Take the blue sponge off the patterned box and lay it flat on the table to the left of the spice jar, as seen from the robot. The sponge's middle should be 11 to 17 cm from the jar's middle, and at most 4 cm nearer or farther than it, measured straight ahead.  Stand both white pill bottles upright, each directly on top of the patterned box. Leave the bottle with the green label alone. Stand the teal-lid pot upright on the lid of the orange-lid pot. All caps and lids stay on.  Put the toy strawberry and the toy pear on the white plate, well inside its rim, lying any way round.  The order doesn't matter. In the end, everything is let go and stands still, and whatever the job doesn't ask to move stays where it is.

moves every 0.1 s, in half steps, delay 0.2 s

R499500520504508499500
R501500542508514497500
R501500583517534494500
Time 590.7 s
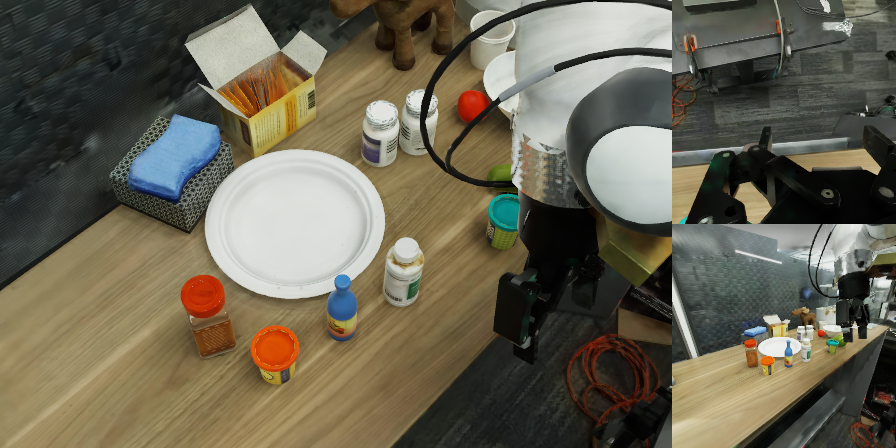C556 R553665330511594466428484432083e642562293

R499500619527550491500
R498500643533566492500
R495500651537576493500
R494504653539582495500
R494508653539584497500
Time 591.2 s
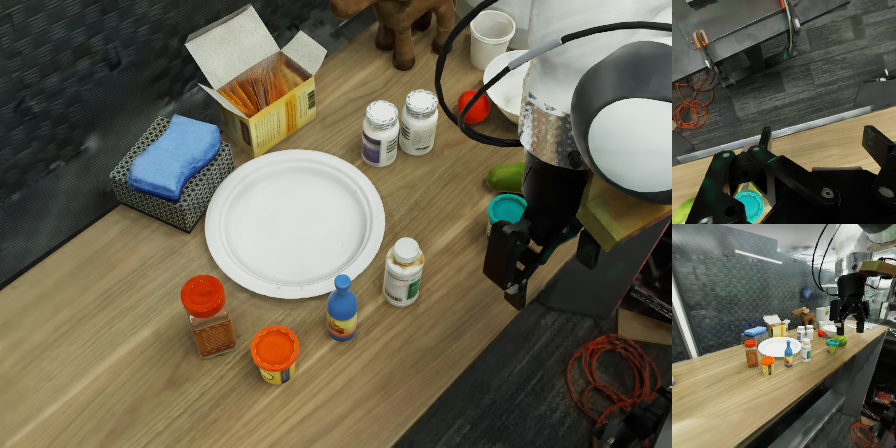C556 R554666346507597476413494451083e640562294

R496520641533576498500
R495530628528568502500
R494540594520548501500
R494544564514534502500
R493532537510520499500
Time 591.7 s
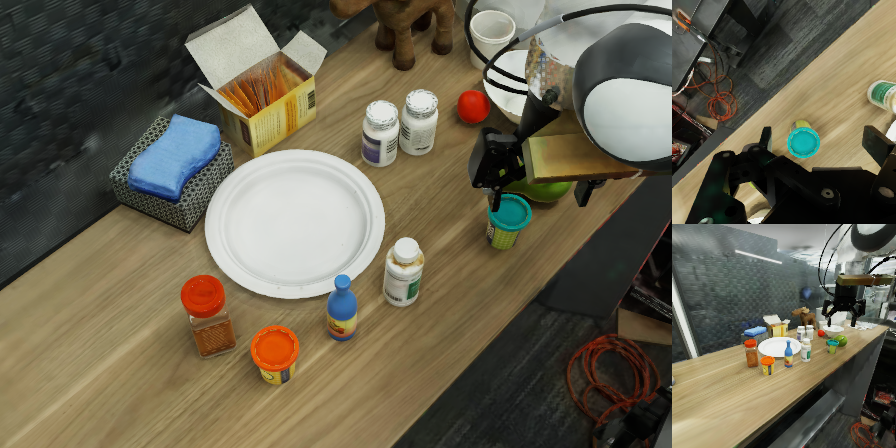C556 R554668370500600495400500495083e637562297

R497518522506512499500
R500506514506506501500
R500500512504504501500
R501498510
R501498510
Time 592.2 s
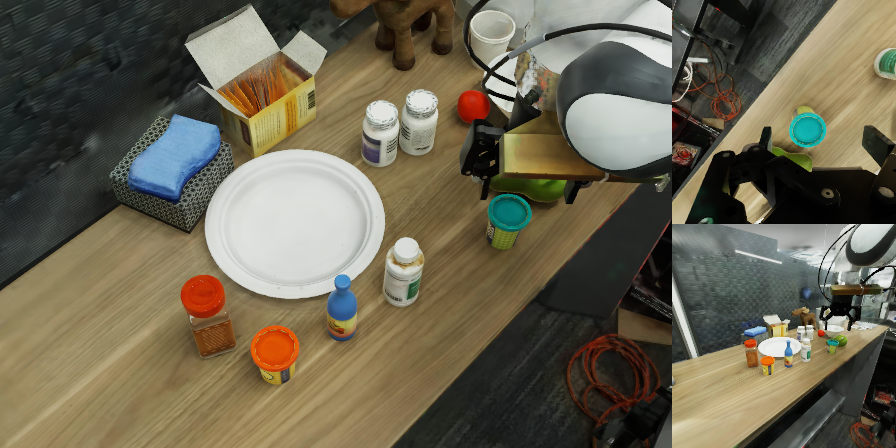C556 R553673375500600498400500505083e634562301

R501498508
R501500506
hold
hold
hold
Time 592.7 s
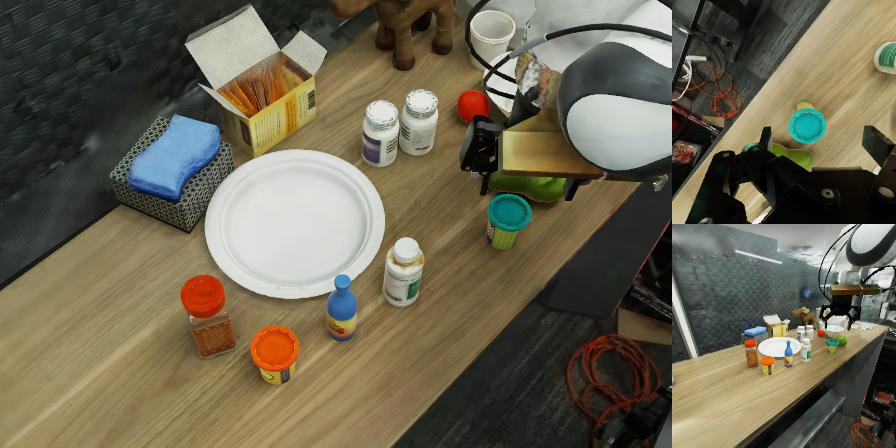C556 R553673377500600500400500507083e634562301

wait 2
R500504516
R500506532
R499536538
R497566538
R496588528
R496602518
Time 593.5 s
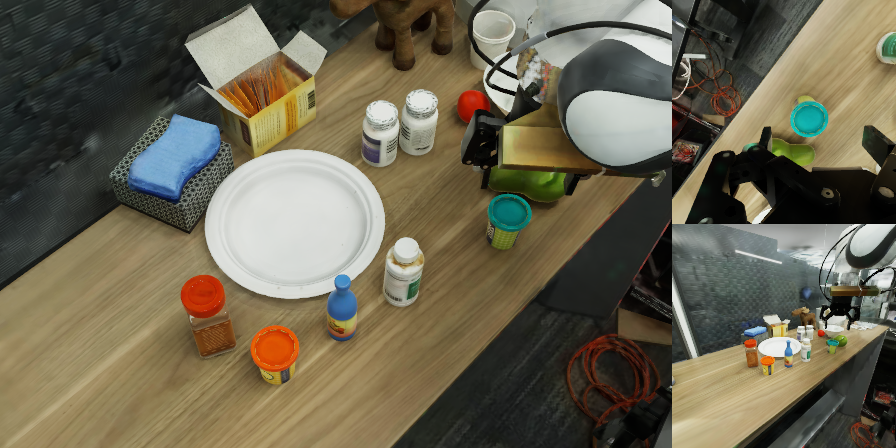C556 R554676380499600501400499509083e632563303

R499590510
R501572504
R503548504
R503530504
R504516502
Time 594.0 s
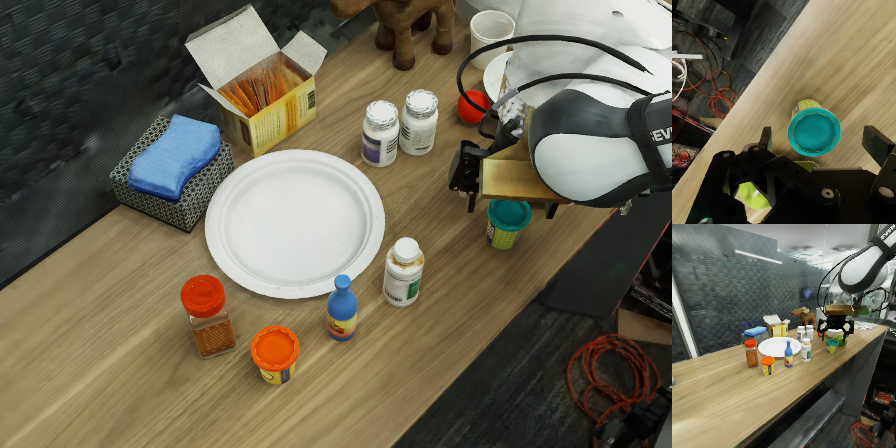C556 R553691382500600500400500509083e625564310

R506506503
R506504501
R506502501
R506502501500494500460
R506502501500494500460
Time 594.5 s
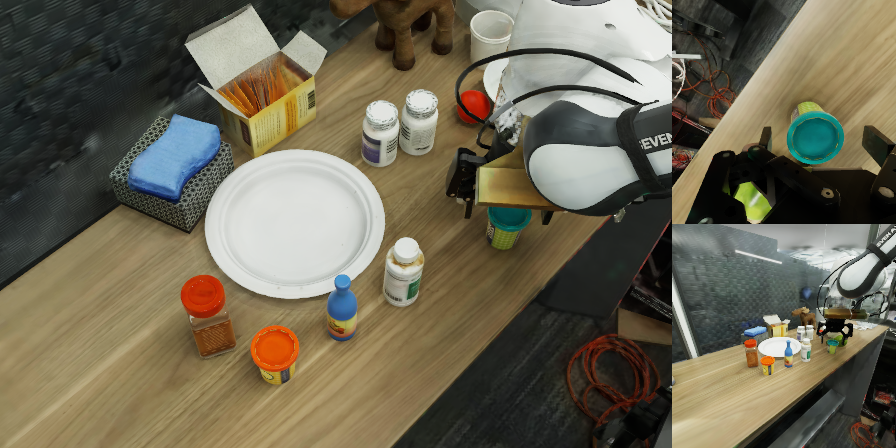C556 R552693382500600500400500509083e624565311

R506502501500496500460
R504502501500498500460
R502500498500498500460
R500500498500498500460
R498500498500500500460
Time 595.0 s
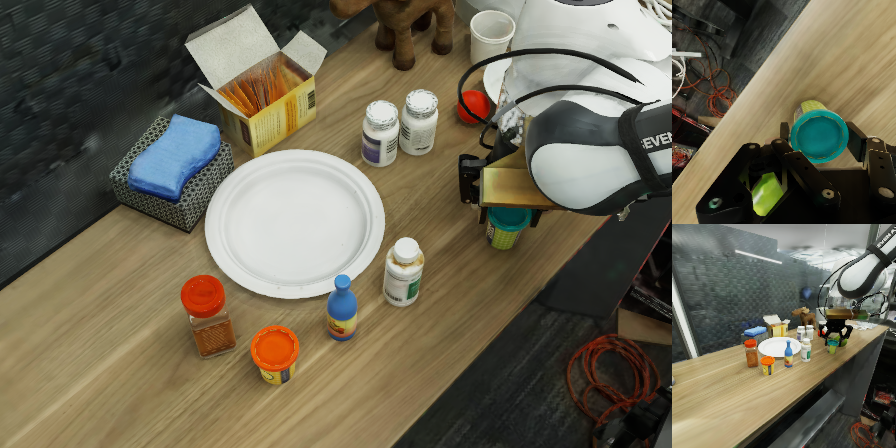C556 R553693383500600500400500507050e624565312

R498500498500500500460
R498500498500500500460
hold
hold
hold
hold
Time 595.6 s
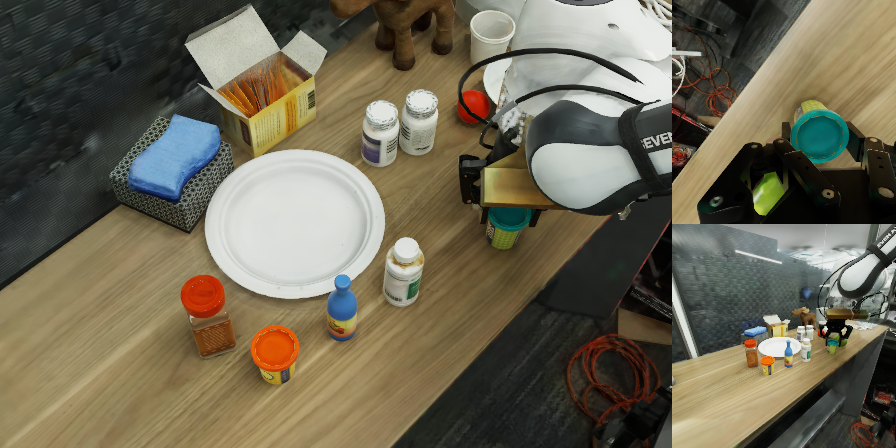C556 R553693383500600500400500507050e624565311

R500474498
R500446498
R485398488500492500490
R471354476500484500490
R438340452498474498490
R410342432498468498490
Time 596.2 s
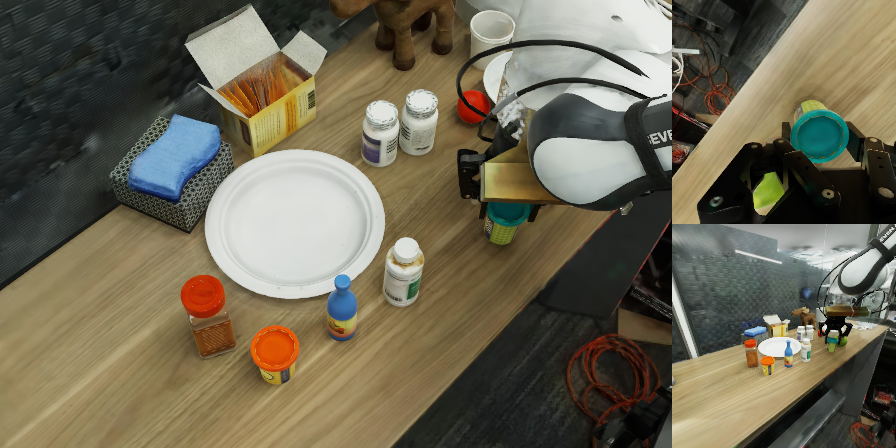C556 R552688383499600501400499505050e625564309

R382374412496464498490
R366404402496460498490
R354434398495458495490
R348454398493456495490
R339470401493456493490
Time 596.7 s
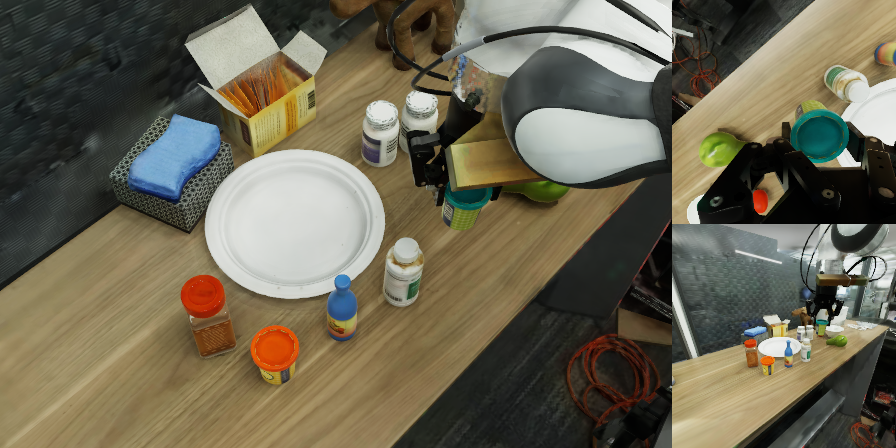C556 R530663367498600503402498480050e627563303

R335482404493456493490
R334498408493458493490
R336510412495460493490
R364542432495466491490
R390568449495472491490
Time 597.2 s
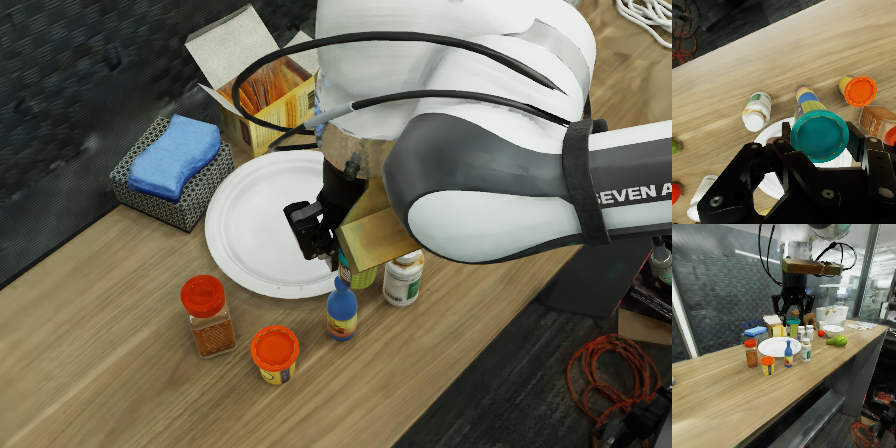C556 R505660348497600502410498456050e616566305

R429578475495480491490
R452576494497486496490
R467558506498490498490
R477540507498494500490
R481522506
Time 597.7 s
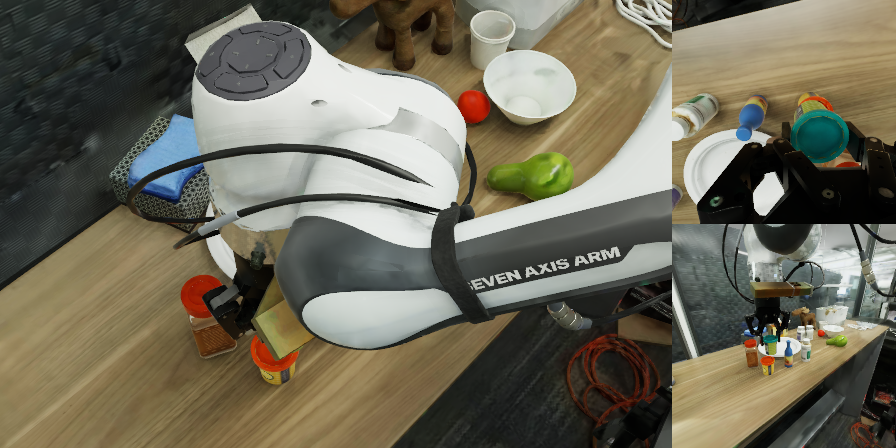C556 R490673338500600501418501443050e602572309

R483514504
R485504504
R487500504
R487496504
R487496504
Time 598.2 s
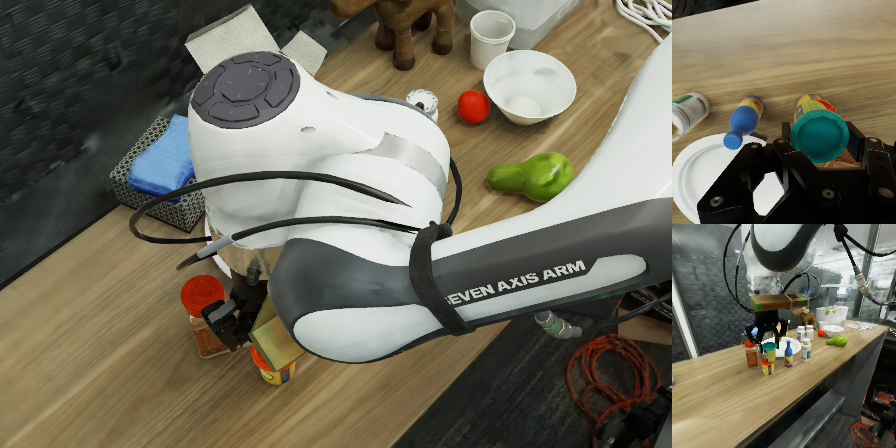C556 R489679339501600500419501442050e599574311

R489496505
R489496505
R492498503
R494500503
hold
hold
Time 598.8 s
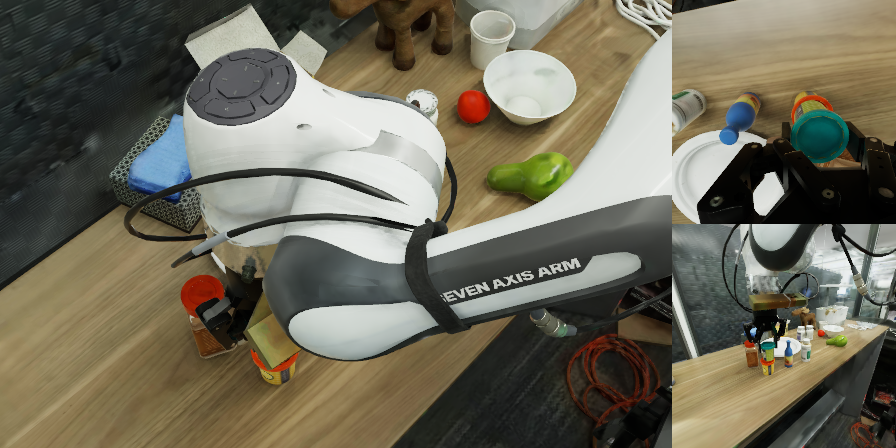C556 R487678339500600500419500441050e598575311

R504500501
R506498499
R506498497
R506498497
R506498499
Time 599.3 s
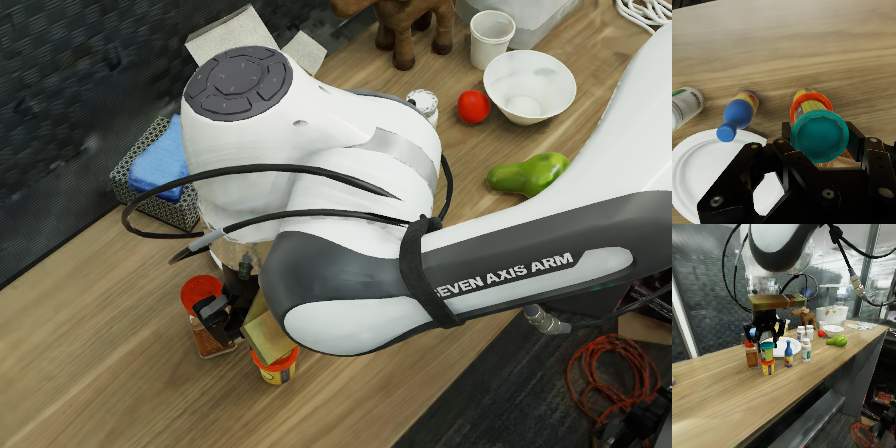C556 R487678339500600500419500441050e598575312

R506498499
R506498499
R506498499
R504496499
R502496500
R502496500
R502496500
R502496500
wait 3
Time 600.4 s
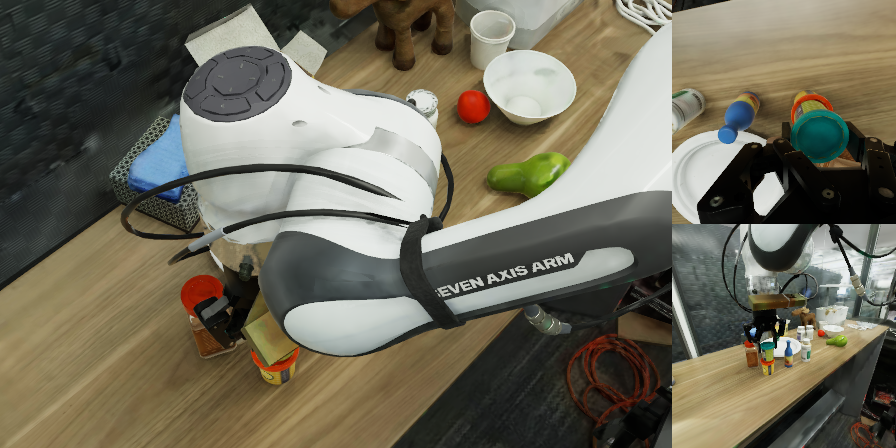C556 R487678339500600500419500441050e598575312

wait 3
R496506499
R490512499
R490512499500500500518
R490512499500500500518
R490512499500500500518
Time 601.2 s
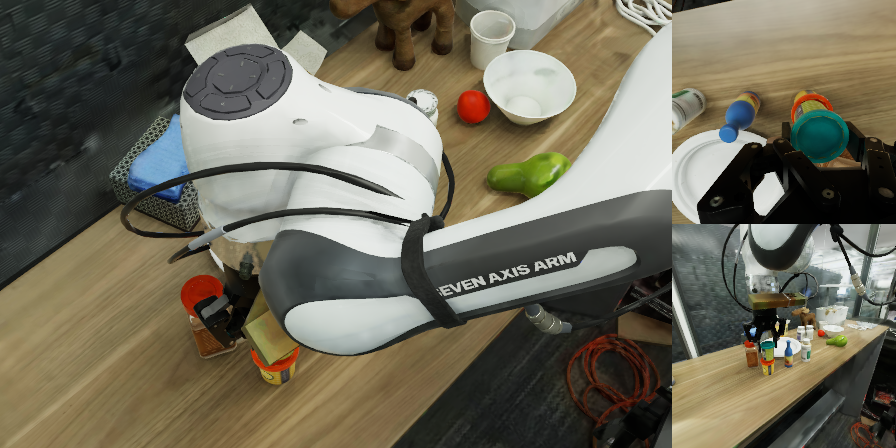C556 R487678339500600500419500441050e598575312

R490512499500500500513
R490512499
R490512499
R490510499
R490506501
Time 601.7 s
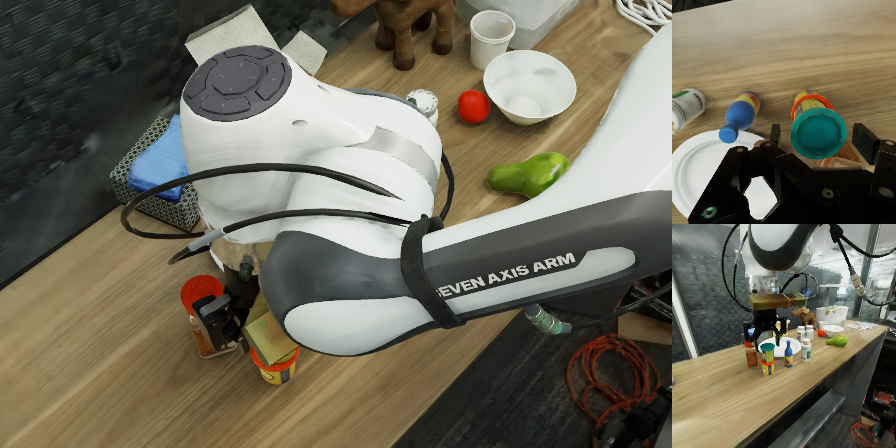C556 R487678339500600500419500441068e598575312

R490502501
R494498501
R496498501
hold
R499480504500504502515
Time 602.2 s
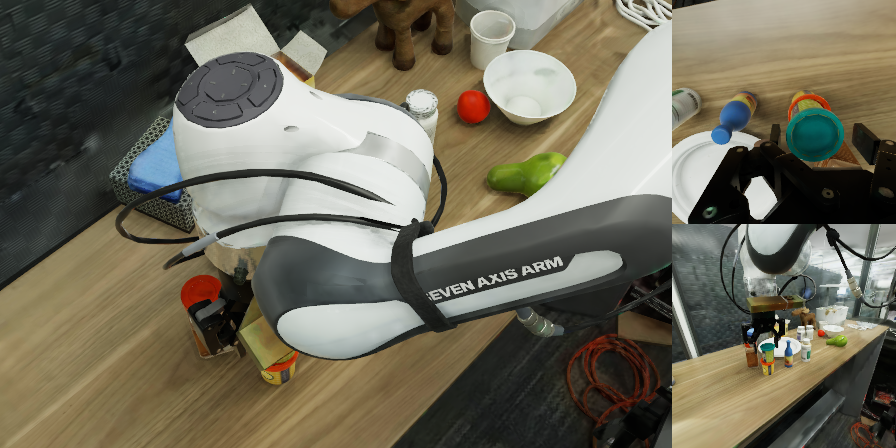C556 R486679339501600500419500441068e597576312

R499460506502506502515
R486448530502520502513
R481440556502534502500
R468450589501554504500
R455464611501570506500
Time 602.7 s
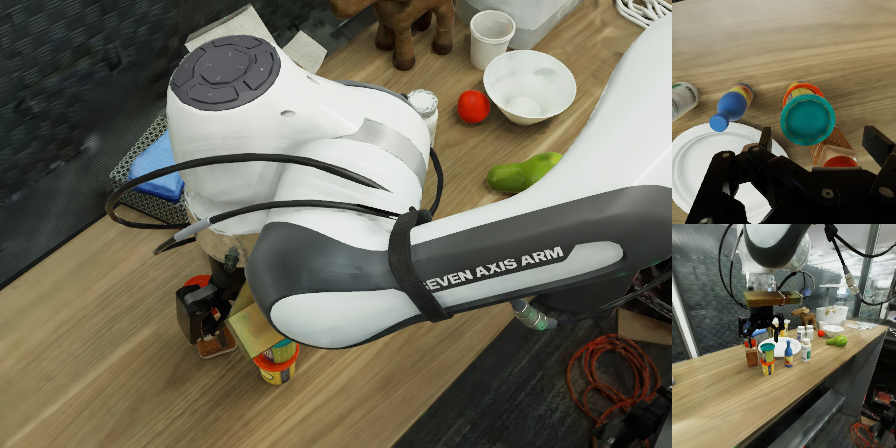C556 R483674342497600501415498447084e596577313

R446484620499582508500
R440498621497588510500
R434506619495590509500
R433506614493592511500
R429506614490592513500
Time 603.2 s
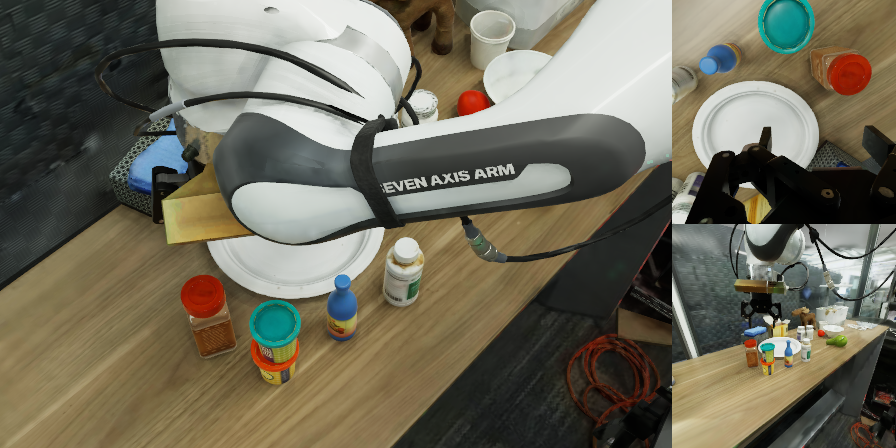C556 R475668366491599507401492493084e590583318

R425504613488590517500
R425504611488580517500
R427504610488572515500
R439508585489554511500
R447510564489538509500
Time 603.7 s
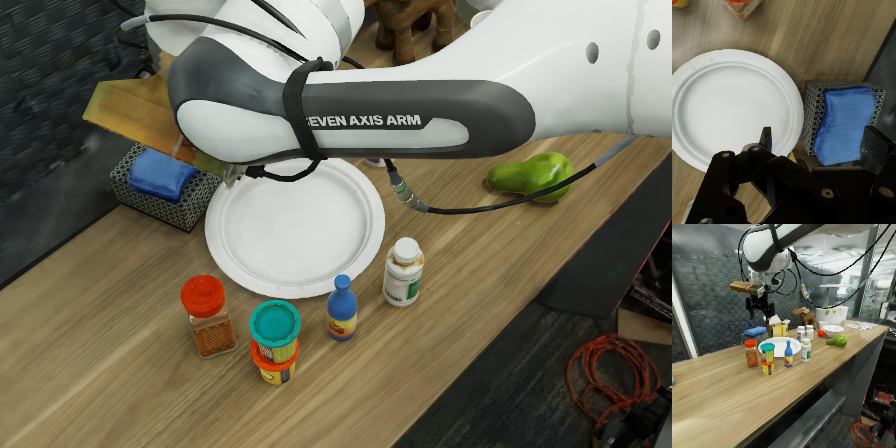C556 R465669387487598511410483541084e581596325

R461508535489522507500
R474506517491512507500
R485500506491506507500e488552517
R496498501491504505500
R502494498492502503500
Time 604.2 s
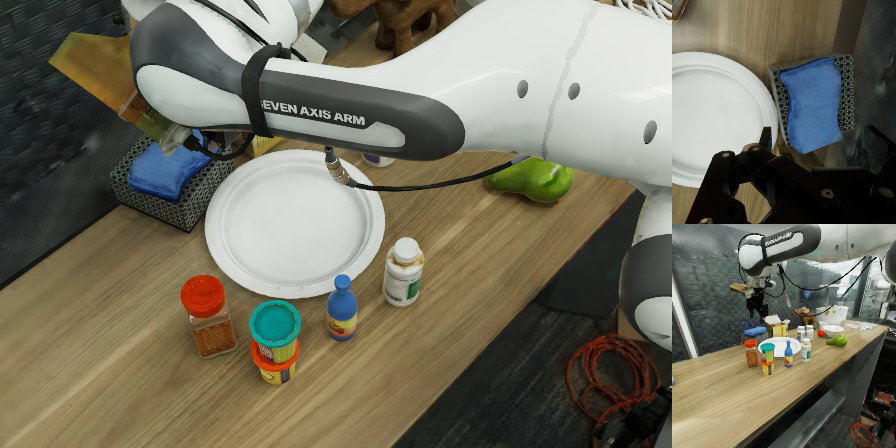C556 R457671397486598513421481558084e572616331

R504494497490502503500
R506498499492502501500
R504502501
R502504502
R500506500
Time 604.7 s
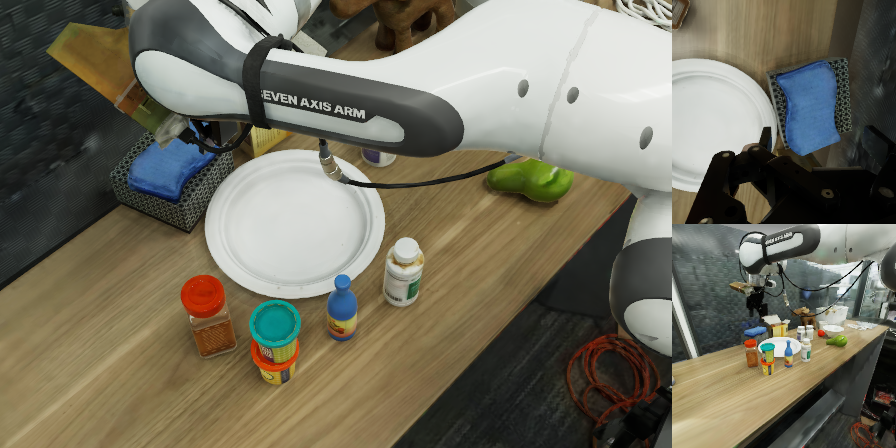C556 R457669397484598510422482560084e571618332

R498504500e500496498
hold
Re502490498
Re502488496
Re502486496
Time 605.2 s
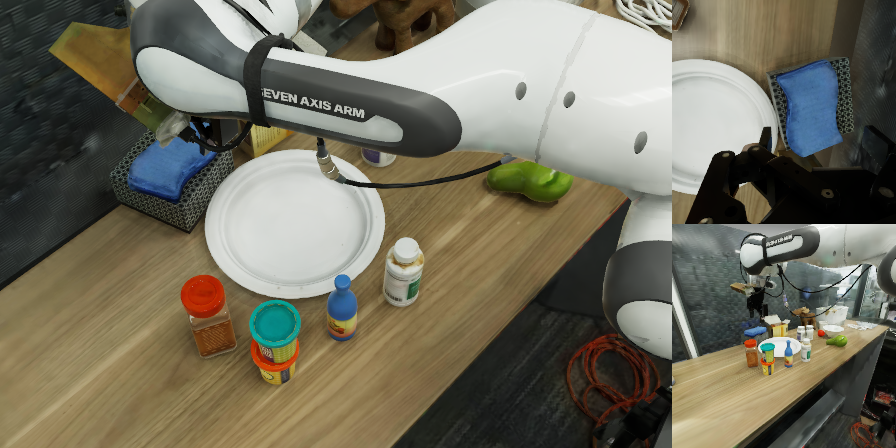C556 R457670397484598509422482560084e571620332

Re502486496
Re502486496
Re502486496
Re502486496
Re504486497
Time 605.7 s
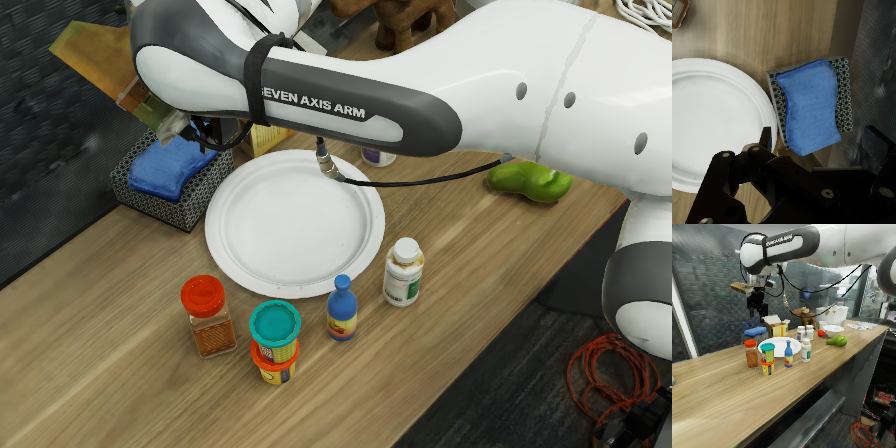C556 R457670397484598509422482560084e571621332

Re504486499
Re504486499
Re504486499
R498518502502498500500e504486499
R491538505502496502500e504490499
R485564508502496502500
R478584513503496504500
R476582513503496504500e496526503
R478572513503498504500
R480548512503498506500e496522503
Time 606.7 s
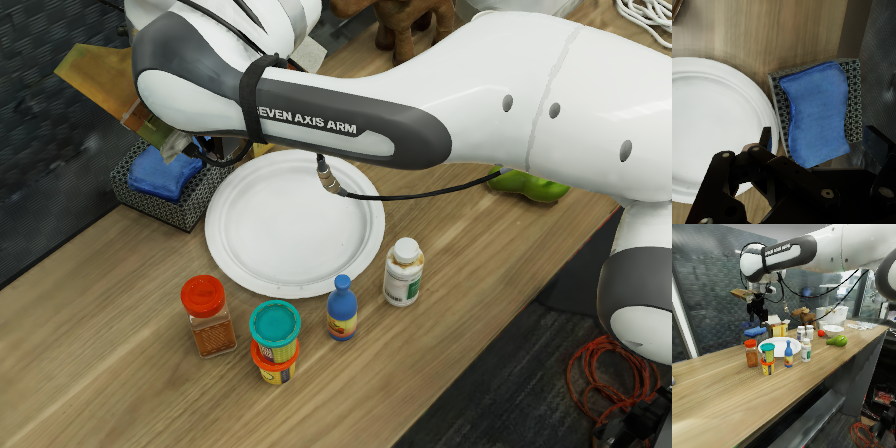C556 R456680397485599508420483558084e570623333

R480528512503498506500e498516504
R483510510503498506500
R485500510503500506500e500502502
R487498510503500506500e502498502
R489498509503500506500
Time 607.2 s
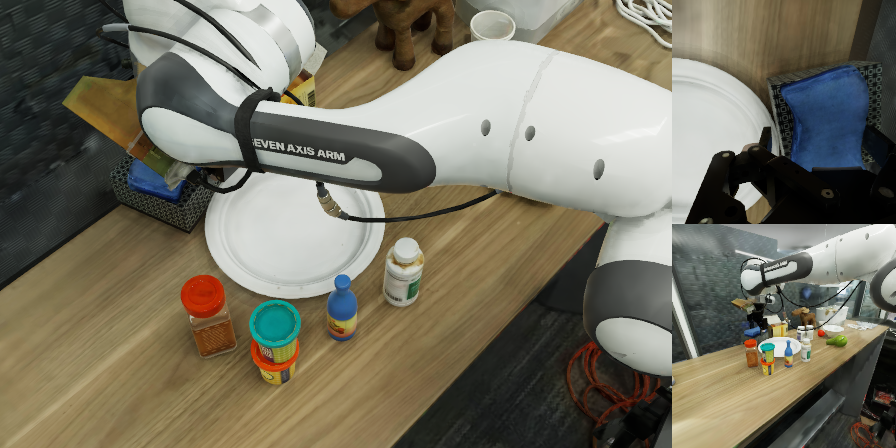C556 R455687398485599509420483557084e569627333

R489498509503500506500
R489498509e502496500
R495500505e502496500
hold
Re502496500
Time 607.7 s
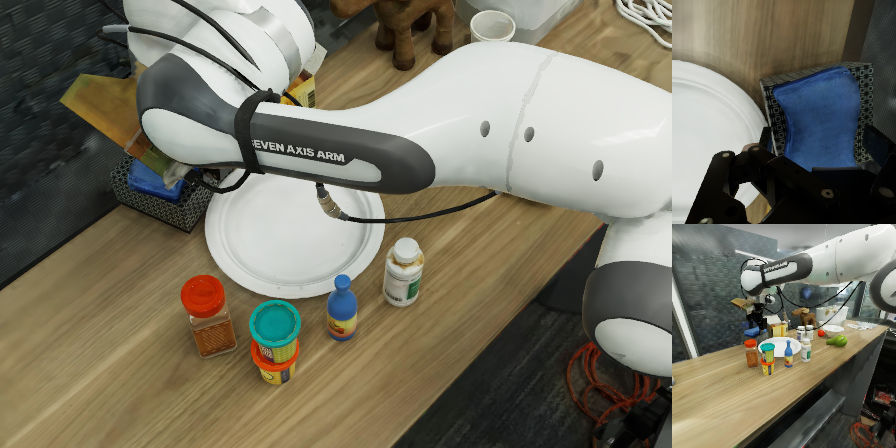C556 R454687399483598510420480557084e569627333

R504498499e502496500
R504498499e502496500
R504498499e500500500
R504498499
R502498498
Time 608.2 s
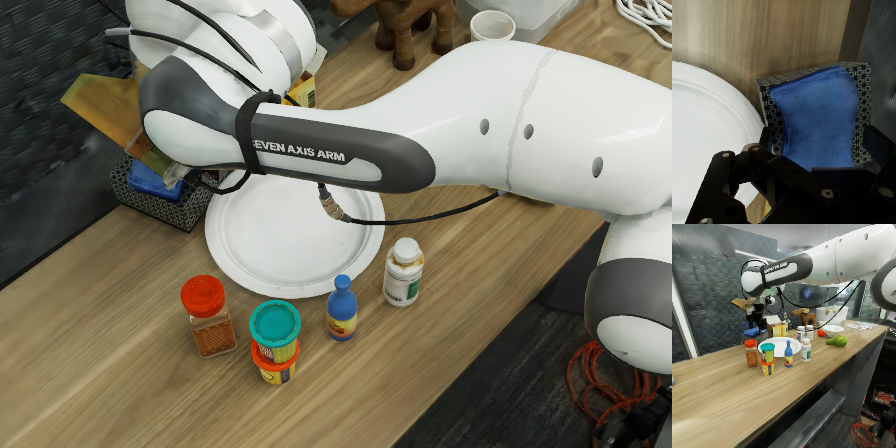C556 R453687399482598510421480557084e570627333

hold
hold
hold
hold
hold
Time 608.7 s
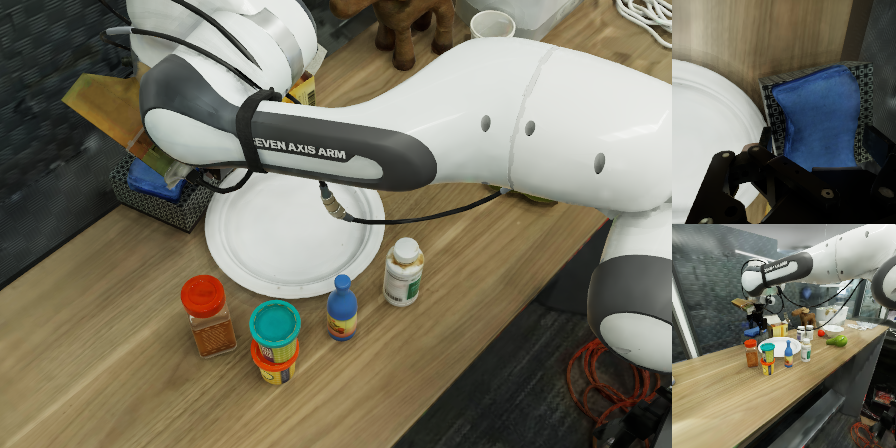C556 R454687399482598510420480557084e570626333

hold
R511500491497500494500
R522502485495500489500
R531502478492500485500
R533500476492500485500
R527496481494500487500
R518494488495500491500
R513494492497500494463
R509496495499500496463e498508500
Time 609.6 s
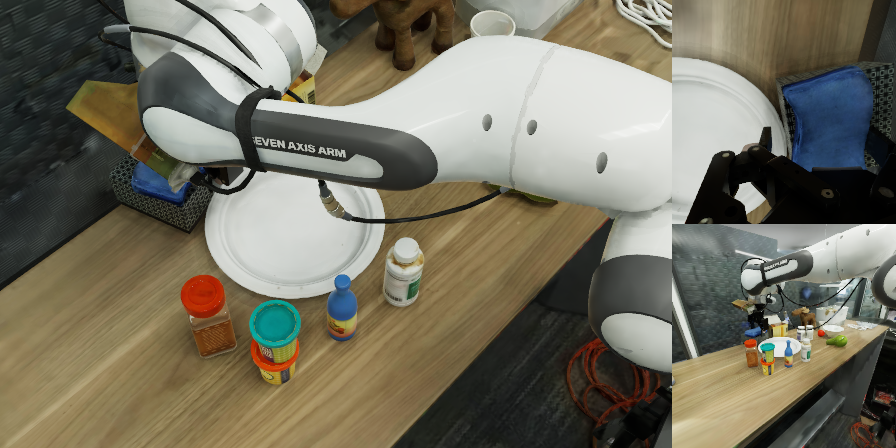C556 R458688396488599506419487557084e570625333

R506496497499500496465
R506498497499500496474
R504496497498500498484e498508500
R498502500500500500491e498508500
R496508499500500500491
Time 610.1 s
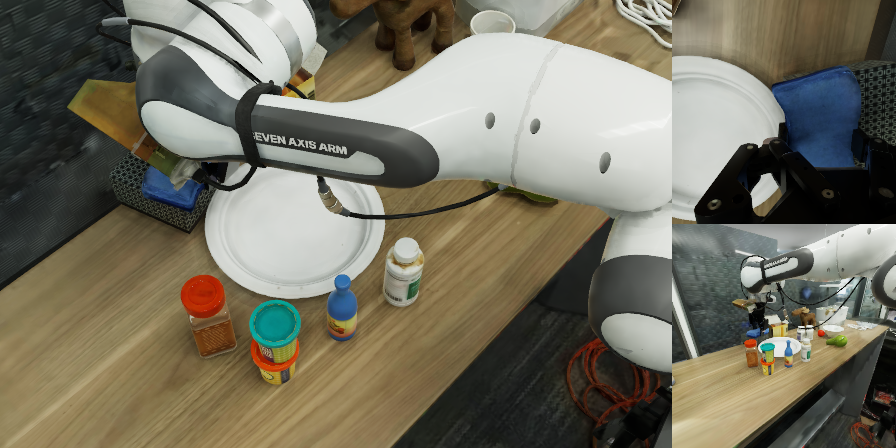C556 R459687395490599505419489558056e570625333

R496508499500500502491
R496506499e500506502
R496502501e500502502
R496500501e500502502
R496500501e500502502
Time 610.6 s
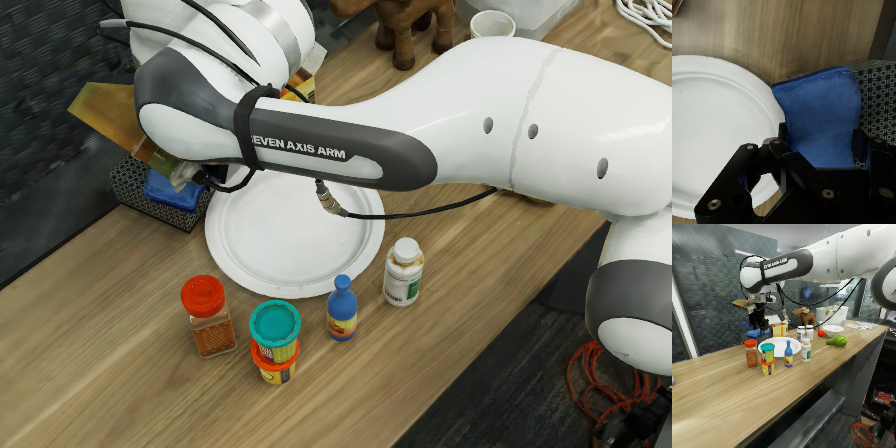C556 R459687395491599505419490557056e570626333

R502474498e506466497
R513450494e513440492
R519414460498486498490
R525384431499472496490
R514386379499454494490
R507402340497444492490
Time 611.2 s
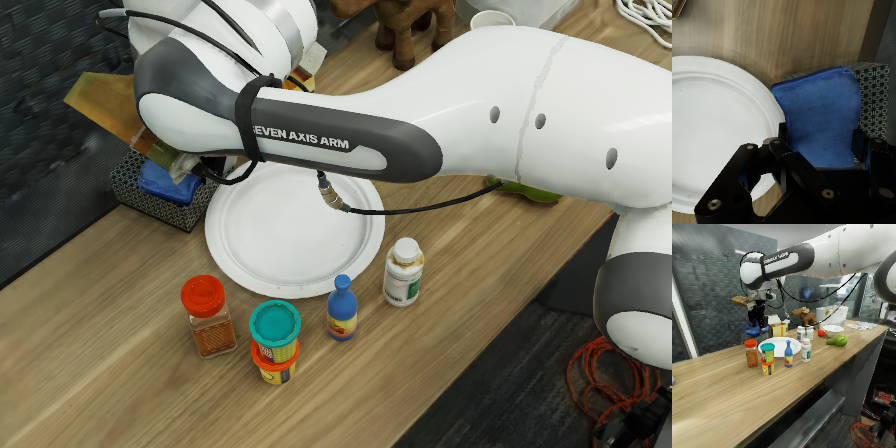C556 R458682394489599506417487555056e570622331

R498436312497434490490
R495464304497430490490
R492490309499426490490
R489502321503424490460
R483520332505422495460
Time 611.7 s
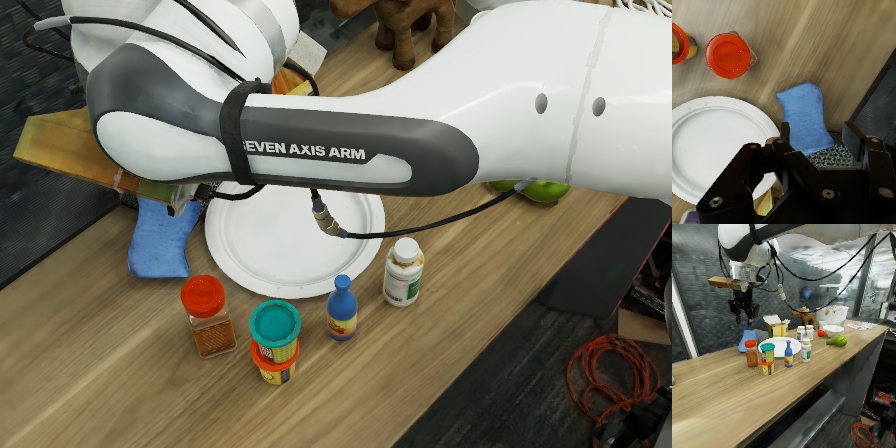C556 R452666362488599499402488517045e572605320

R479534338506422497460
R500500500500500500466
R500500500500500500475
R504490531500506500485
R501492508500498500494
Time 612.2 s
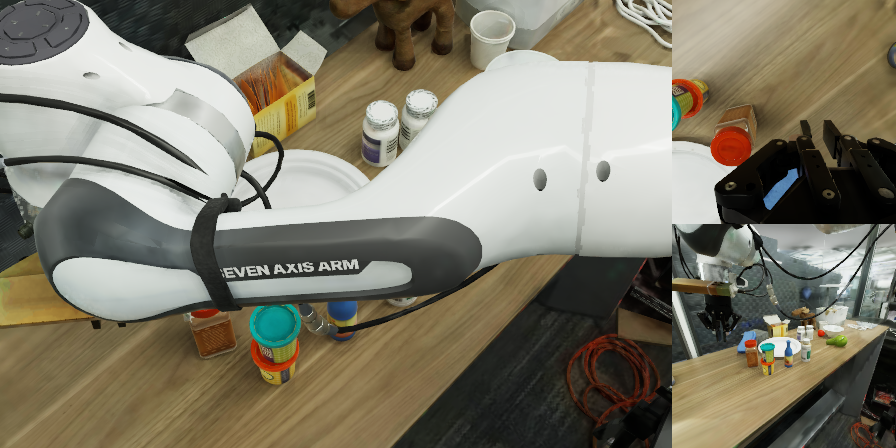C556 R448670340490599495401489488006e571603314

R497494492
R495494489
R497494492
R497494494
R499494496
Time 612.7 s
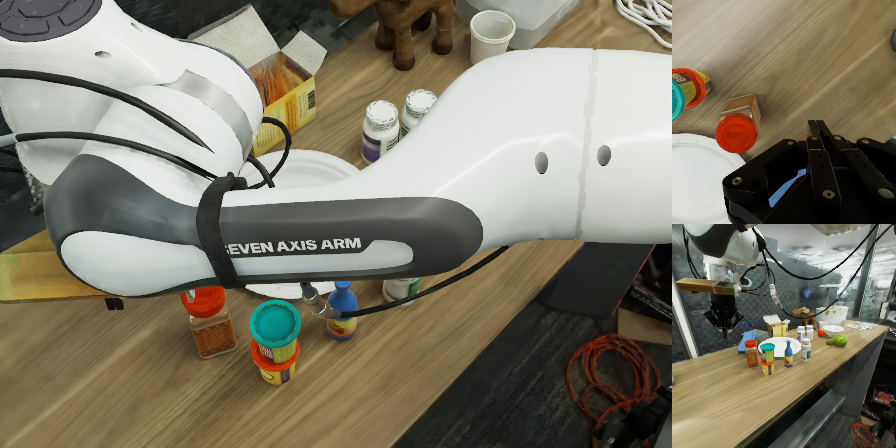C556 R449670342490599495401489488000e572603315

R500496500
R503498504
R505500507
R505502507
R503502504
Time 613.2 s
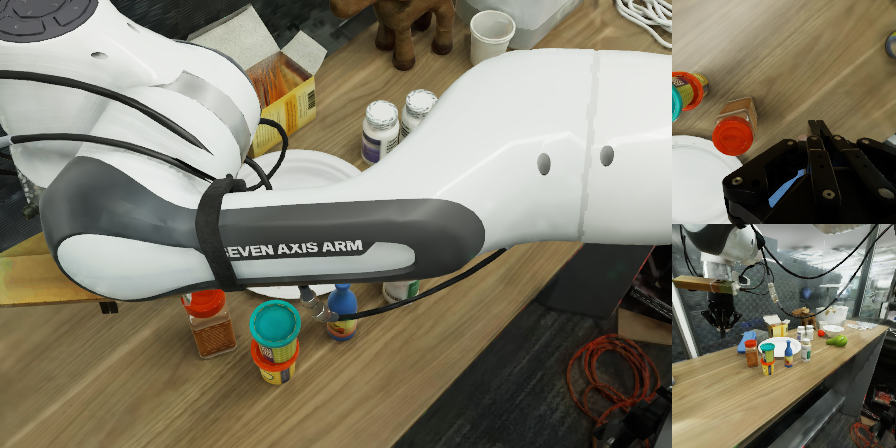C556 R448669341489599494402488487000e572603315

hold
hold
hold
hold
hold
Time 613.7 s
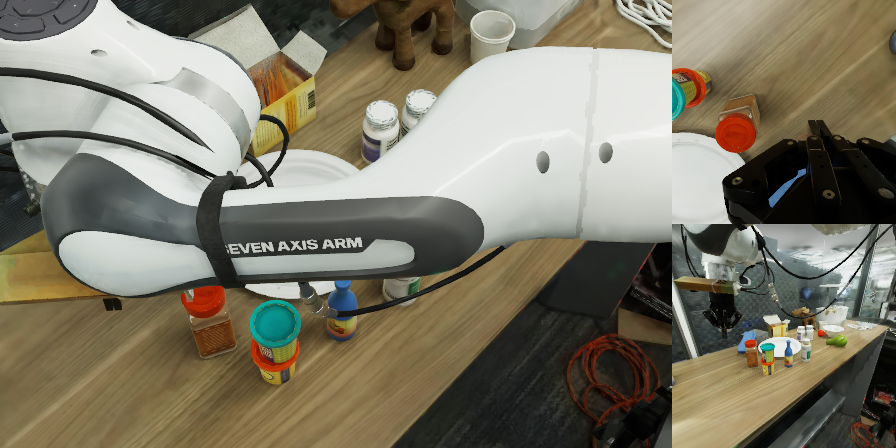C556 R449669342490599495401489487000e571603315

hold
R499500524508510499540
R500500548517520496540
R501502589533542494540
R499506619549558492540
R493516628559566496540
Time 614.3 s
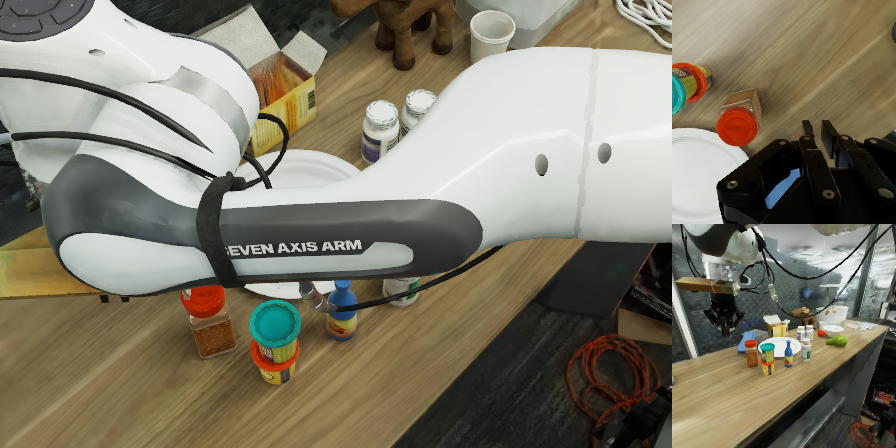C556 R449669348491600501401492494020e570606315

R488526625564568500540
R484538595552552503540
R483542566540538505537
R485528538524520505528
R489508521514510504519
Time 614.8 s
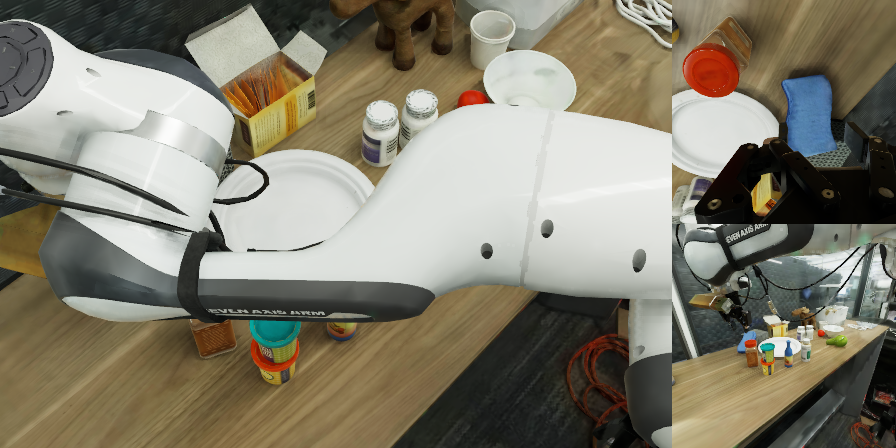C556 R450675369501594535404491528064e565616314

R489492511509504505511
R489484505505502505500
R492486503506502503500
R494490501
R496496499e499500494
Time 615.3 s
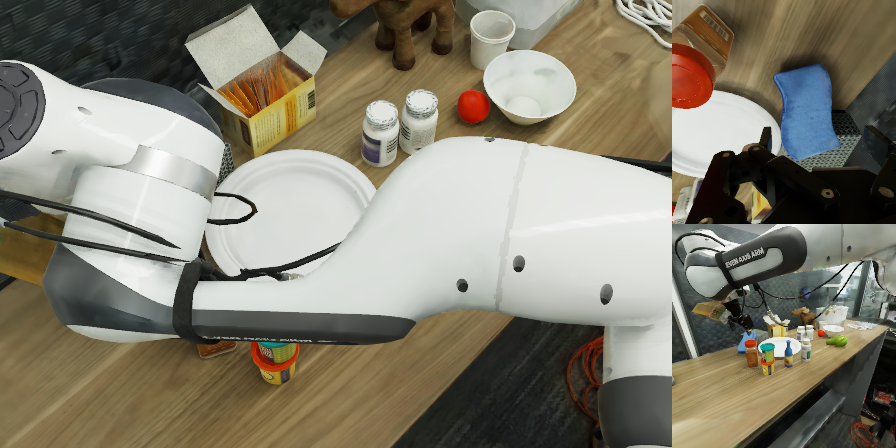C556 R449676372502592539406489531083e563621313

hold
R499504496
R501504496
Re502494502
hold
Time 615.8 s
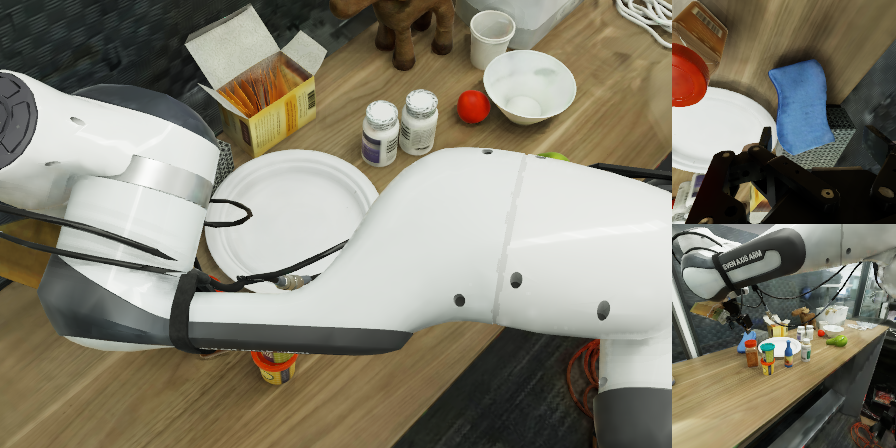C556 R448675372502591542406487531083e563622312

hold
hold
hold
hold
hold
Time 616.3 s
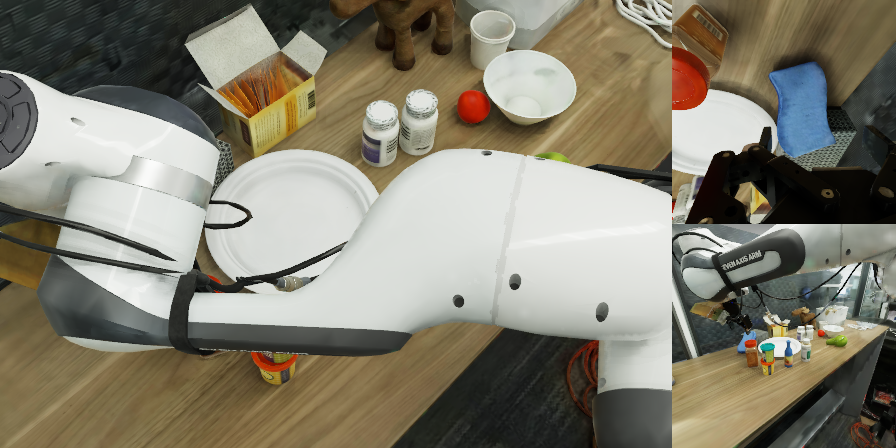C556 R448676372502591541406487532083e563622313

hold
hold
R501498496
hold
hold
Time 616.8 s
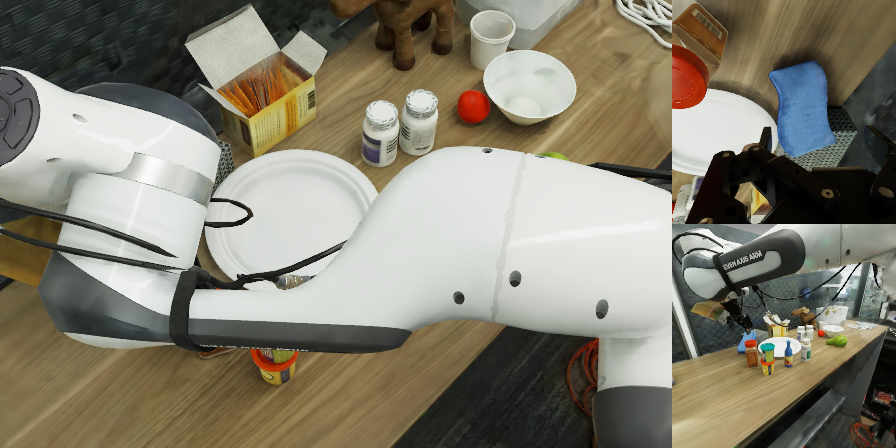C556 R448676372502591541406487532083e563622313

hold
hold
hold
hold
hold
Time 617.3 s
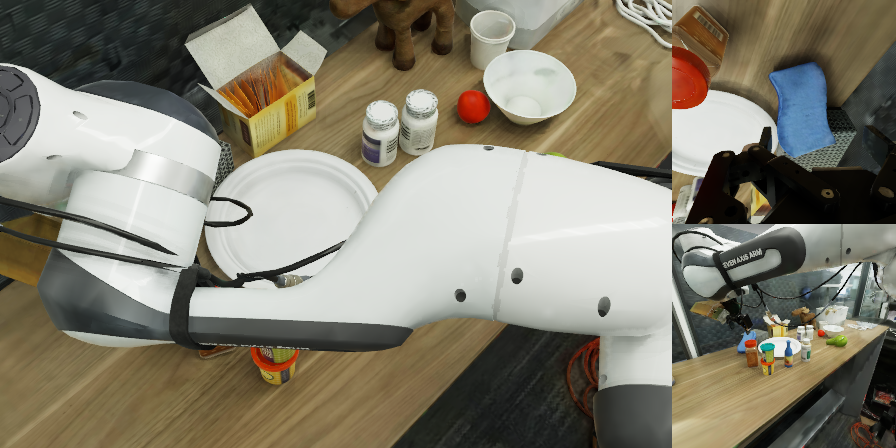C556 R448676372501592540406487532083e563622313

hold
R505522505504508501500
R511544507506518501500
R512568520506518501500
R508584531508516503500
R501580536510510503500
R495572542509506505500
R491552537509502505500
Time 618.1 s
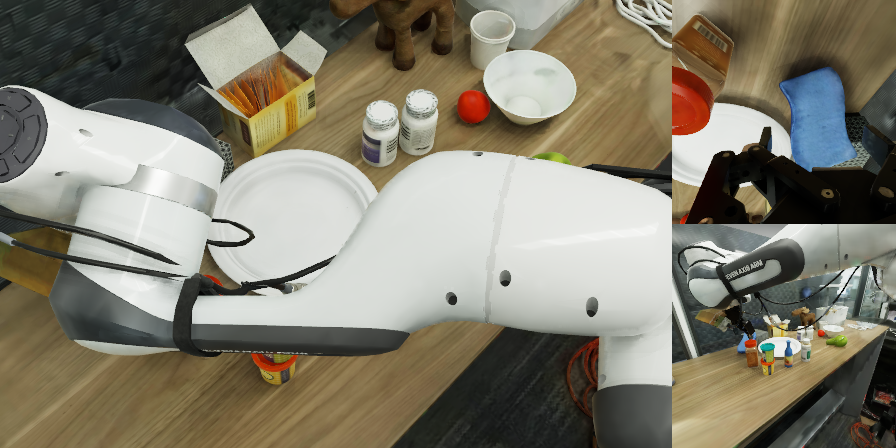C556 R452685373506592539409489540083e563623313

R488536533509500505500
R484520526509500505500
R483512520509500505500
R482508518509500505500
R482508518509500505500
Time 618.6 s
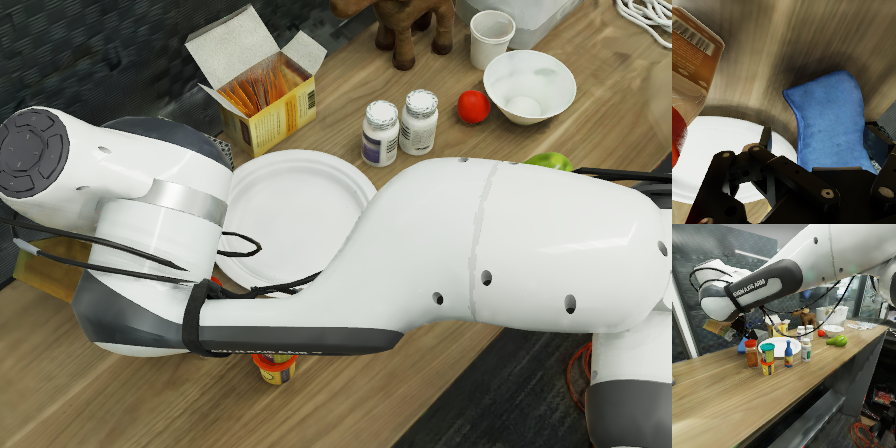C556 R453692375507592539409490541083e563624314

R482508518509500505460e496514498
R482508518509500505460e496514498
R482508516509500505460e496512498
R487508506505500505460e498508498
R496512501504500502460e498502498
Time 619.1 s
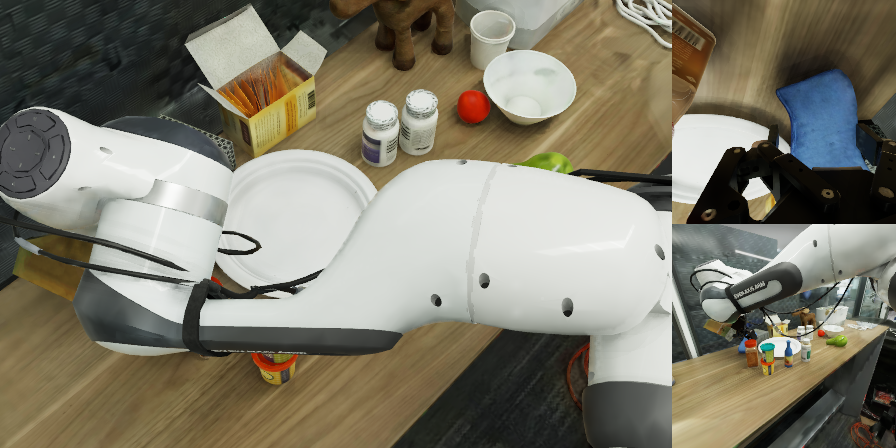C556 R452691377506591541409488541067e563625315

R502514502502500500460
R502514502500500500460
R504514501500500498460
R504514501
R504514501
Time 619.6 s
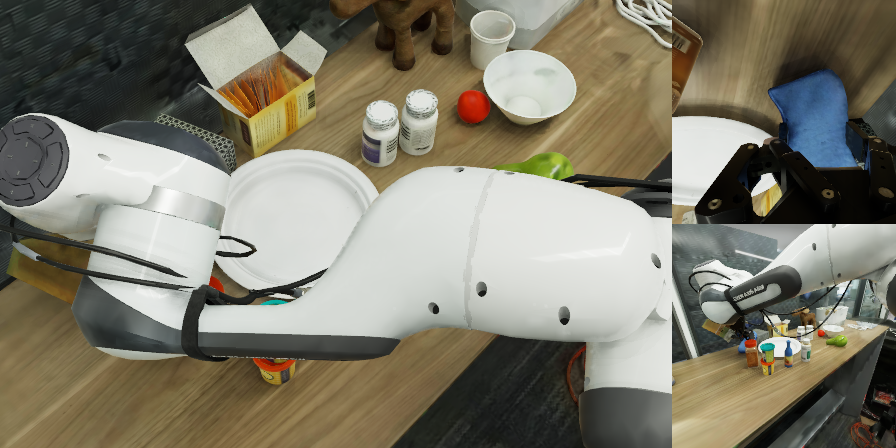C556 R450691378504590543410485540055e562626314

R504514501
R504514501
R504514501
R504514501
R504514501
R504514501
R504514501
R504514501
R504514501
R504514501
R504514501500500500521
R504514501500500500521
R504514499498500500521
R504510499498500498514
R504498501500500500506
R500486500e502486500
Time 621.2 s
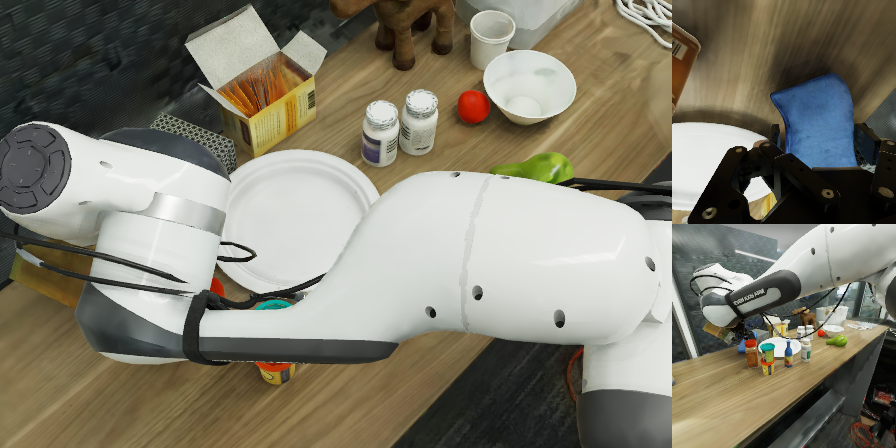C556 R451695378505590543410486540076e562627314

R500482500
R504484499
R504486497
R505492495
R505498495
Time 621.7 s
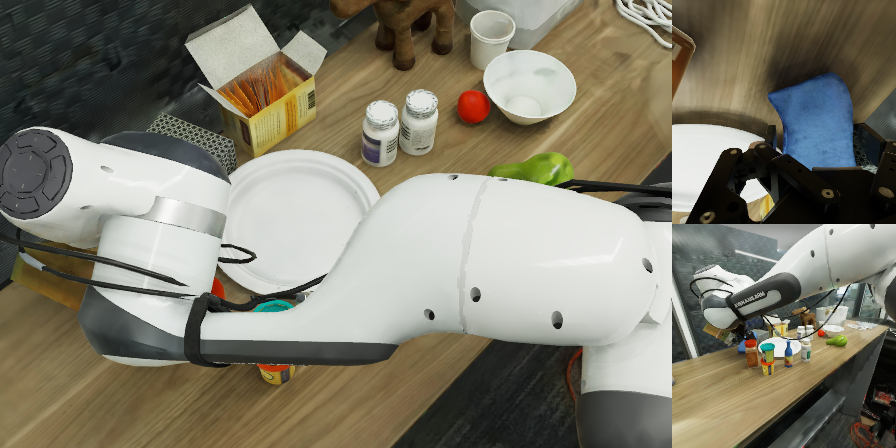C556 R450693378504590544410485540076e562627314

R505502495
R504508502
R503510510
R501508510
R499504508
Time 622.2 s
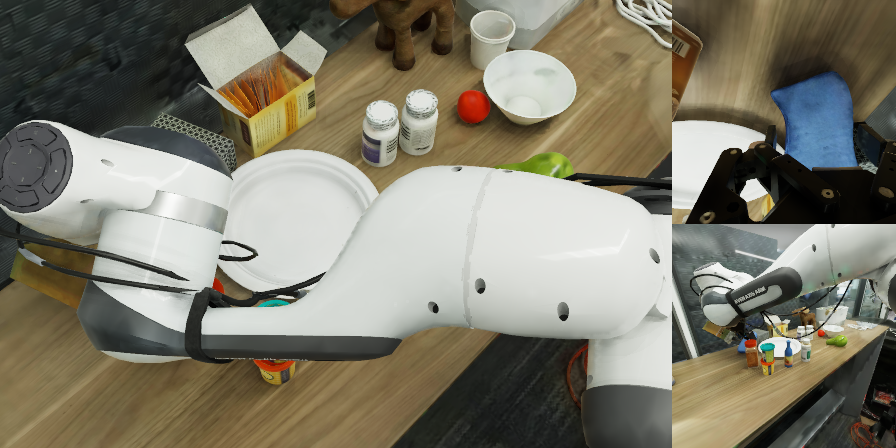C556 R451693378505590543410485540076e562625314

R495504505
R496504503
R494504501
R496502503
R496502503
R496502503
R496502503
R496502503
R496502503
R496502503
R496500501
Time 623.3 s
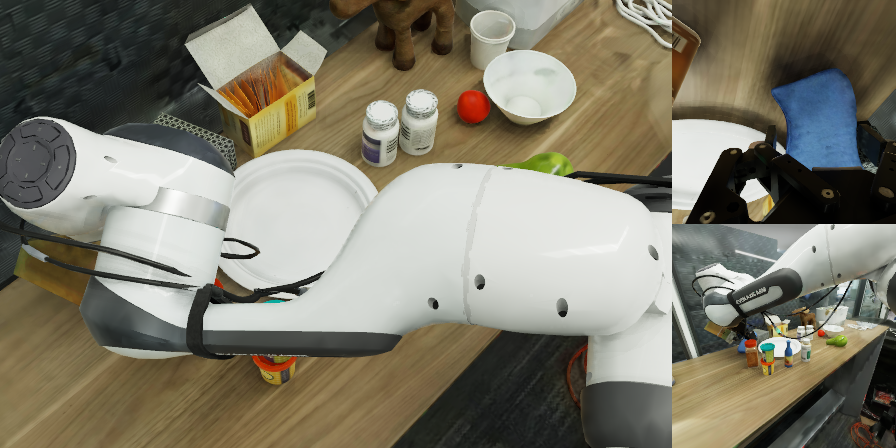C556 R451693379505590543410485541076e562626315

hold
hold
hold
R504498501
R506500499
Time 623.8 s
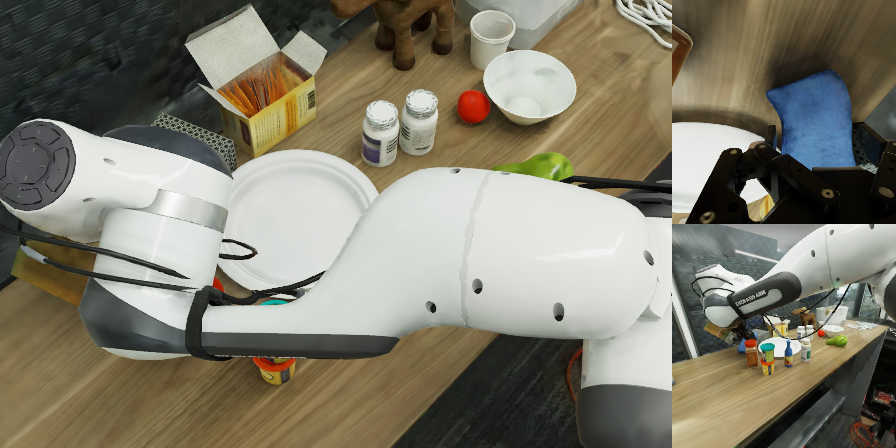C556 R450694379504590543410484540076e562628315

R506500499
R506500499
R504500499
hold
hold
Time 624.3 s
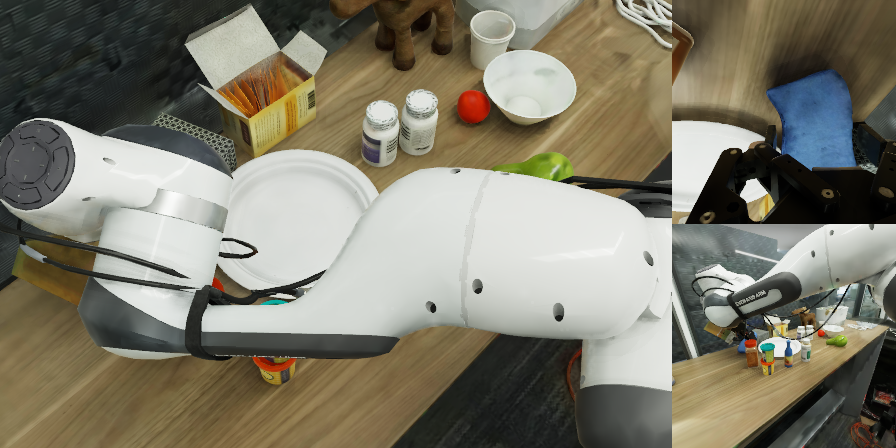C556 R450694379504590543410485540076e562628315

R502498498498500500460
R502498498498500500460
R502498498500500500460
R502498498500500500460
R502498498500500500460e500500500
R502500498500500500460e500500500
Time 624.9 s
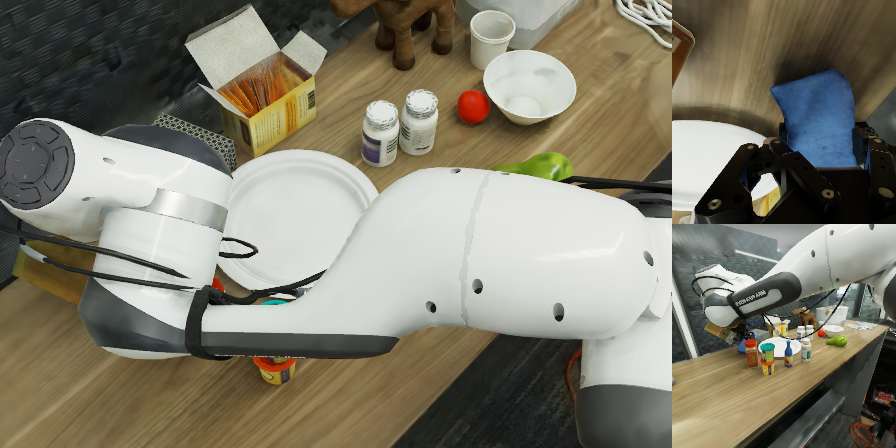C556 R450694379504590543410485540055e562628315

R502500498500500500460e500500500
hold
hold
hold
hold
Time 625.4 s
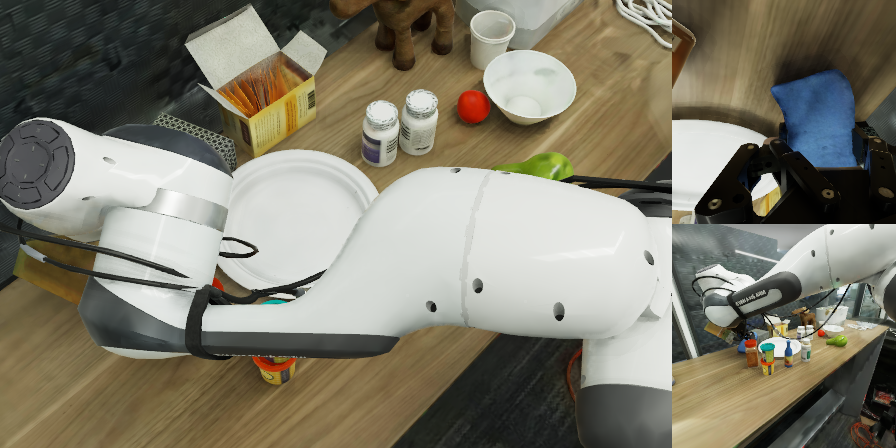C556 R451694379505590543410486540055e562627315

R496478487
R493456479
R491426446488496502490
R491404416476490501490
R493410382460484499490
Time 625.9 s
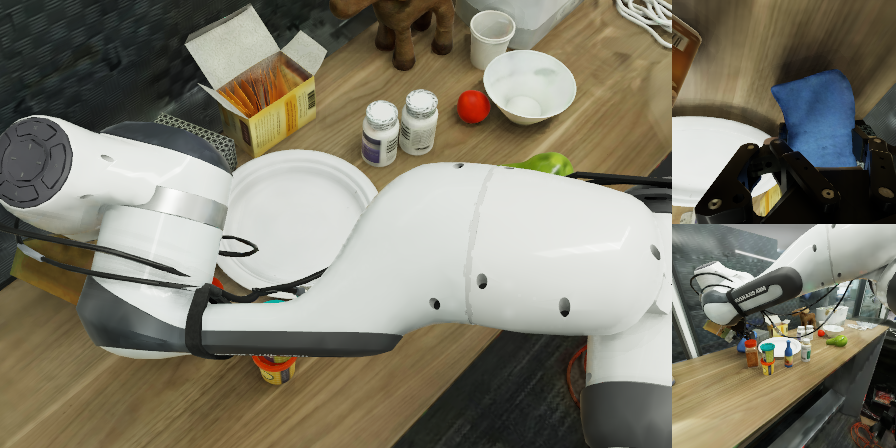C556 R450691378504590543409485540055e563625315

R492424360450480500490e507470491
R489452349443476503490
R487476349439474504490
R489500349439474506490
R493514352436474508490
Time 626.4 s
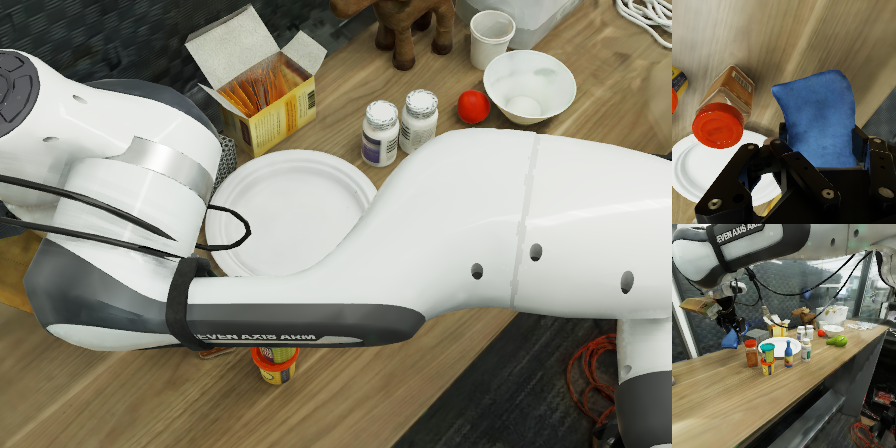C556 R447676352498599517405493530055e565616312

R498538363440474508490
R494556374442476513490
R494574408452480514490
R496586439458486513490
R497578473468492510490
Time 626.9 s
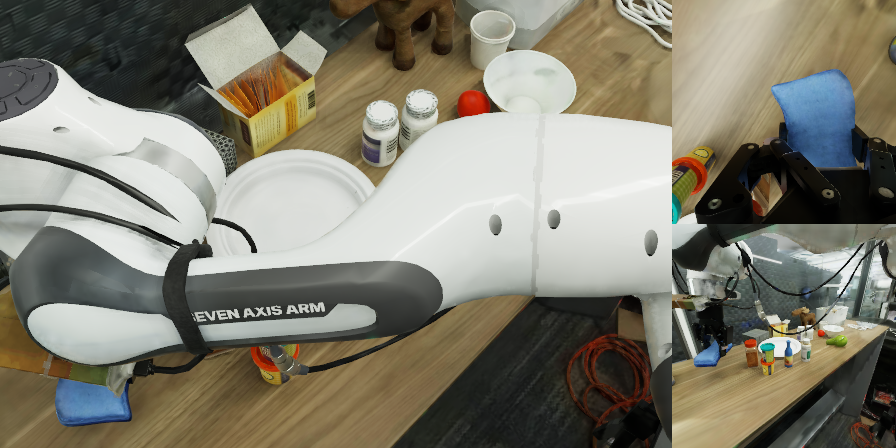C556 R445682324494598481401497515055e567612313

R497568494475496509490
R491550507483500508490
R486542512487502508490
R482534514491504509490
R480530516493504507490
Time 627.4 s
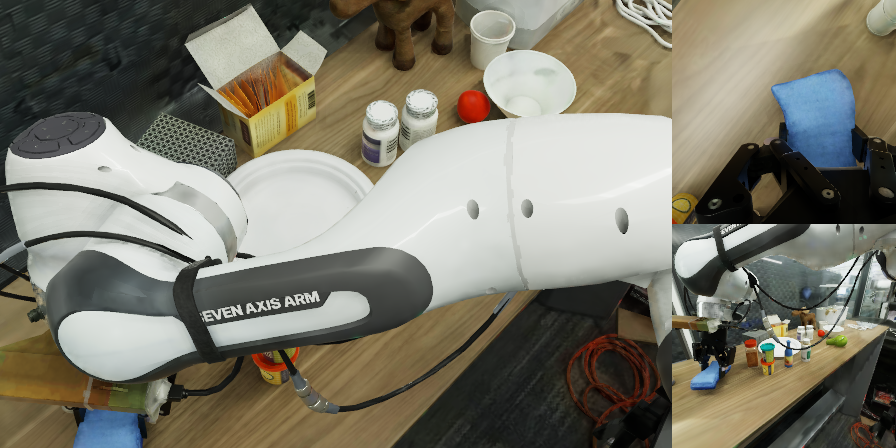C556 R447694318494595469400497509055e568611315

R480520516493506507490
R480514518493506507490
R480510518493506507490
R481508520493506505490
R481508520493506505490
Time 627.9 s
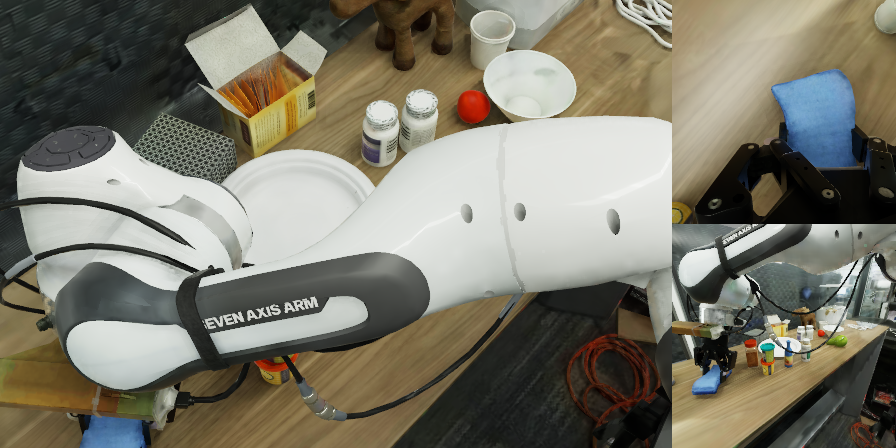C556 R448697318494595469400496509055e568611316

R481508520493506505490
R481508520495504505490
R484508514498502504490
R487504508
R490502501
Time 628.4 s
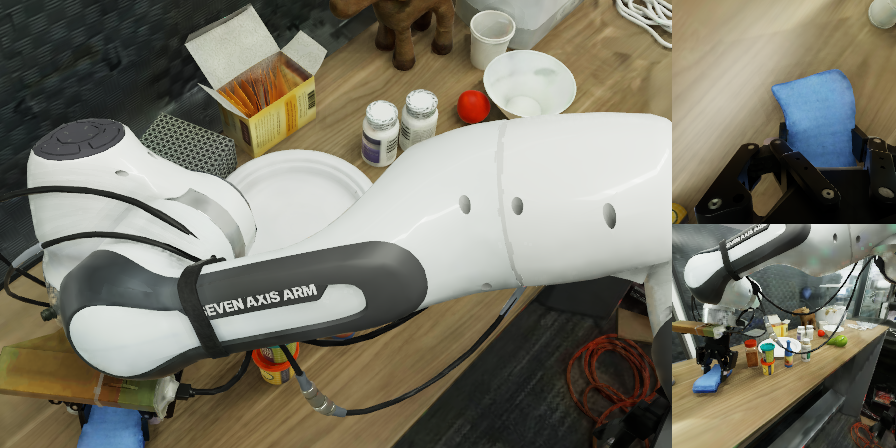C556 R446698320491594466401495511055e567612317

R492500499
R496498498
R501498496
R504498497
R506500501
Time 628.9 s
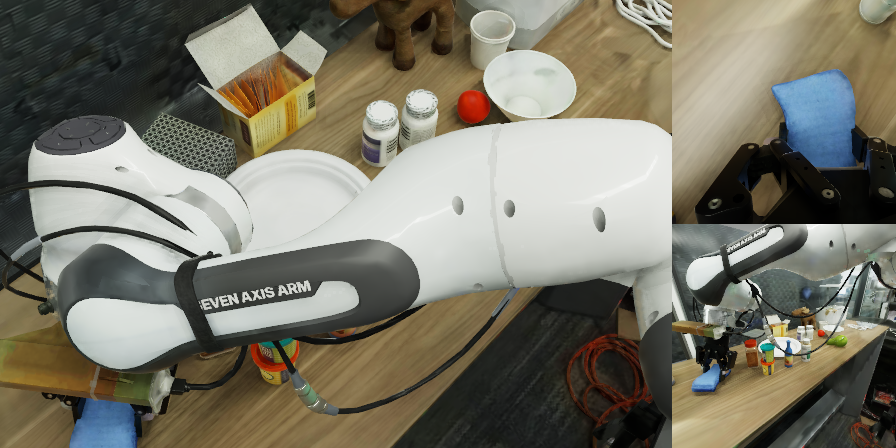C556 R444698320490593466401493511055e567614317

R508500503
R508500503
R508498501
R506498499
R506498499
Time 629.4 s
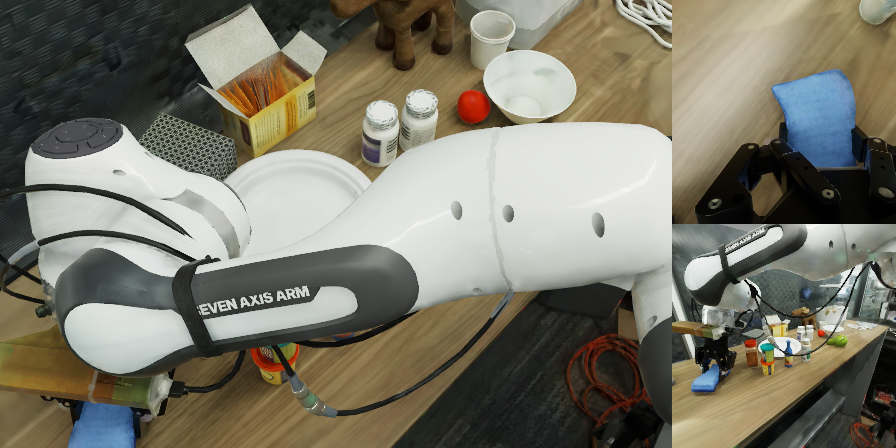C556 R444698320490594467401493511054e566615317

R504498499
R504496499
R502496500
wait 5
R502506500
R502514500
R502514500500502500519
R502514500500502500519
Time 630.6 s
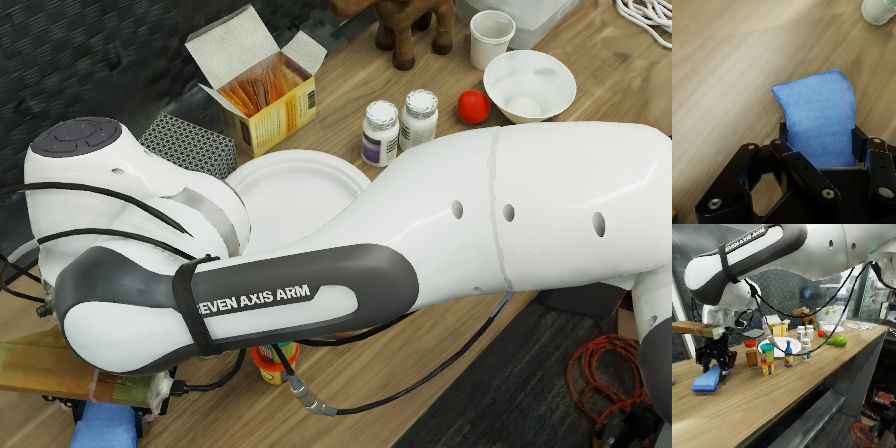C556 R445698320491594466401494510054e567615317

R502512500500502500519
R500512500500502500513
R500512500
R500510500
R498508500
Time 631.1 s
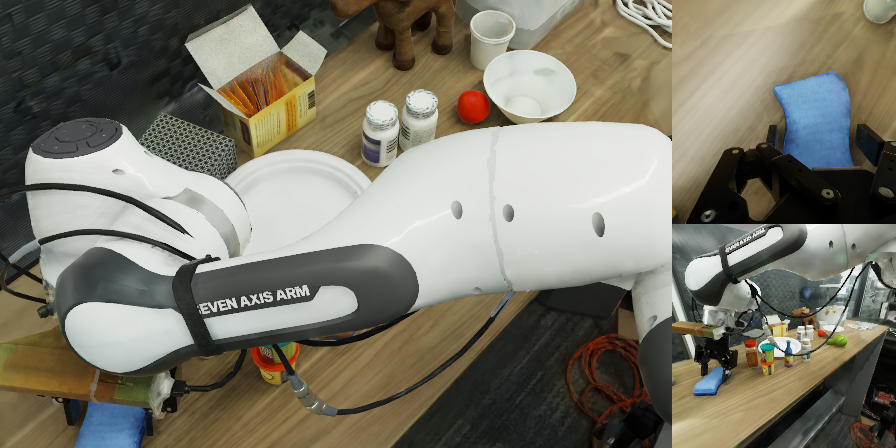C556 R445698320491594467401494510073e567615317

R496504501
R494502501
R494500501
R496500501
hold
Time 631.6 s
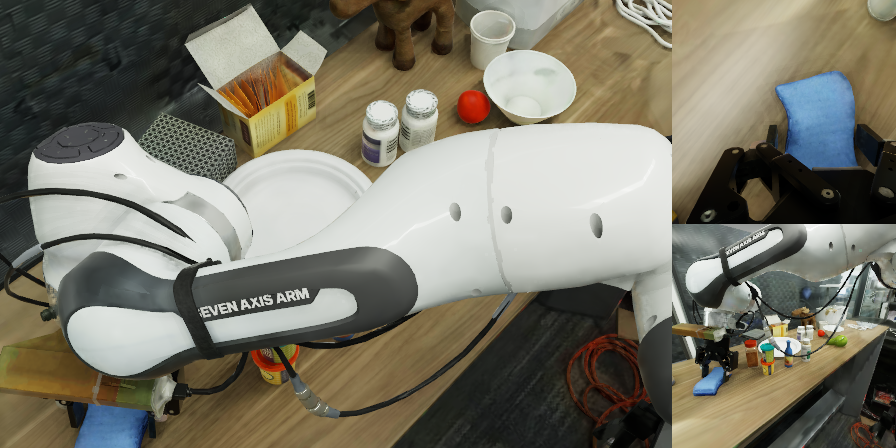C556 R445700320491594467401495511073e567614317

R501474508500498502510
R506450517500498502510
R515402536503490504508
R526360552507482507500
R550332567511474507500
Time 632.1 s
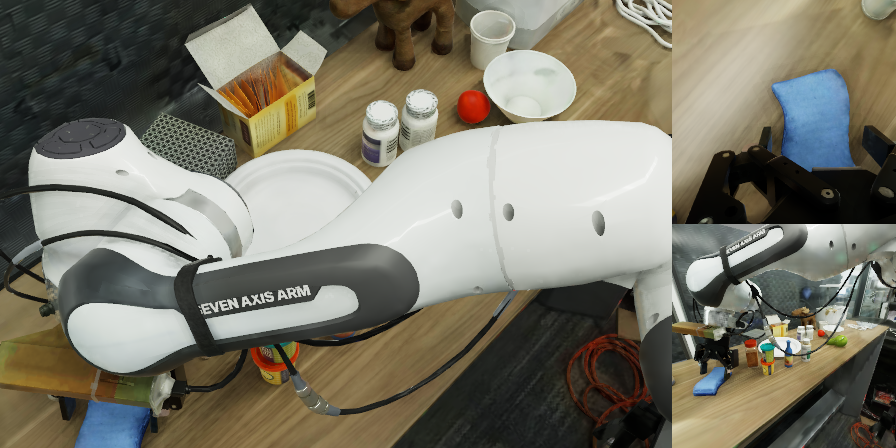C556 R444696322489594467401492512083e568612318

R571322576515466508500
R600338584519462509500
R626362587521458507500
R658402585524456505500
R683432582524454503500
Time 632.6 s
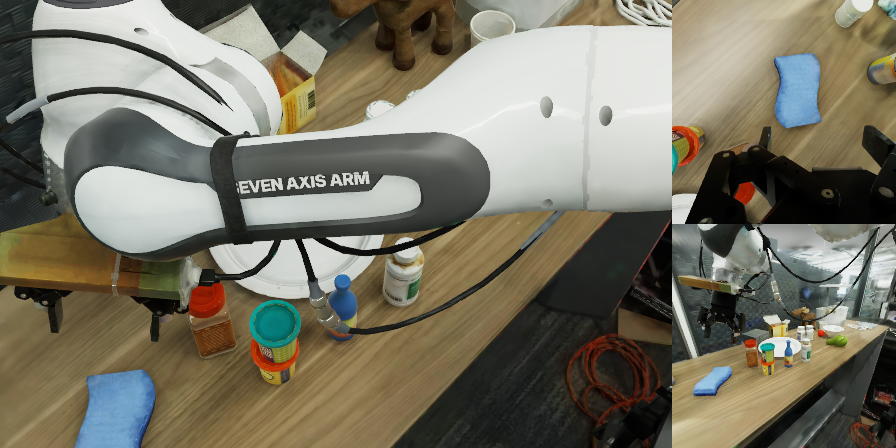C556 R449668334483595472402483499083e576599319

R702466577526452505500
R707488571529450508500
R709502565531450508500
R710508560531450508500
R710508560531448508500
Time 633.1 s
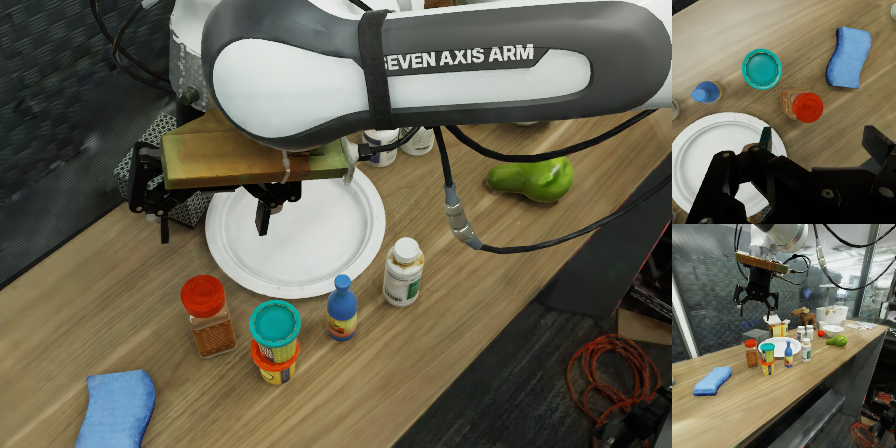C556 R480657354483597481407478470083e599577317

R706506561531448510500
R702504562531448510500
R696504560531450510500
R688504559529450508500
R682506558527450508500
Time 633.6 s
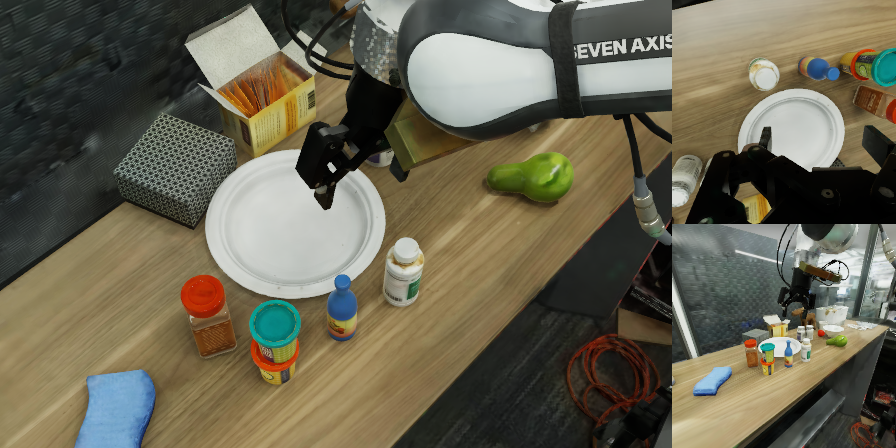C556 R511659368482598492419481445083e619566309

R678510559527452508500
R673514563528452506500
R667522564528454506500
R663530568528456504500
R643548565526460501500
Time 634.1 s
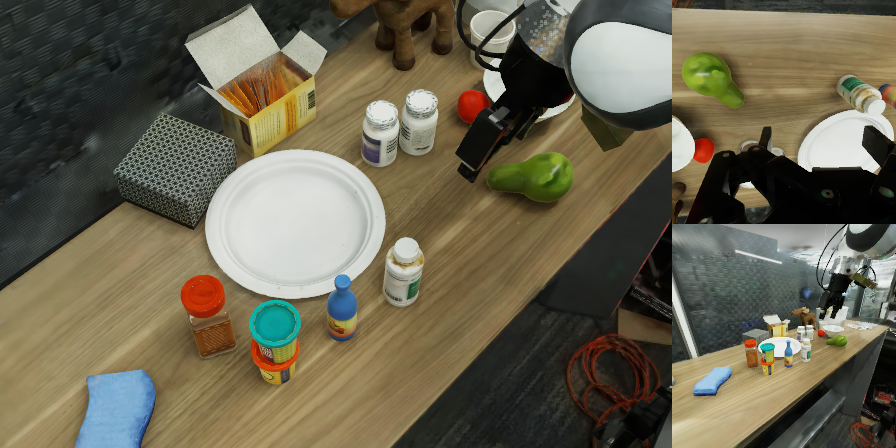C556 R549664384479598502437488423083e637562299

R625564565524462499500
R577564546518468498500
R538560533514474498500
R505534521510480497500
R488516517508484499500
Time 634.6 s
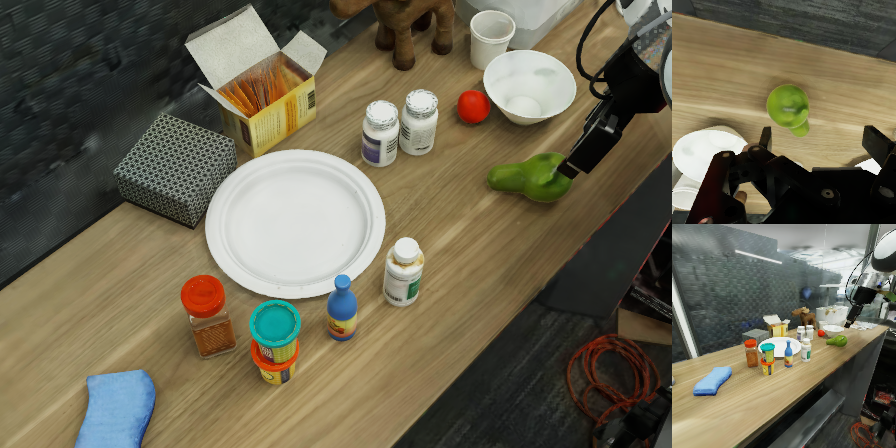C556 R571675393476597508449495414083e643562297

R482500514506486499500
R482492514506488501500
R482490512506490501500
R482490512504490501500
R483492510504492501500
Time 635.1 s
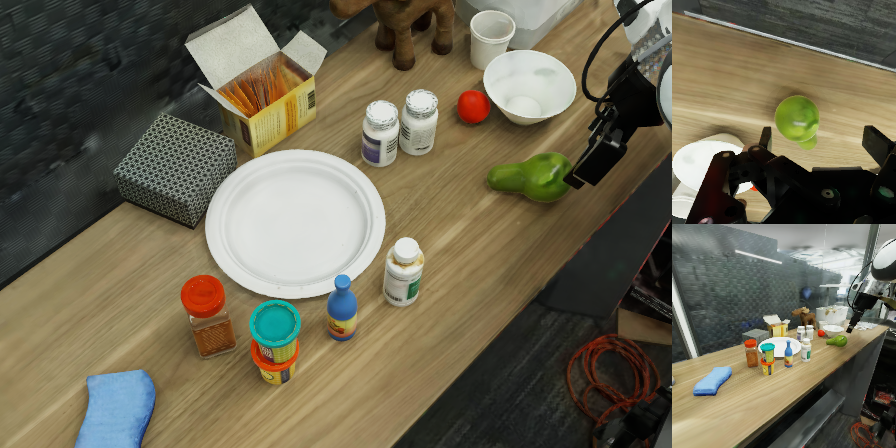C556 R573679394477597510452497412083e642562299

R487494508502494500500
R491496507
R495500505
R498502504
hold
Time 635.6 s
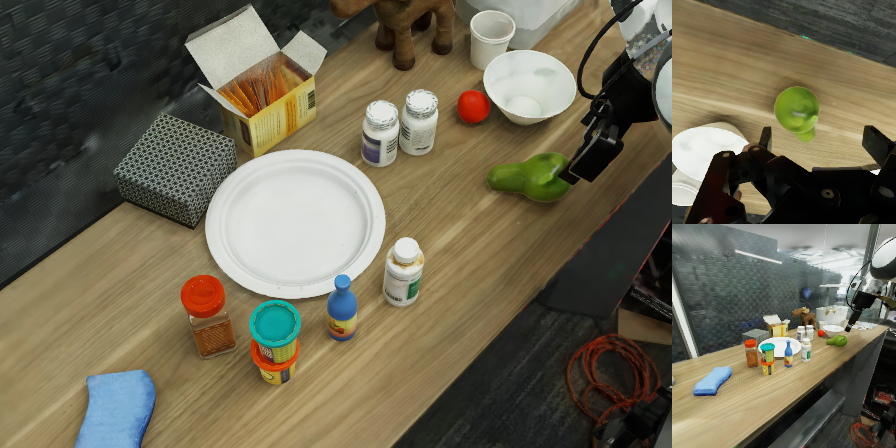C556 R571678395476596511456499410083e642562299

hold
hold
hold
hold
hold
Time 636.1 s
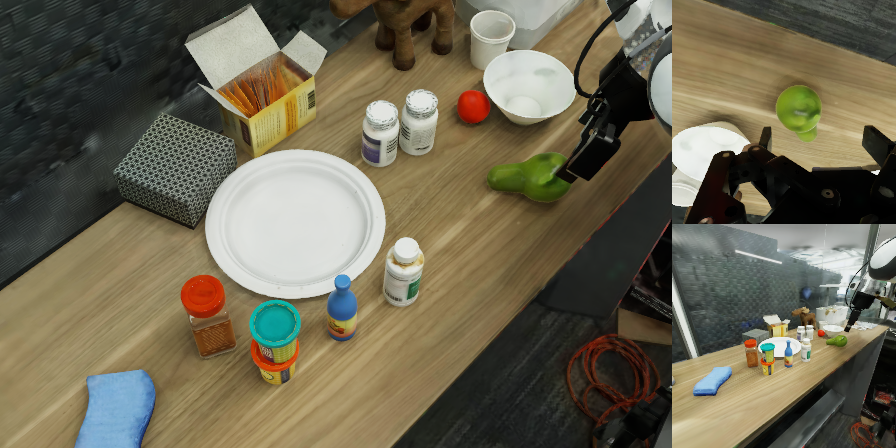C556 R570678396476597511456499410083e640562301

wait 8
R493500511497490490500
R485502522497478479500
R482524528490460464500
R485550534488446452500
R492584533488454456500
R496610530490466466500
R503608525495478477500
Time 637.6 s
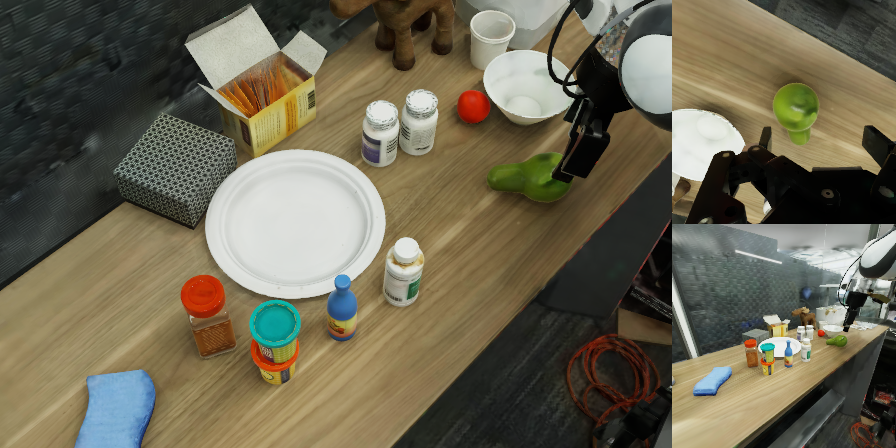C556 R568679396488599503473500404083e635563305

R507594521498486484500
R507564521503492490500
R503542521505494495500
R504524519506496497500
R502512518506496497500
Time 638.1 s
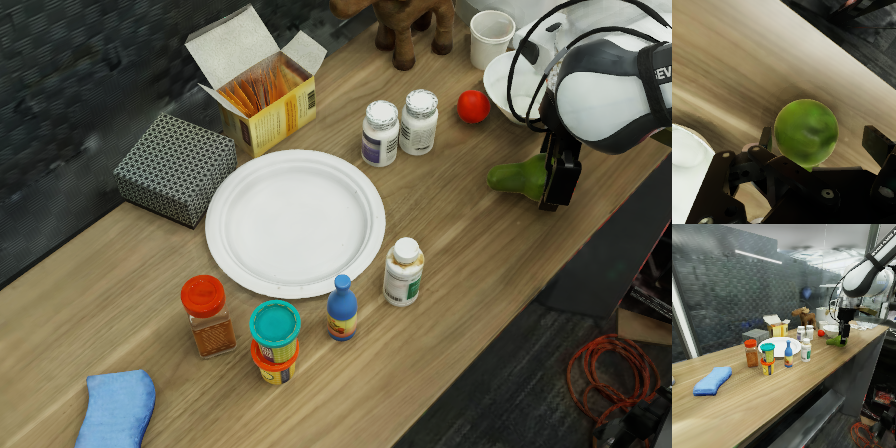C556 R567696397499600497483496402083e624566316

R502508516506496497460
R504506517506496497460
R504508517506496497460
R504508515506496497460
R504508513504496497460
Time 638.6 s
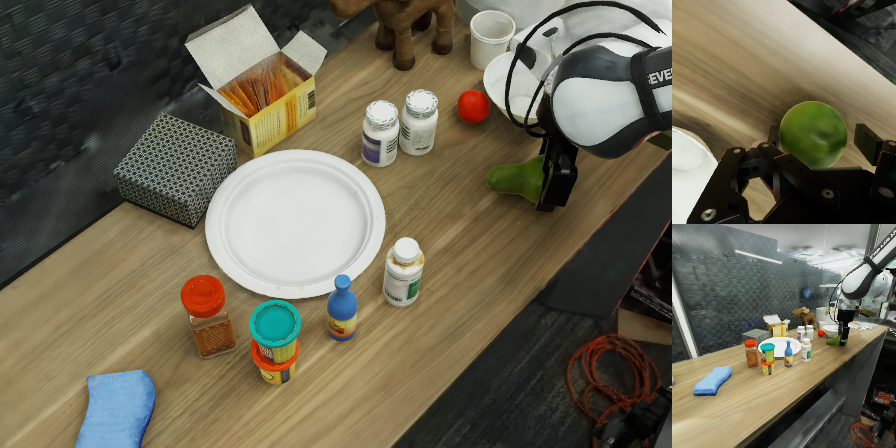C556 R567697398499600497483497401062e623567317

R505510509502498498460
R503510504500500498460
R503510504500500498460
R503510504
R504510502
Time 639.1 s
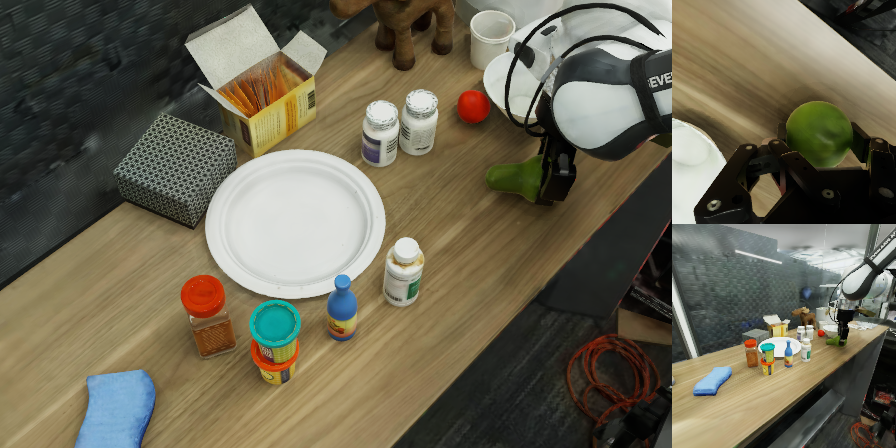C556 R567697399499600499485499401057e623567317

R504510502
R504510501
R504486501
R502464500
R475446493500494500490
R446430483498488500490
R400430465496474499490
R365436450496464498490
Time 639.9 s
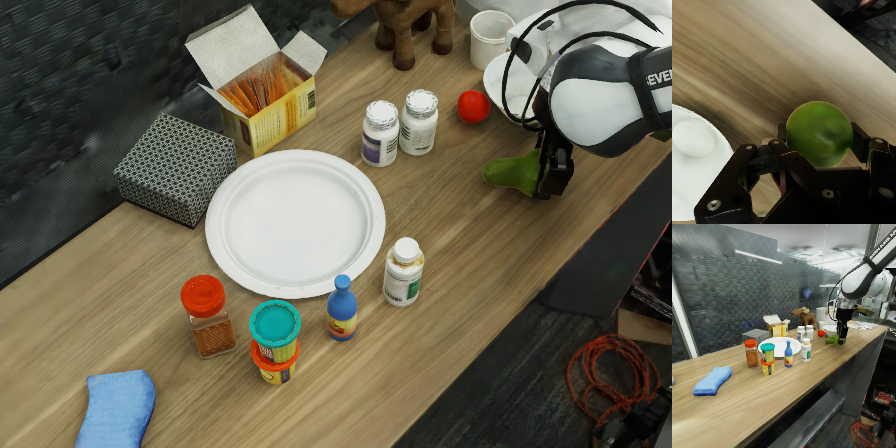C556 R565695401500600501487501401057e623567317

R344452443496454498490
R336468444496450498490
R335486452495448495490
R336496459495446495490
R337502463495446493490
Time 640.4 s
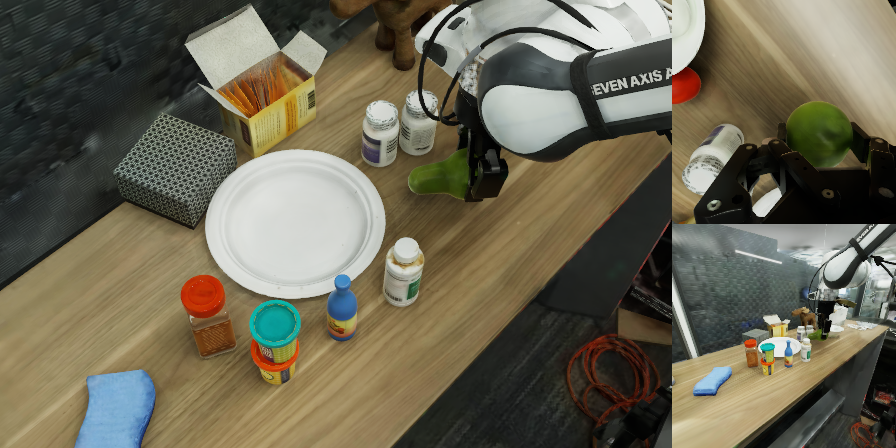C556 R538686392498600502512502401057e617568316

R335506464495448493490
R353512471497456496490
R370514475497464496490
R407520484497474496490
R435524492495482495490
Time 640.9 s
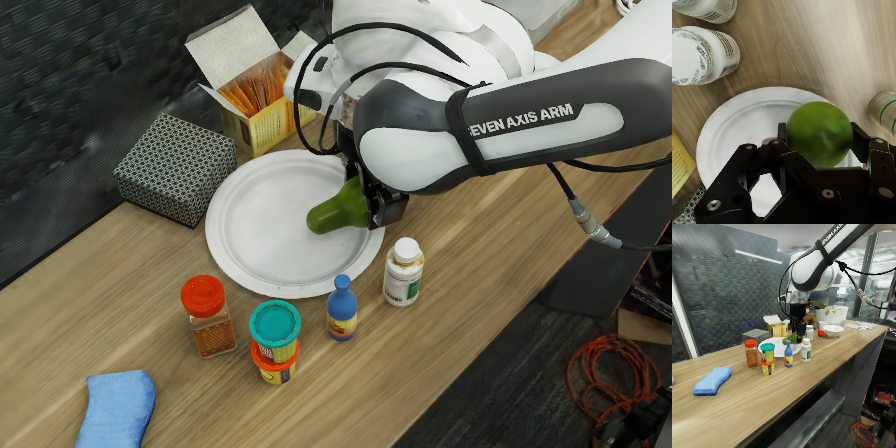C556 R506689383498600501544502410057e601577322

R464522497495488495490
R482518500497492496490
R494510499497496496490
R498504498
R499494496
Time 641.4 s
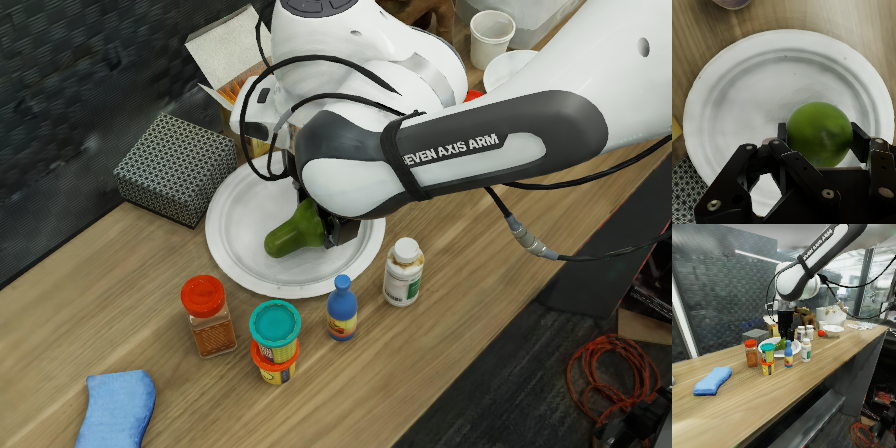C556 R497696382499600500551501414057e593584325

R501494496
R501494496
R501494496
R501494494
R503494494
R502494496
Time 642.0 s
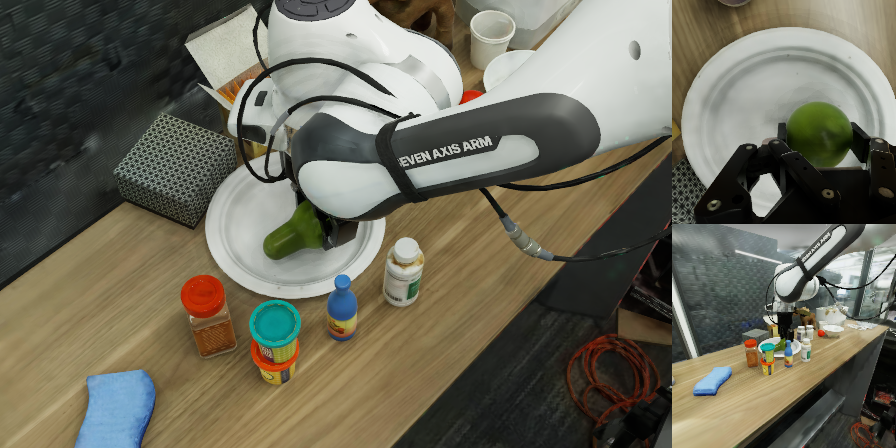C556 R497697382499600500551501414057e592584326

R504494499
R504494501
R502496502
R502496500
R502498500
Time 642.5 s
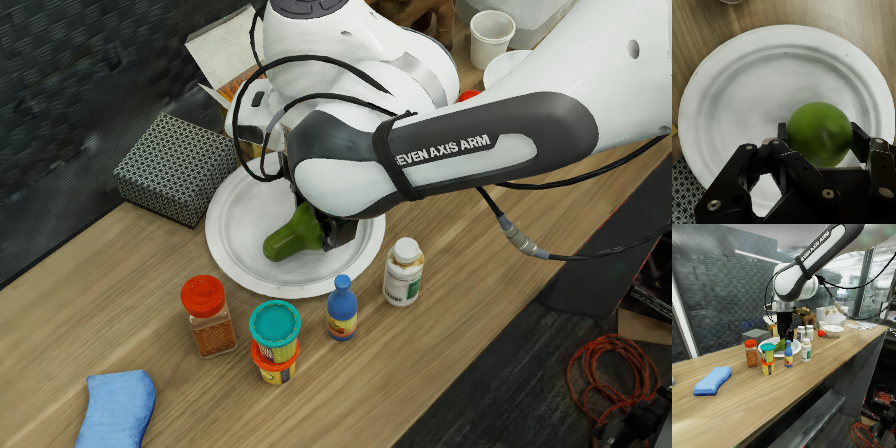C556 R497696382500600499552499414057e592585326

hold
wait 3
R502504498
R502510500
R502510500500500500519
R502510500500500500519
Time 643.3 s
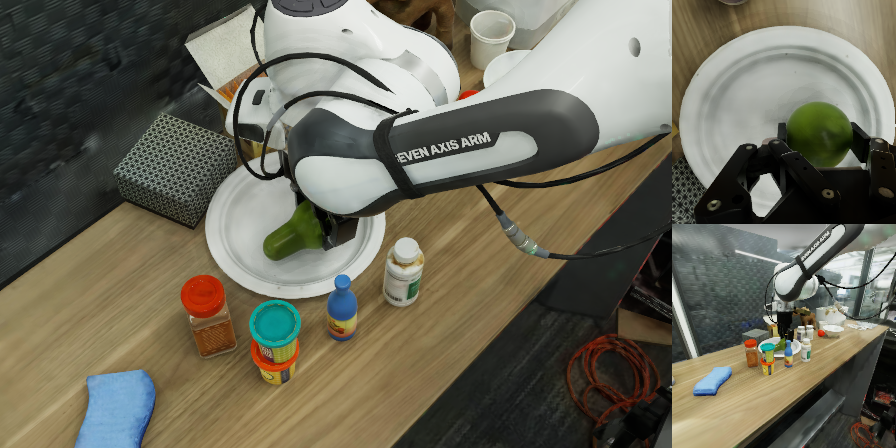C556 R497696382500600499552499414057e592585326

R502510498500500500519
R502508498500500500514
R500508498500500500505
R500506500
hold
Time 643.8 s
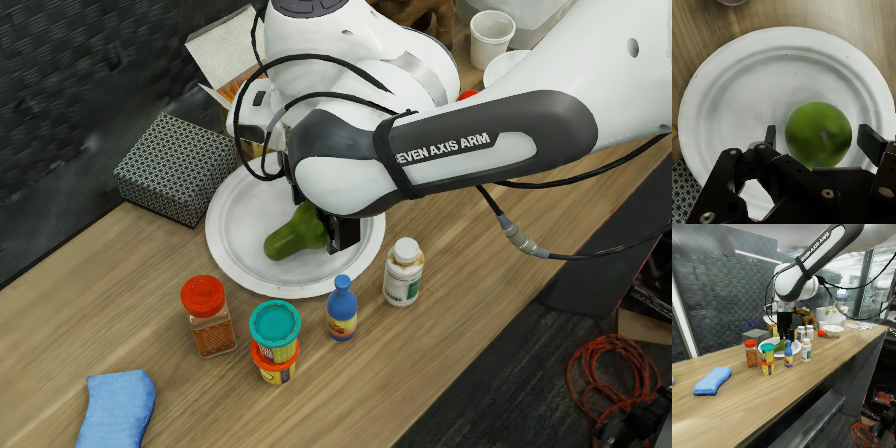C556 R497697382501600499552499414077e592585326

hold
hold
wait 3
R498474500502500500507
R498448502502500500507
R505404507501506506506
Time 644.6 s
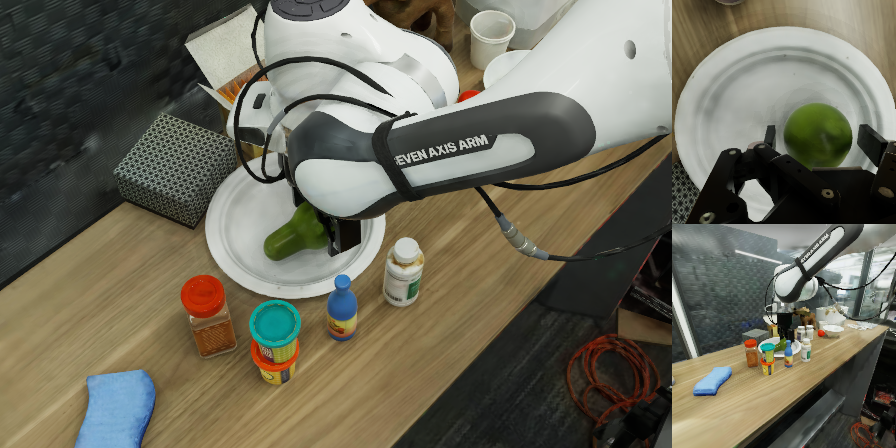C556 R497697382501600499552498414077e592585326

R515366512501512510500
R548360532498526516500
R579366547495538522500
R614404567490550529500
R639438581489558535500
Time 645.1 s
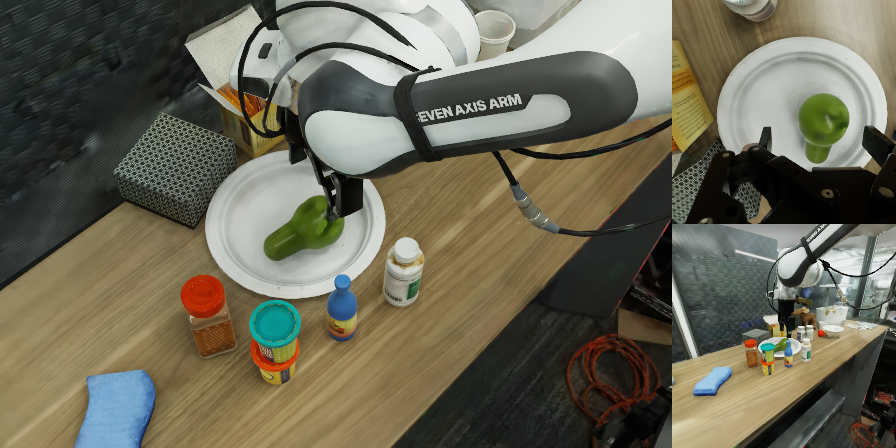C556 R497682387494600502547505412084e598580324

R649468592487562539500
R653488594487562541500
R644494589485554538500
R632494586487546537500
R599494563490534527500
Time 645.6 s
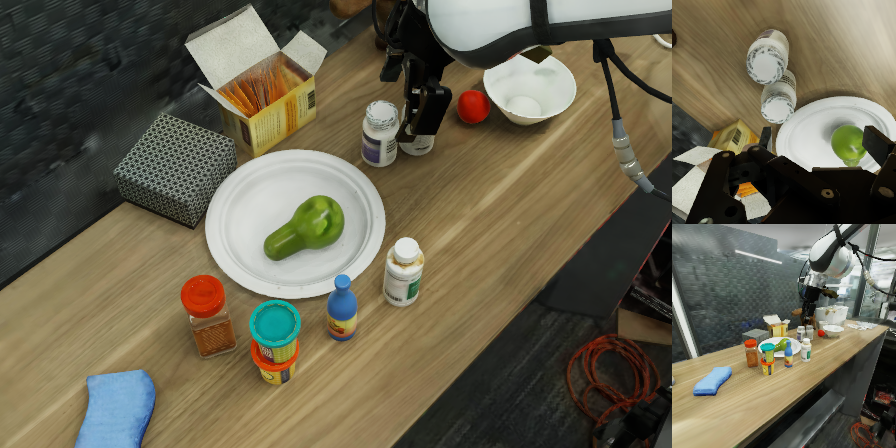C556 R521672407473596501513505401084e614571322

R567494543493524519500
R528492516496512514500
R504490499499506510500
R495488493499504508500
R493488491499502506500
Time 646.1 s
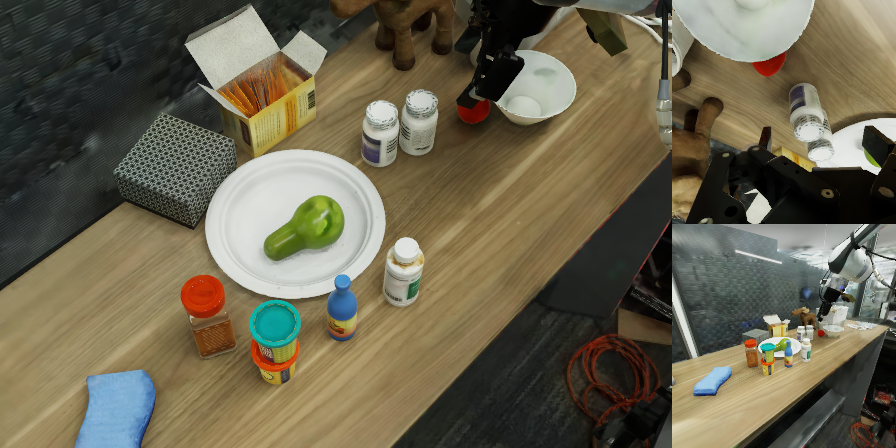C556 R539673419461592502494500400084e621569323

R493488491
R495488491
R495490493
R497492494
R499496496
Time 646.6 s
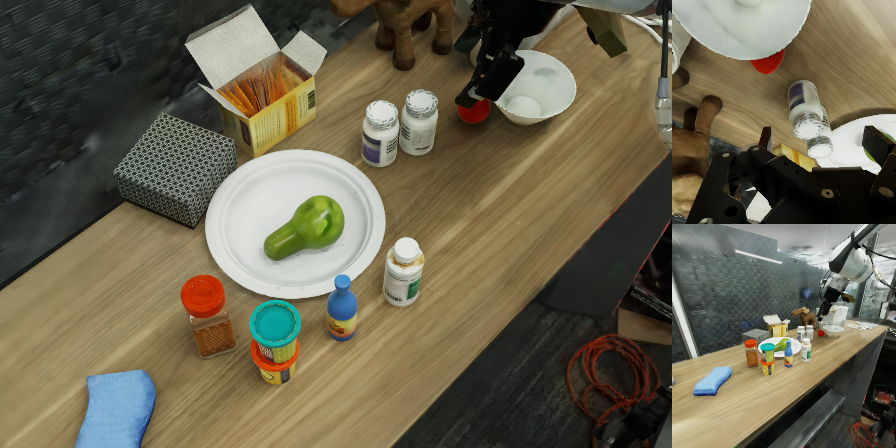C556 R538672419459591502494499400084e621569323

hold
hold
R502502502
hold
hold
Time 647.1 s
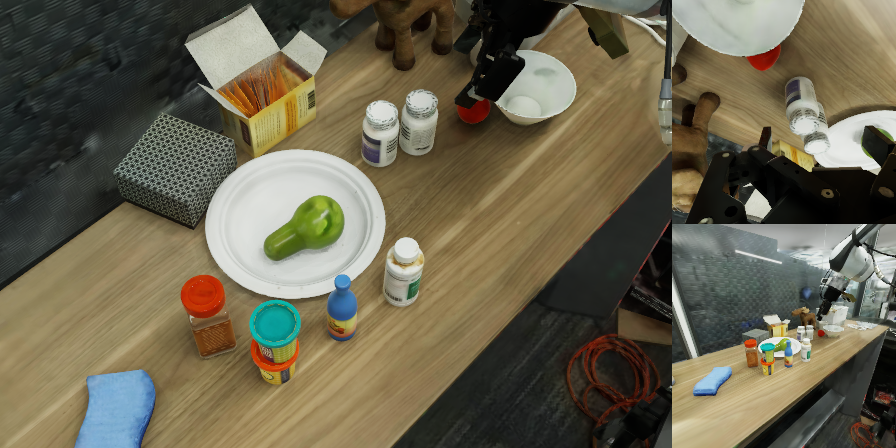C556 R538671418459591502493499400084e621569322

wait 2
R487524504
R475546507
R459582509
R446612511
R446616511
R448604513
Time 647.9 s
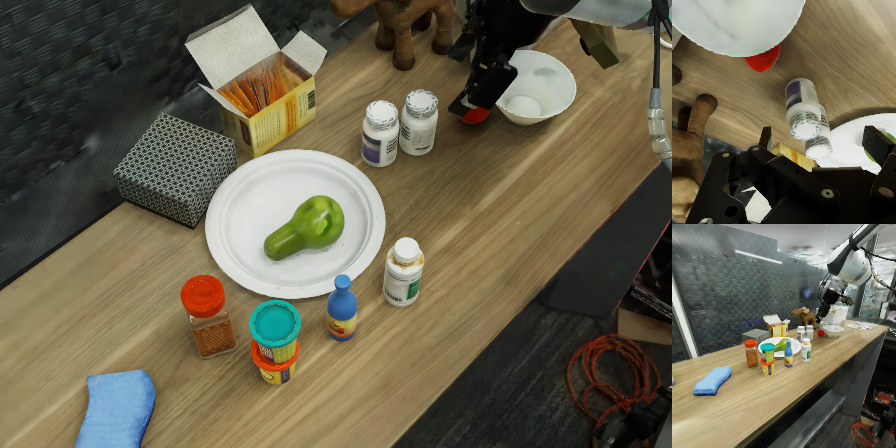C556 R535678418458591502493499400084e618571324

R456574516
R463546519
R469522518
R476508515
R478502513
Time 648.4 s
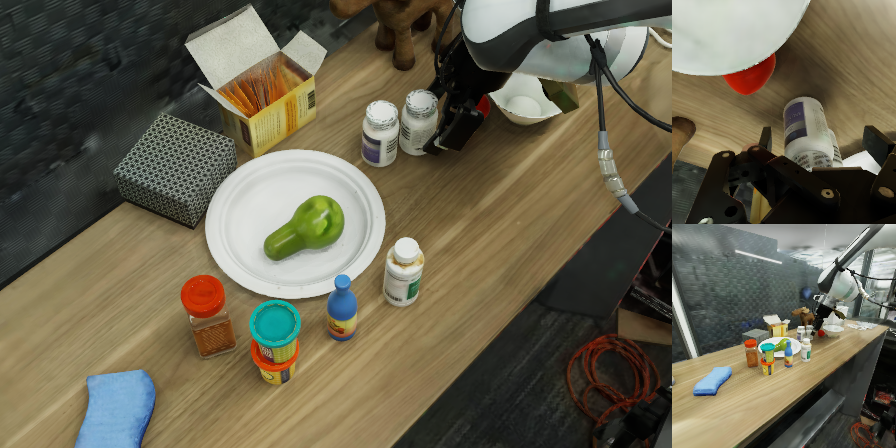C556 R530693418460592502493499400084e612575330

R480502512
R483504510500500502460
R483506510500500502460
R485506508500500502460
R489506509500500502460
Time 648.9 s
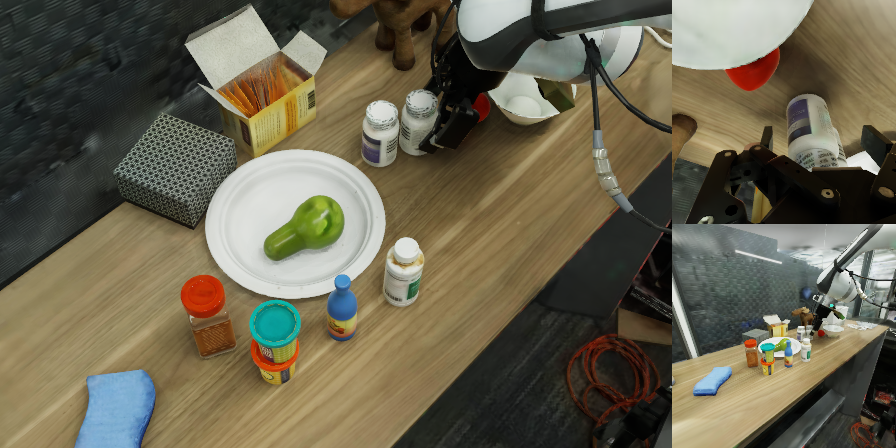C556 R529692419459591503493500400072e611576331

R495504507498500502460
R501502506498500500460
R504500502500500500460
R504500497498500500460
R505500495498500500460
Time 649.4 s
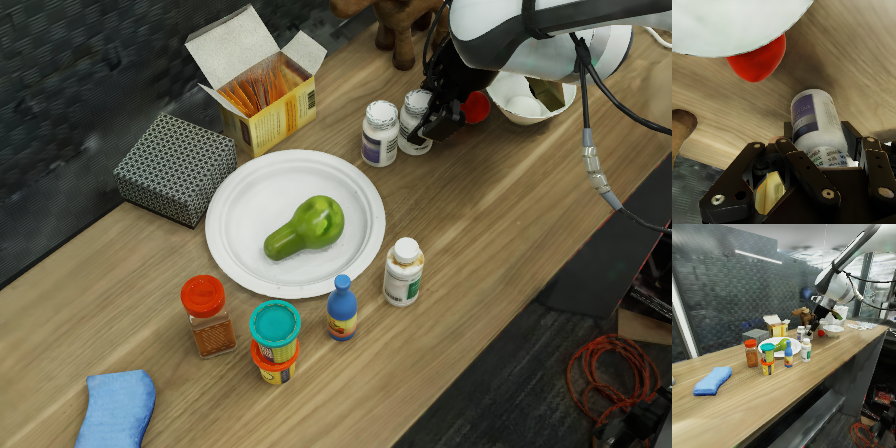C556 R527693420458591503493500400047e611577333

R503500494
R503500494
R503500494
R503500494
R510476497
R516450500
R518398502
R516350504500502498490
R485328494501506496490
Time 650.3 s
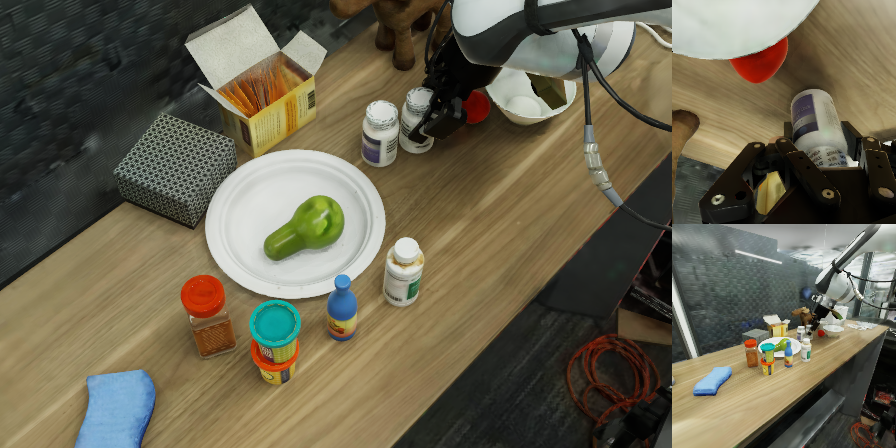C556 R528691421458591502493499400047e612576331

R454326482501508496490
R406360466501510496490
R368396457501512494490
R343438453499514494490
R326466457499514494490
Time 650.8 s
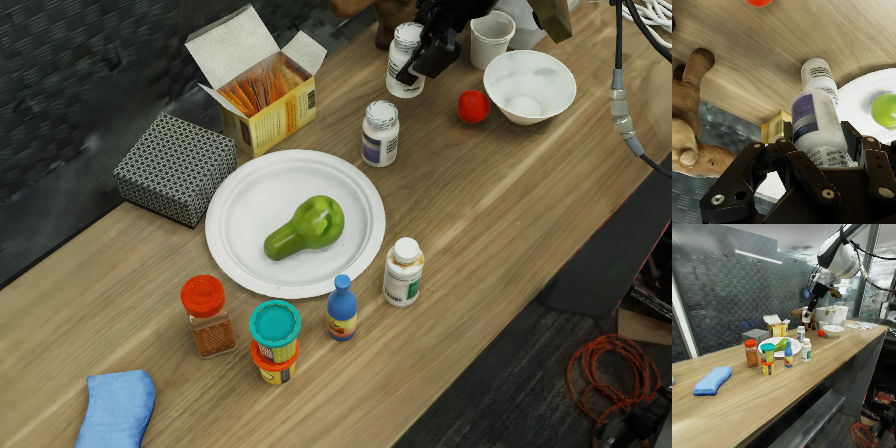C556 R519664419456590503491499400047e615572325

R319488464499514494490
R314502472501514494490
R312510476501514494490
R310514475503514494490
R310524475503514494490
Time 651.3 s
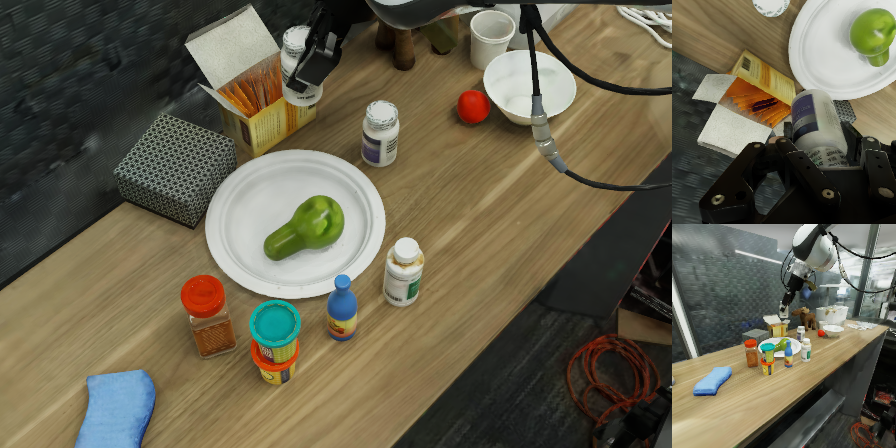C556 R488657407457590504486498401047e603578326

R307532477503514494490
R331548484504514497490
R350562493504512497490
R393566502506510497490
R424564510507510495490
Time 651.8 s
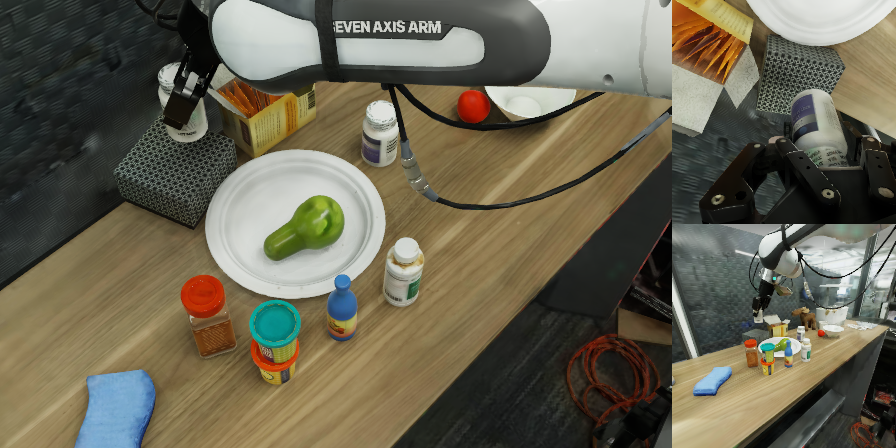C556 R456663398458591505480496402047e584595330

R456550514509508495490
R474536513509506495490
R485520510508506497490
R489510507508506497490
R491500507508506497490
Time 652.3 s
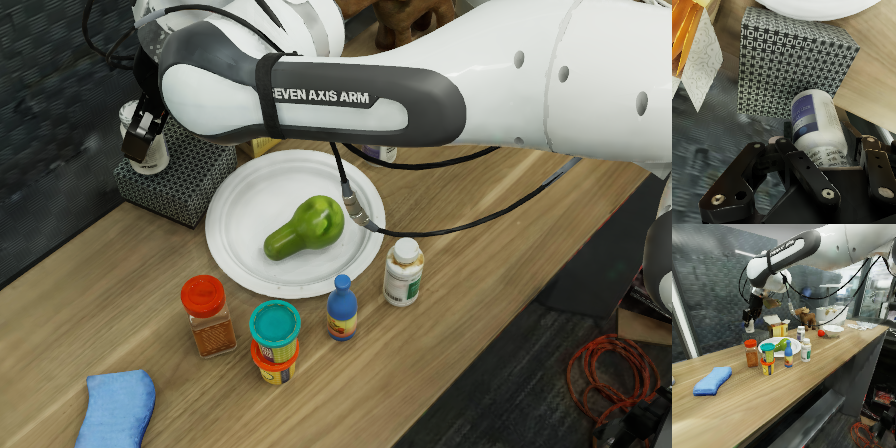C556 R445677398459591505478495402047e575611332

R491496507508506497490
R491494507510506497490
R491494505508506497490
R493496505508506497490
R493496505508506497490
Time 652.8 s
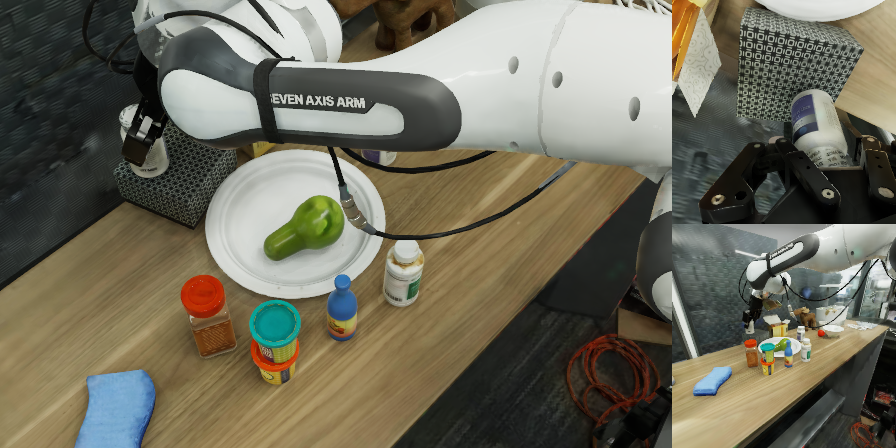C556 R445677398459591505478495403047e574613333

R494496503508504497490
R494498501506502499490
R496500501
hold
R501500506
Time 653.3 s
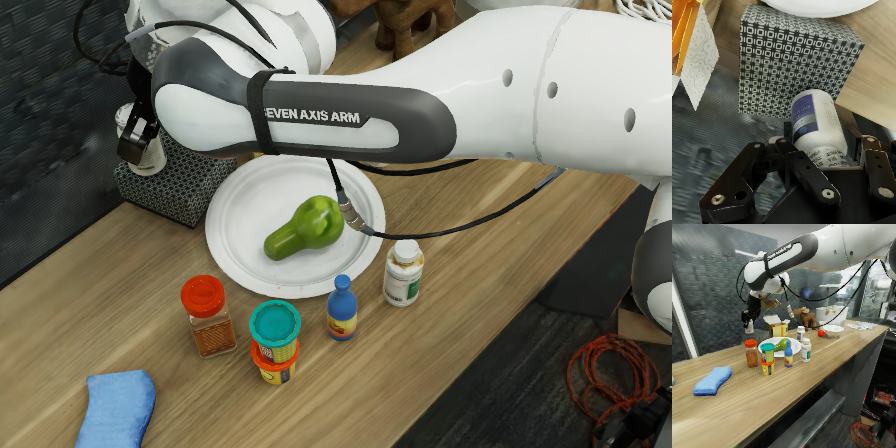C556 R444677398460591509476499403047e573613331

R501500504
hold
hold
hold
hold
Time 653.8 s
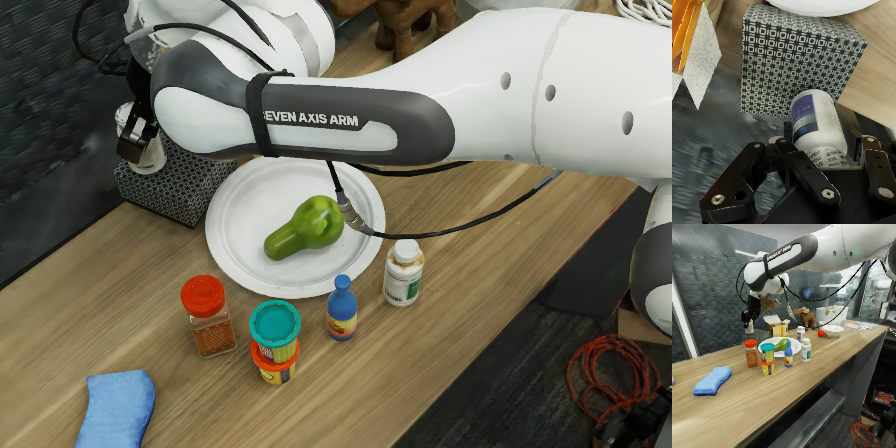C556 R444677399460591510476500403047e573613331

hold
R498506500
R496510503
R496512503
R493510505
R493506505500500500518
R494500503500500502518
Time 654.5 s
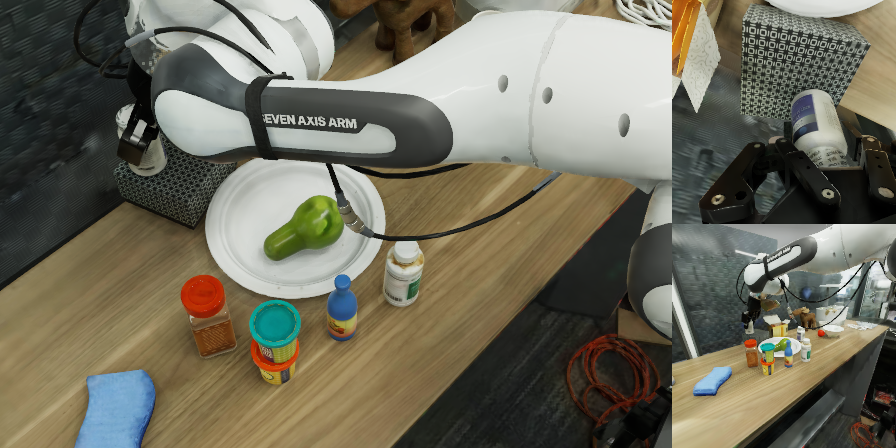C556 R444679399460591510476500403047e573614332

R496500501500500500518
R496500501500500500512
hold
hold
hold
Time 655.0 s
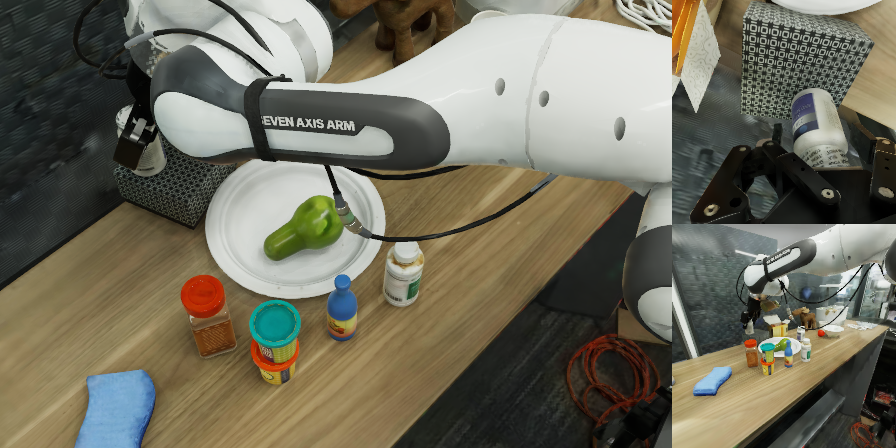C556 R443678400460591510476500403064e573615332

hold
hold
R502498496
R504498497
R504498497
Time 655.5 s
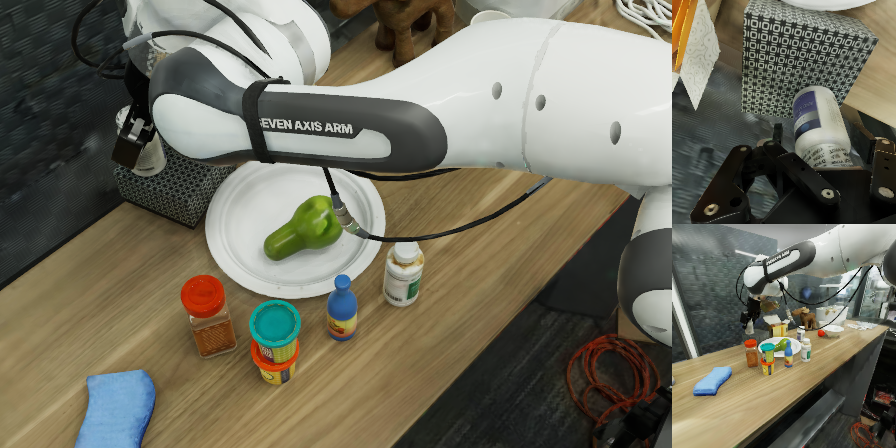C556 R443679400459591511476500403064e572616332

R515478494498498500519
R523456493498498500519
R543430492498498500518
R562412488498498498508
R608426492497494496500
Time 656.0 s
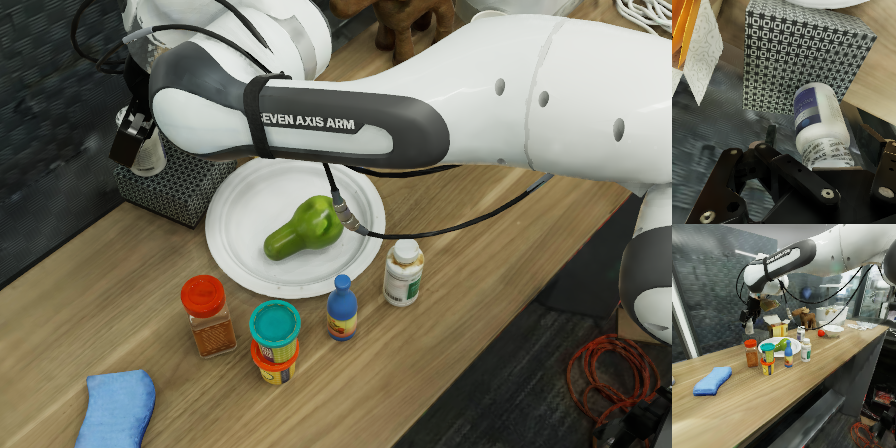C556 R443676400459591511475500403079e573614332

R650444497497490496500
R687470502497486496500
R707484505498484498500
R718496500498484500500
R723504495498484502500
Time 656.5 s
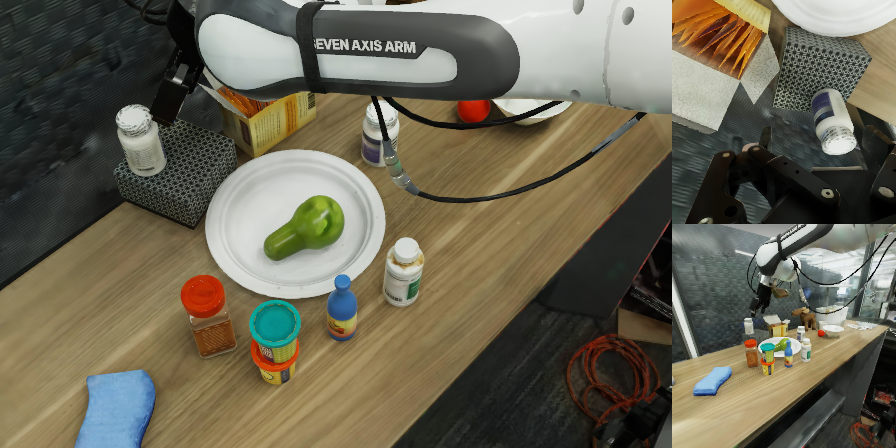C556 R459664406460591510477501403083e584598332

R721506492498484504500
R717506494499484506500
R712510497501484506500
R708516501503486506500
R680534499503488506500
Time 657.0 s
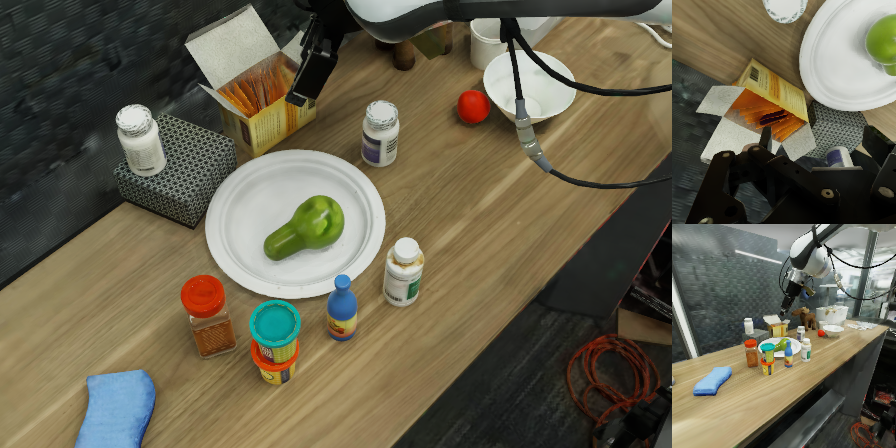C556 R494664412461592504486498401083e603579329

R651550499503492506500
R594556492505494507500
R550558490505496507500
R520538486505498507500
R509520489505500507500
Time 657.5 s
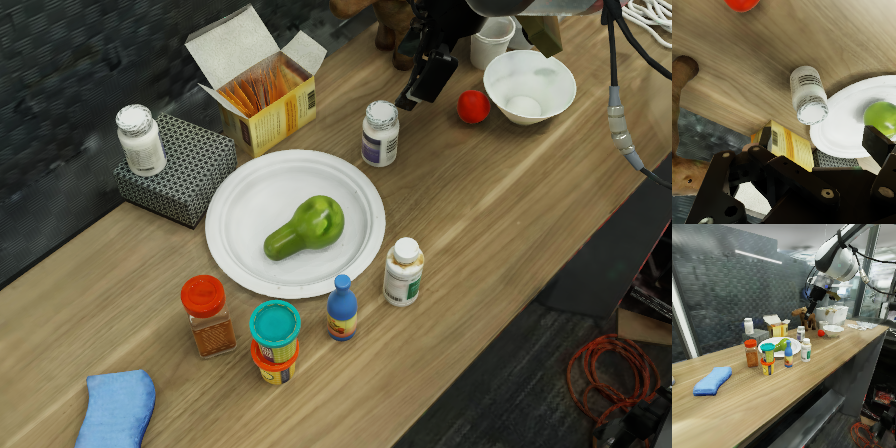C556 R522673416461592500493497400083e615572326

R507508495505502507500
R508502499505502509500
R508502499505502507500
R510502499505502507500
R510502497503502504500
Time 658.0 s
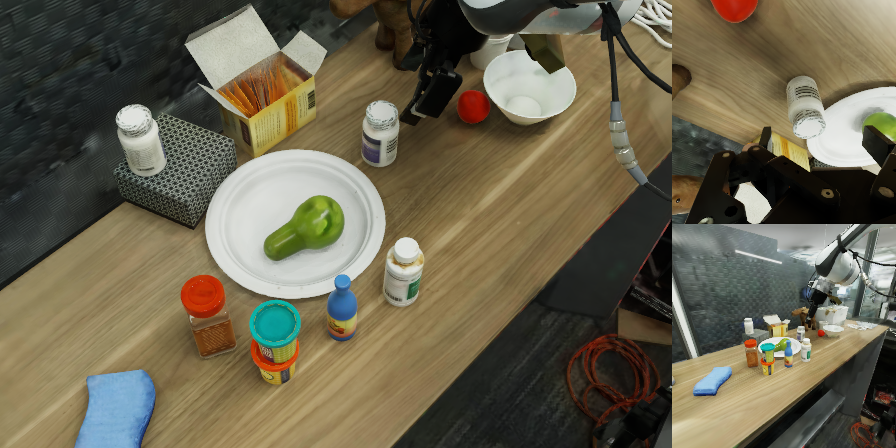C556 R522675414460592500494497400083e615572326

R511498495
R509494495
R506492497
R504492499
R502496500
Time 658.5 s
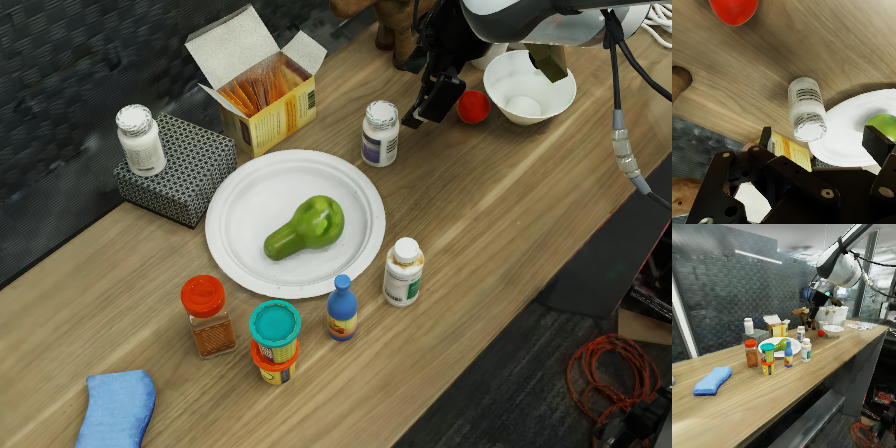C556 R523676414458591502493499400083e616572326

R502500502
R502504502
R500504502
R498504502
R498502502
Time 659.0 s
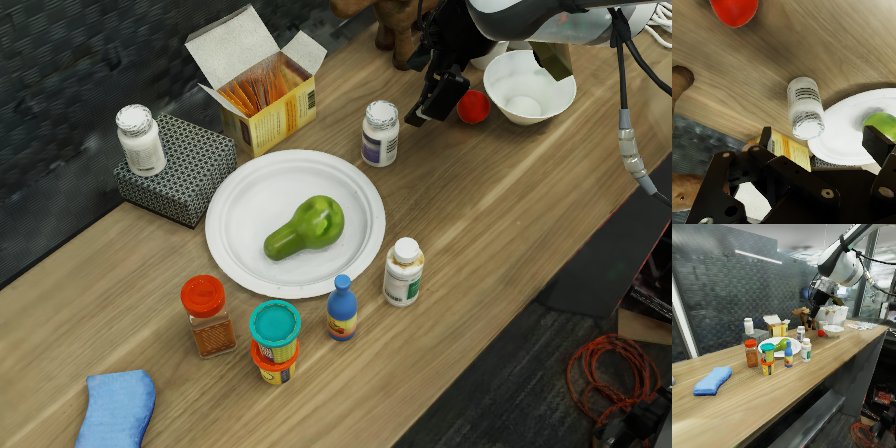C556 R523675414458591502493499400083e616571325

R498502502
R498502502
R498502502
R498502502
R498502502
R496502501
R496502501
R496502501
R496502501
R496500501
R496498501
R496498501
hold
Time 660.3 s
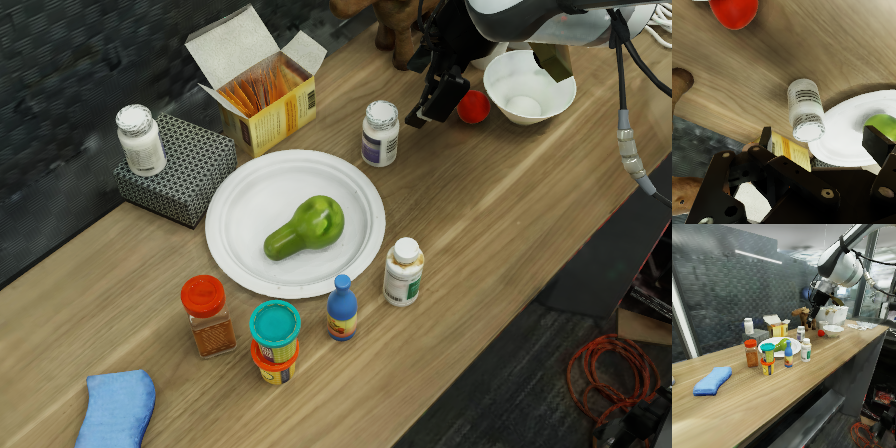C556 R523675414458591502493499400083e616571325

hold
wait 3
R494520501
R486540502
R471570502
R459590507
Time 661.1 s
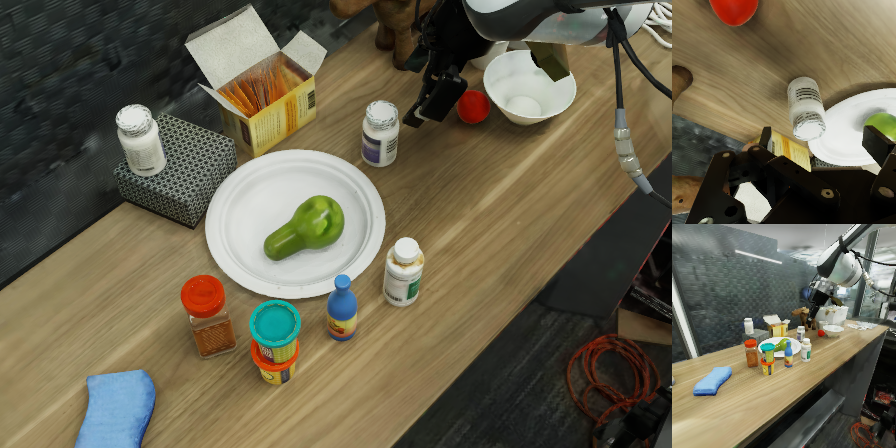C556 R523676414458591502493499400083e615572326

R456586510
R458576513505502505500
R464552513505502505500
R472530515505502505500
R478512513505502505500
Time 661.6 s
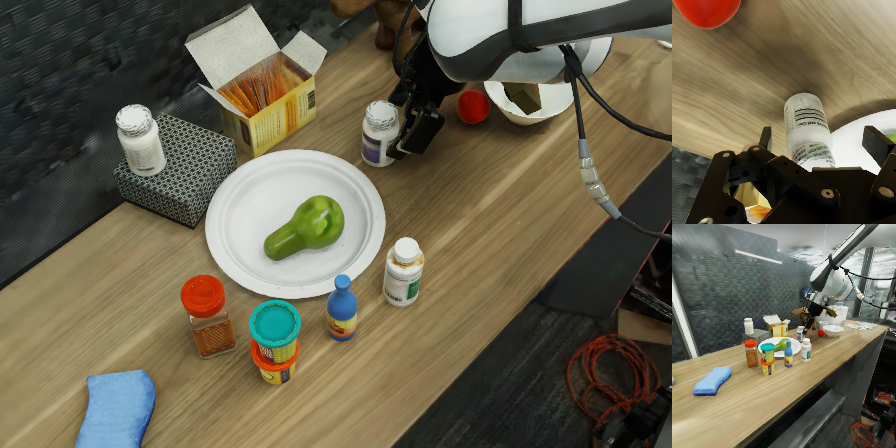C556 R518692413460592500494497400083e610577332

R485500510505502507500
R487496508505502507500
R489496507505502505500
R491496505505502505460
R491498505505502505460
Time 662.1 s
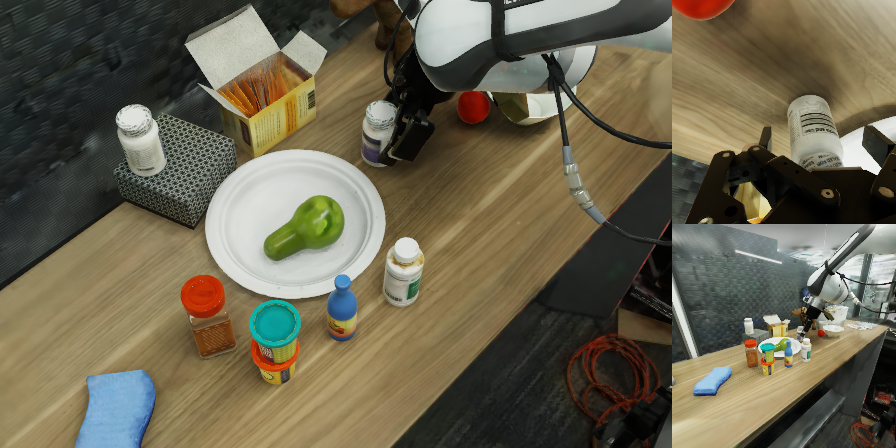C556 R516694414460592500494497400083e608579334

R494500503503502504460
R500502502502502502460
R504502501500502500460
R506502499500500500460
R506500497500500500460
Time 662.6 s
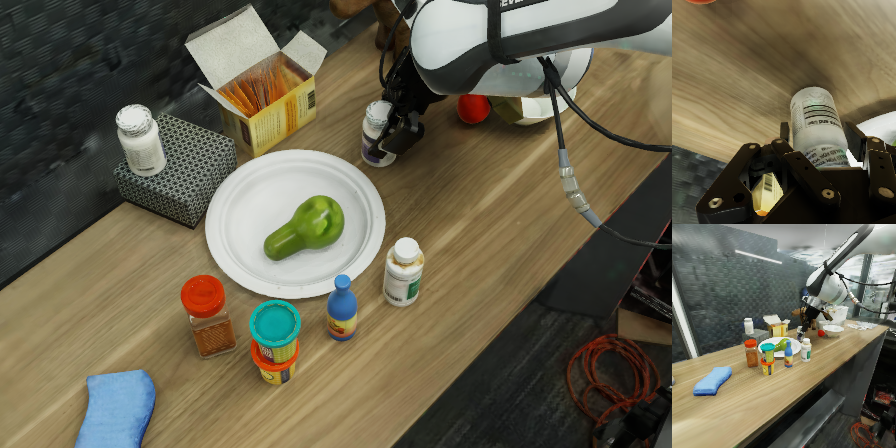C556 R514693415458591502494499400047e607580334

R506500497500500500460
R506500497500500500460
R504500497
R504500497
R504500497
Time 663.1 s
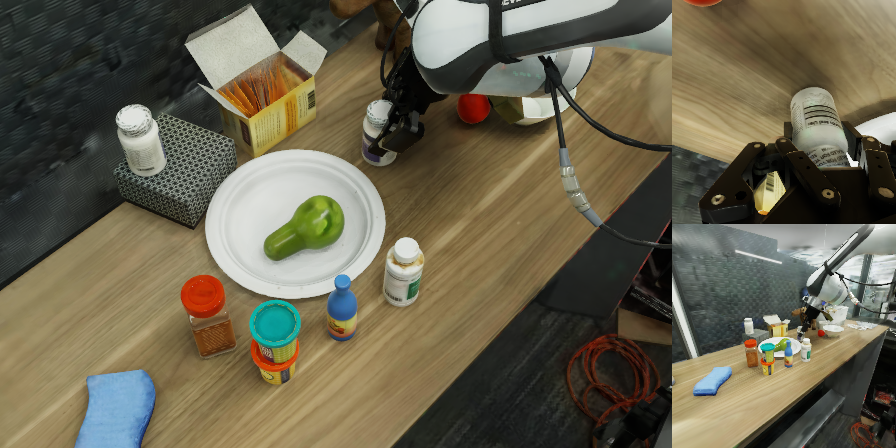C556 R515693415458591502493499400047e608579333

R504500497
R504474497
R504450497
R491398493500494498490
R477352489498490498490
R442332480499484496490
R410330476497482496490
R373364469497480494490
R345398466497478494490
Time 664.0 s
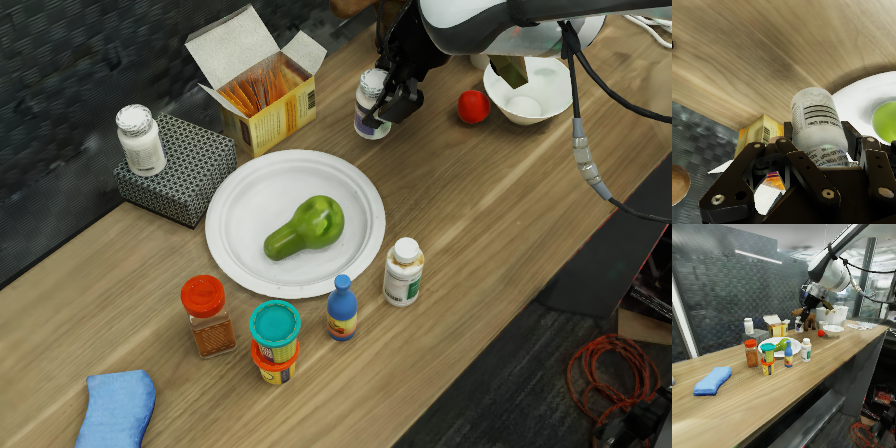C556 R509672413456590500501501400047e609576330

R325440469497476492490
R312468476497478492490
R310500485497480492490
R315520492499482492490
R350556503499486492490
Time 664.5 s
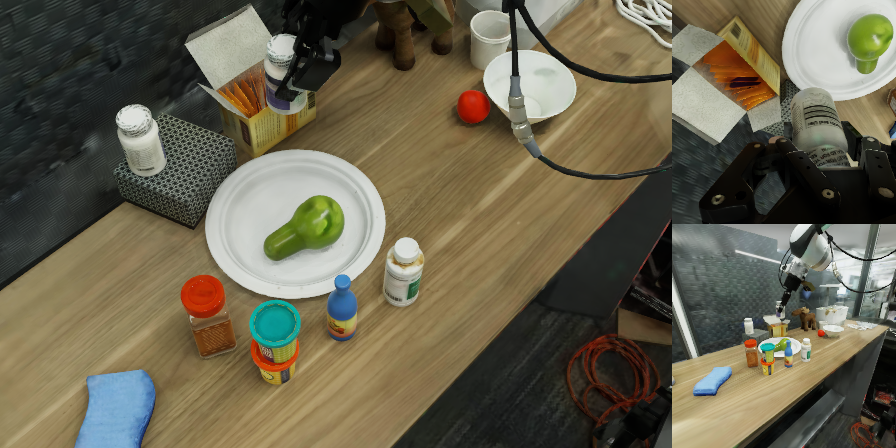C556 R480656402456589492519500402047e600583331

R384582511501490492490
R427590517501494492490
R457586519501496492490
R478562517501498494490
R488542515503498494490
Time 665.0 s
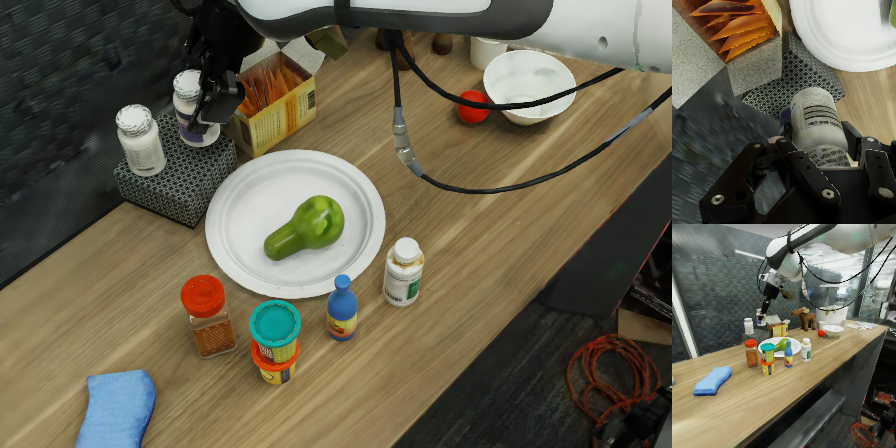C556 R460668400457589487527499404047e586600338

R490524513504498497490
R493516511504500497490
R493508511504500497490
R493506511504500497490
R493504511506500497490
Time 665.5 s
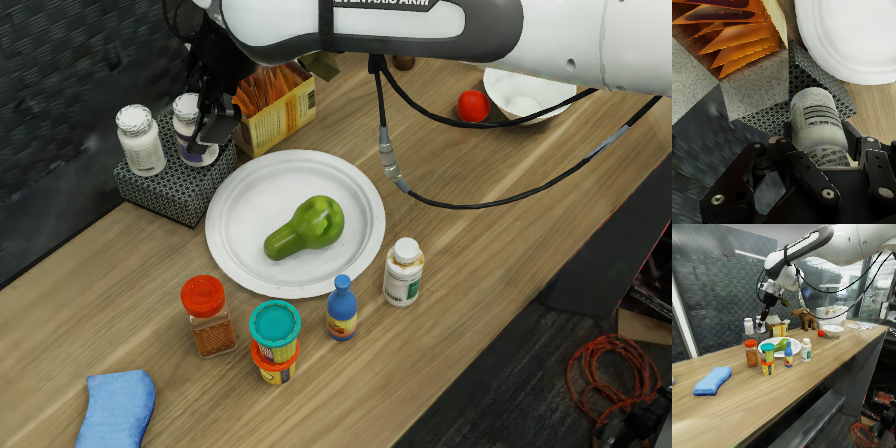C556 R459676400458590485528497404047e584605340

R492502513506500497490
R492502513506500497490
R492502513504500497490
R493502509
R493502505
hold
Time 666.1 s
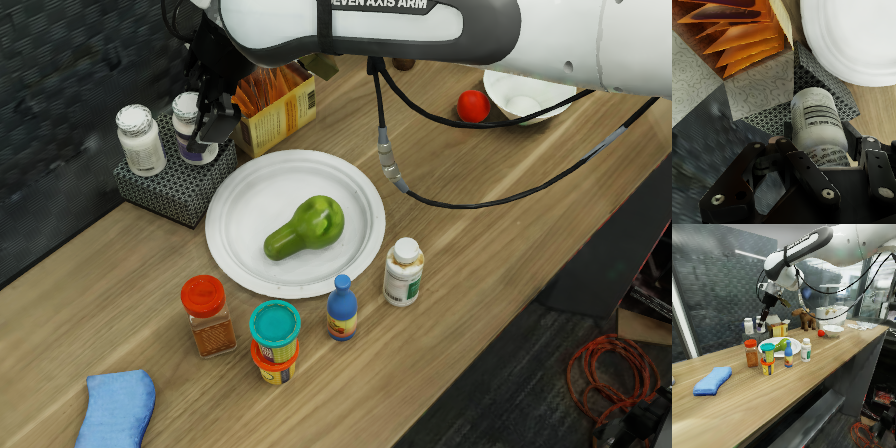C556 R459676402459590487529499404047e583606340

hold
R503498494
R505498495
R506498497
R506500499
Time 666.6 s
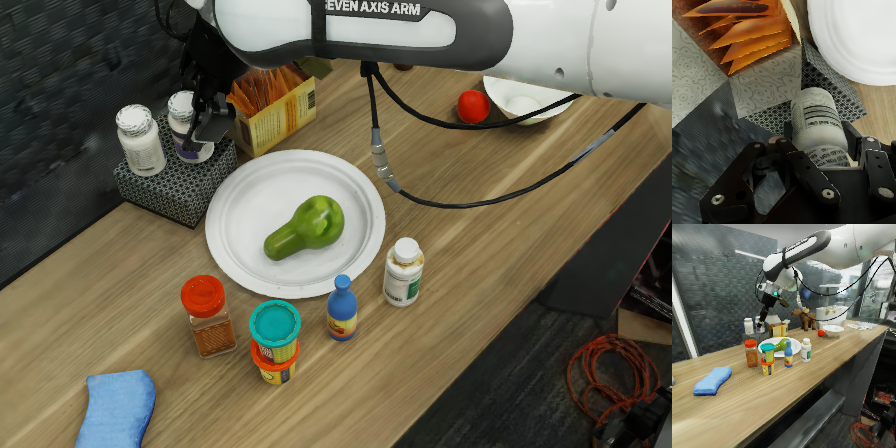C556 R458677402459590487529499404047e582609341

R504500501
R504500501
R504500501
R504500501
R504500501
R504500501
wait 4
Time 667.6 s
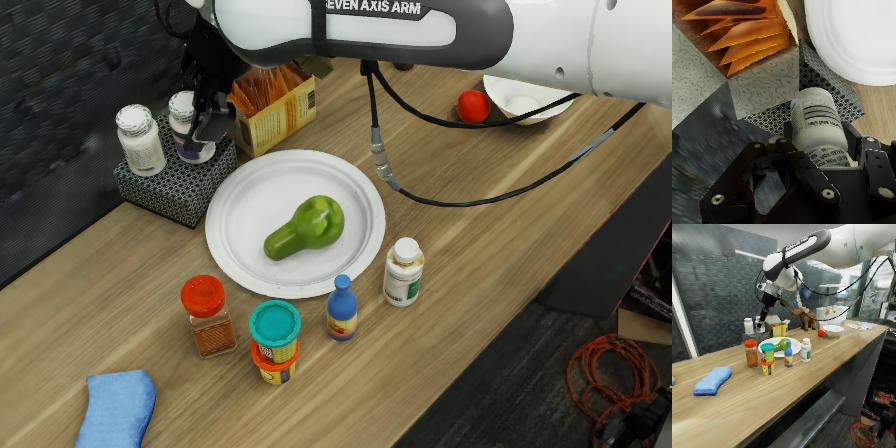C556 R458677402460591487528499404047e582609341

hold
R498506498
R496512498
R496512498502500500518
R496512499502500500518
R496510499502500500518
R496508501502502502512
R496506503
R496506503
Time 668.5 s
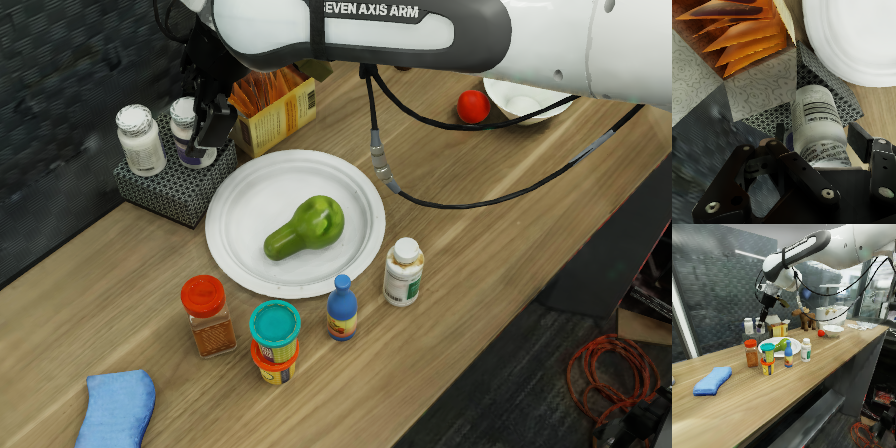C556 R458678401460591487528498404063e582609340

R496504503
R496504503
R496502501
hold
hold
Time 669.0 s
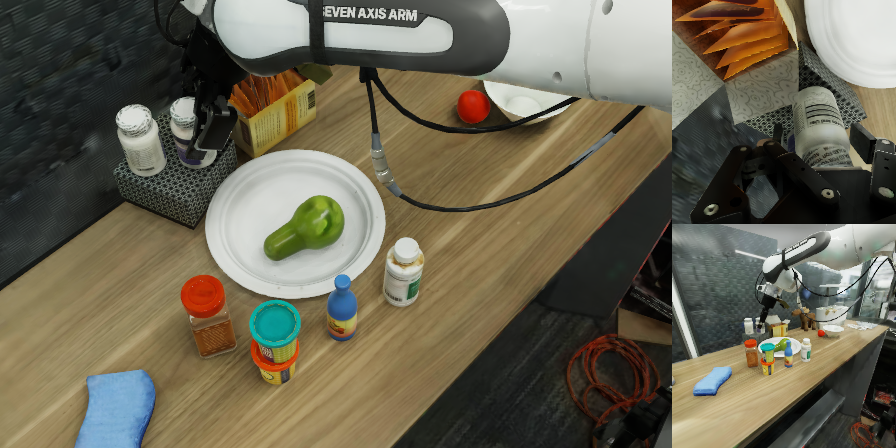C556 R458679402460591488528499404064e582609340

hold
R512474502500500500519
R524450505498500500519
R547426512499500496518
R568414519499500492508
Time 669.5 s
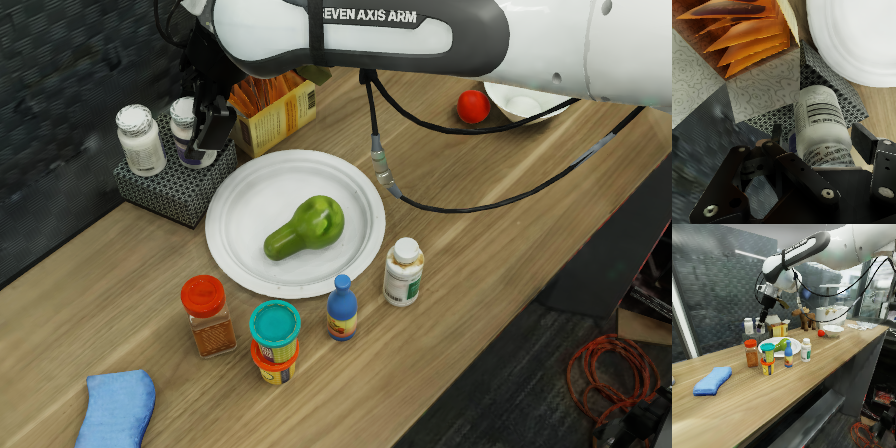C556 R457678402459590488528500404071e582608340

R617430529499500480500
R654450538500502470500
R684474546501502458500
R699488548502504452500
R701496548505506446500
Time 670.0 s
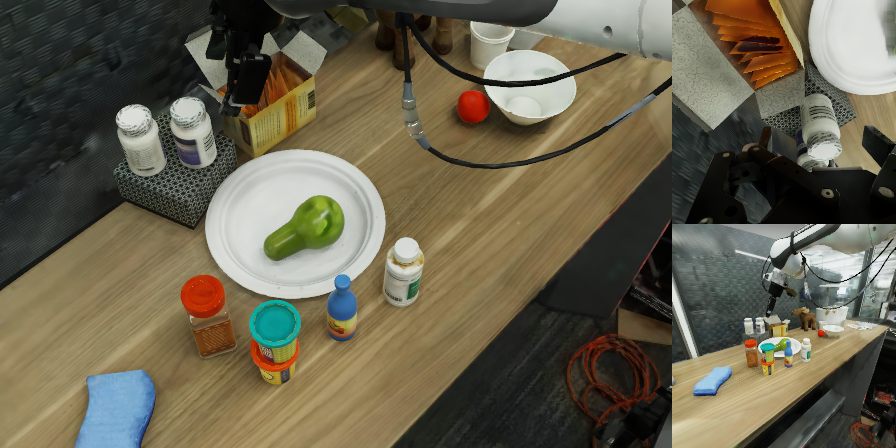C556 R471665409465593492526501403083e588599340

R700500546505506444500
R696508544507506442500
R692516543507506444500
R686536540507506444500
R681552538507506446500
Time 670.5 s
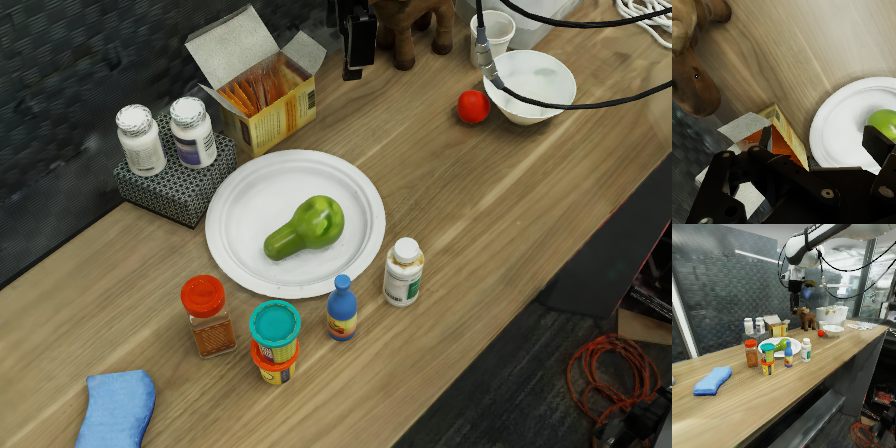C556 R511665423501600500521500402083e595591339

R658578529506506452500
R637596518505506458500
R596588504504504470500
R558576502505502480500
R522546499504500488500
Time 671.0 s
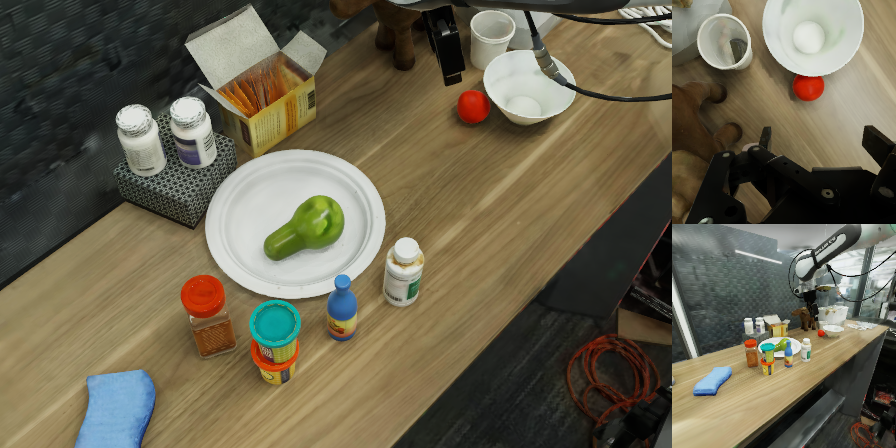C556 R541679431529596503516499401083e597590339

R504522499503498494500
R494506501
R491502505
R493500505
R493500505
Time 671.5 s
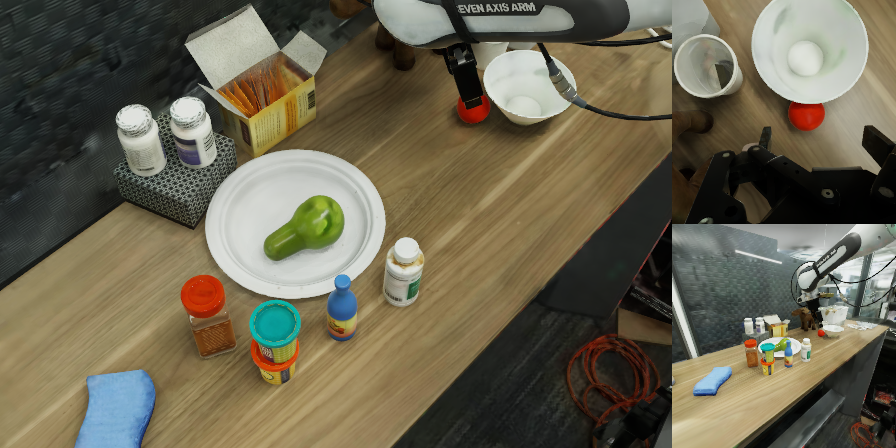C556 R545685430533594504516499401083e597590339

R494502503
R494502503
R496502503
R498502504
R498502504
R498502504
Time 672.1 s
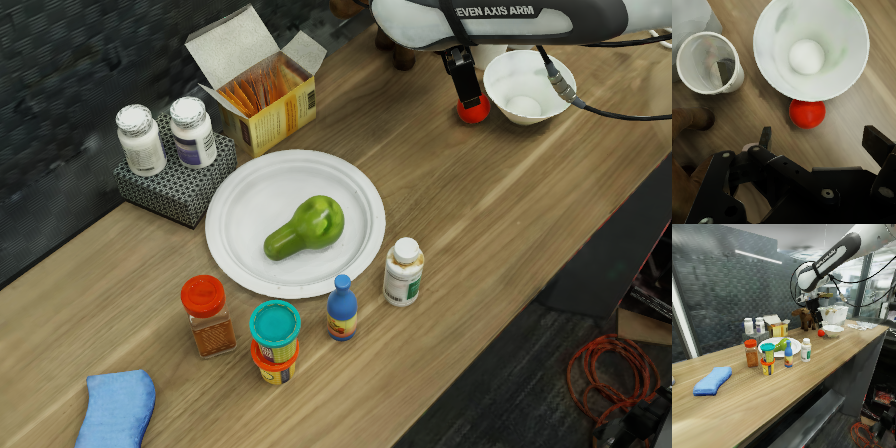C556 R544685430534594505517499401083e597590339

R498502504
R498502504
R498500504
hold
hold
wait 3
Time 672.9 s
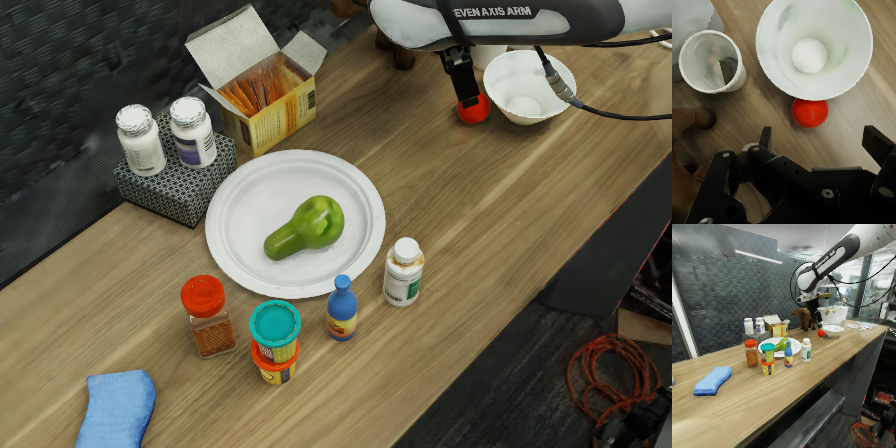C556 R544685431534594505517500401083e597590339

hold
R510516499
R518530498500504500500
R526554499
R532572500
R531570498
R529560496
R521540495
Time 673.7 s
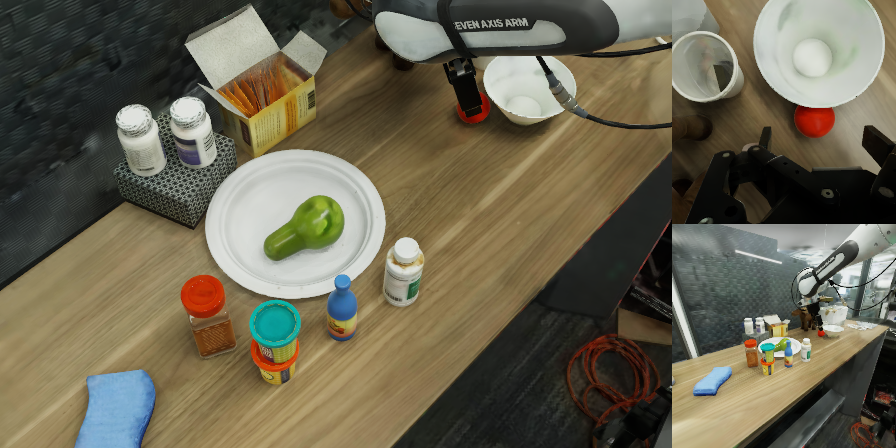C556 R547693432535594505515500401083e596592340

R515526494
R511514493
R509506493
R509504495
R507502495
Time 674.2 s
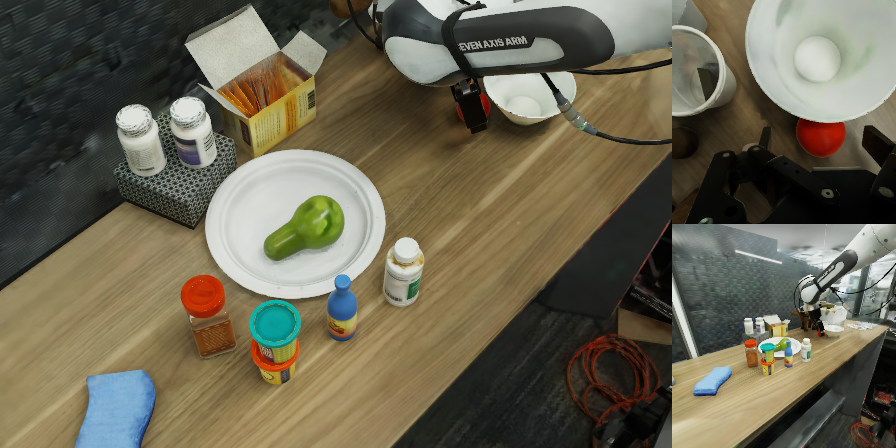C556 R549699432535594505515499401083e596593341

R507502495500500502460
R507502493500500502460
R507502493500500502460
R507500493500500502460
R503496492500500502460
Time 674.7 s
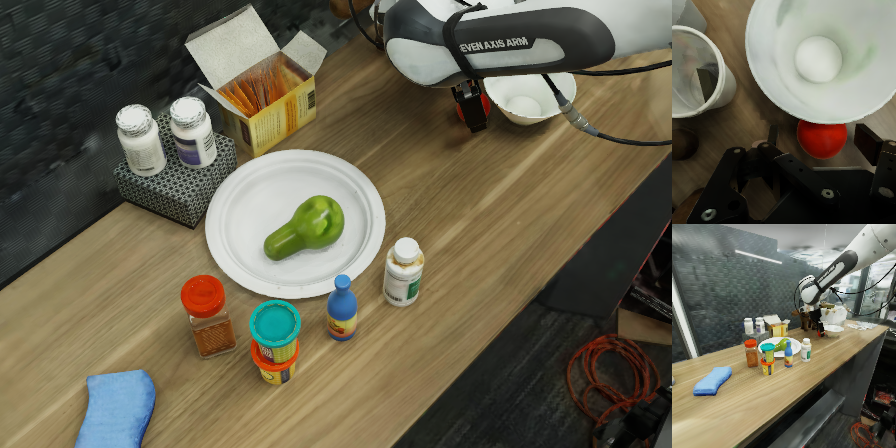C556 R549700432534594505515500401062e596593341

R501492492500500502460
R499492492500500500460
R499496494500500500460
R498498498498500500460
hold
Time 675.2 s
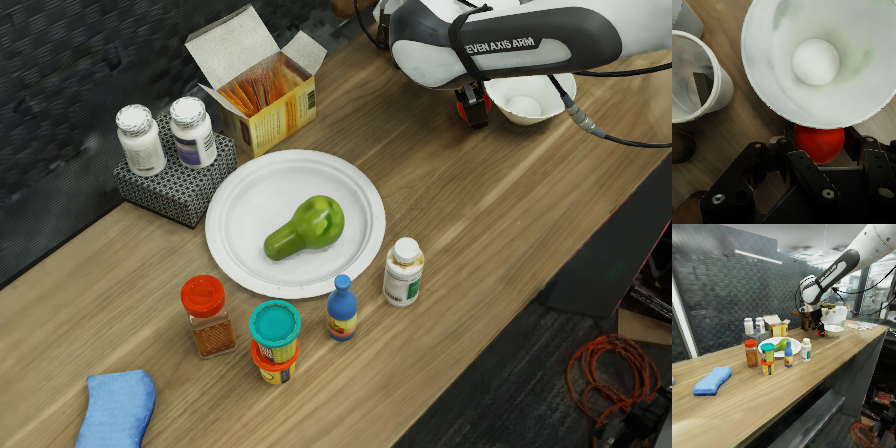C556 R550699432534594505515500401046e597592341

hold
hold
hold
R479486493
R457472486
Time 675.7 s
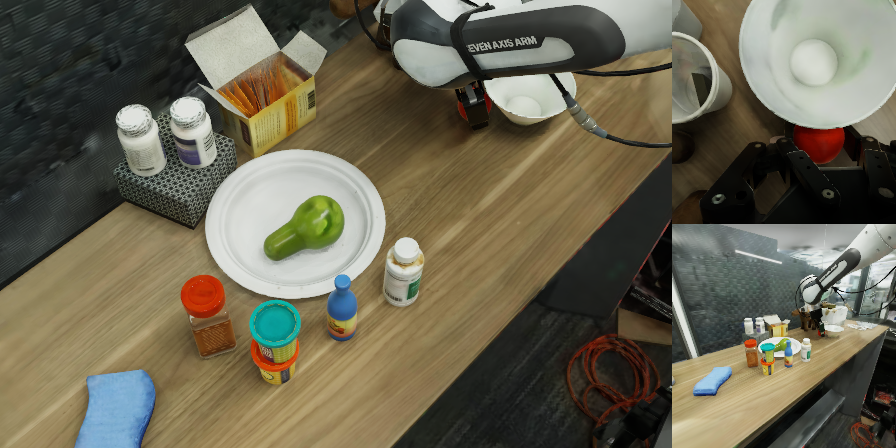C556 R550699431534594505515500401046e597591341

R419444471502512502490
R386420459503524504490
R358410443503538508490
R342410431502548512490
R334428424502556514490
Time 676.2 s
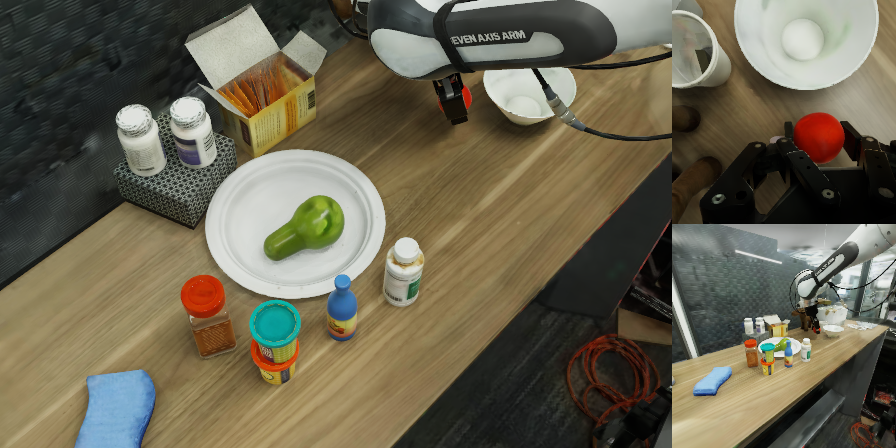C556 R540691428532595505509502400046e596592339

R333448420502562514490
R334474412500564514490
R335490404498566512490
R338516396496564512490
R341534391497562510490
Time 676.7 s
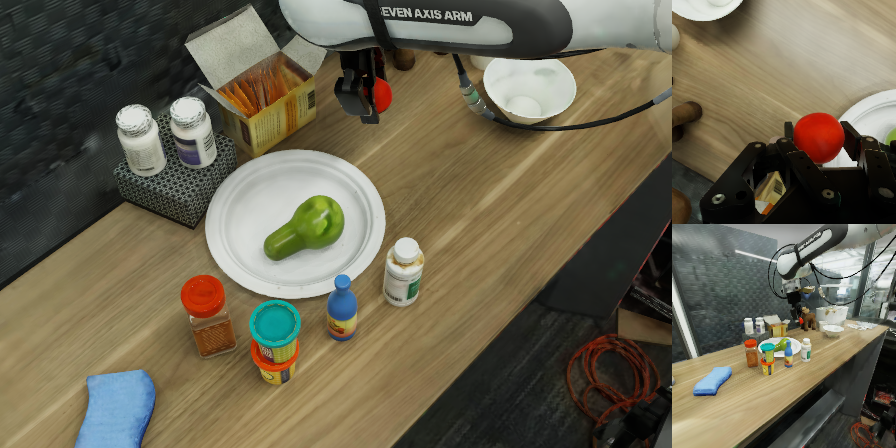C556 R509676410521598498470505405046e587597335

R365564406495552507490
R389586421495544505490
R426592448496534503490
R449590471495526505490
R463572487497518506490
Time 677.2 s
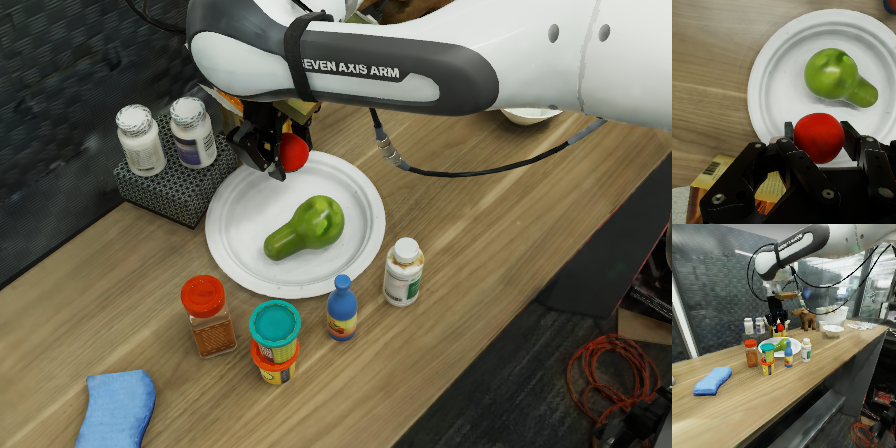C556 R488683394515598492442502418046e578607334

R472556494497512506490
R479542493497506506490
R483534494498504504490
R485524492
R487520492
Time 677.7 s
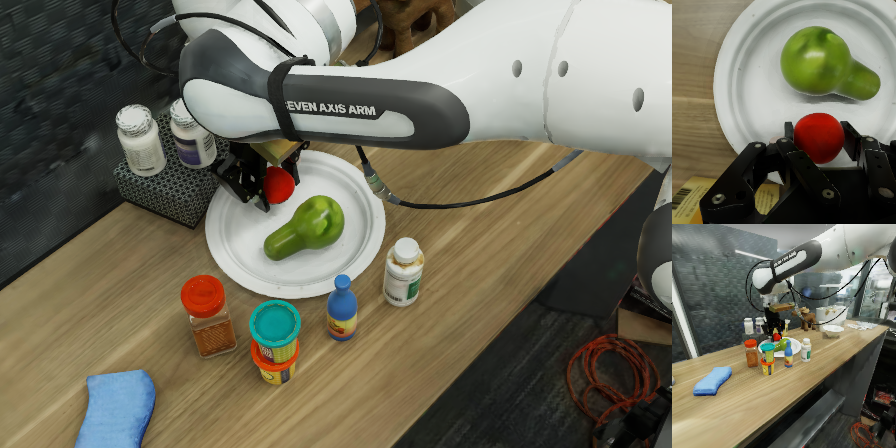C556 R485694392514599490435502424046e576612334

R487516492
R487514492
R487514492
R489514494
R492510497
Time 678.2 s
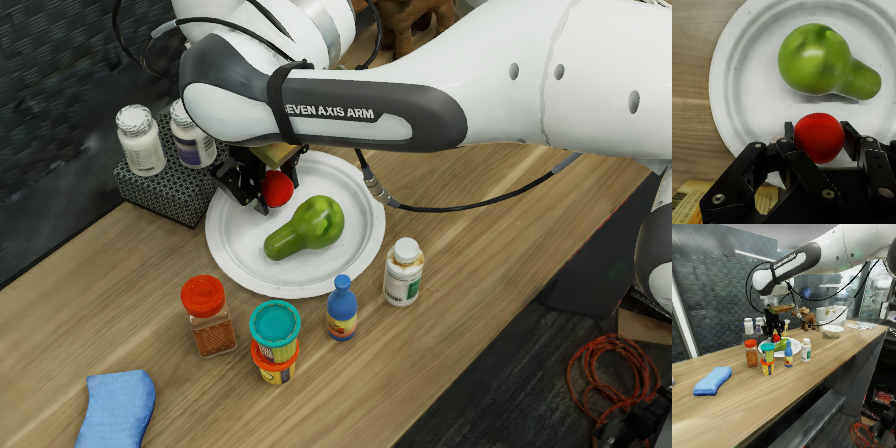C556 R484695391513599490435501424046e575613334

R494506501
R496500501
R496496501
R496496501
hold
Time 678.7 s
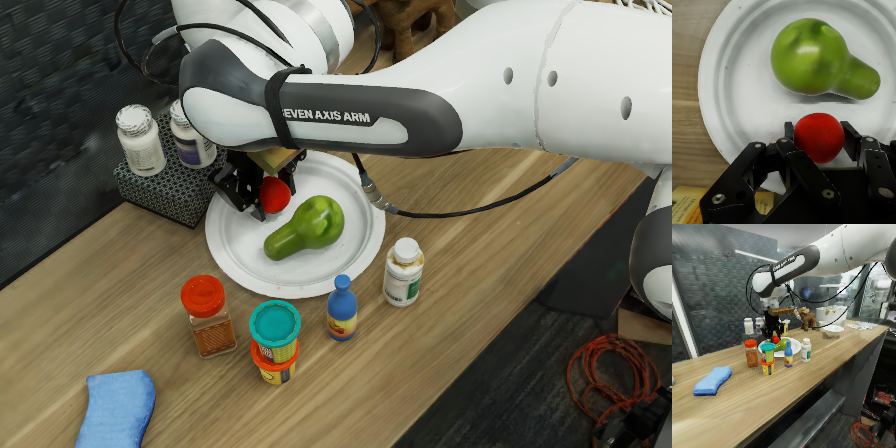C556 R483697391512599489434500425046e575614334

hold
hold
R504500501
R504500499
R504498499
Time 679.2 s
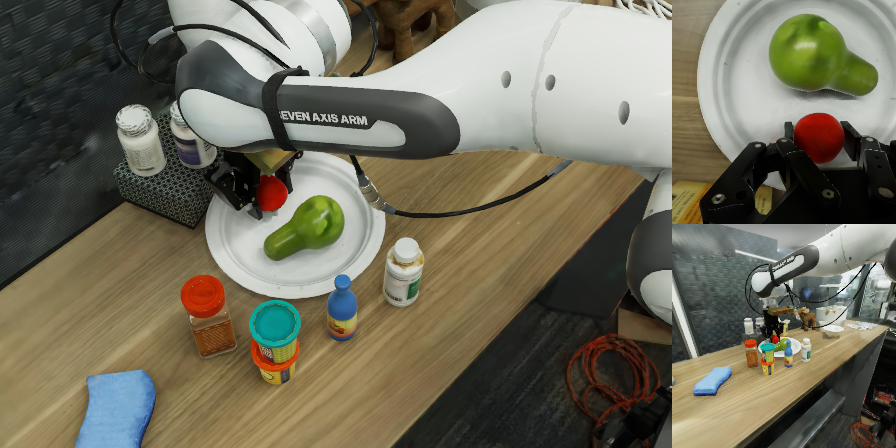C556 R482697391512599490434500425046e574614334

R504498499
R504498499
R504498499
R504498499
R504498499
R504498499
R504498499
R502498498
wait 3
R500504500
R500510500
R500510500500500502517
R500510500500500502517
R500510500500500502517
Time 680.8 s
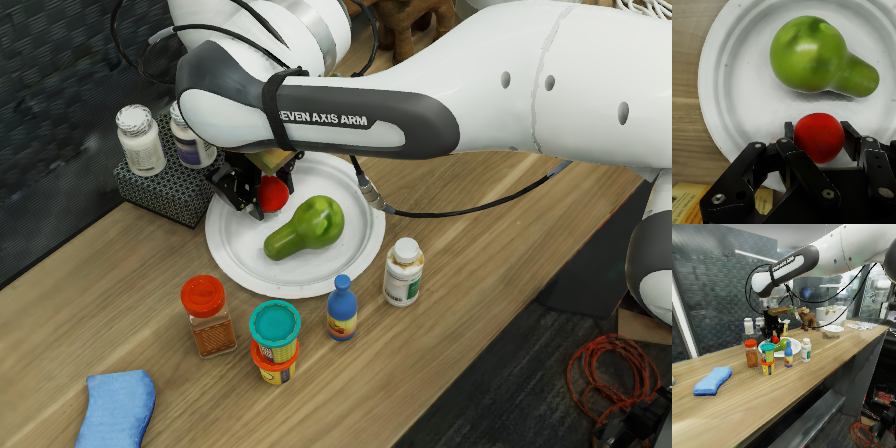C556 R483697391512599489434500425045e574614334

R500510498500500502511
R500510498
R498508498
R496506499
R496502499
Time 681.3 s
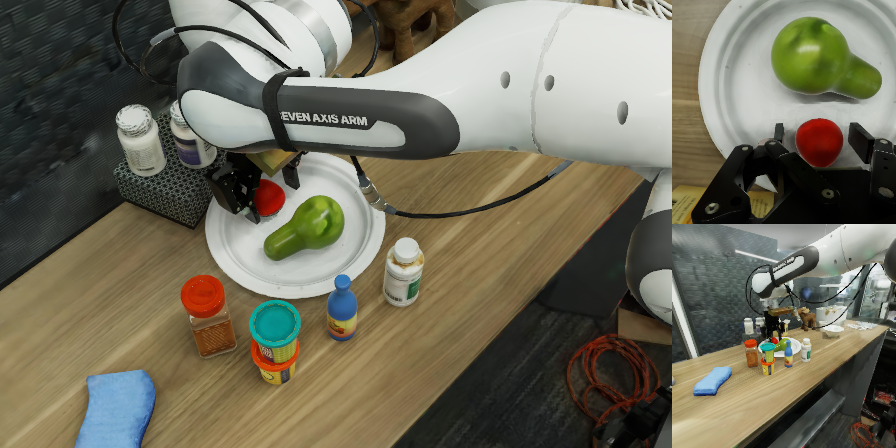C556 R483698391513599489434500425062e574614334

hold
R500496498
R500494498
R500494498
R498468500500498500522
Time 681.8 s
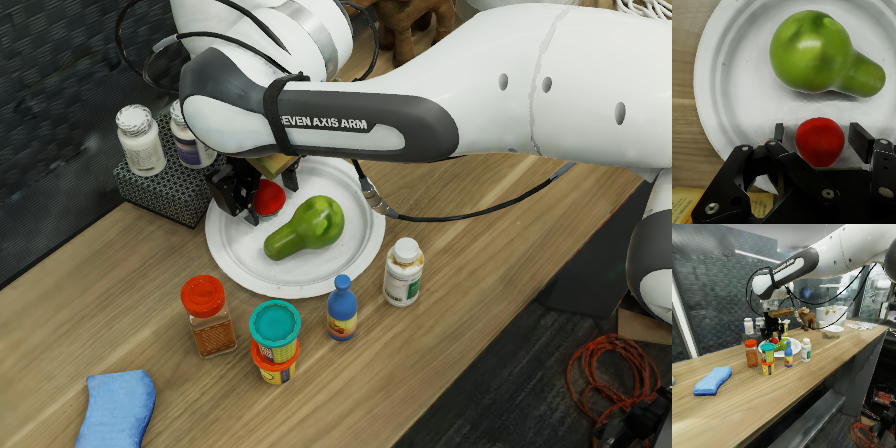C556 R483699391512599489434500425062e575614334

R496444503500498500522
R495402505500498498519
R497368506499498496510
R506382499
R515412492
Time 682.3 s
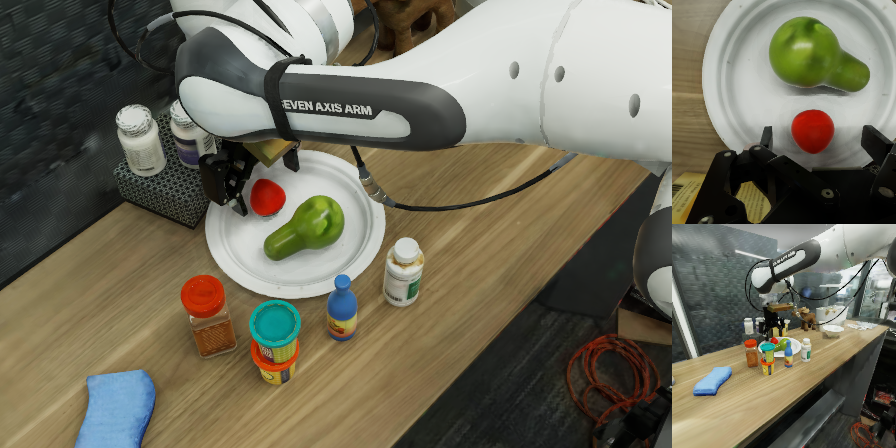C556 R482688391511599490434499424083e575612334

R517462492
R517490492
R517504492499500494500
R517506494499500494500
R515504496
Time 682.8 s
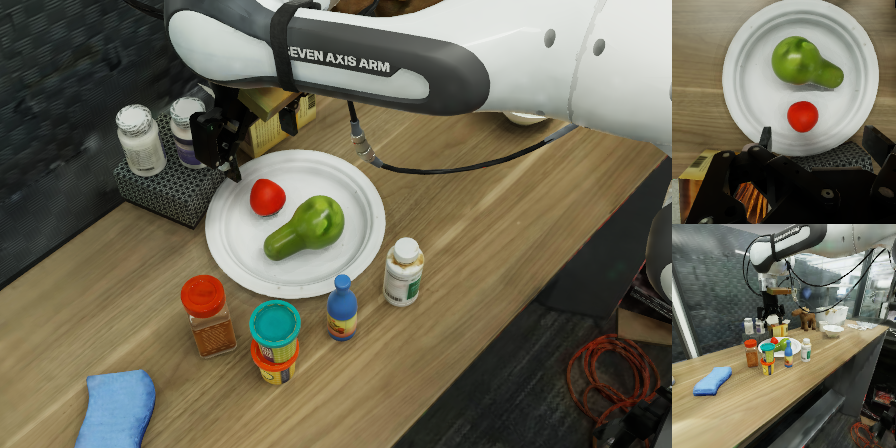C556 R482676391510599490435499424083e576610333

R510500497
R508500499
R506498501
R506500501
R506500501
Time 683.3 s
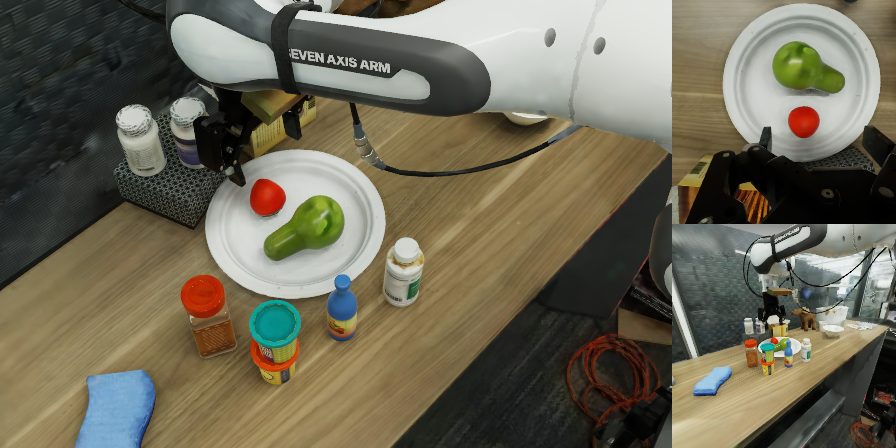C556 R483677390511599489435499424083e576609333

R504498502
R504498502
hold
hold
hold
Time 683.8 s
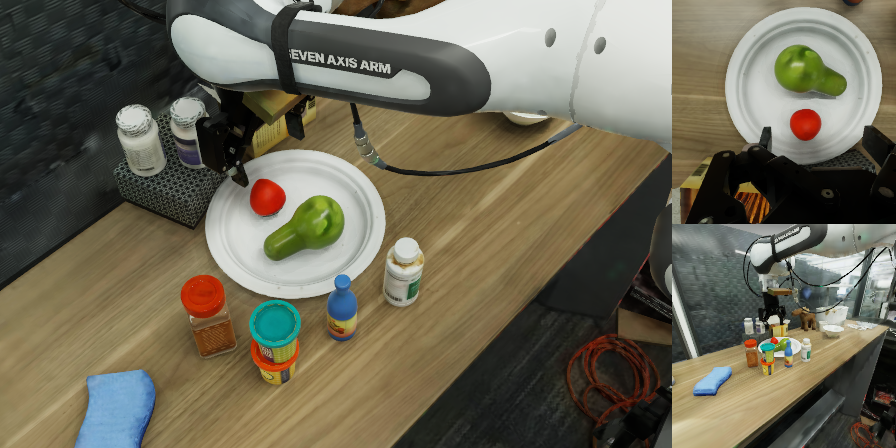C556 R484677390512599489435500424083e577609333

hold
hold
hold
hold
hold
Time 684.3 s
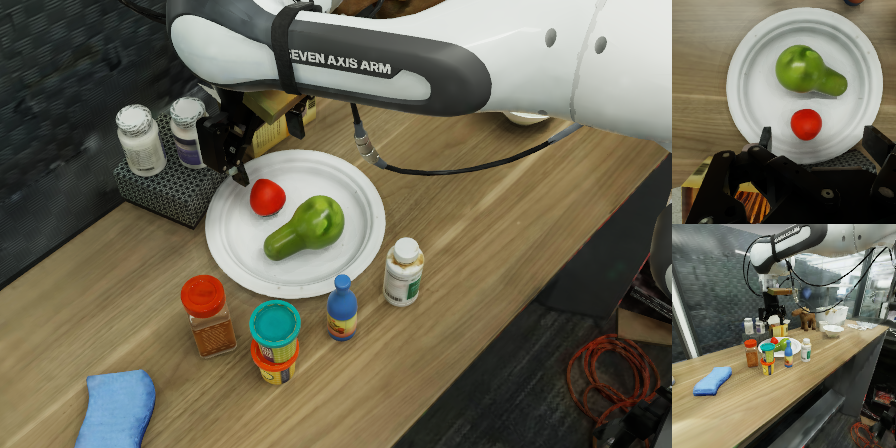C556 R484677390512599489435500424083e577609333

hold
hold
hold
hold
hold
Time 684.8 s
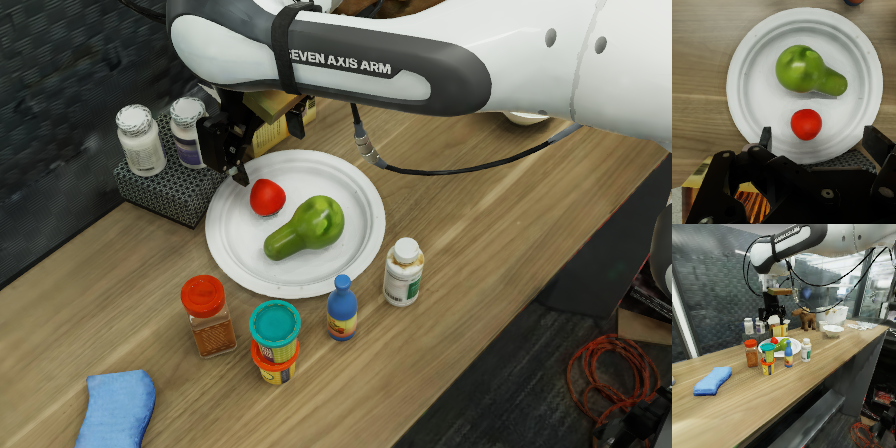C556 R484677390512599489435500424083e577609333

hold
hold
hold
hold
hold
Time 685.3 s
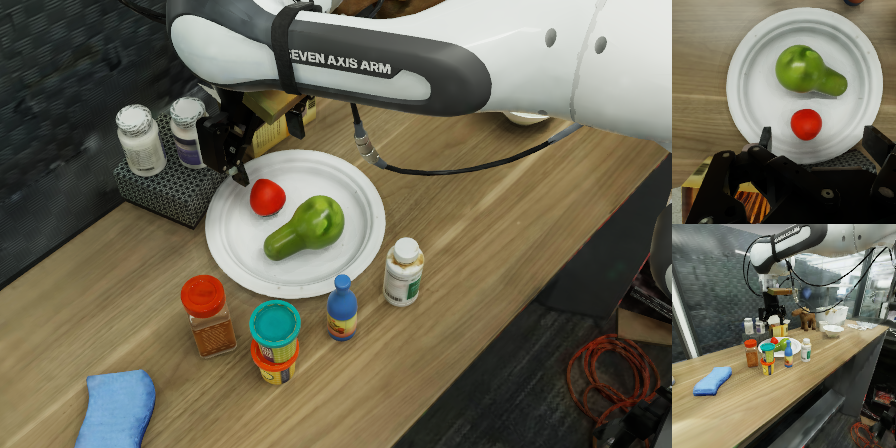C556 R484677390512599489435500424083e577609333

done
